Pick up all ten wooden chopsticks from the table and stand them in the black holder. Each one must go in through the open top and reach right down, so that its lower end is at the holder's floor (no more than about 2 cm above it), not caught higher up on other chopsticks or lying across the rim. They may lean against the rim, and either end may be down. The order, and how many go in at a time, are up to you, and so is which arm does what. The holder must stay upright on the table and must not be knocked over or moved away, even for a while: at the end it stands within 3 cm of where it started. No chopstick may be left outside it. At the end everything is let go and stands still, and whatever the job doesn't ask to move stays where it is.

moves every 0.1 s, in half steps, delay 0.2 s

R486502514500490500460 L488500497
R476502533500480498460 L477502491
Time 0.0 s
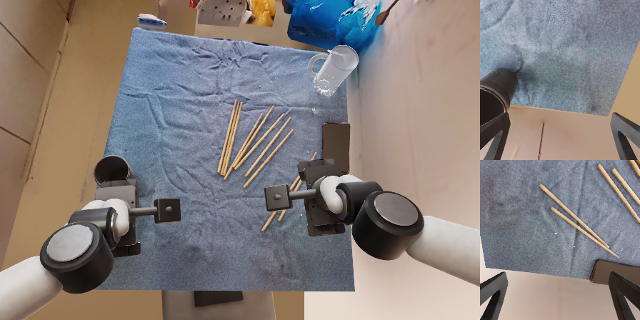C573 R551645271500600500490500599089e610559223 L460656261499600500512500401089e413568201

R462506550502468498463 L463502486
R455510555502464500484 L457500485
R453514559502462500500e466510548 L454500484e504460466
R453518559502462498500e464514550 L452500482e506458464
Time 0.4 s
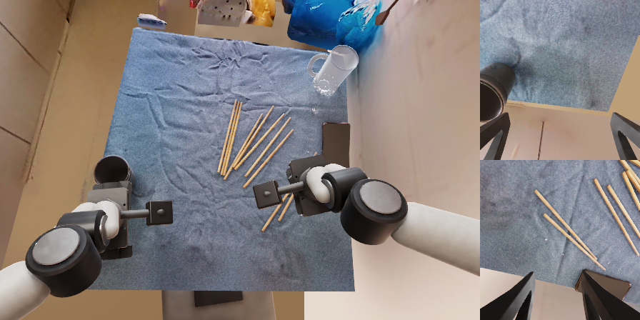C573 R544647277499600499470500596037e607562228 L454656259498600499511500401089e413565197

R471510537502476496500 L465498490
R470514533500474498500 L463496492
R469522545500468498500 L460500481
R477516542502478498500 L459500485
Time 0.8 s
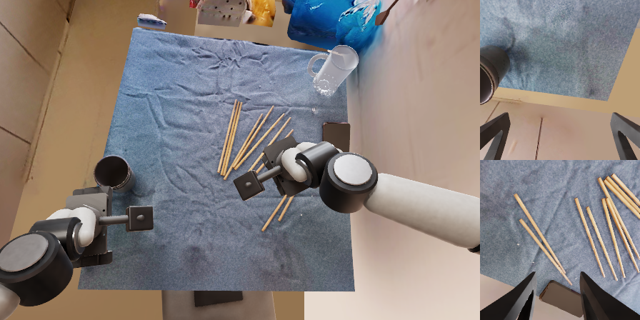C573 R536650285499600500450500587037e602565236 L448656257499600500511500401089e413559192

R472524529500476500500 L458502481
R469532541500468498500 L459502475
R478524536500478498500 L463502475
R472526529500476498500 L458502477
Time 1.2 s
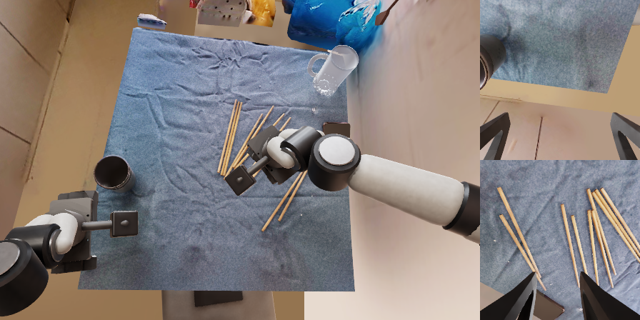C573 R529655294499600501434499575037e597570242 L440655253500600499511499401089e413556186

R471534539500468498500 L459502475
R478526534500478498500 L462502477
R477532525500476498500 L459502475
R473540537502468498500 L463500471
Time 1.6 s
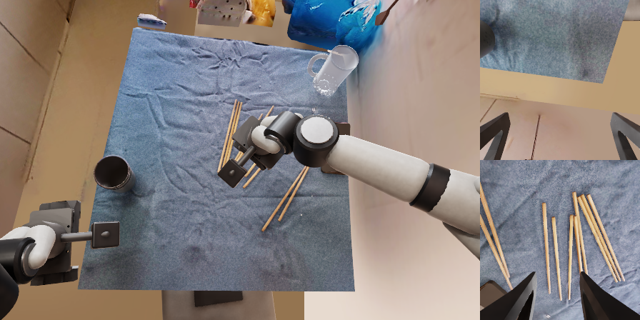C573 R523661300498600500422499563037e591576248 L432655249499600499513499401089e414552181

R478532532500478498500 L467502474
R477536521500476498500 L465502476
R474544533502468498500 L469502472
R483536528500478498500 L473502475
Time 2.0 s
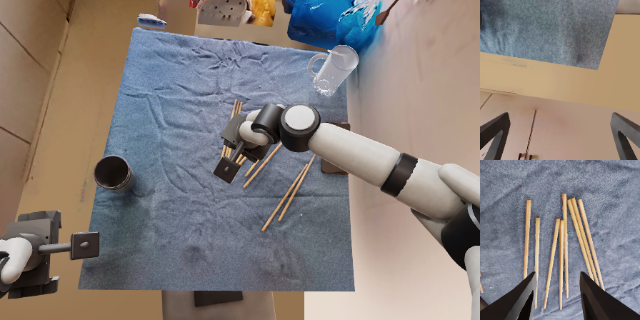C573 R518668304499600500411499546037e584582252 L427655246499600499512500401089e416550176

R480540518500476500500 L471502474
R481542524502470500500 L479502477
R485540524500478498500 L479502475
R489536511500488498500 L482502484
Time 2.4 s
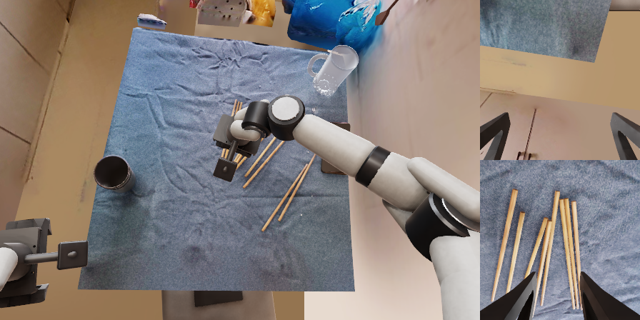C573 R515676310499600500404499528037e576588255 L423656241499600499511499401089e417548173

R491530509502494500500 L491502489
R497530508 L491502489
R503526508500498498500 L491502489
R501520508 L493502489
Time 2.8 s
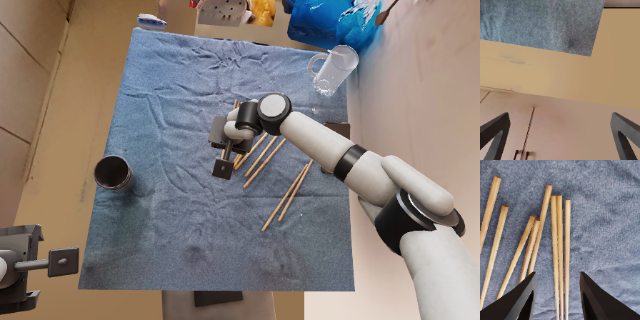C573 R512683311499600500403499523037e569593256 L420655239499600499512500401089e418547171

R499514508502496498500 L495502491
R501512506 L497502492
R503510506 L497502494
R505510507 L497502494
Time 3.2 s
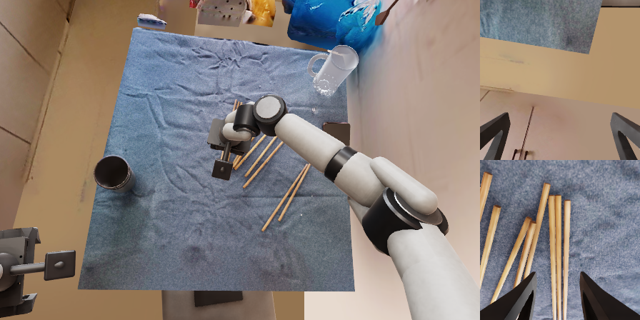C573 R511687312499600500402499520037e566595257 L419655238499600499512500401089e418546170

R503510506 L495502493
R503510506500498500500 L495504493
R503506506 L497504494
R505500507 L499502494
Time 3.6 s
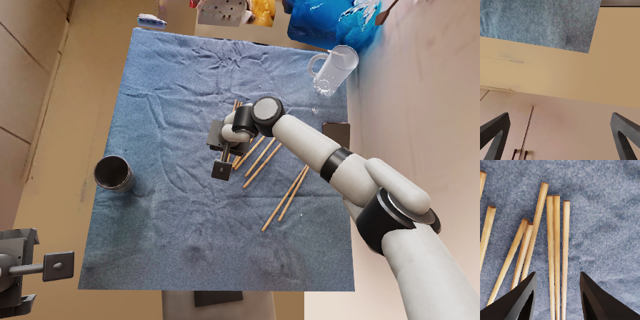C573 R511689312499600499402499520037e565596257 L418655238499600499512500401089e418546170

R505498505 L501502494
R507498505 L500502496
R507498505 L500502496
R505498505 L500502496
R505498505 L500502496
R505498505 L500502496
R505498505 L500502496
R505498505 L500502496
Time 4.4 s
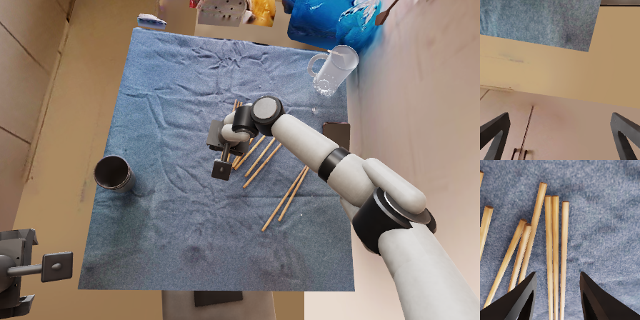C573 R511689312498600499402499520037e564597257 L418655238499600500512500401089e419546170

hold
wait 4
R500530500
R500560502
R496564496
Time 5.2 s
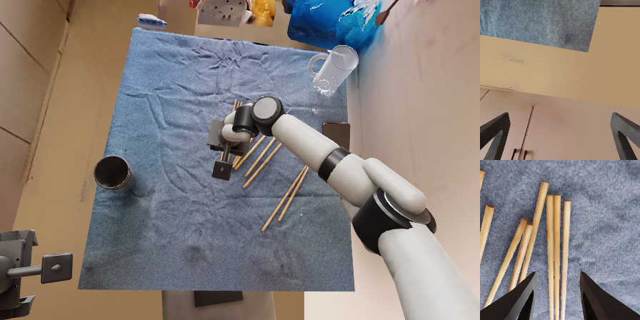C573 R512690314499600501402499519037e562598257 L418655237499600500512500401089e419546170

R486554484
R483530492
R488520497
R492510497500500500495
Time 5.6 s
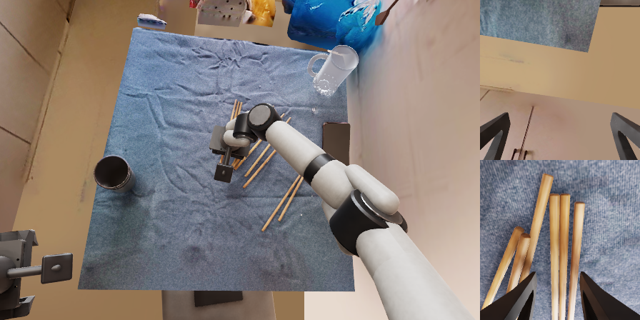C573 R513700314500600500402500520037e557602256 L418655237499600500512500401089e419546170

R495506493500500500495
R496502496500500500492
R498504496500500500492
R498504496498500500492
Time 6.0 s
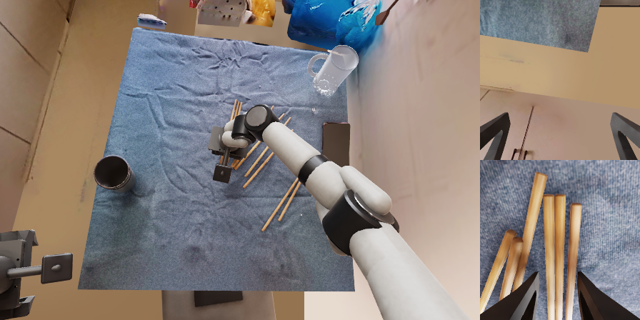C573 R512701314500600500402500520032e555602256 L418655237499600500512500401089e419546170

R498504496498500500492
R495502495500500500492
R496502498500500500492
R498504498500502500492
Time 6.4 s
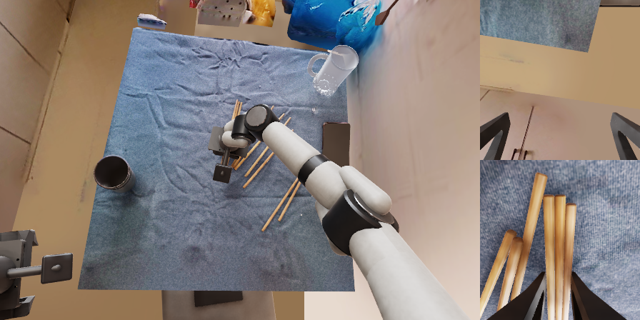C573 R512701314500600500402500519019e555602256 L418655237499600500512500401089e419546170

R496502498500500500495
R496502498500500500495
R496480496500500500506
R498458496
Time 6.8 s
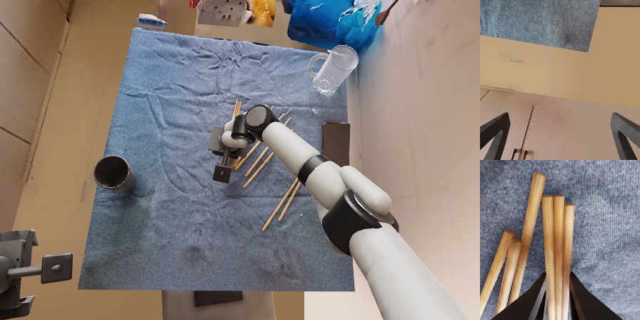C573 R512701314500600500402500520018e556602256 L418655237499600500512500401089e419546170

R502424500
R506390517
R506420517
R507470509
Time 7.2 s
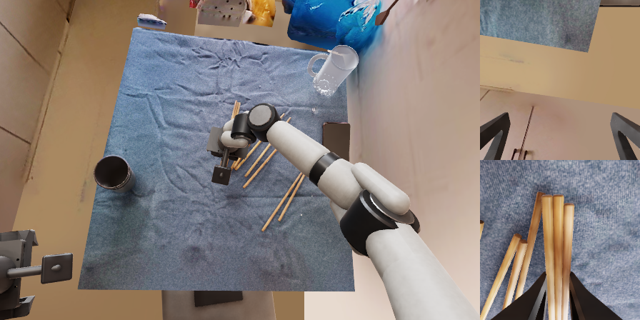C573 R511690312499600498402499519018e562598257 L418655237499600500512500401089e419546170

R506504499
R503508492
R501504494
R500504496
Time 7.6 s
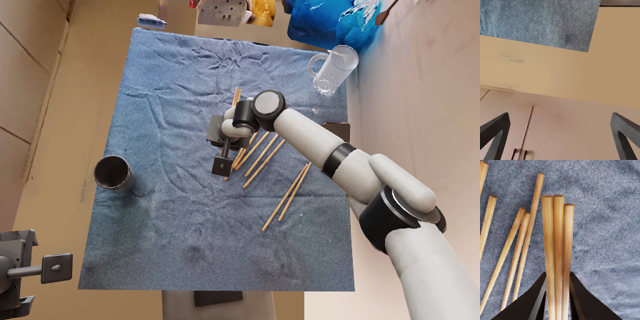C573 R511684314498600501402498518018e566594257 L418655237499600500512500401089e419546170

R502504496
R500504496
R500504496
R502504496
R500504496
R502504496
R502502498
R500502498
R500502496
R495474495493510507500
R491446493486518512500
R479422491484524518500
R464406498485526520500
R453406492484526520500
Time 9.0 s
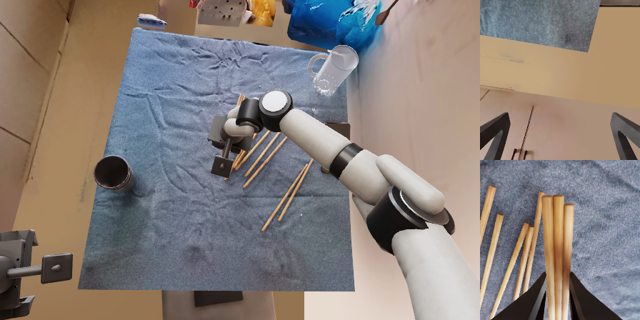C573 R510679310491599491405494530018e569592257 L418655237499600500512500401089e419546170

R449416486482526520500
R442424481482526520500
R438426481481526522500
R432428480481524522500
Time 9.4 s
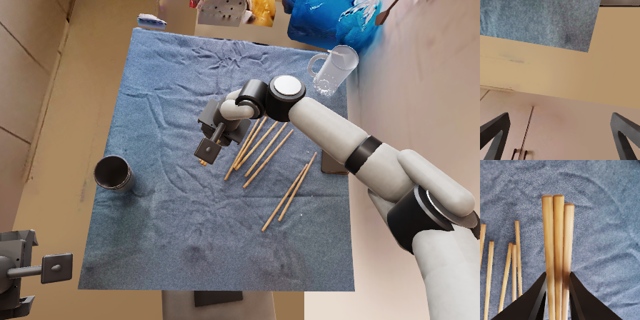C573 R499662308475595482414486549018e573588256 L418655237499600500512500401089e419546170

R432432480484524520500
R428436477484526520500
R422436477481526522500
R420440478481526522500
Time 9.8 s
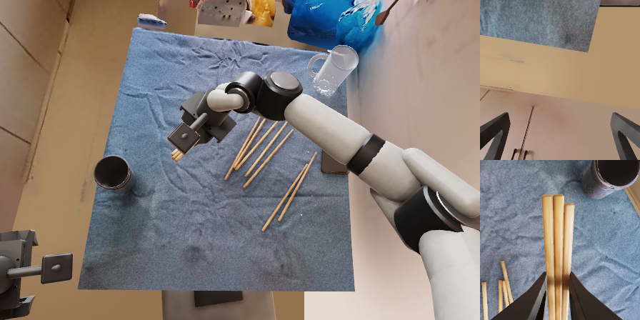C573 R486650303458587476426483565018e574587256 L418655237499600500512500401089e419546170

R418444478481526522500
R417448470483520522500
R422454475485518520500
R442470481486516516500
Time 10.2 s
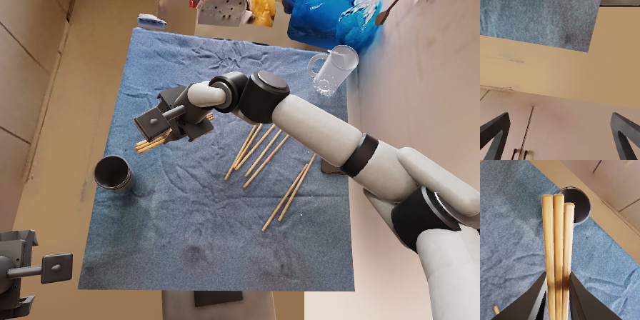C573 R471639300442577475442482580018e572587257 L418655237499600500512500401089e419546170

R440472479486516516500
R434468478484518516500
R438470477486514514500
R434472478488514517500
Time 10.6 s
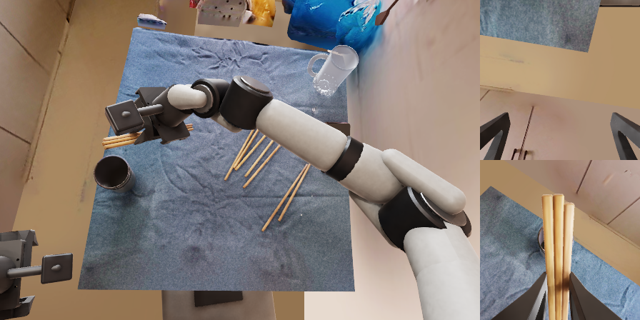C573 R460634297431569477455485588018e569590257 L418655237499600500512500401089e419546170

R430474480486520518500
R438478479486516516500
R435478474486514516500
R430478482484518518500
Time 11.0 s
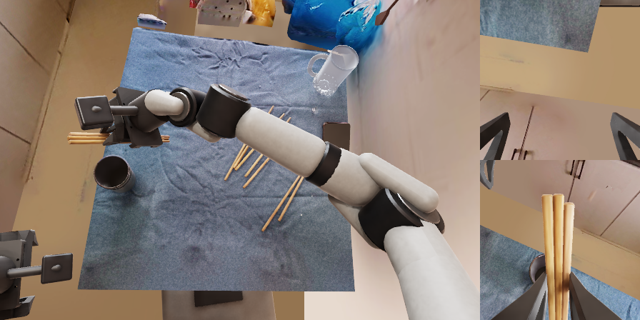C573 R448630294422559480467488594018e563595258 L418655237499600500512500401089e419546170

R436484480484514516500
R434494478484514516500
R431502486484520516500
R441510487484518512500
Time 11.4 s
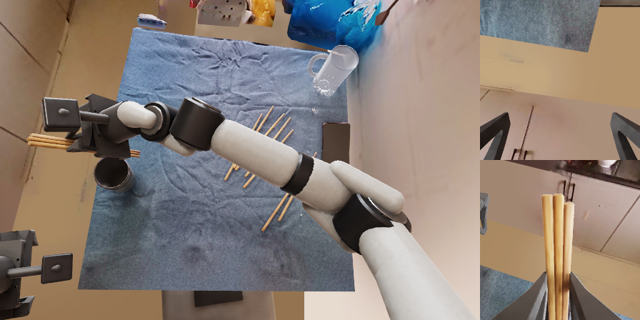C573 R435626291414548484478493597018e556602256 L418655237499600500512500401089e419546170

R457532485489508509500
R471556491493504505500
R479566493496504504500
R493570493
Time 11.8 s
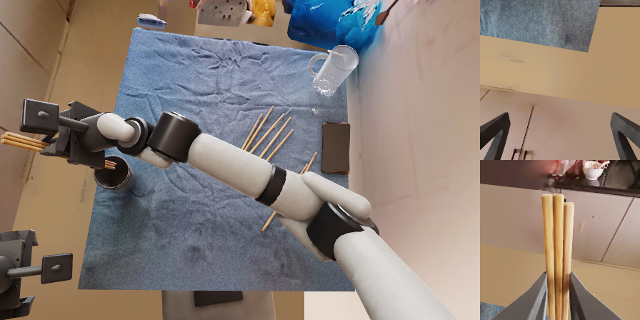C573 R426631290409541489487499599018e550608254 L418655237499600500512500401089e419546170

R502566496
R505564495
R505548495
R503536494
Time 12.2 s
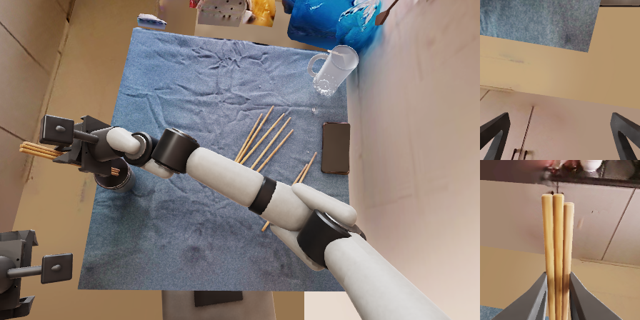C573 R427646290409541491490500599018e548613251 L418655237499600500512500401089e419546170

R499530494
R501534494
R503532492
R499522492
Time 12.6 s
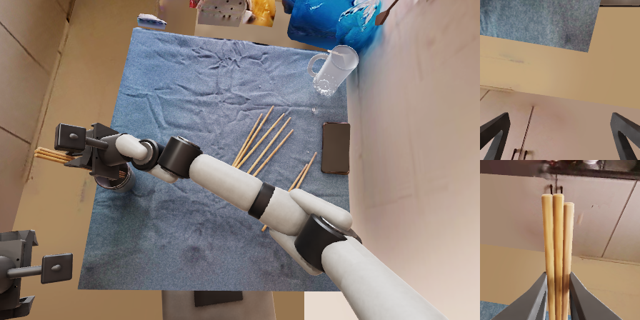C573 R428653290409541491490500600018e548616250 L418655237499600500512500401089e419546170

R497516494
R497512494
R499510494
R499510494
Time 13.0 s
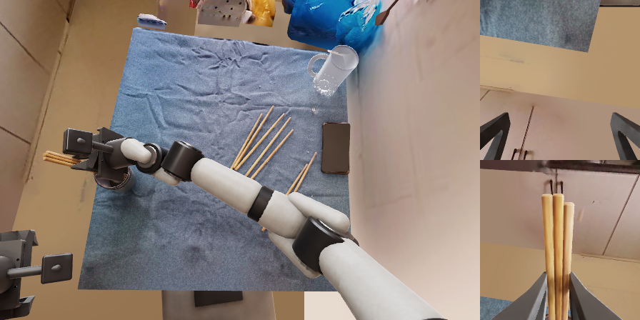C573 R428657290409541491490500599018e547617249 L418655237499600500512500401089e419546170

R499512494
R499512494
R497506494
R496500496
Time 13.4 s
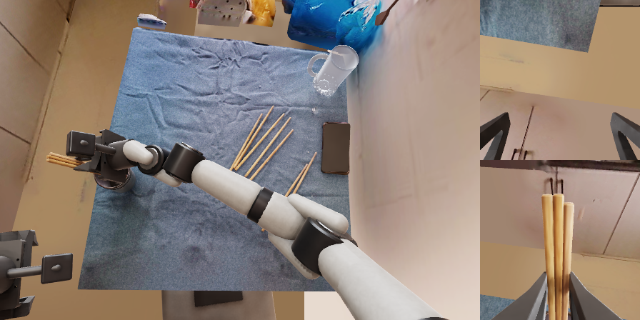C573 R429659290409541491490500599018e547618249 L418655237499600500512500401089e419546170

R496498496
R496498496
R496498496
R496498496
R496498496
R496498496
R496498496
R498500496
hold
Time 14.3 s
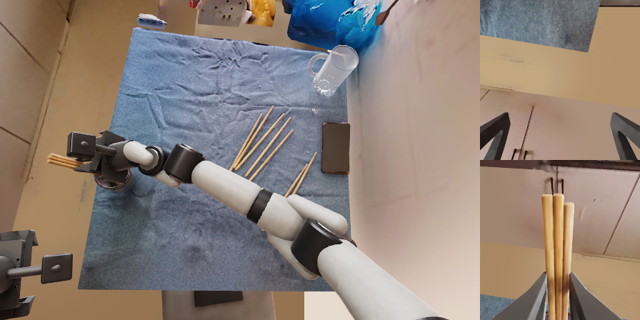C573 R428659290409540490490500599018e547618248 L418655237499600500512500401089e419546170

hold
hold
R500500498500500500516
R500500500500500500516
R500500500500500500510
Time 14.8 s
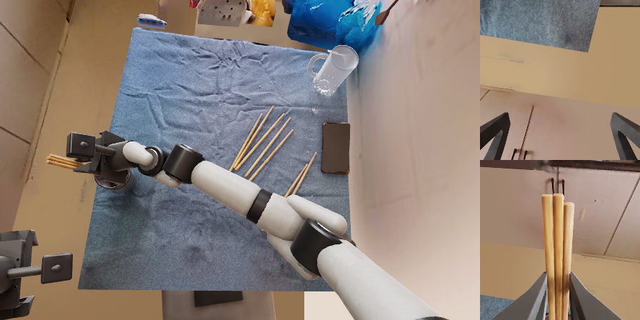C573 R428659290409540490489500599023e547618248 L418655237499600500512500401089e419546170

hold
hold
hold
R528490503
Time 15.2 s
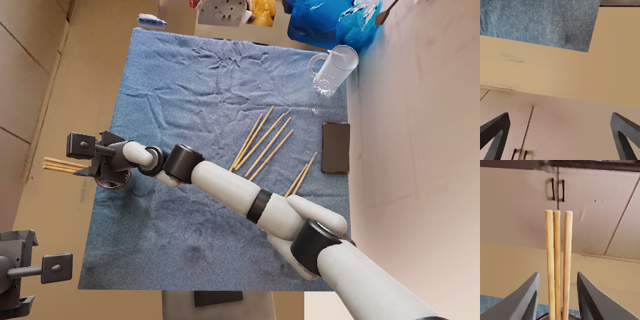C573 R428659290409540490489500599033e548618248 L418655237499600500512500401089e419546170

R554480506502498498500
R575482511508490487500
R581484516513484477500
R553478514512488483500
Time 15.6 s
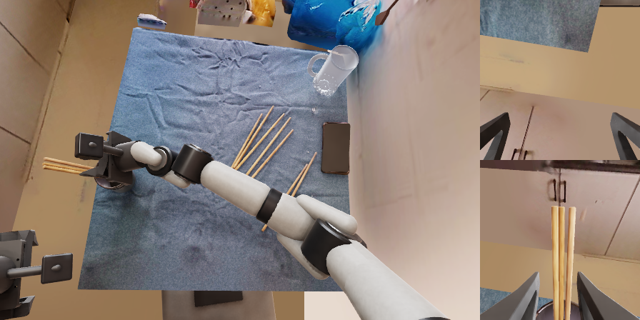C573 R436658289411543488486499599033e553617249 L418655237499600500512500401089e419546170

R551480512512488485495
R562484505513482479495
R559492509512486481494
R564488522514488482500
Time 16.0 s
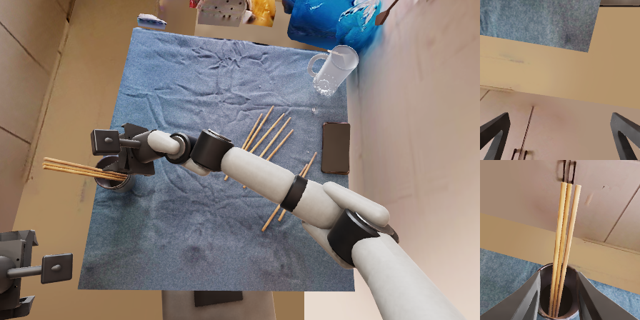C573 R447655289418554481473494596028e562609253 L418655237499600500512500401089e419546170

R569488514515484480500
R557488513514486484500
R560492517516486484500
R568498508515482480500
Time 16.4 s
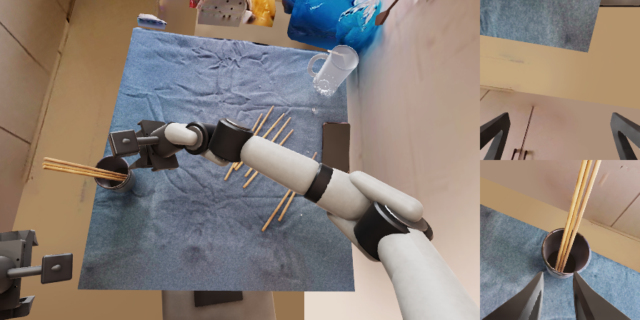C573 R460654293427566480464489593025e569601254 L418655237499600500512500401089e419546170

R557494509512484483500
R558494517514486484500
R565500512516482480500
R555500511514484484500
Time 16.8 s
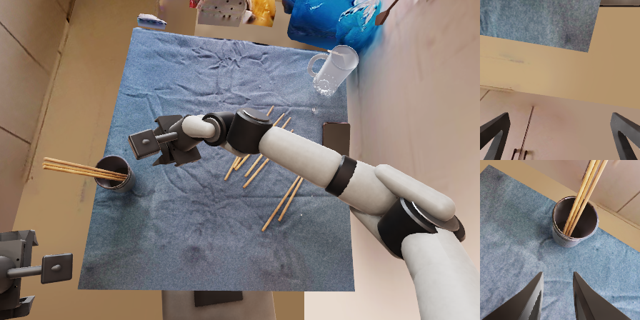C573 R471654294438575478453487587025e574594255 L418655237499600500512500401089e419546170

R559504515514486484500
R565510514516482482500
R555510511512486483500
R557510515512488483500
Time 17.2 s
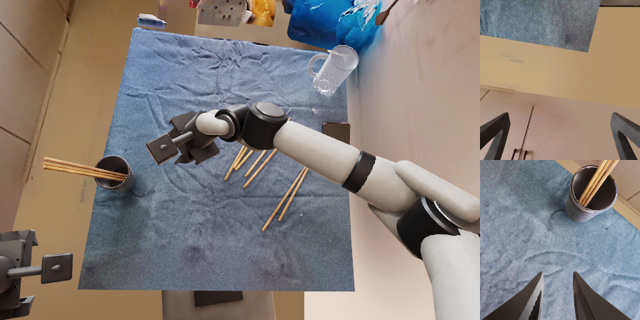C573 R483657295451585478440485579025e578589254 L418655237499600500512500401089e419546170

R563518513516482480500
R551516510514484484500
R553522512512486483500
R559528515515484480500
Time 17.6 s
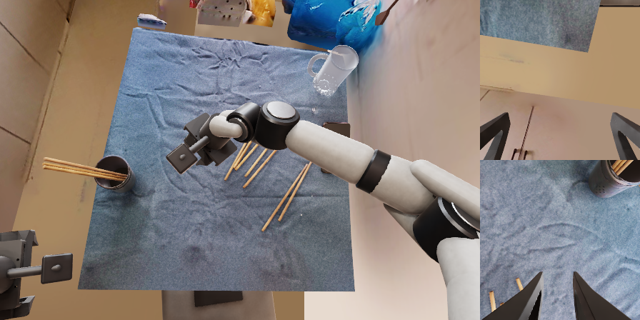C573 R493661296463591481430486570025e580586253 L418655237499600500512500401089e419546170

R553528512512488483500
R549532514512488483500
R548540516516484480500
R541536511512486483500
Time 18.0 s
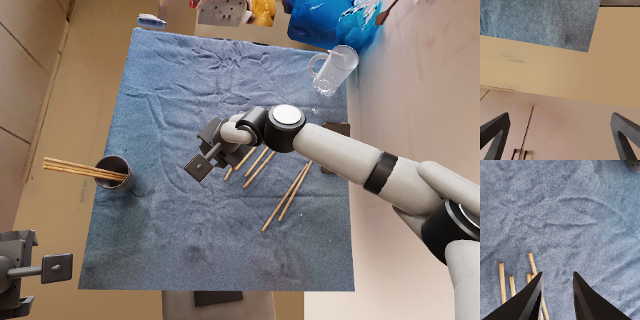C573 R503667298476596486422489561025e581584253 L418655237499600500512500401089e419546170

R529540509512484485500
R523544513514484484500
R519546506512486485500
R510538503507490491500
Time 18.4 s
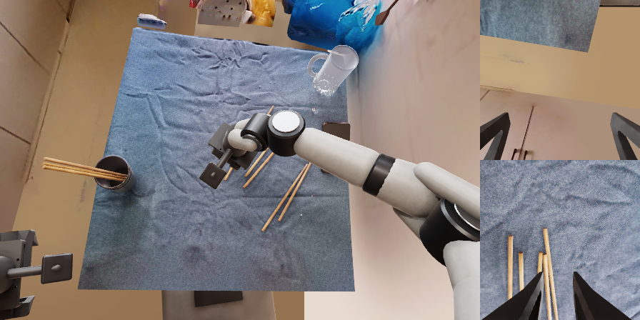C573 R512676300491599494414496551025e580585253 L418655237499600500512500401089e419546170

R504532504504494496500
R502530500504496496500
R500526498
R498520502502498498500
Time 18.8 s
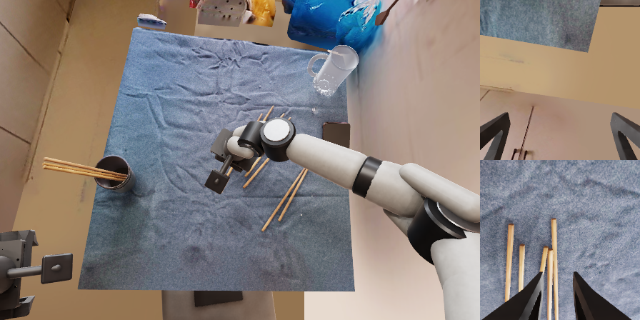C573 R514683300497600497411499546025e578587254 L418655237499600500512500401089e419546170

R499516506
R500512504
R500512500502498500500
R500512502
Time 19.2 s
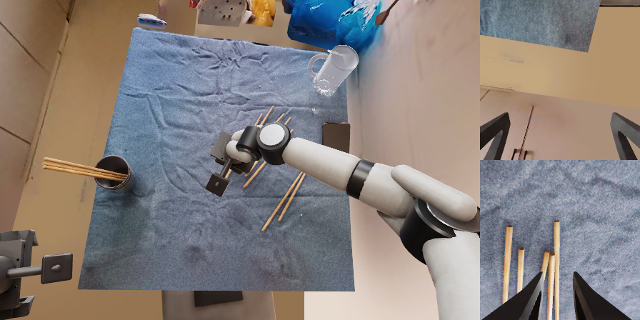C573 R514686301499600498411499546025e577589254 L418655237499600500512500401089e419546170

R500514500502498498500
R498510500
R496504500
R498500504
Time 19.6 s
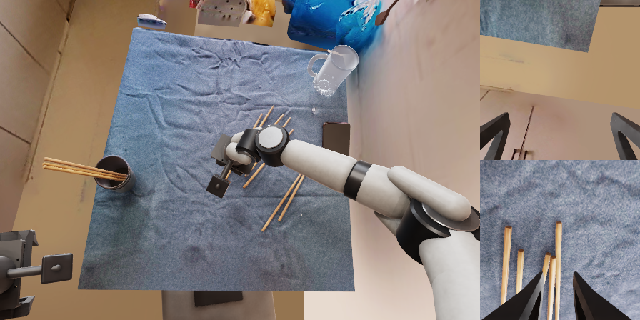C573 R514689300500600499410500544025e576590254 L418655237499600500512500401089e419546170

R499500506
R500500504
R500500504
R498500504
R498500504
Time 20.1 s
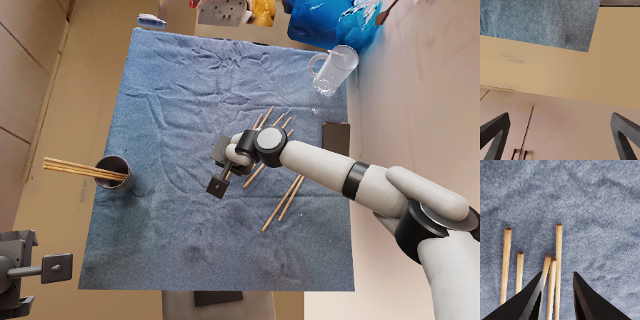C573 R514689300500600499410500544025e576591254 L418655237499600500512500401089e419546170

hold
hold
R498500504
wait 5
R495528493
R489556487
R490548483
R493536487
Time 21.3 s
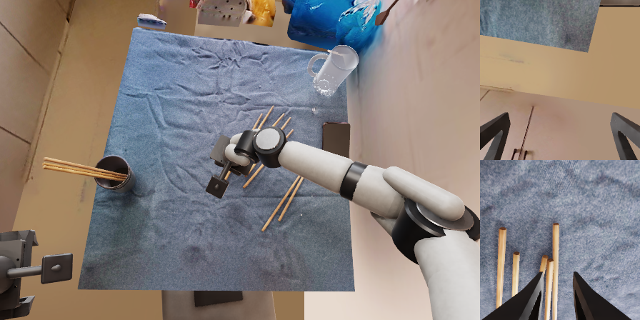C573 R514693301500600500410499544025e574593254 L418655237499600500512500401089e419546170

R498530500
R502526502
R496522496
R495510495500498502474
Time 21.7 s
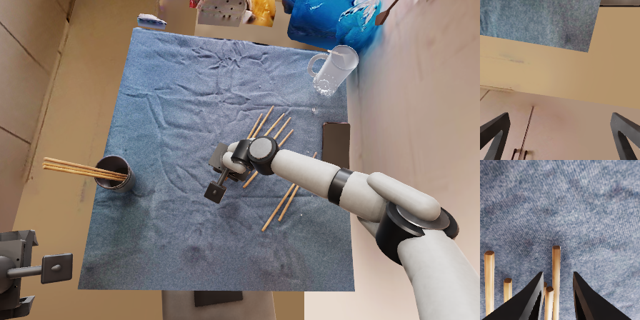C573 R514701299500600500411500545025e572597254 L418655237499600500512500401089e419546170

R496502500500498502474
R500502498500500500488
R502502496500500500495
R500502496500500500495
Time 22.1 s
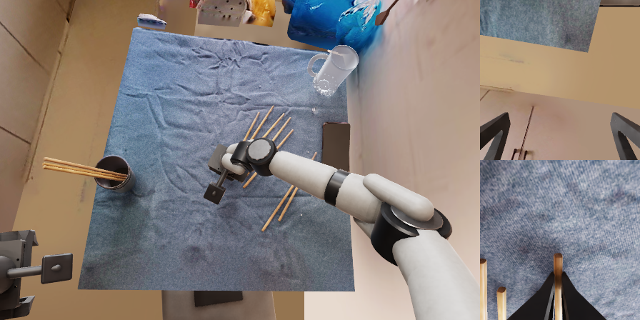C573 R513701299499600500410499544005e571598253 L418655237499600500512500401089e419546170

R500502498500500500495
R500480498
R500458498
R502420498
R503390508
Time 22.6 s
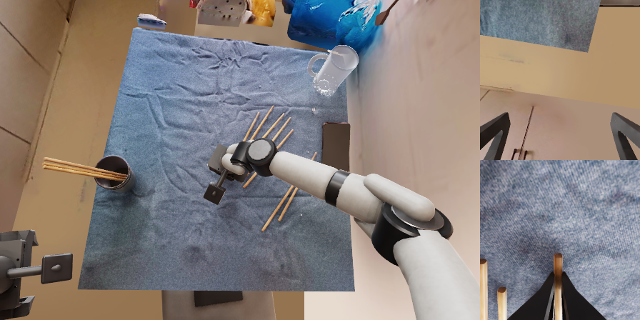C573 R513700298499600499410499544005e573596254 L418655237499600500512500401089e419546170

R505420513
R509468509
R505498495
R507504493
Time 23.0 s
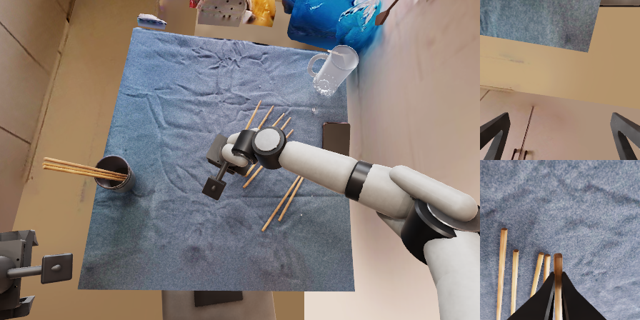C573 R512684300498600502410498543005e577588254 L418655237499600500512500401089e419546170

R505502493
R503502492
R503502494
R505502495
R503502494
R503502494
R501500494
R501500494
R501500494
R503500494
R495464493491508507495
R485428492484516516495
R468400500483522524495
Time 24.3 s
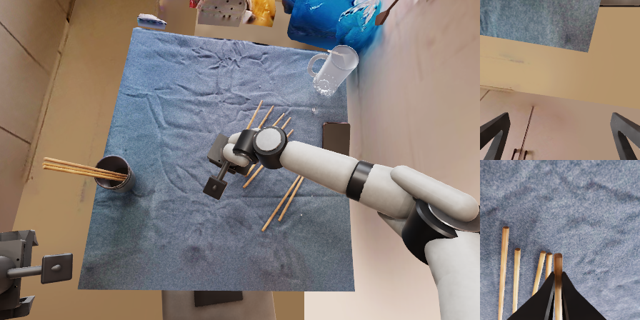C573 R512685298497600498411499545005e578587253 L418655237499600500512500401089e419546170

R452386510485524524495
R439394503483524524495
R432402496481522526495
R422408493481522526495
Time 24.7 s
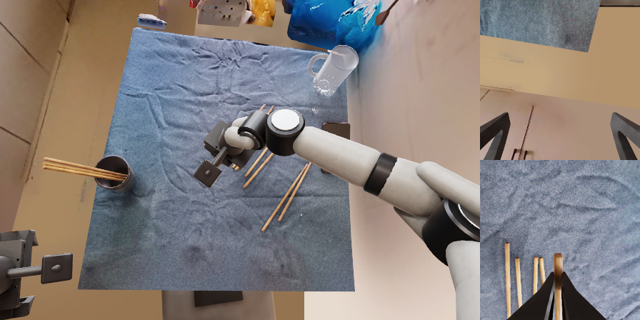C573 R504665299479597488421490561005e581583253 L418655237499600500512500401089e419546170

R418410494481524526495
R410414491481522526495
R403416486483520528495
R399424486483522528495
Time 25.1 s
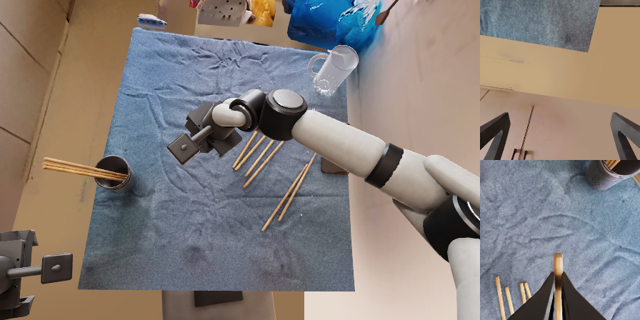C573 R489648299459589481436487575005e579582254 L418655237499600500512500401089e419546170

R397426488481522528495
R409442485481518524495
R421454485485514520495
R431460488486514518495
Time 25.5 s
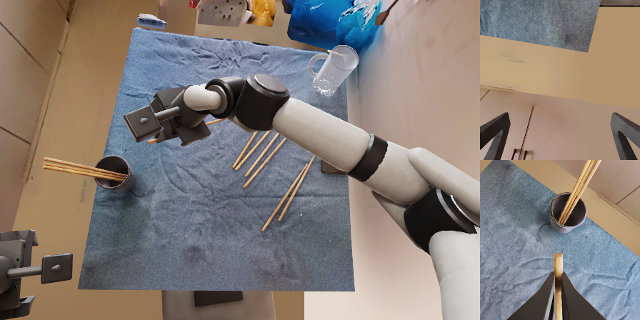C573 R470634298441578479451486586005e574584257 L418655237499600500512500401089e419546170

R457472493490510513495
R453472492490508513495
R442470493488512515495
R427462489486514518495
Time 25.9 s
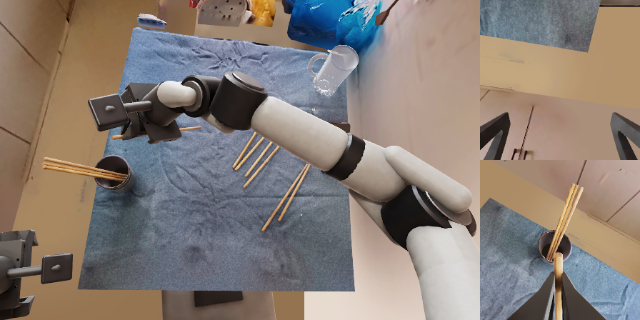C573 R459628296432570479459487590005e568588258 L418655237499600500512500401089e419546170

R449474488490508513495
R453480492490510513495
R442480497488514515495
R427474491486516518495
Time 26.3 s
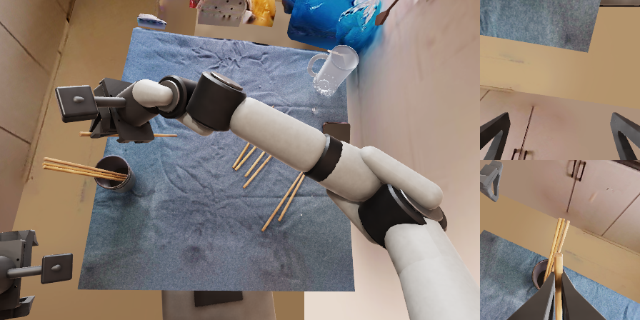C573 R448623295424562481468489594005e561591259 L418655237499600500512500401089e419546170

R448478484490508513495
R449486488488508513495
R442492497486514514495
R425494491484516518495
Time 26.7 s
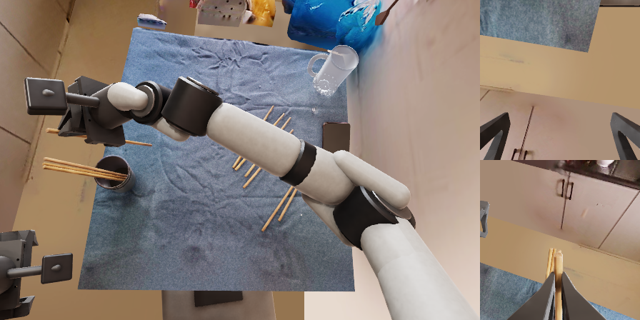C573 R437619294417553484477493597005e554596258 L418655237499600500512500401089e419546170

R446490483490506513495
R459512489493504509495
R460538499493508509495
R458552497491510509495
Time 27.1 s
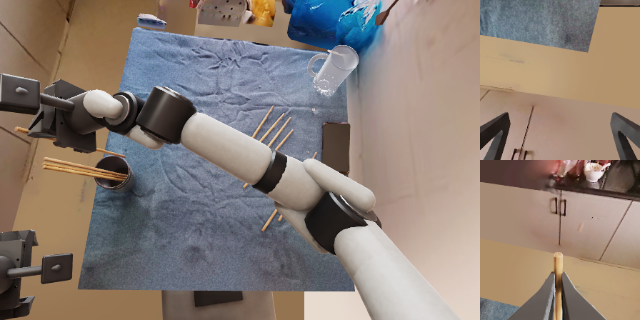C573 R425619293411544487484498599005e546602257 L418655237499600500512500401089e419546170

R479558489495502505495
R497560490
R510568499
R512556499
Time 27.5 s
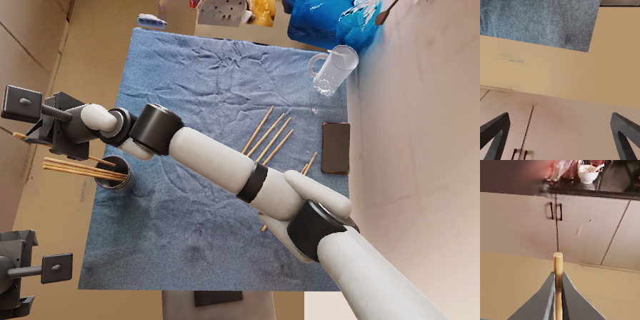C573 R420630293409540490489500599005e542607254 L418655237499600500512500401089e419546170

R511546495
R506534497
R505538495
R505534495
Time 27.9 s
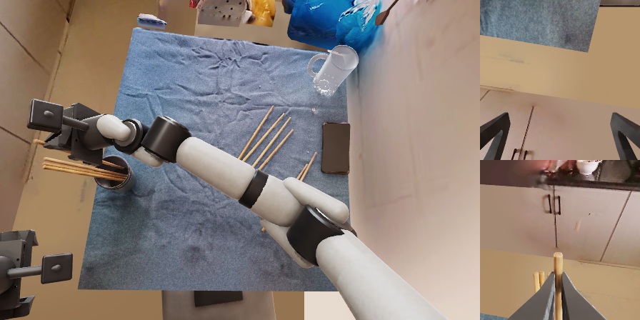C573 R423640294409540490490500599005e543610253 L418655237499600500512500401089e419546170

R503524492
R501516492
R501512494
R500512496
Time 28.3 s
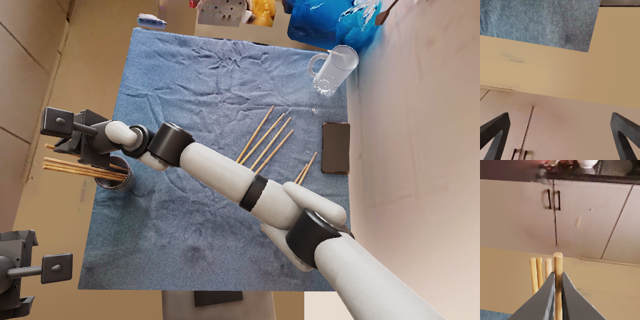C573 R424646294409540491490501599005e543612252 L418655237499600500512500401089e419546170

R501510494
R501510494
R501512494
R501510494
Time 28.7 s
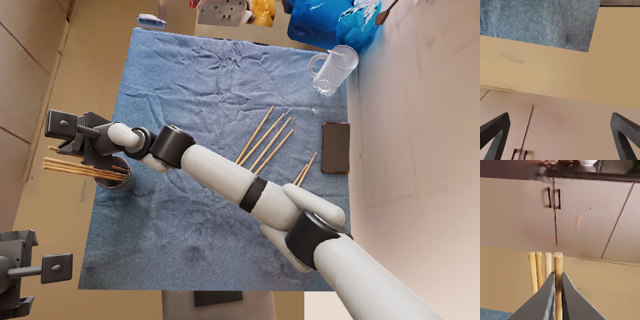C573 R424648294409540491490501599005e543613251 L418655237499600500512500401089e419546170

R499504494
R499500494
R499498494
R499498494
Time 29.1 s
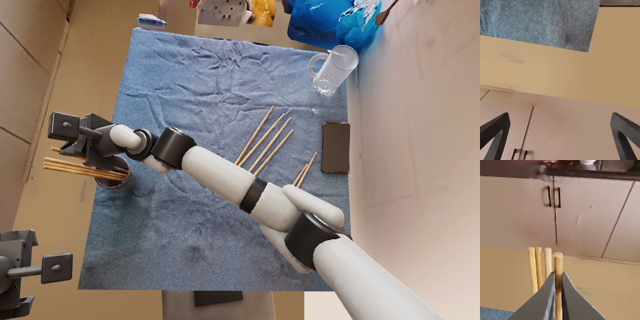C573 R424649294409541490490501599005e543613251 L418655237499600500512500401089e419546170

R499498494
R499498494
R499498494
R498498496
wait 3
R500498500500500500517
R500500500500500500517
R500500500500500500514
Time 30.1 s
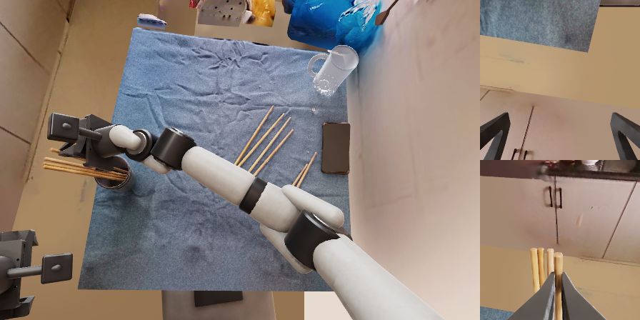C573 R424649294409540490489501599007e543613251 L418655237499600500512500401089e419546170

hold
hold
hold
hold
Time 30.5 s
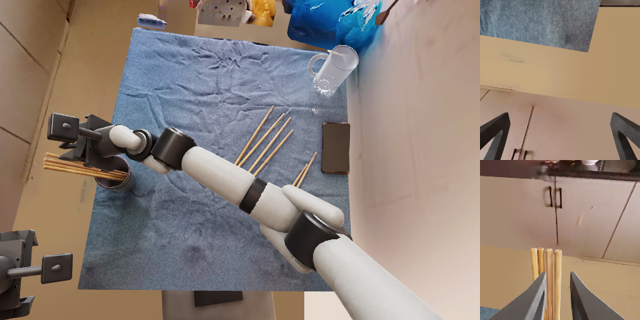C573 R424649294409540490489501599020e544613251 L418655237499600500512500401089e419546170

R528490503
R556480507502498496500
R551488512
R557494515503496488500
R563486510506490485500
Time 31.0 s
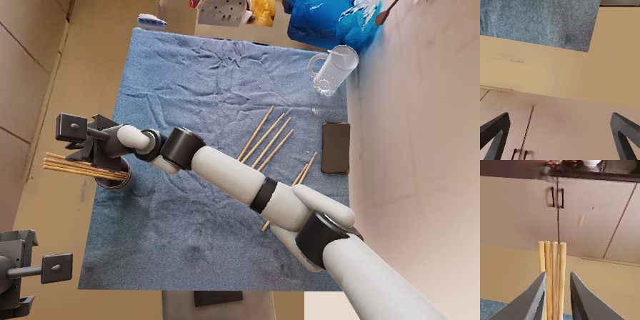C573 R432648295410542490488500599020e550612252 L418655237499600500512500401089e419546170

R575476515510488481500
R552490518508496485500
R551496510508494487540
R560496505508490483540
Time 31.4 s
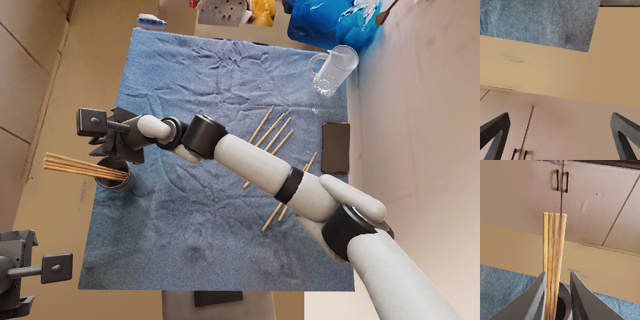C573 R443645297415551487482496598020e559607254 L418655237499600500512500401089e419546170

R579496511511488479540
R558492521508496485534
R556494517508494485523
R563500510508490483510
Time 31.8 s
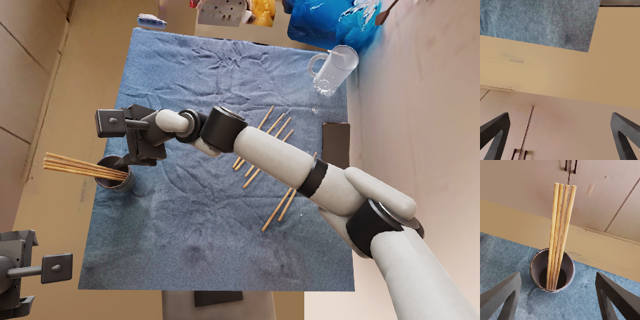C573 R455645298422560484475494597079e566601255 L418655237499600500512500401089e419546170

R577498515513488479500
R558498521510494487500
R553500512510492487500
R559506509510488485500
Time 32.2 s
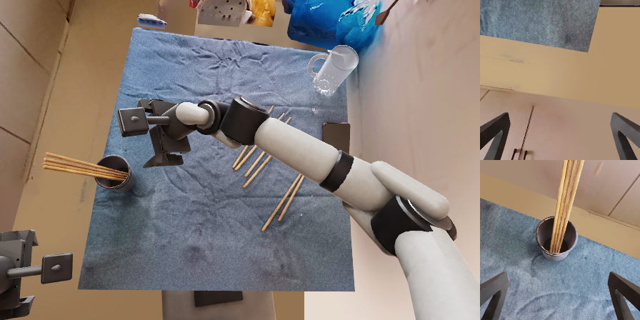C573 R467646299430570482468493595088e572595255 L418655237499600500512500401089e419546170

R575506515512488481500
R556502519510494485500
R553506512510492485500
R557510509510488485500
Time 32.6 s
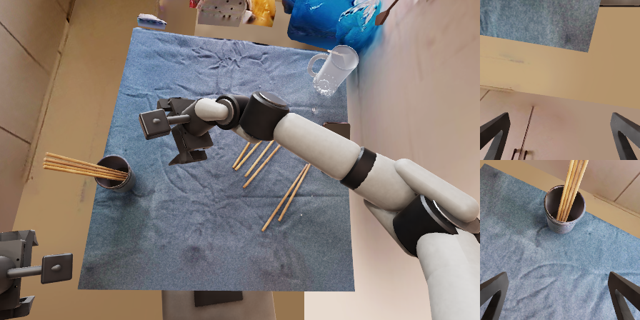C573 R479649301440578482461492592088e577590255 L418655237499600500512500401089e419546170

R571514512512488481500
R556508517510494485500
R551510512508492487500
R557514513510490485500
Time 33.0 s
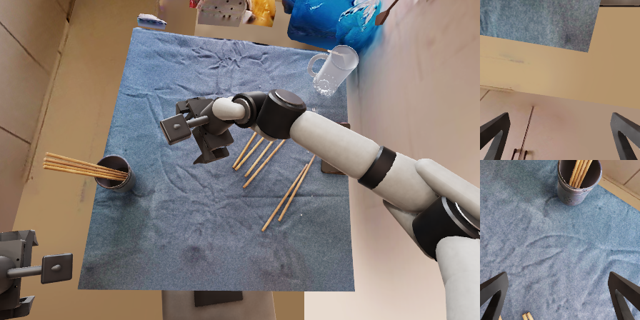C573 R490652302450585482454491588088e581586253 L418655237499600500512500401089e419546170

R571522514510488481500
R555514515508494485500
R550518516510494487500
R561526515510492483500
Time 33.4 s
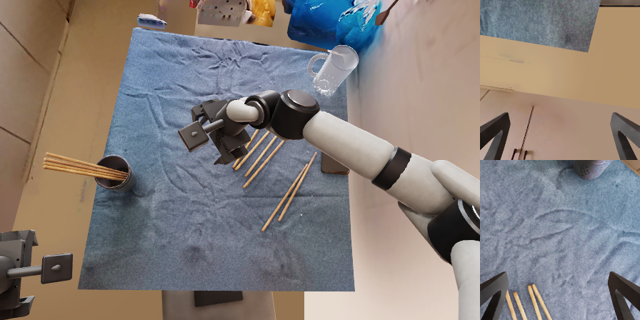C573 R500655303459590483445491583088e584584252 L418655237499600500512500401089e419546170

R571534514511490479500
R554522517508494485500
R546522516508494487500
R552532516510490483500
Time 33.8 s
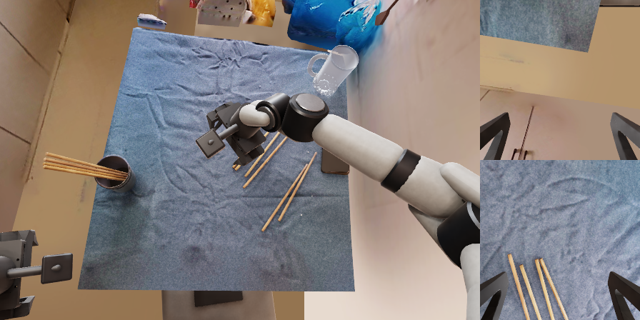C573 R511662304470595486439492579088e586583251 L418655237499600500512500401089e419546170

R563544513511488479500
R543530509508494487500
R537534510507494489500
R541546513510490485500
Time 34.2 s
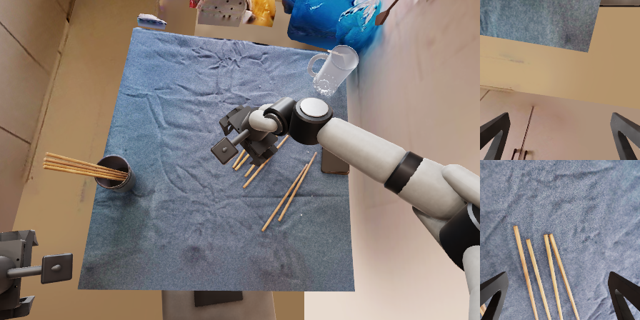C573 R520668306482598490433495574088e586583251 L418655237499600500512500401089e419546170

R547556512510490481500
R528544503505494489500
R510536503505496495500
R505532507505496495500
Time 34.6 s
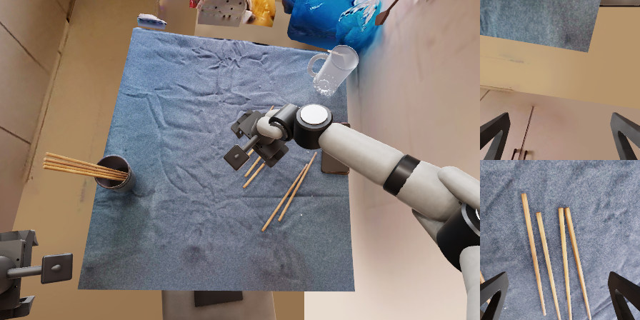C573 R528677308493600495428499569088e586585251 L418655237499600500512500401089e419546170

R506536503505496495500
R504534498
R504526502502498498500
R505518505
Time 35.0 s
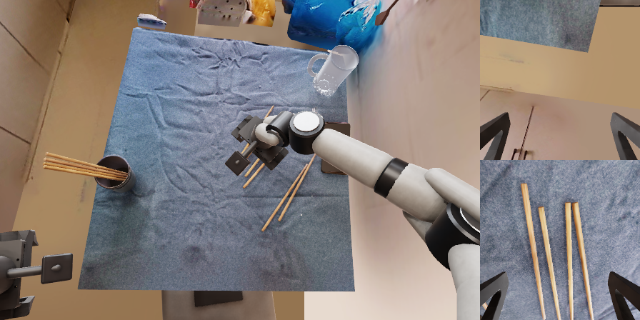C573 R529683308497600498426499567088e584587251 L418655237499600500512500401089e419546170

R502514504
R500514502502498498500
R502514502
R500512502
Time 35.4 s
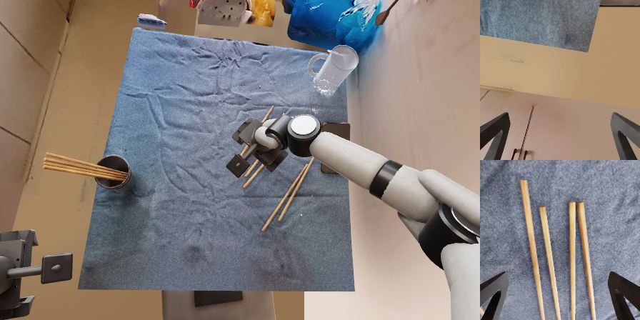C573 R531686309499600498425500567088e583589251 L418655237499600500512500401089e419546170

R502514502
R502510504502500498500
R500504504
hold
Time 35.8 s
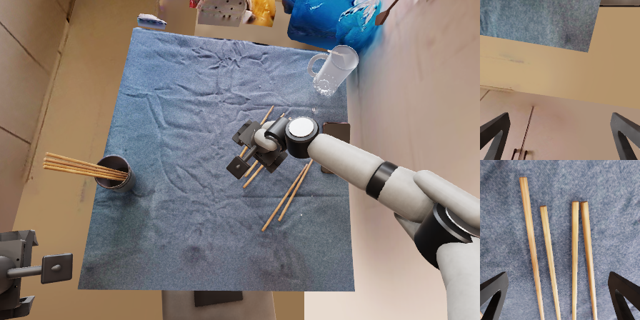C573 R531689309500600499425501566088e583590251 L418655237499600500512500401089e419546170

hold
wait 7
R498530500
R496560498
R493566489
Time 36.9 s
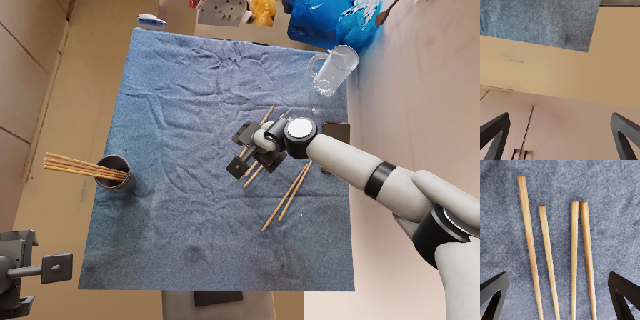C573 R531690310500600500425500566088e581592252 L418655237499600500512500401089e419546170

R488552486
R488526499
R494518499
R496508502500498504495
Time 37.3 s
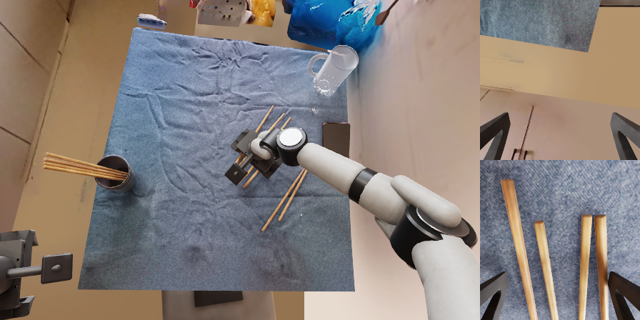C573 R531701308501600499425501566088e578598252 L418655237499600500512500401089e419546170

R495506495500498502495
R496502496498500502492
R496502496498500502492
R495502493498500502492
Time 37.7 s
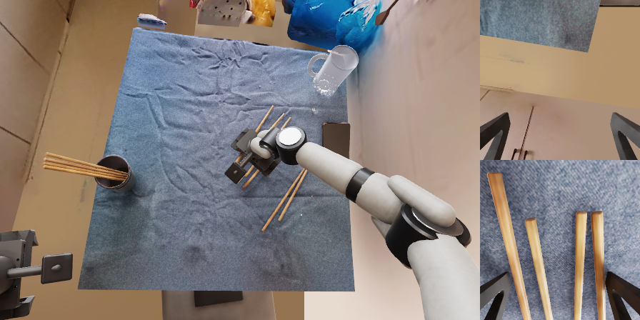C573 R531701309500600500425500566081e577598252 L418655237499600500512500401089e419546170

R497502494498500502492
R497502494498500502492
R497502494498500500492
R497502494498500500492
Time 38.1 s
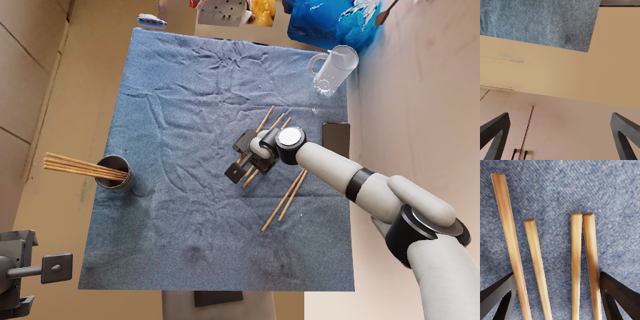C573 R531701309500600500425500566068e577598252 L418655237499600500512500401089e419546170

R496502496498500502492
R496502496500500502492
R497502494498500502492
R498502496498500502492
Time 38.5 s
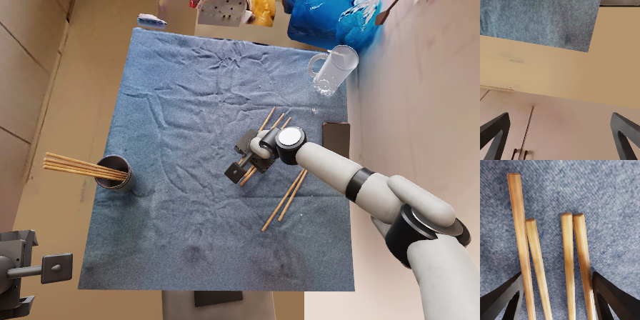C573 R531701309500600500425500566056e577598252 L418655237499600500512500401089e419546170

R496502496498500502492
R497502494498500500492
R499502494498500500492
R496502496498500502492
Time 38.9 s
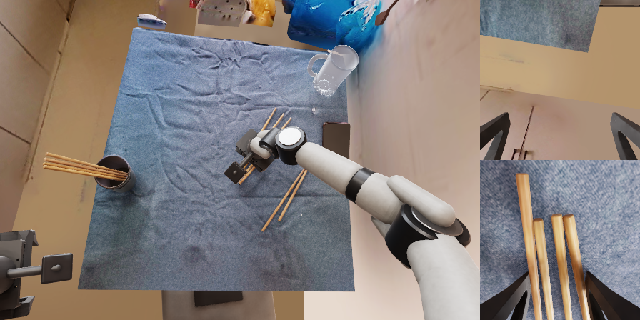C573 R531701309500600500425500566044e577598252 L418655237499600500512500401089e419546170

R496502496498500502492
R497502494498500502492
R499502494498500502492
R499502494498500500492
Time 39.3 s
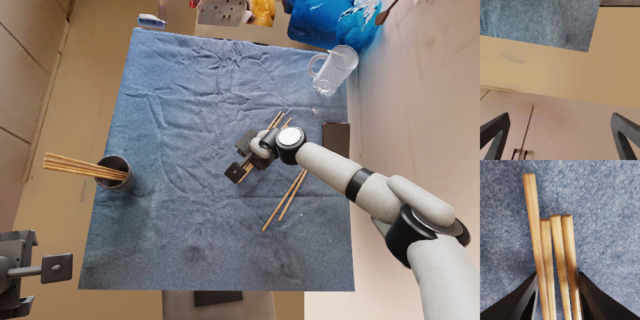C573 R530701309500600500425500566032e577598252 L418655237499600500512500401089e419546170

R497502494498500500492
R496502496498500502492
R498500498500500502492
R499502494498500502495
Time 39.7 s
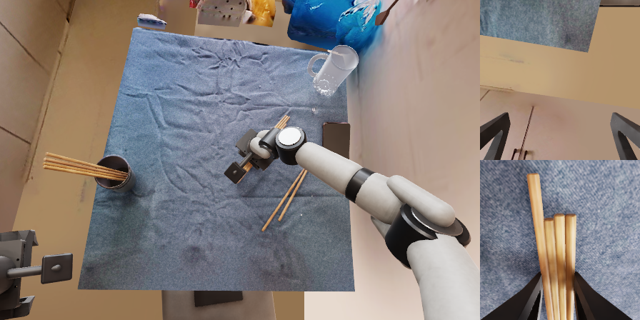C573 R530701309500600500425500566026e577598252 L418655237499600500512500401089e419546170

R497502494498500502506
R496480496
R496458496
R500422496
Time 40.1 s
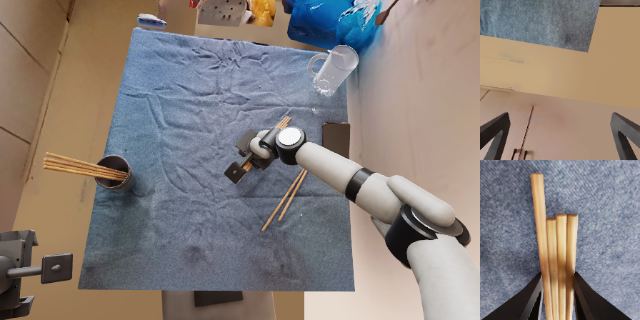C573 R530701309499600500425499566026e578597252 L418655237499600500512500401089e419546170

R501388506
R503418510
R507468509
R503500494
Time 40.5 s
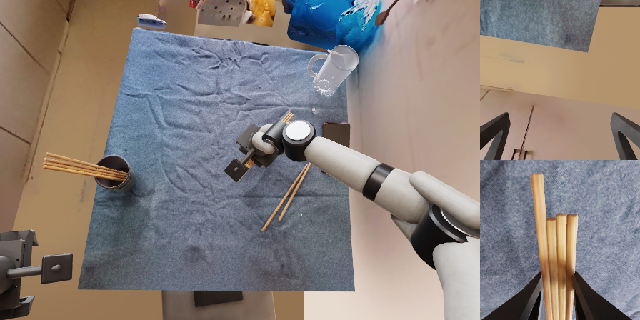C573 R530685310499600501425498566026e582590251 L418655237499600500512500401089e419546170

R499506488
R499502492
R499502494
R499502494
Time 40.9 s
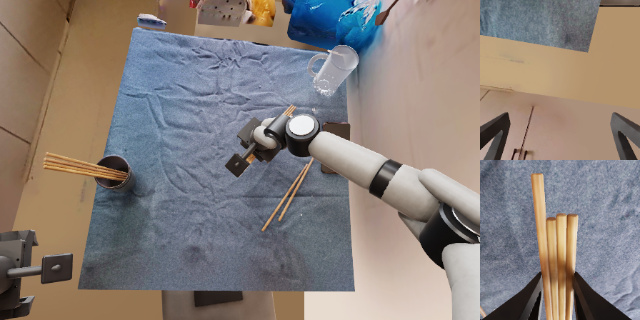C573 R530685310499600501425499566026e583588251 L418655237499600500512500401089e419546170

R499502494
R499502494
R499502494
R501502494
R500502496
R502502496
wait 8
R490466499495504507500
R480432496492510517500
R460404499491514523500
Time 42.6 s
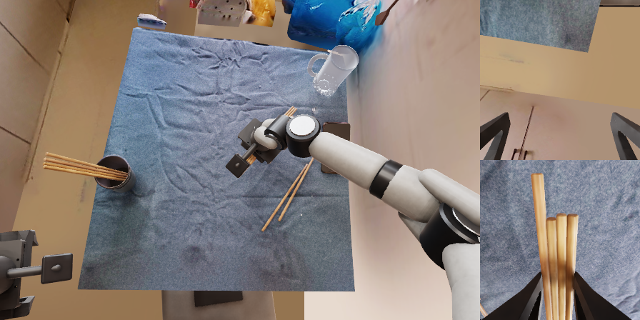C573 R530685307498600497426500567026e584587251 L418655237499600500512500401089e419546170

R443388509493516525500
R427396503491516527500
R418410492489514527500
R413420490489514527500
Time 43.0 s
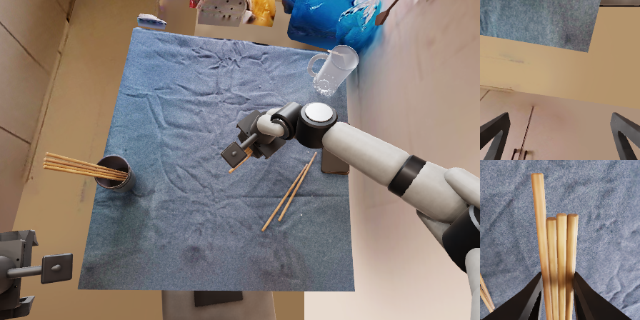C573 R520667306479597489435494576026e588583250 L418655237499600500512500401089e419546170

R406420491489516527500
R398422490489516527500
R395424488491514527500
R406436491493512523500
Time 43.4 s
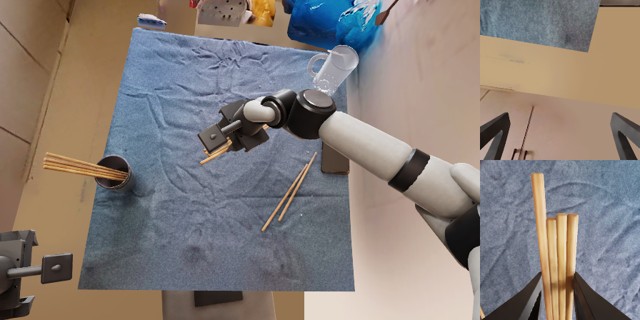C573 R503653303461590482446493584026e586582251 L418655237499600500512500401089e419546170

R420448493493510521500
R426456493494510519500
R452468496498506514500
R449472492496506514500
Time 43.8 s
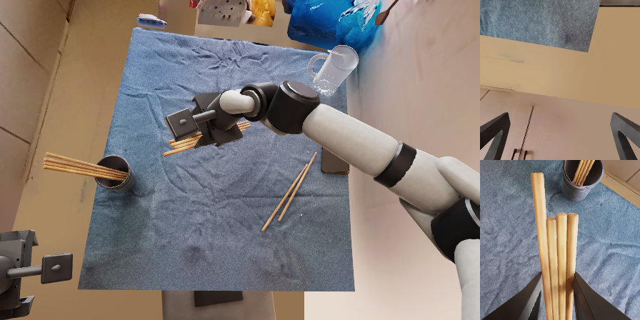C573 R488642301447583482454491589026e583583253 L418655237499600500512500401089e419546170

R438468493494510515500
R424460493494512519500
R445470491496506514500
R449474492496506514500
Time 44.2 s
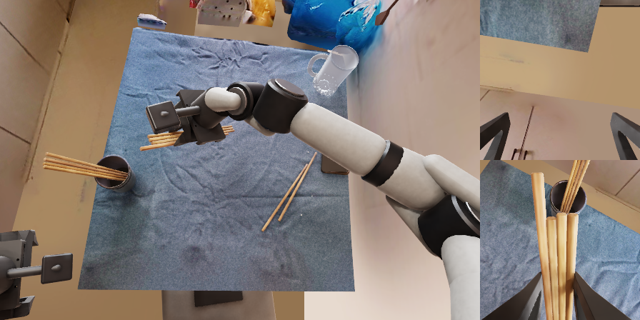C573 R477637300439577482461491592026e580585254 L418655237499600500512500401089e419546170

R440472495494510515500
R425464491492512519500
R445472491496506514500
R448476496496506514500
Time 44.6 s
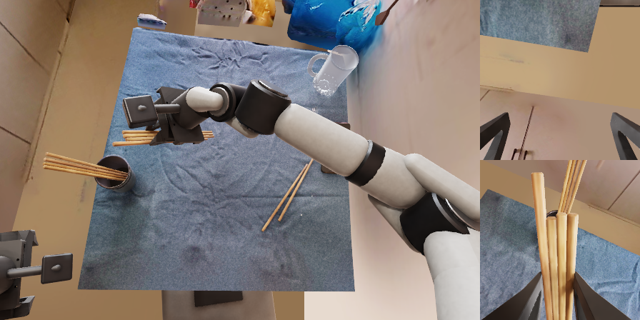C573 R466633298431570482467492594026e575589256 L418655237499600500512500401089e419546170

R442476497494510515500
R423470489492512519500
R447478492494506513500
R452484498494508513500
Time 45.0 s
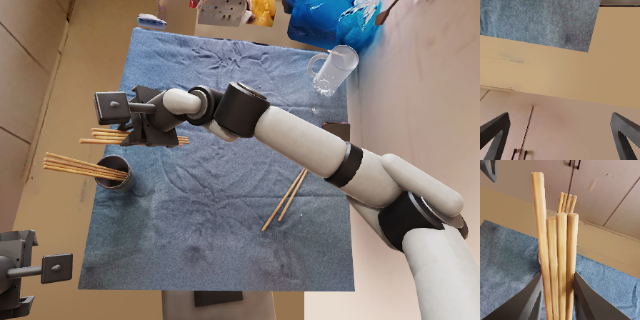C573 R455628295423561482472493596026e570593257 L418655237499600500512500401089e419546170

R441482503494512515500
R424480495492514519500
R445482489494506513500
R448488496494508513500
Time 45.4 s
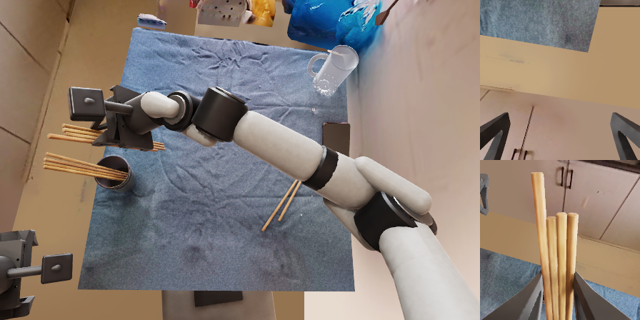C573 R444626293417553485479495598026e563598257 L418655237499600500512500401089e419546170

R441496503492512515500
R424500495490512519500
R445492489494506513500
R460514495499504510500
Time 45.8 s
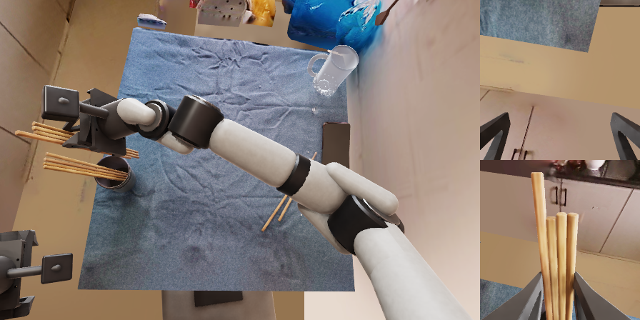C573 R433626292411544487485500599026e555603256 L418655237499600500512500401089e419546170

R466542502499506508500
R468558502497506506500
R483562494
R498558502
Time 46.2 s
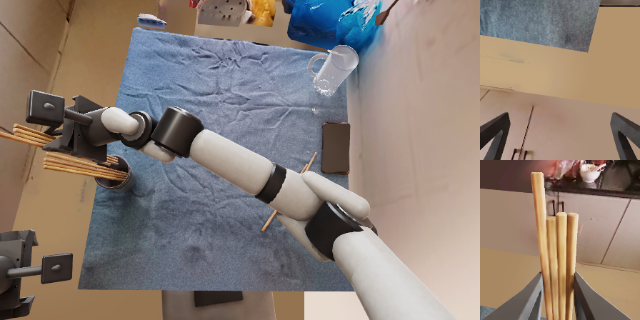C573 R426633292409539488488502599026e549609254 L418655237499600500512500401089e419546170

R509564505
R508550501
R504538498
R504532504
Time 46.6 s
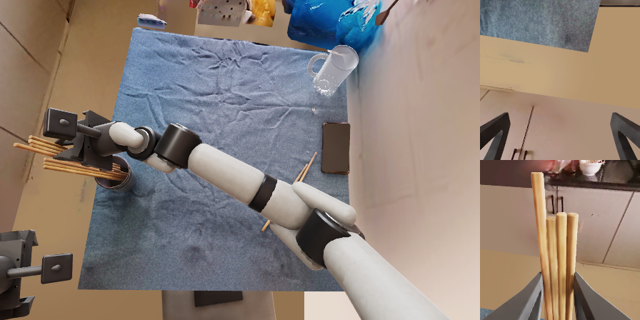C573 R427644291408538489489502599026e548613252 L418655237499600500512500401089e419546170

R506534503
R504528500
R500518500
R500516502
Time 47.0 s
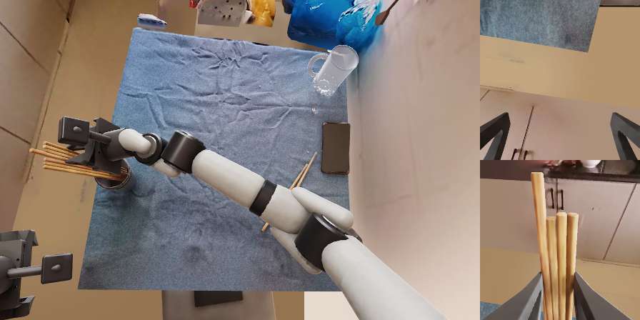C573 R428650292408538489489501599026e548615250 L418655237499600500512500401089e419546170

R498512500
R498508500
R500510500
R500510500
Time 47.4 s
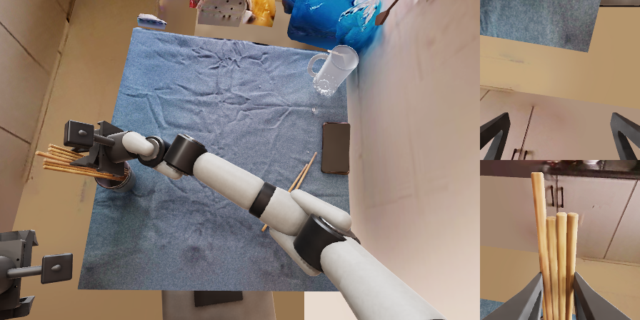C573 R429653292408538489489501599026e547616250 L418655237499600500512500401089e419546170

R500510500
R498506502
hold
hold
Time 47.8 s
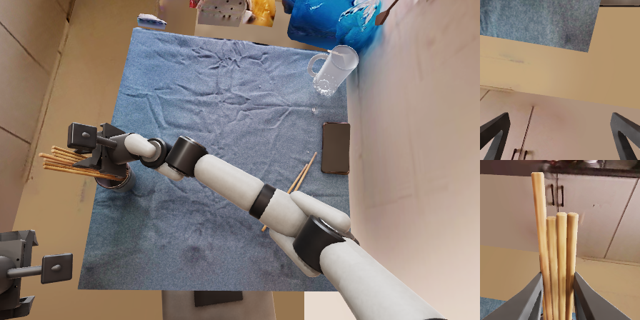C573 R429655292408538489489501599026e547617249 L418655237499600500512500401089e419546170

hold
R498498502
hold
hold
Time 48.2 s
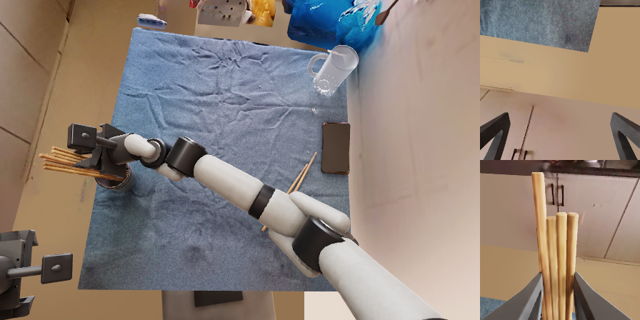C573 R429655292408538489489501599026e547617249 L418655237499600500512500401089e419546170

R500498502500502500514
R500498502500502500513
R500498500500500500509
hold
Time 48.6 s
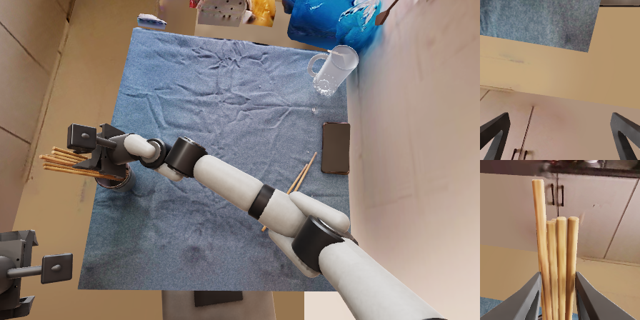C573 R429655292408538489489501599037e547617249 L418655237499600500512500401089e419546170

hold
hold
R528488503
R556480505500498498500
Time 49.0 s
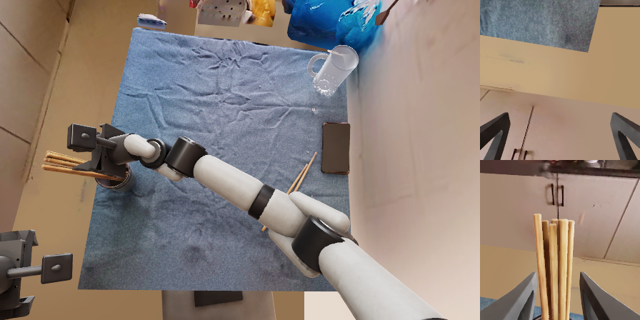C573 R429655292408538489489501599037e549617249 L418655237499600500512500401089e419546170

R550490506
R556498507506496487500
R561488495508490483500
R571474498512486483500
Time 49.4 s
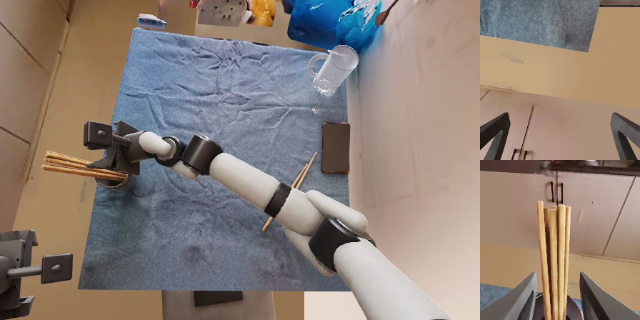C573 R438655292409541489488501599037e557615250 L418655237499600500512500401089e419546170

R580488503512488481495
R583496496511488479495
R582496492509488479492
R553494498506492487492
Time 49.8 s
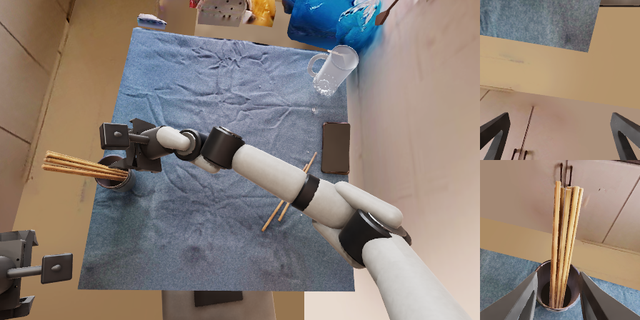C573 R452651291416552484478494597033e567609252 L418655237499600500512500401089e419546170

R551496498508492487492
R562498487508488485493
R578496487510486481495
R558498503510494487500
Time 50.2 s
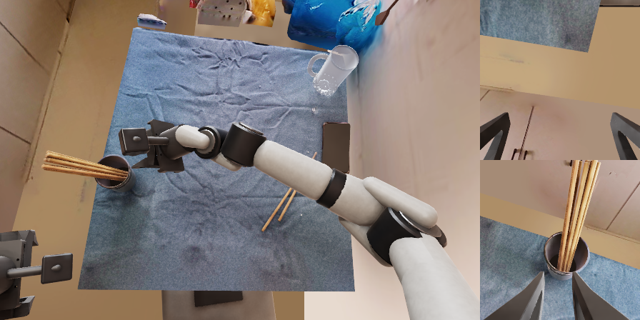C573 R462650289423560480470492595022e575602252 L418655237499600500512500401089e419546170

R553502496510492487500
R560502483510488485500
R575498483512486481500
R557498499510492487500
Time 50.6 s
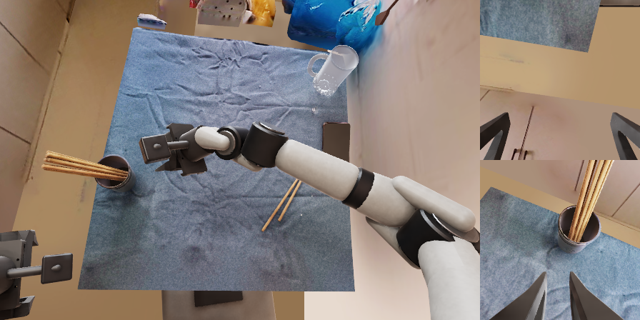C573 R474651287430569480463490592019e583596251 L418655237499600500512500401089e419546170

R553502494508492487500
R558506485510488485500
R573506480512486481500
R555504496508492487500
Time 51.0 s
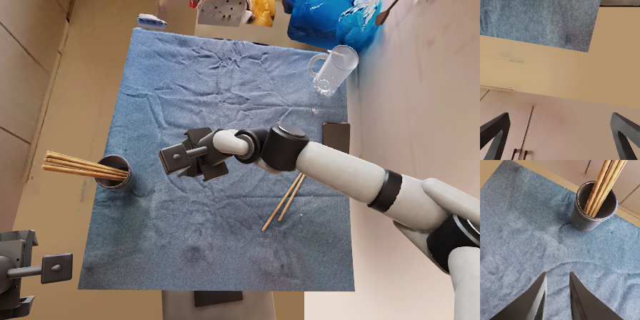C573 R486652285439577480456488589019e589589248 L418655237499600500512500401089e419546170

R551504492507492489500
R558508485510488485500
R575512481510486481500
R553506494508492487500
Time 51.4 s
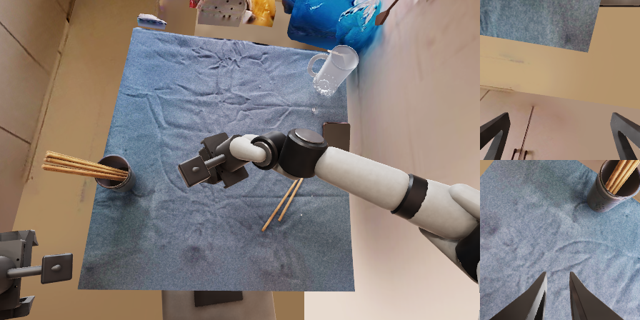C573 R497655282448583480448488585019e594584245 L418655237499600500512500401089e419546170

R549506492507492489500
R556514483510488485500
R571520476510486481500
R550510490508492487500
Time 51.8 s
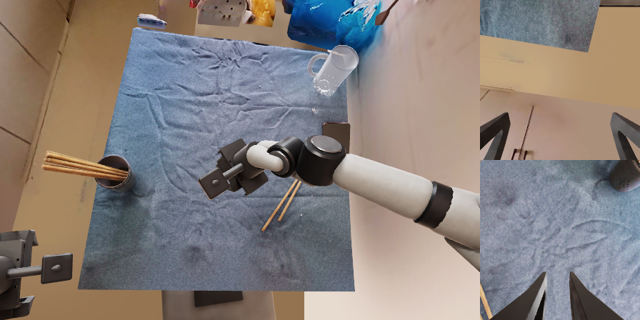C573 R508657280458589482441488580019e599579242 L418655237499600500512500401089e419546170

R545510491507492489500
R554516484510488485500
R569526476510486481500
R548516488507492489500
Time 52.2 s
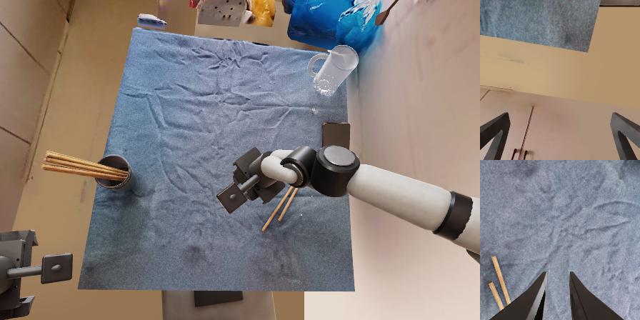C573 R519662277468594485435490575019e602575238 L418655237499600500512500401089e419546170

R539516491507492489500
R548526488510488485500
R559536477510486483500
R542520487507492489500
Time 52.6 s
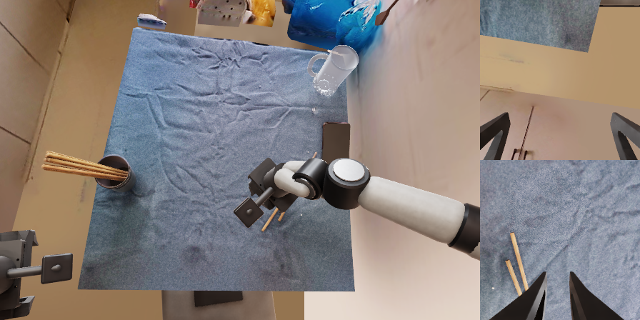C573 R530667274479597488429493570019e604572235 L418655237499600500512500401089e419546170

R533522494509492491500
R535534494512488487500
R542548483510488485500
R530534487505492489500
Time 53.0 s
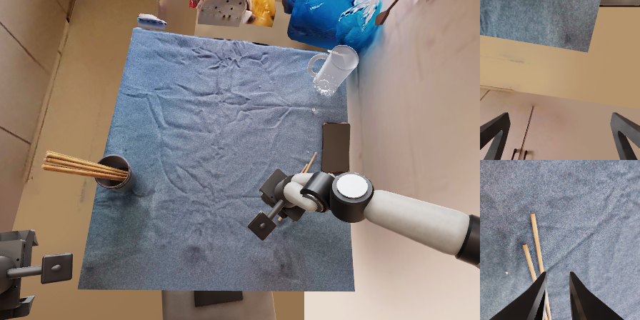C573 R539674272489599494423496564019e606572233 L418655237499600500512500401089e419546170

R518530500505496493500
R514534502505498495500
R511538495502498496500
R509532493502498496500
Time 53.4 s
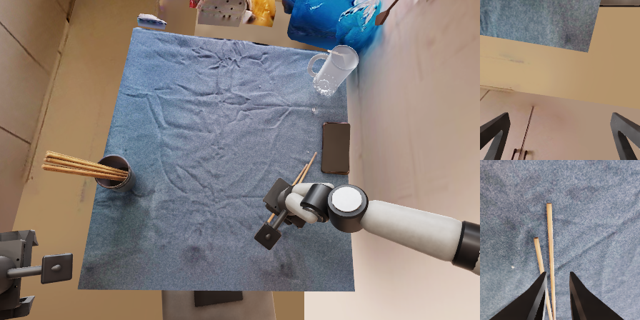C573 R543680271496600497420498559019e605573233 L418655237499600500512500401089e419546170

R508524499
R506518499502500496500
R506516499
R504514498
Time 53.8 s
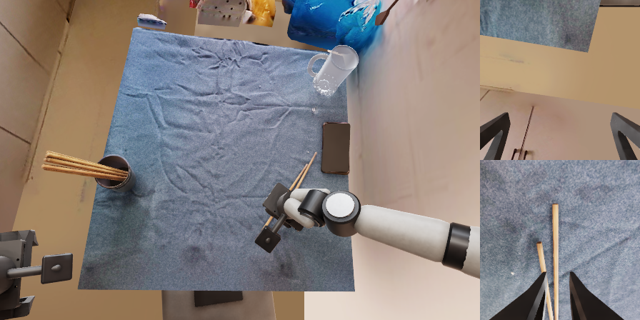C573 R544685269498600499419499558019e605576234 L418655237499600500512500401089e419546170

R506516499
R506516499502500498500
R506514499
R504510498
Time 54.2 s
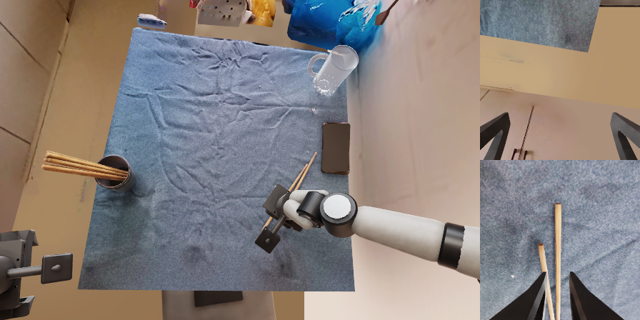C573 R545687269499600499418499558019e604577235 L418655237499600500512500401089e419546170

R504506502
hold
hold
hold
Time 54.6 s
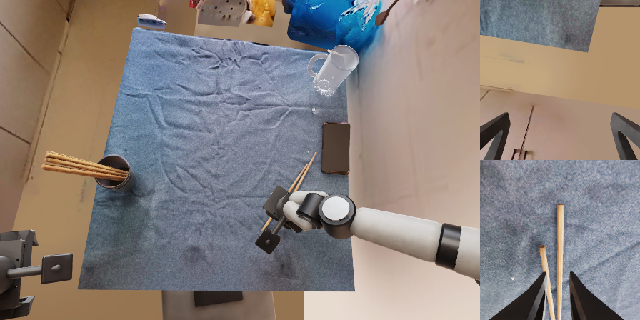C573 R545688269499600499418499558019e604579235 L418655237499600500512500401089e419546170

hold
R496530500500500498500
R490560499
R487550492
R489532493
R496528502
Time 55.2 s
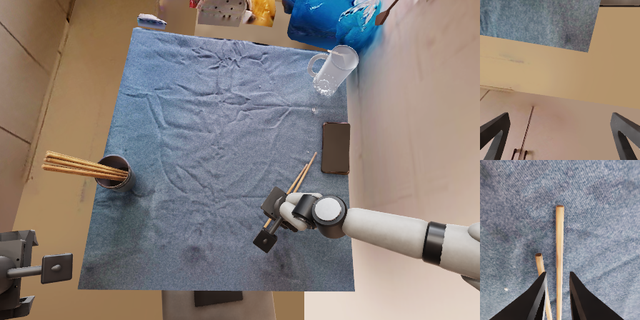C573 R544697268500600498418501558019e602583237 L418655237499600500512500401089e419546170

R503526508
R498522500
R496510504502500500480
R497502506502500500480
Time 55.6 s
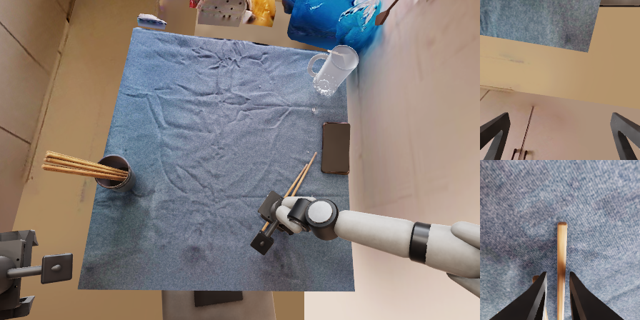C573 R545701268500600498418501558019e601587238 L418655237499600500512500401089e419546170

R502502502500500500493
R504502500500500500495
R504502500500500500495
R504502500500500500495
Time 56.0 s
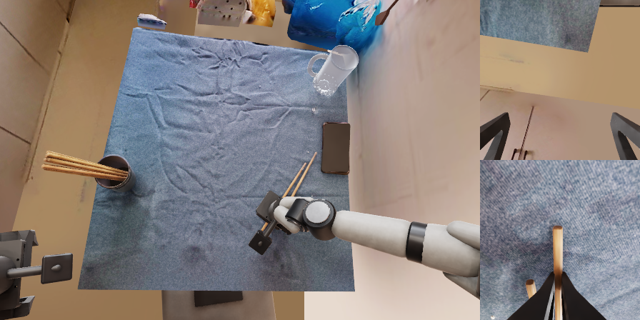C573 R544702269500600500418500557005e601587238 L418655237499600500512500401089e419546170

R504480500
R502458500
R504418502
R499390506
R503422508
R507472505
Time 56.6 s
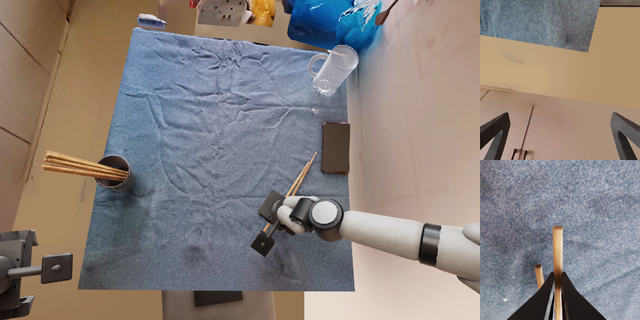C573 R543689268499600500418499557005e603582236 L418655237499600500512500401089e419546170

R503498492
R499500490
R499500492
R499500492
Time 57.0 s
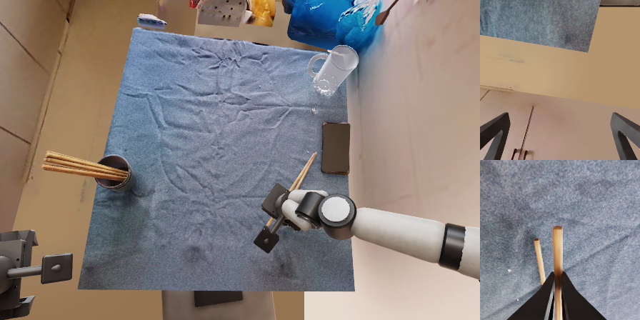C573 R544685270499600502418498557005e604576235 L418655237499600500512500401089e419546170

R499500492
R499500492
R499500492
R499500494
R500500496
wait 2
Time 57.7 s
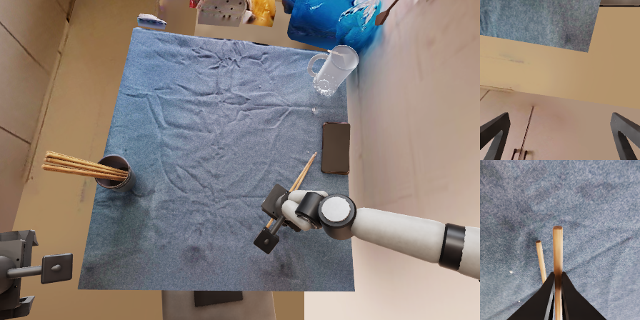C573 R544685270499600501418499557005e604576234 L418655237499600500512500401089e419546170

hold
R490466501495506507495
R477432503490512515495
R457408521489516521495
R439398539493516523495
R426408531491516523495
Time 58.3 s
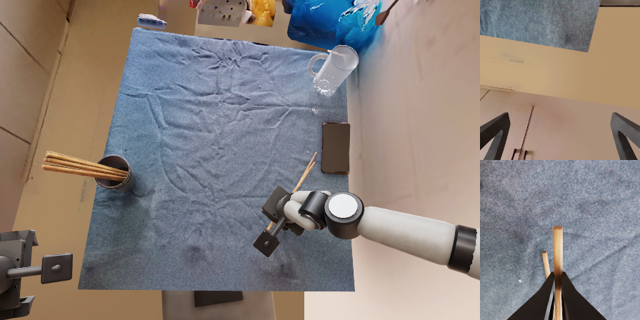C573 R540676268491599492423498564005e605573233 L418655237499600500512500401089e419546170

R417418522489516525495
R412426528489516525495
R406428527489516525495
R402432525487516523495
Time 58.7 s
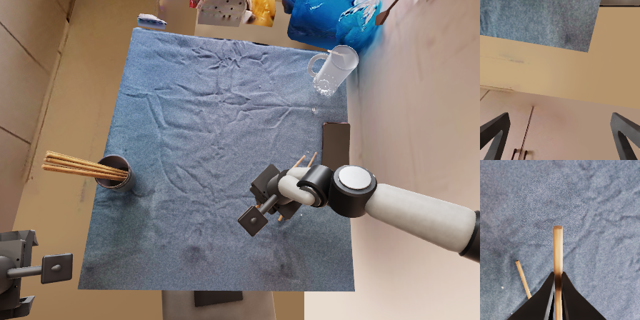C573 R525660273472595486432491573005e604571235 L418655237499600500512500401089e419546170

R402438525487516523495
R411448522489514521495
R427462520492514517495
R437468519492514515495
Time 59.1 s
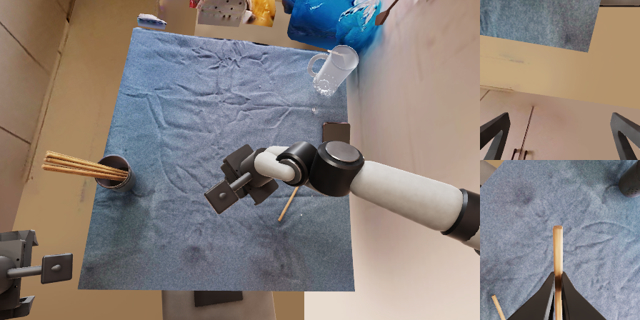C573 R505646276456587481441488580005e600573240 L418655237499600500512500401089e419546170

R462478518497510510495
R456478517497508510495
R444474517492512513495
R431464524492514517495
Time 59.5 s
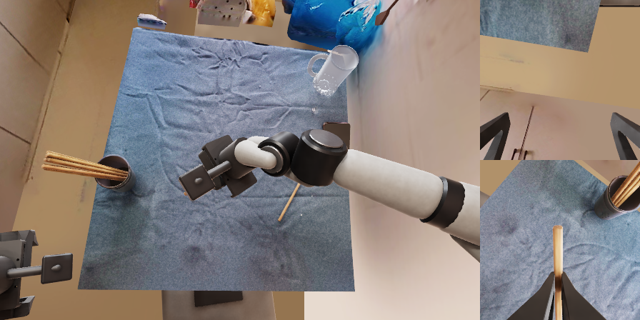C573 R495642278448583479447488584005e596577244 L418655237499600500512500401089e419546170

R454476513497508512495
R456482515495510509495
R446478518492514513495
R427468520492514517495
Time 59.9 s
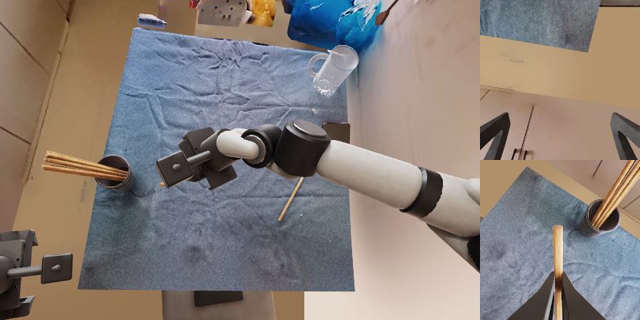C573 R485637280440577478453488588005e591581248 L418655237499600500512500401089e419546170

R452478510495508511495
R456484513495508509495
R445480520493512511495
R427472520492514515495
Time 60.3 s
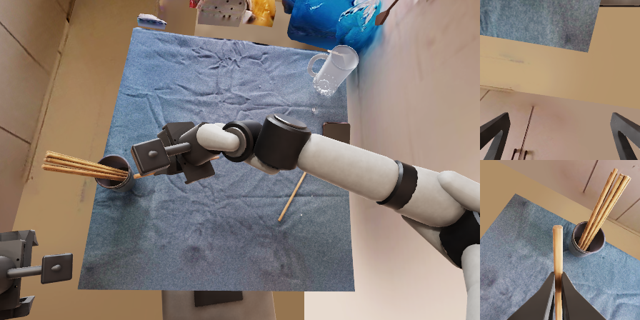C573 R474632282432570478460489591005e586585251 L418655237499600500512500401089e419546170

R451478508497508512495
R454484511495510511495
R446482518492514513495
R425476517490514515495
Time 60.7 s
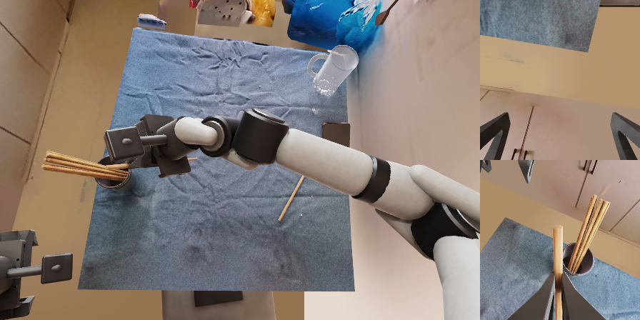C573 R464628284425562480466490594005e579590254 L418655237499600500512500401089e419546170

R449480504495506511495
R452486510495508511495
R444488517492514513495
R424482513490514517495
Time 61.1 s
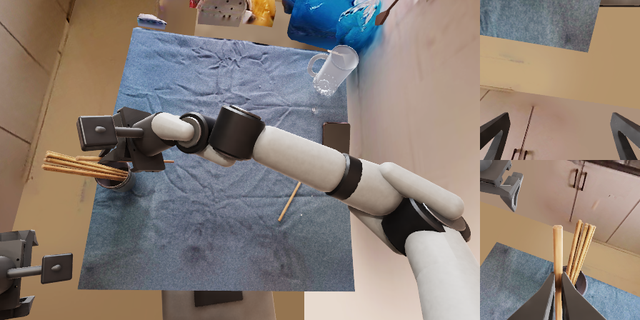C573 R453625285419555481473492596005e571595256 L418655237499600500512500401089e419546170

R447484502495508511495
R451492508495510509495
R442498515493514511495
R426500509488514517495
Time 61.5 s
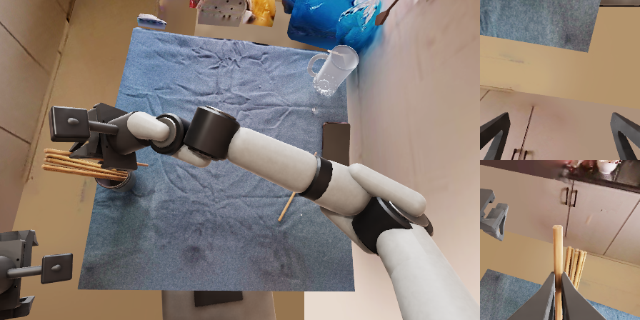C573 R441623286413546484480495598005e563600256 L418655237499600500512500401089e419546170

R450496500495506511495
R463518508497506508495
R464544514497508506495
R465556510495508505495
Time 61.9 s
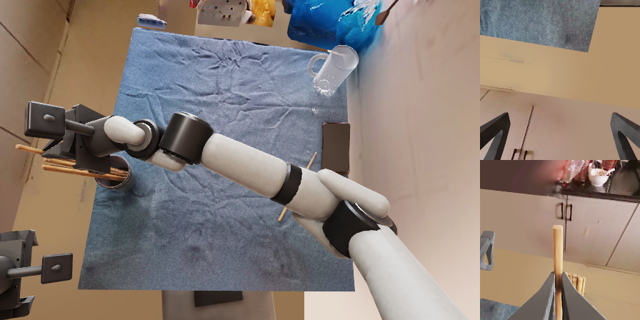C573 R430624286409538486485499599005e554606255 L418655237499600500512500401089e419546170

R482560498
R502564502
R513570508
R513556508
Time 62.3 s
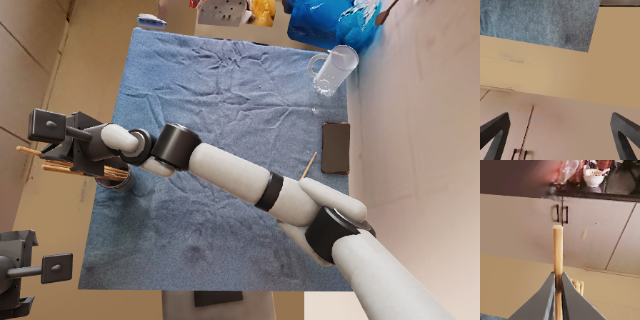C573 R426634287407534488488500599005e551611253 L418655237499600500512500401089e419546170

R510544503
R508536503
R508538503
R506536501
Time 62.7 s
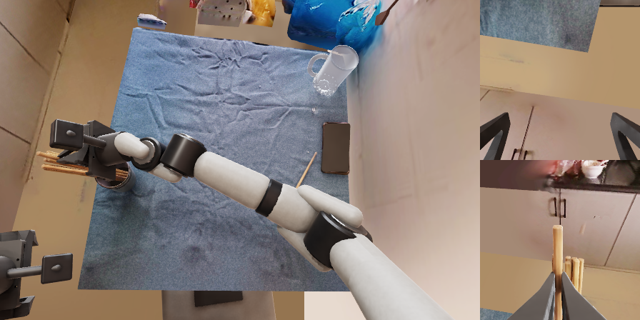C573 R428644288407535489489501599005e551614251 L418655237499600500512500401089e419546170

R506526503
R502520500
R502516502
R502516502
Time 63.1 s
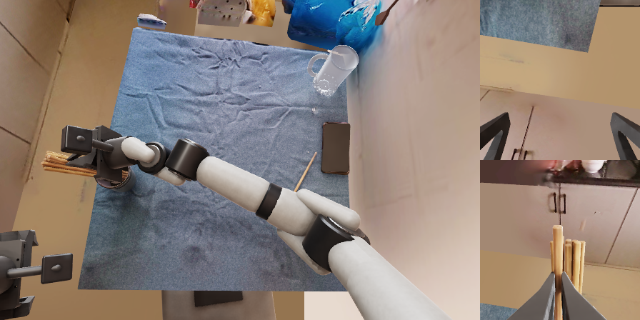C573 R429649288407535489489501599005e551616250 L418655237499600500512500401089e419546170

R502516500
R502516500
R502516500
R502512500
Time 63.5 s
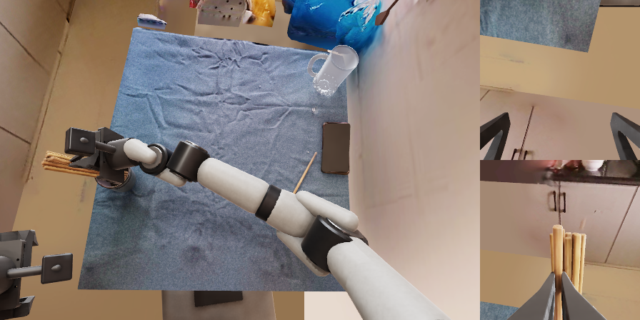C573 R429651288407535490489501599005e551616250 L418655237499600500512500401089e419546170

R502506500
hold
hold
hold
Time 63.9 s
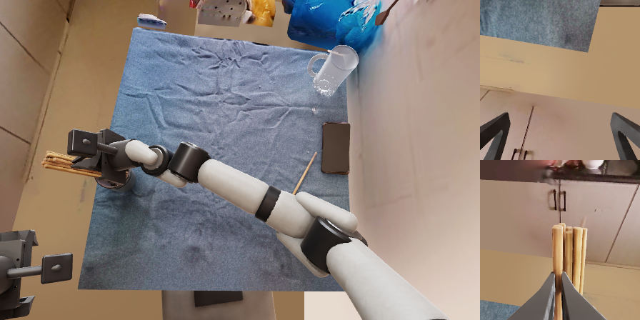C573 R429653288407535490489501599005e551617249 L418655237499600500512500401089e419546170

R500502502502500500518
R500502502502500500518
R500502500500500500514
hold
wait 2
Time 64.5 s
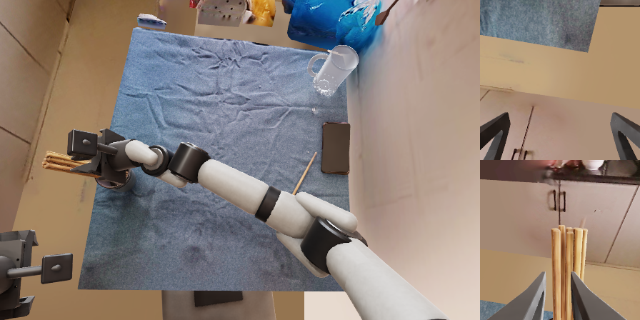C573 R429652288407535490489500599021e552617249 L418655237499600500512500401089e419546170

hold
R530494504
R558484507502500496500
R579486509505494489500
R581490510510490483500
R573480509512488483500
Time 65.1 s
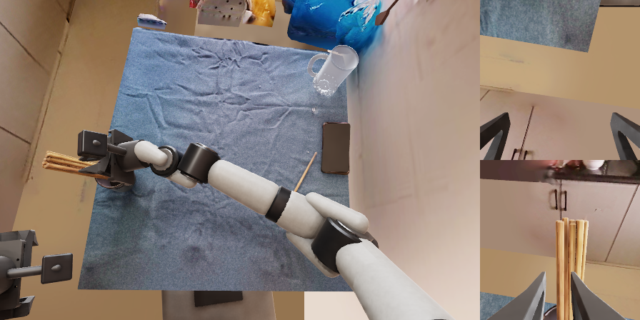C573 R438652288408538488487500599021e558615250 L418655237499600500512500401089e419546170

R574484505512488483500
R578490503510488481500
R580494503510488481500
R550494504507494489500
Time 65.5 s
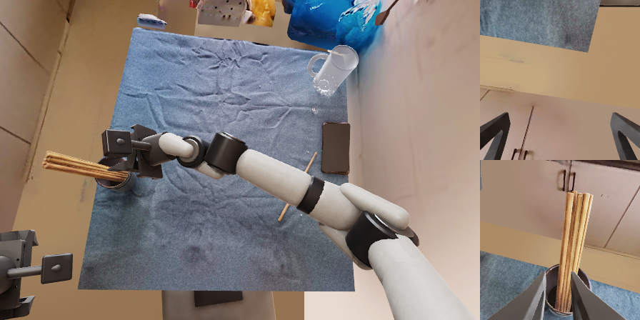C573 R452650288414549483478494597021e569608251 L418655237499600500512500401089e419546170

R550494502509494489500
R561494495510488485500
R579492499512486481500
R555494511511494489500
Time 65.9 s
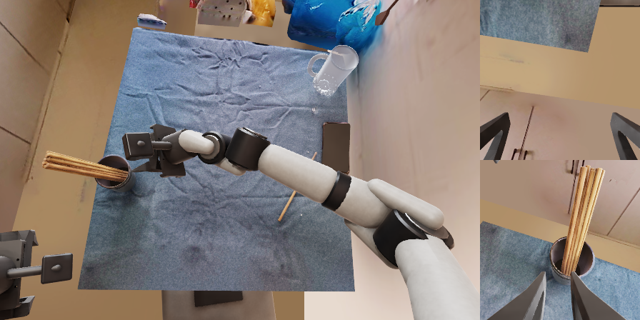C573 R463650287421557479470493595021e577602251 L418655237499600500512500401089e419546170

R550496502509492491500
R557498493510488487500
R575500495512486481500
R551494508511494489500
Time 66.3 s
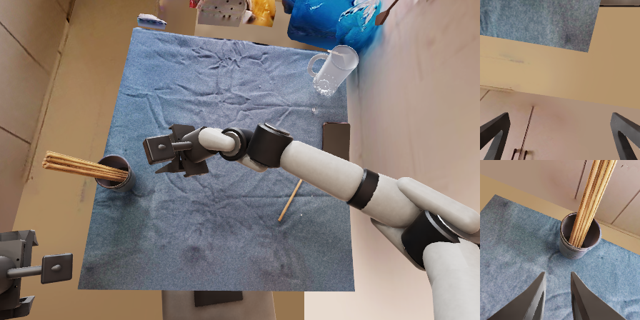C573 R475650286427565478463490592021e584595250 L418655237499600500512500401089e419546170

R548494502511492491500
R559500491512488487500
R575502493512486483500
R552500506509494489500
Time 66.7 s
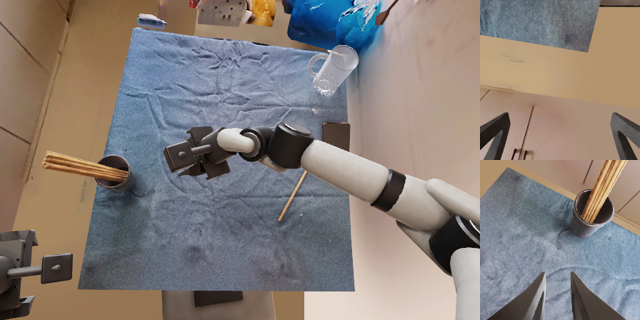C573 R486651286435572477455487589021e590590248 L418655237499600500512500401089e419546170

R548500500509492489500
R557504491512488487500
R575506493512486483500
R552502504509494489500
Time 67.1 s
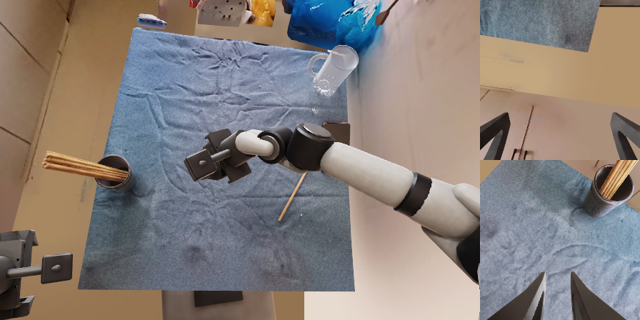C573 R498653284443579478448486584021e595584245 L418655237499600500512500401089e419546170

R546502499509492489500
R553506492512486487500
R572510490512486483500
R550504502507494489500
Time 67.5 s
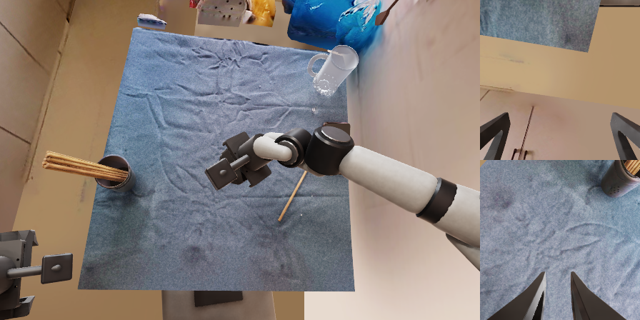C573 R509655284452585479441486579021e599580242 L418655237499600500512500401089e419546170

R545504497507492489500
R553510496512488487500
R573518493512486483500
R551508498507492489500
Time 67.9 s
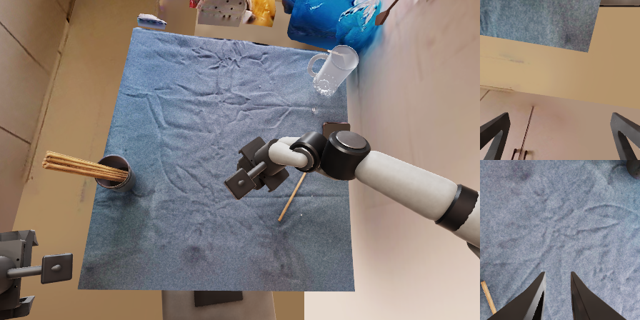C573 R520659283461590481435487575021e602576239 L418655237499600500512500401089e419546170

R543508497509492491500
R551514496512488487500
R568524490512488483500
R544512499509494491500
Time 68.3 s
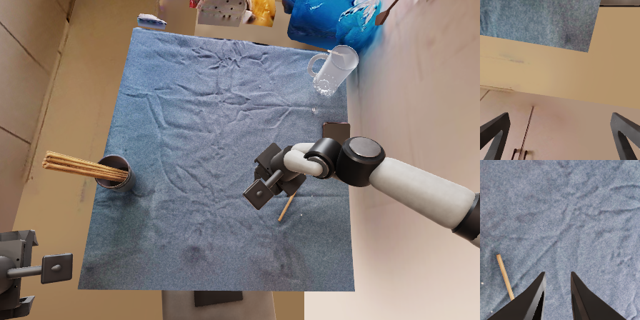C573 R531663281471594484428490569021e605573235 L418655237499600500512500401089e419546170

R536512500509492491500
R544522499512488487500
R559534493512486485500
R541520497509492491500
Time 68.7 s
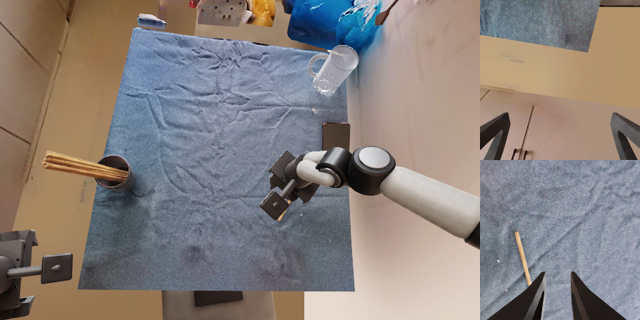C573 R541668280482598488423493563021e607572232 L418655237499600500512500401089e419546170

R534524500509494491500
R540538501511490489500
R545546493510488487500
R533534494505494491500
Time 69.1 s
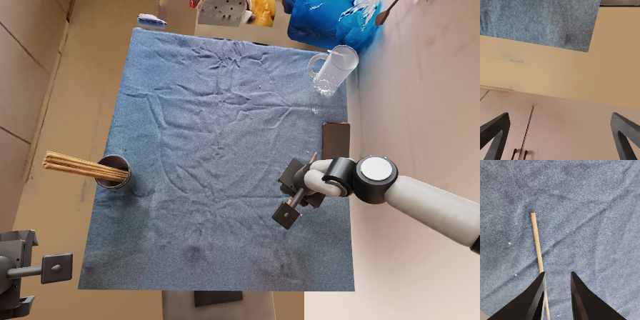C573 R550673279490599494417495556021e608571231 L418655237499600500512500401089e419546170

R516530498505496495500
R509530505506498497500
R512534501504498496500
R504528496
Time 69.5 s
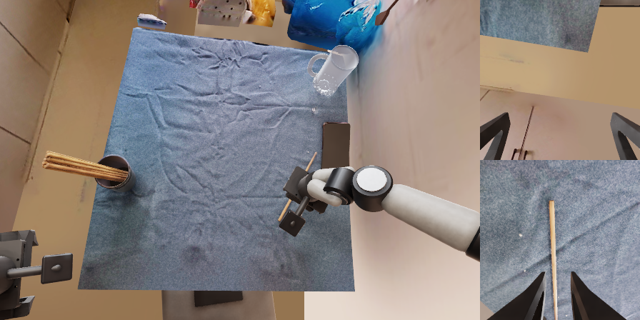C573 R556681278497600498415498553021e608574231 L418655237499600500512500401089e419546170

R504522502502498498500
R504518504
R504514502502500498500
R502512502
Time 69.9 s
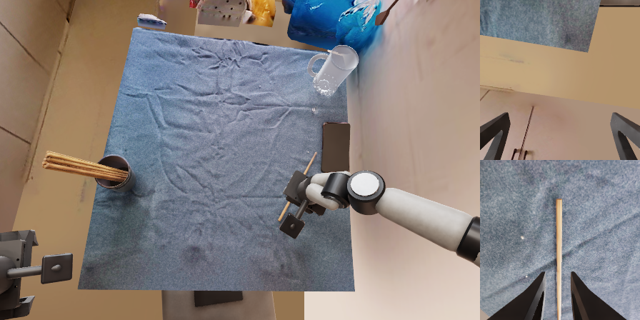C573 R557685278498600498414500551021e607576232 L418655237499600500512500401089e419546170

R504512502504500498500
R504512504
R504512502
R502506504
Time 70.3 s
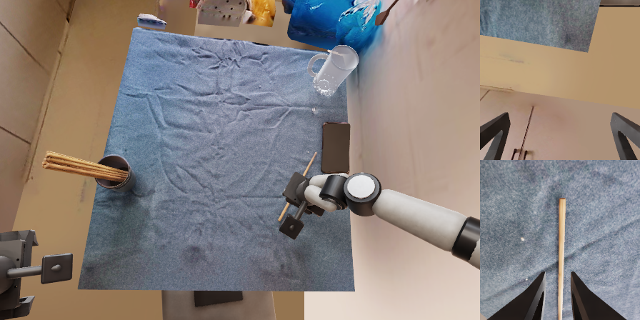C573 R557688277500600499414500550021e607577232 L418655237499600500512500401089e419546170

R500502504
R498500504
R498500504
R498500504
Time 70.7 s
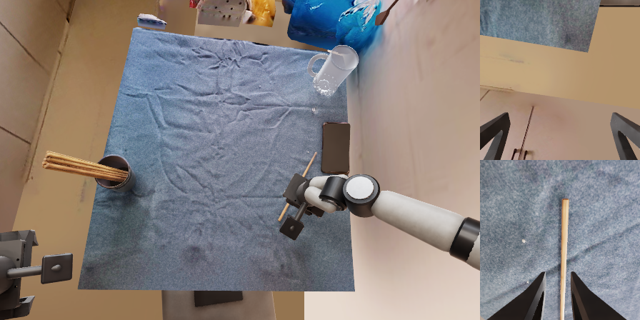C573 R558689277500600499414500551021e607578232 L418655237499600500512500401089e419546170

R498500504
R498500504
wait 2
R494528503
R490558503502502500500
R490562499
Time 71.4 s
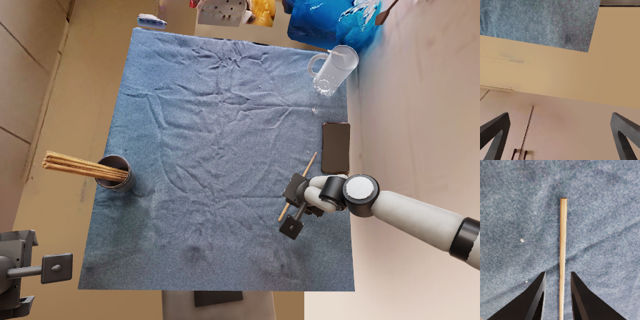C573 R558690278500600500414500551021e606580233 L418655237499600500512500401089e419546170

R492546497
R497526506
R499518510
R499508510502502500478
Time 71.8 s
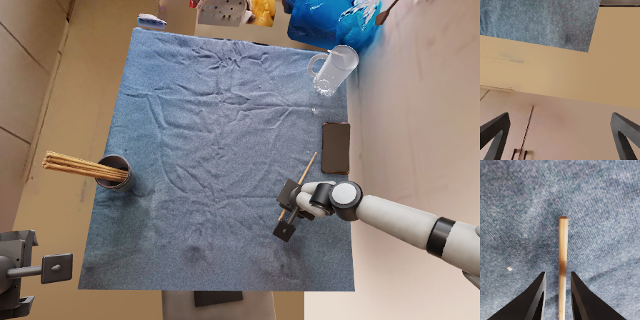C573 R557701276500600499414500551021e604586235 L418655237499600500512500401089e419546170

R499500510502502500478
R505500505500502498491
R506500503500500500495
R504500502500500500495
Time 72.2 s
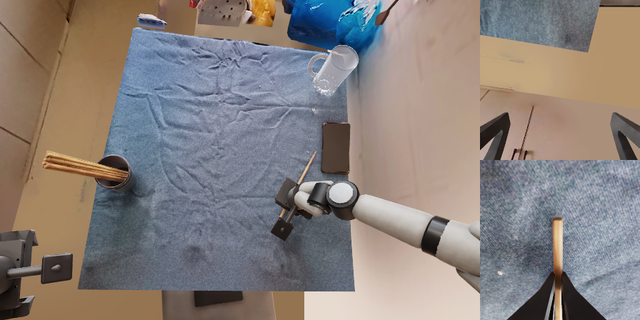C573 R556702277499600500414500551005e604587235 L418655237499600500512500401089e419546170

R506500503500502500495
R506478503
R504456502
R504418504
R499388510
R503420512
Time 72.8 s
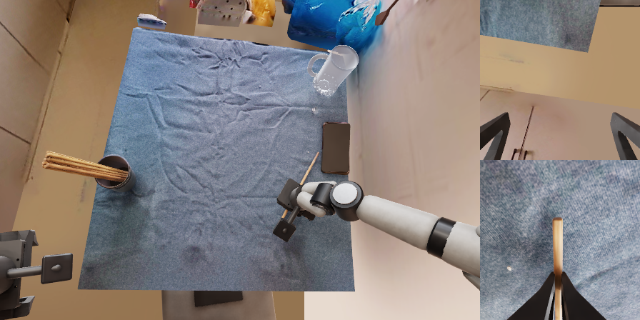C573 R556696276499600499415500552005e605583234 L418655237499600500512500401089e419546170

R507468507
R503498494
R501502492
R498500496
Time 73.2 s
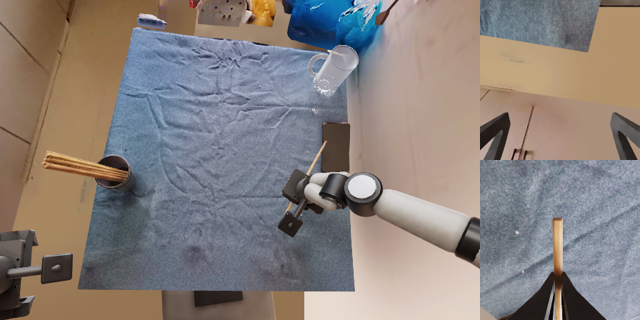C573 R556685279499600501415498552005e607576232 L418655237499600500512500401089e419546170

R498500496
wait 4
R488466501495504507495
R475432503490510513495
R456410517490514517495
R433398538493516521495
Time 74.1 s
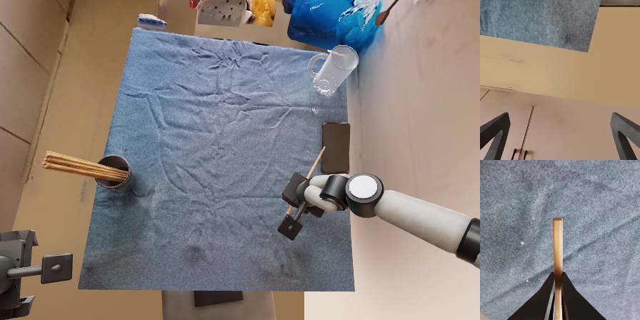C573 R555682275495600493417499555005e607574231 L418655237499600500512500401089e419546170

R418410529491516523495
R411422520489514523495
R403428523489516523495
R400428526489516521495
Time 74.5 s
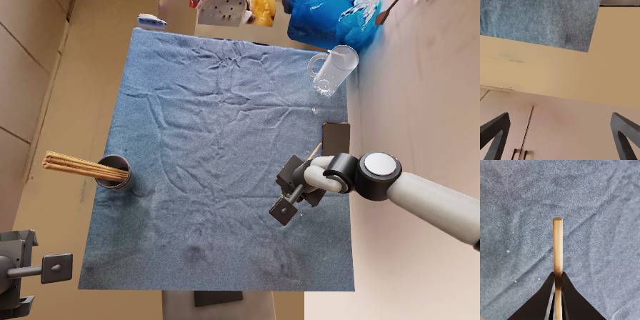C573 R541665279479597487425492566005e607570232 L418655237499600500512500401089e419546170

R413440522492514519495
R421452517494510517495
R430458516492512515495
R456472515497508508495
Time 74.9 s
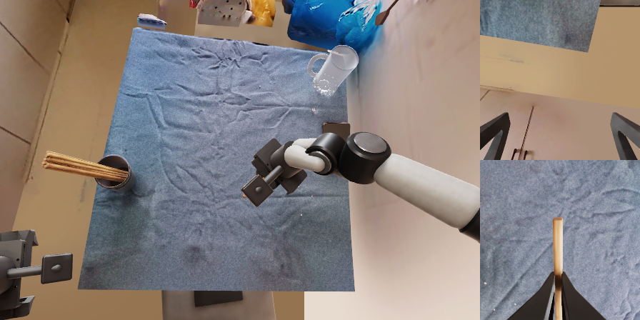C573 R524654283464592482433488574005e604572236 L418655237499600500512500401089e419546170

R456474513497506508495
R448468516495510511495
R429458518492512515495
R454472515497508510495
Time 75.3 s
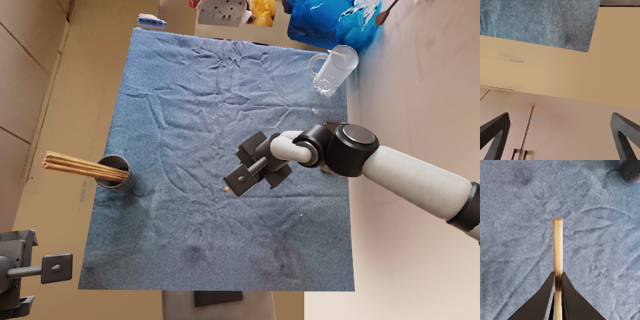C573 R513648284456588480438487578005e601573240 L418655237499600500512500401089e419546170

R458478513497508508495
R448474518495512511495
R427464522494514517495
R450476512497508512495
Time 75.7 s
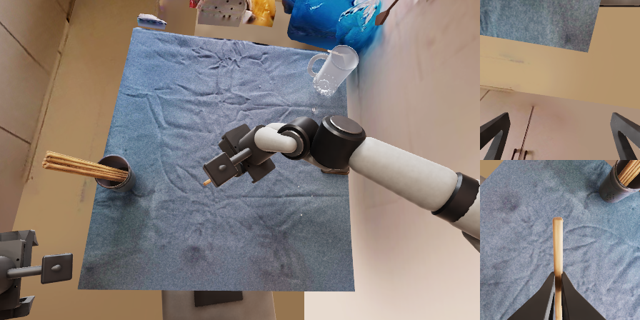C573 R503643286449583479444487582005e598575243 L418655237499600500512500401089e419546170

R456482511495508509495
R446478516493512511495
R429468520492514515495
R450476510497508510495
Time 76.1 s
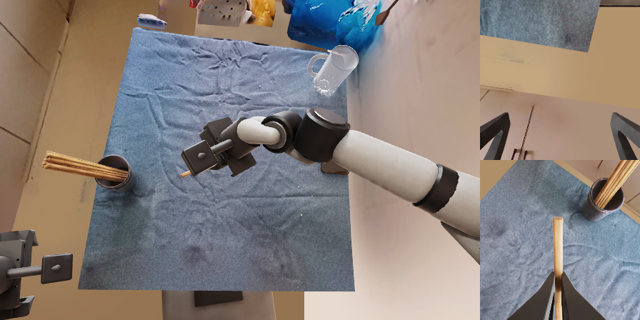C573 R493639287441578478450487586005e594578247 L418655237499600500512500401089e419546170

R454482513495508509495
R446480518493512511495
R427472518492514515495
R449478506497508512495
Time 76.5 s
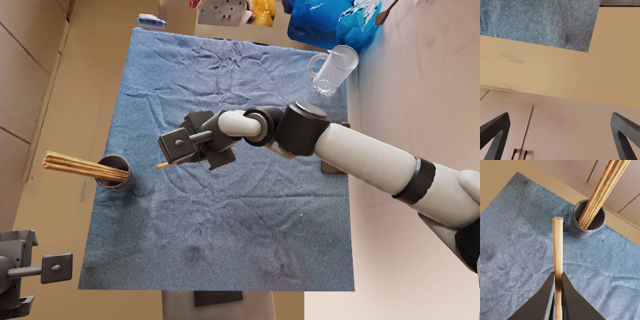C573 R482635289434572478456488589005e589582250 L418655237499600500512500401089e419546170

R452482510495510509495
R446480516493512511495
R426472515492514515495
R449478506495508511495
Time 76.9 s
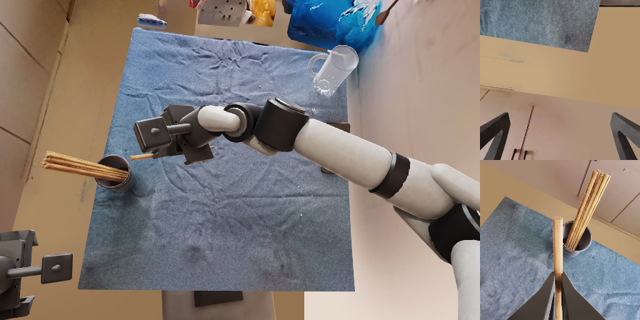C573 R471631290428566479463489592005e583586253 L418655237499600500512500401089e419546170

R453484508495508509495
R444484515493512511495
R426480515490514515495
R449482502495508511495
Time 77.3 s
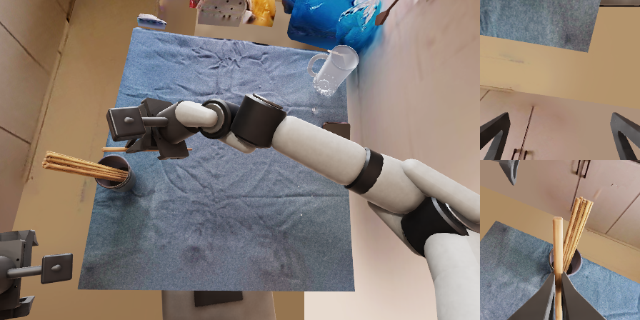C573 R460628291421559481470490595005e576590255 L418655237499600500512500401089e419546170

R453486508495510511495
R444488515493512511495
R422486509490512515495
R448484500493506511495
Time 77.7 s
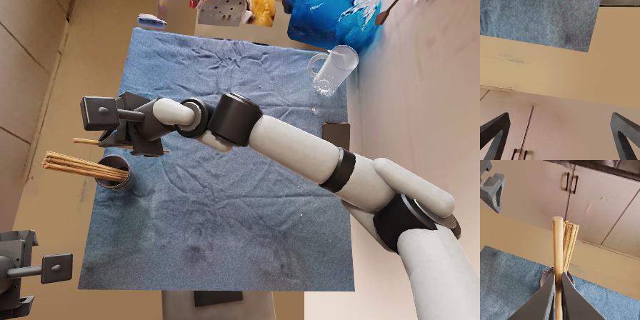C573 R449626293416551483476493597005e568595257 L418655237499600500512500401089e419546170

R451492504493508509495
R444500515493514511495
R426502509490516515495
R432520498492510513495
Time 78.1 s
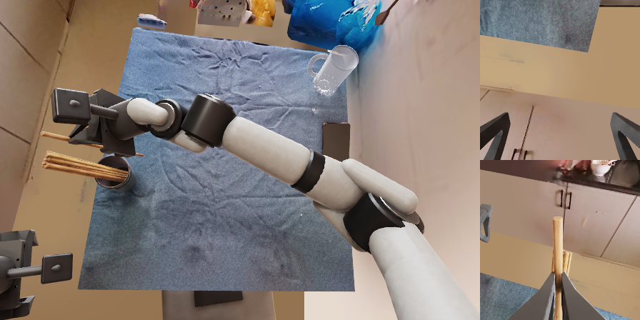C573 R437625293411543486482497598005e559600257 L418655237499600500512500401089e419546170

R447540504497508510495
R461550505497506506495
R487562507
R504566502
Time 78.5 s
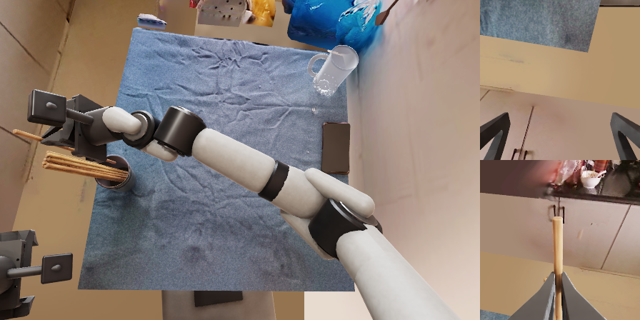C573 R426631293407536488488500599005e550607255 L418655237499600500512500401089e419546170

R512568503
R510552503
R508540503
R504532502
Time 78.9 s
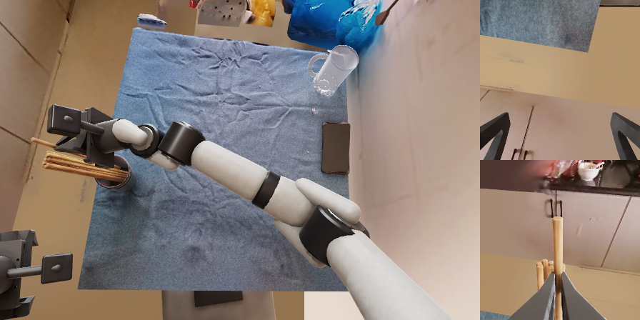C573 R427643293407536489489501599005e548611253 L418655237499600500512500401089e419546170

R506534503
R506532501
R504524500
R502520500
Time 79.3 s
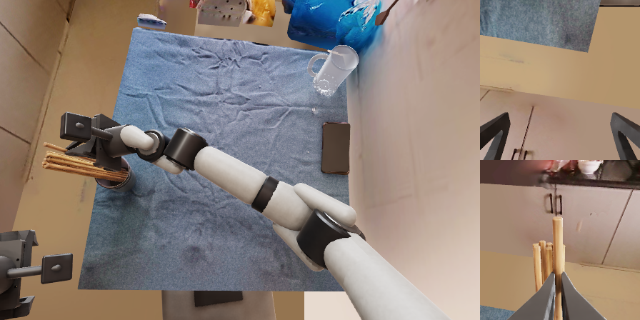C573 R428649294407535490489500599005e548613251 L418655237499600500512500401089e419546170

R502516500
R502514500
R502514502
R502514500
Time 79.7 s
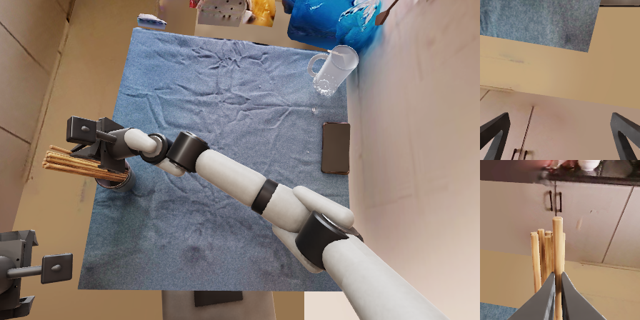C573 R429652294407535490489500599005e548614251 L418655237499600500512500401089e419546170

R502512502
R502508502
R502506502
hold
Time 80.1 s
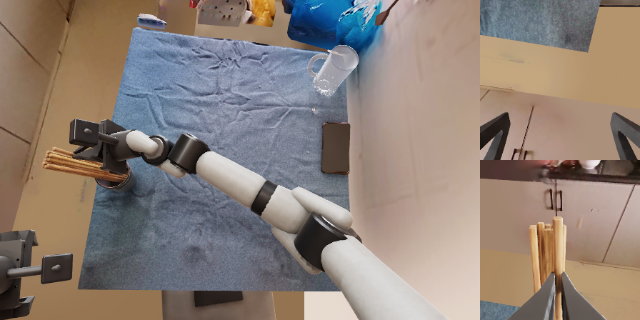C573 R429654294407535489489500599005e547615250 L418655237499600500512500401089e419546170

hold
hold
hold
hold
hold
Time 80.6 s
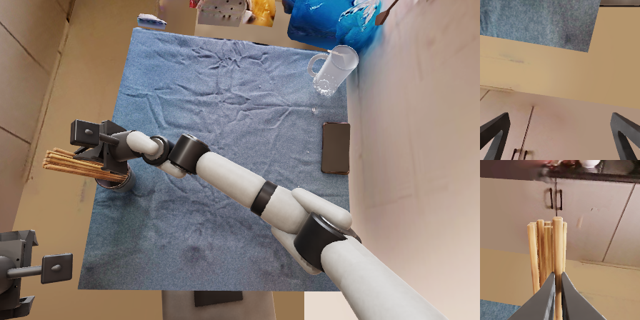C573 R429654294407536489489500599005e547615250 L418655237499600500512500401089e419546170

hold
R500500500500500500514
R500498500500500500513
R500500500500500500511
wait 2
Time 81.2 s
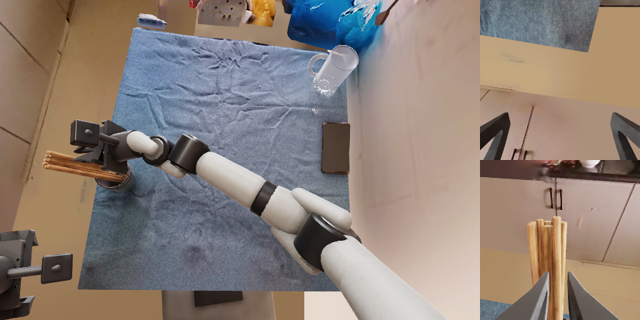C573 R429654294407536489489500599016e547615250 L418655237499600500512500401089e419546170

hold
R528488503
R554478506
R559482511
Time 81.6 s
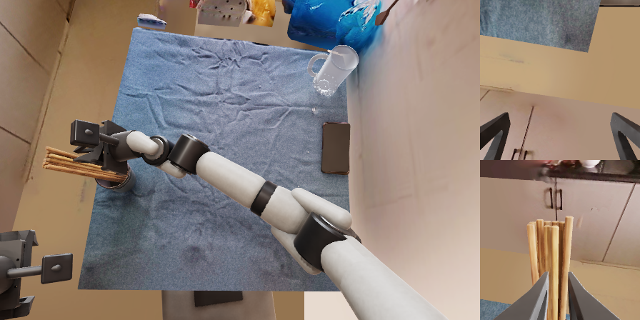C573 R430654294407535489489500599016e550615250 L418655237499600500512500401089e419546170

R555492513
R543486507
R536480504
R530484506
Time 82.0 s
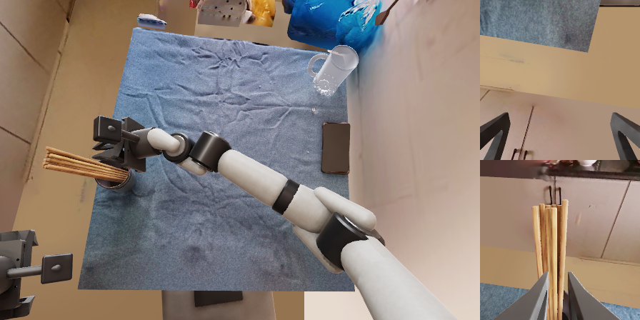C573 R441651295407535490489501599016e558615250 L418655237499600500512500401089e419546170

R528488505
R522490505
R516488504
R514490502
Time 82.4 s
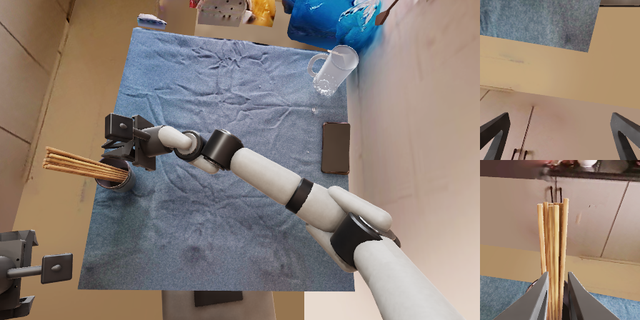C573 R445650295407536490489500599016e563614250 L418655237499600500512500401089e419546170

R514490502
R514490504
R514490504
R510488503
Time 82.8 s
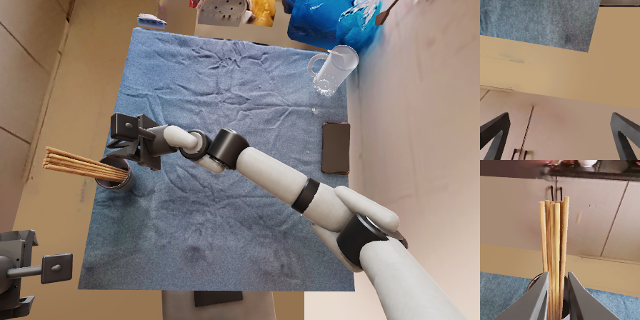C573 R448649295407536489489501599016e565613250 L418655237499600500512500401089e419546170

R505490505
R502492504
R502492504
R502492504
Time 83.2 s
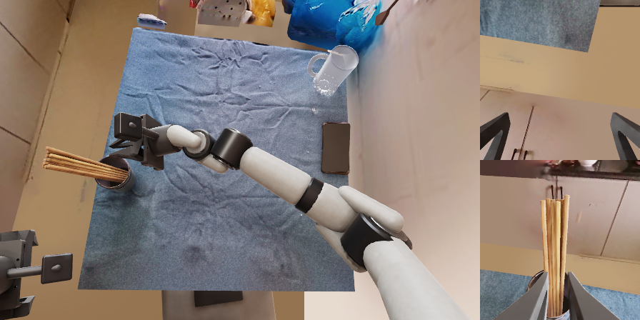C573 R449649296407536489489501599016e566613250 L418655237499600500512500401089e419546170

R502492504
R502492504
R502492504
R500492502
R500496500
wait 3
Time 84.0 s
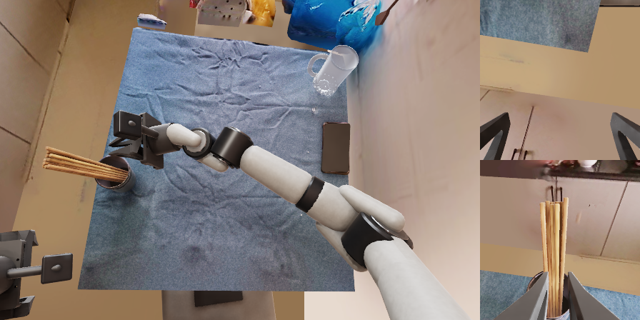C573 R449648296407536489489501599016e566612251 L418655237499600500512500401089e419546170

hold
hold
hold
hold
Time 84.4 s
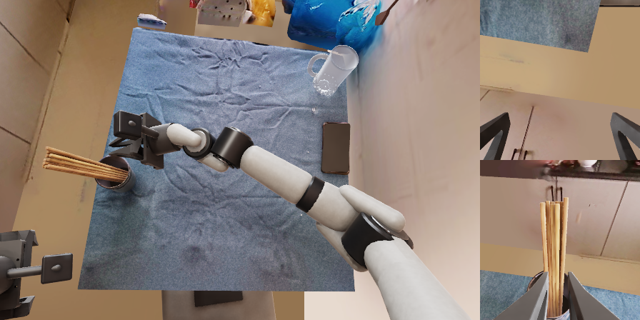C573 R449648296407536489489501599016e567612251 L418655237499600500512500401089e419546170

hold
hold
hold
hold
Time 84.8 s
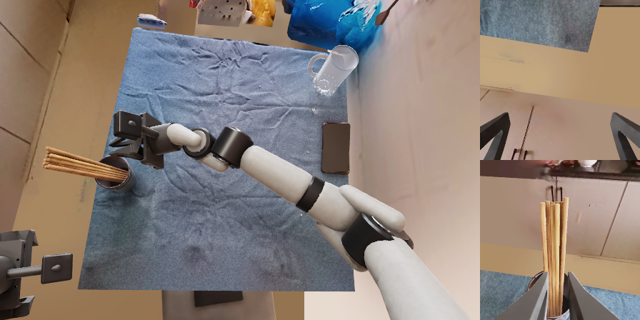C573 R449648296407536489489501599016e567612251 L418655237499600500512500401089e419546170

hold
hold
hold
hold
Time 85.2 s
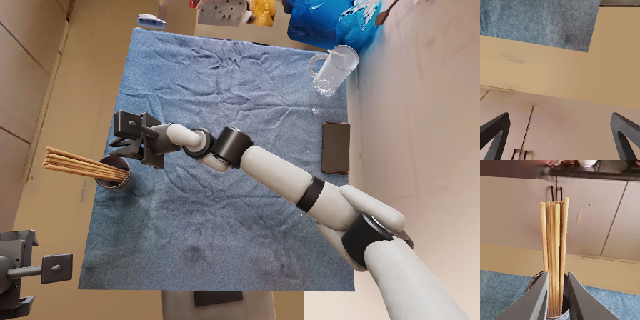C573 R449648296407536489489501599016e567612251 L418655237499600500512500401089e419546170

done
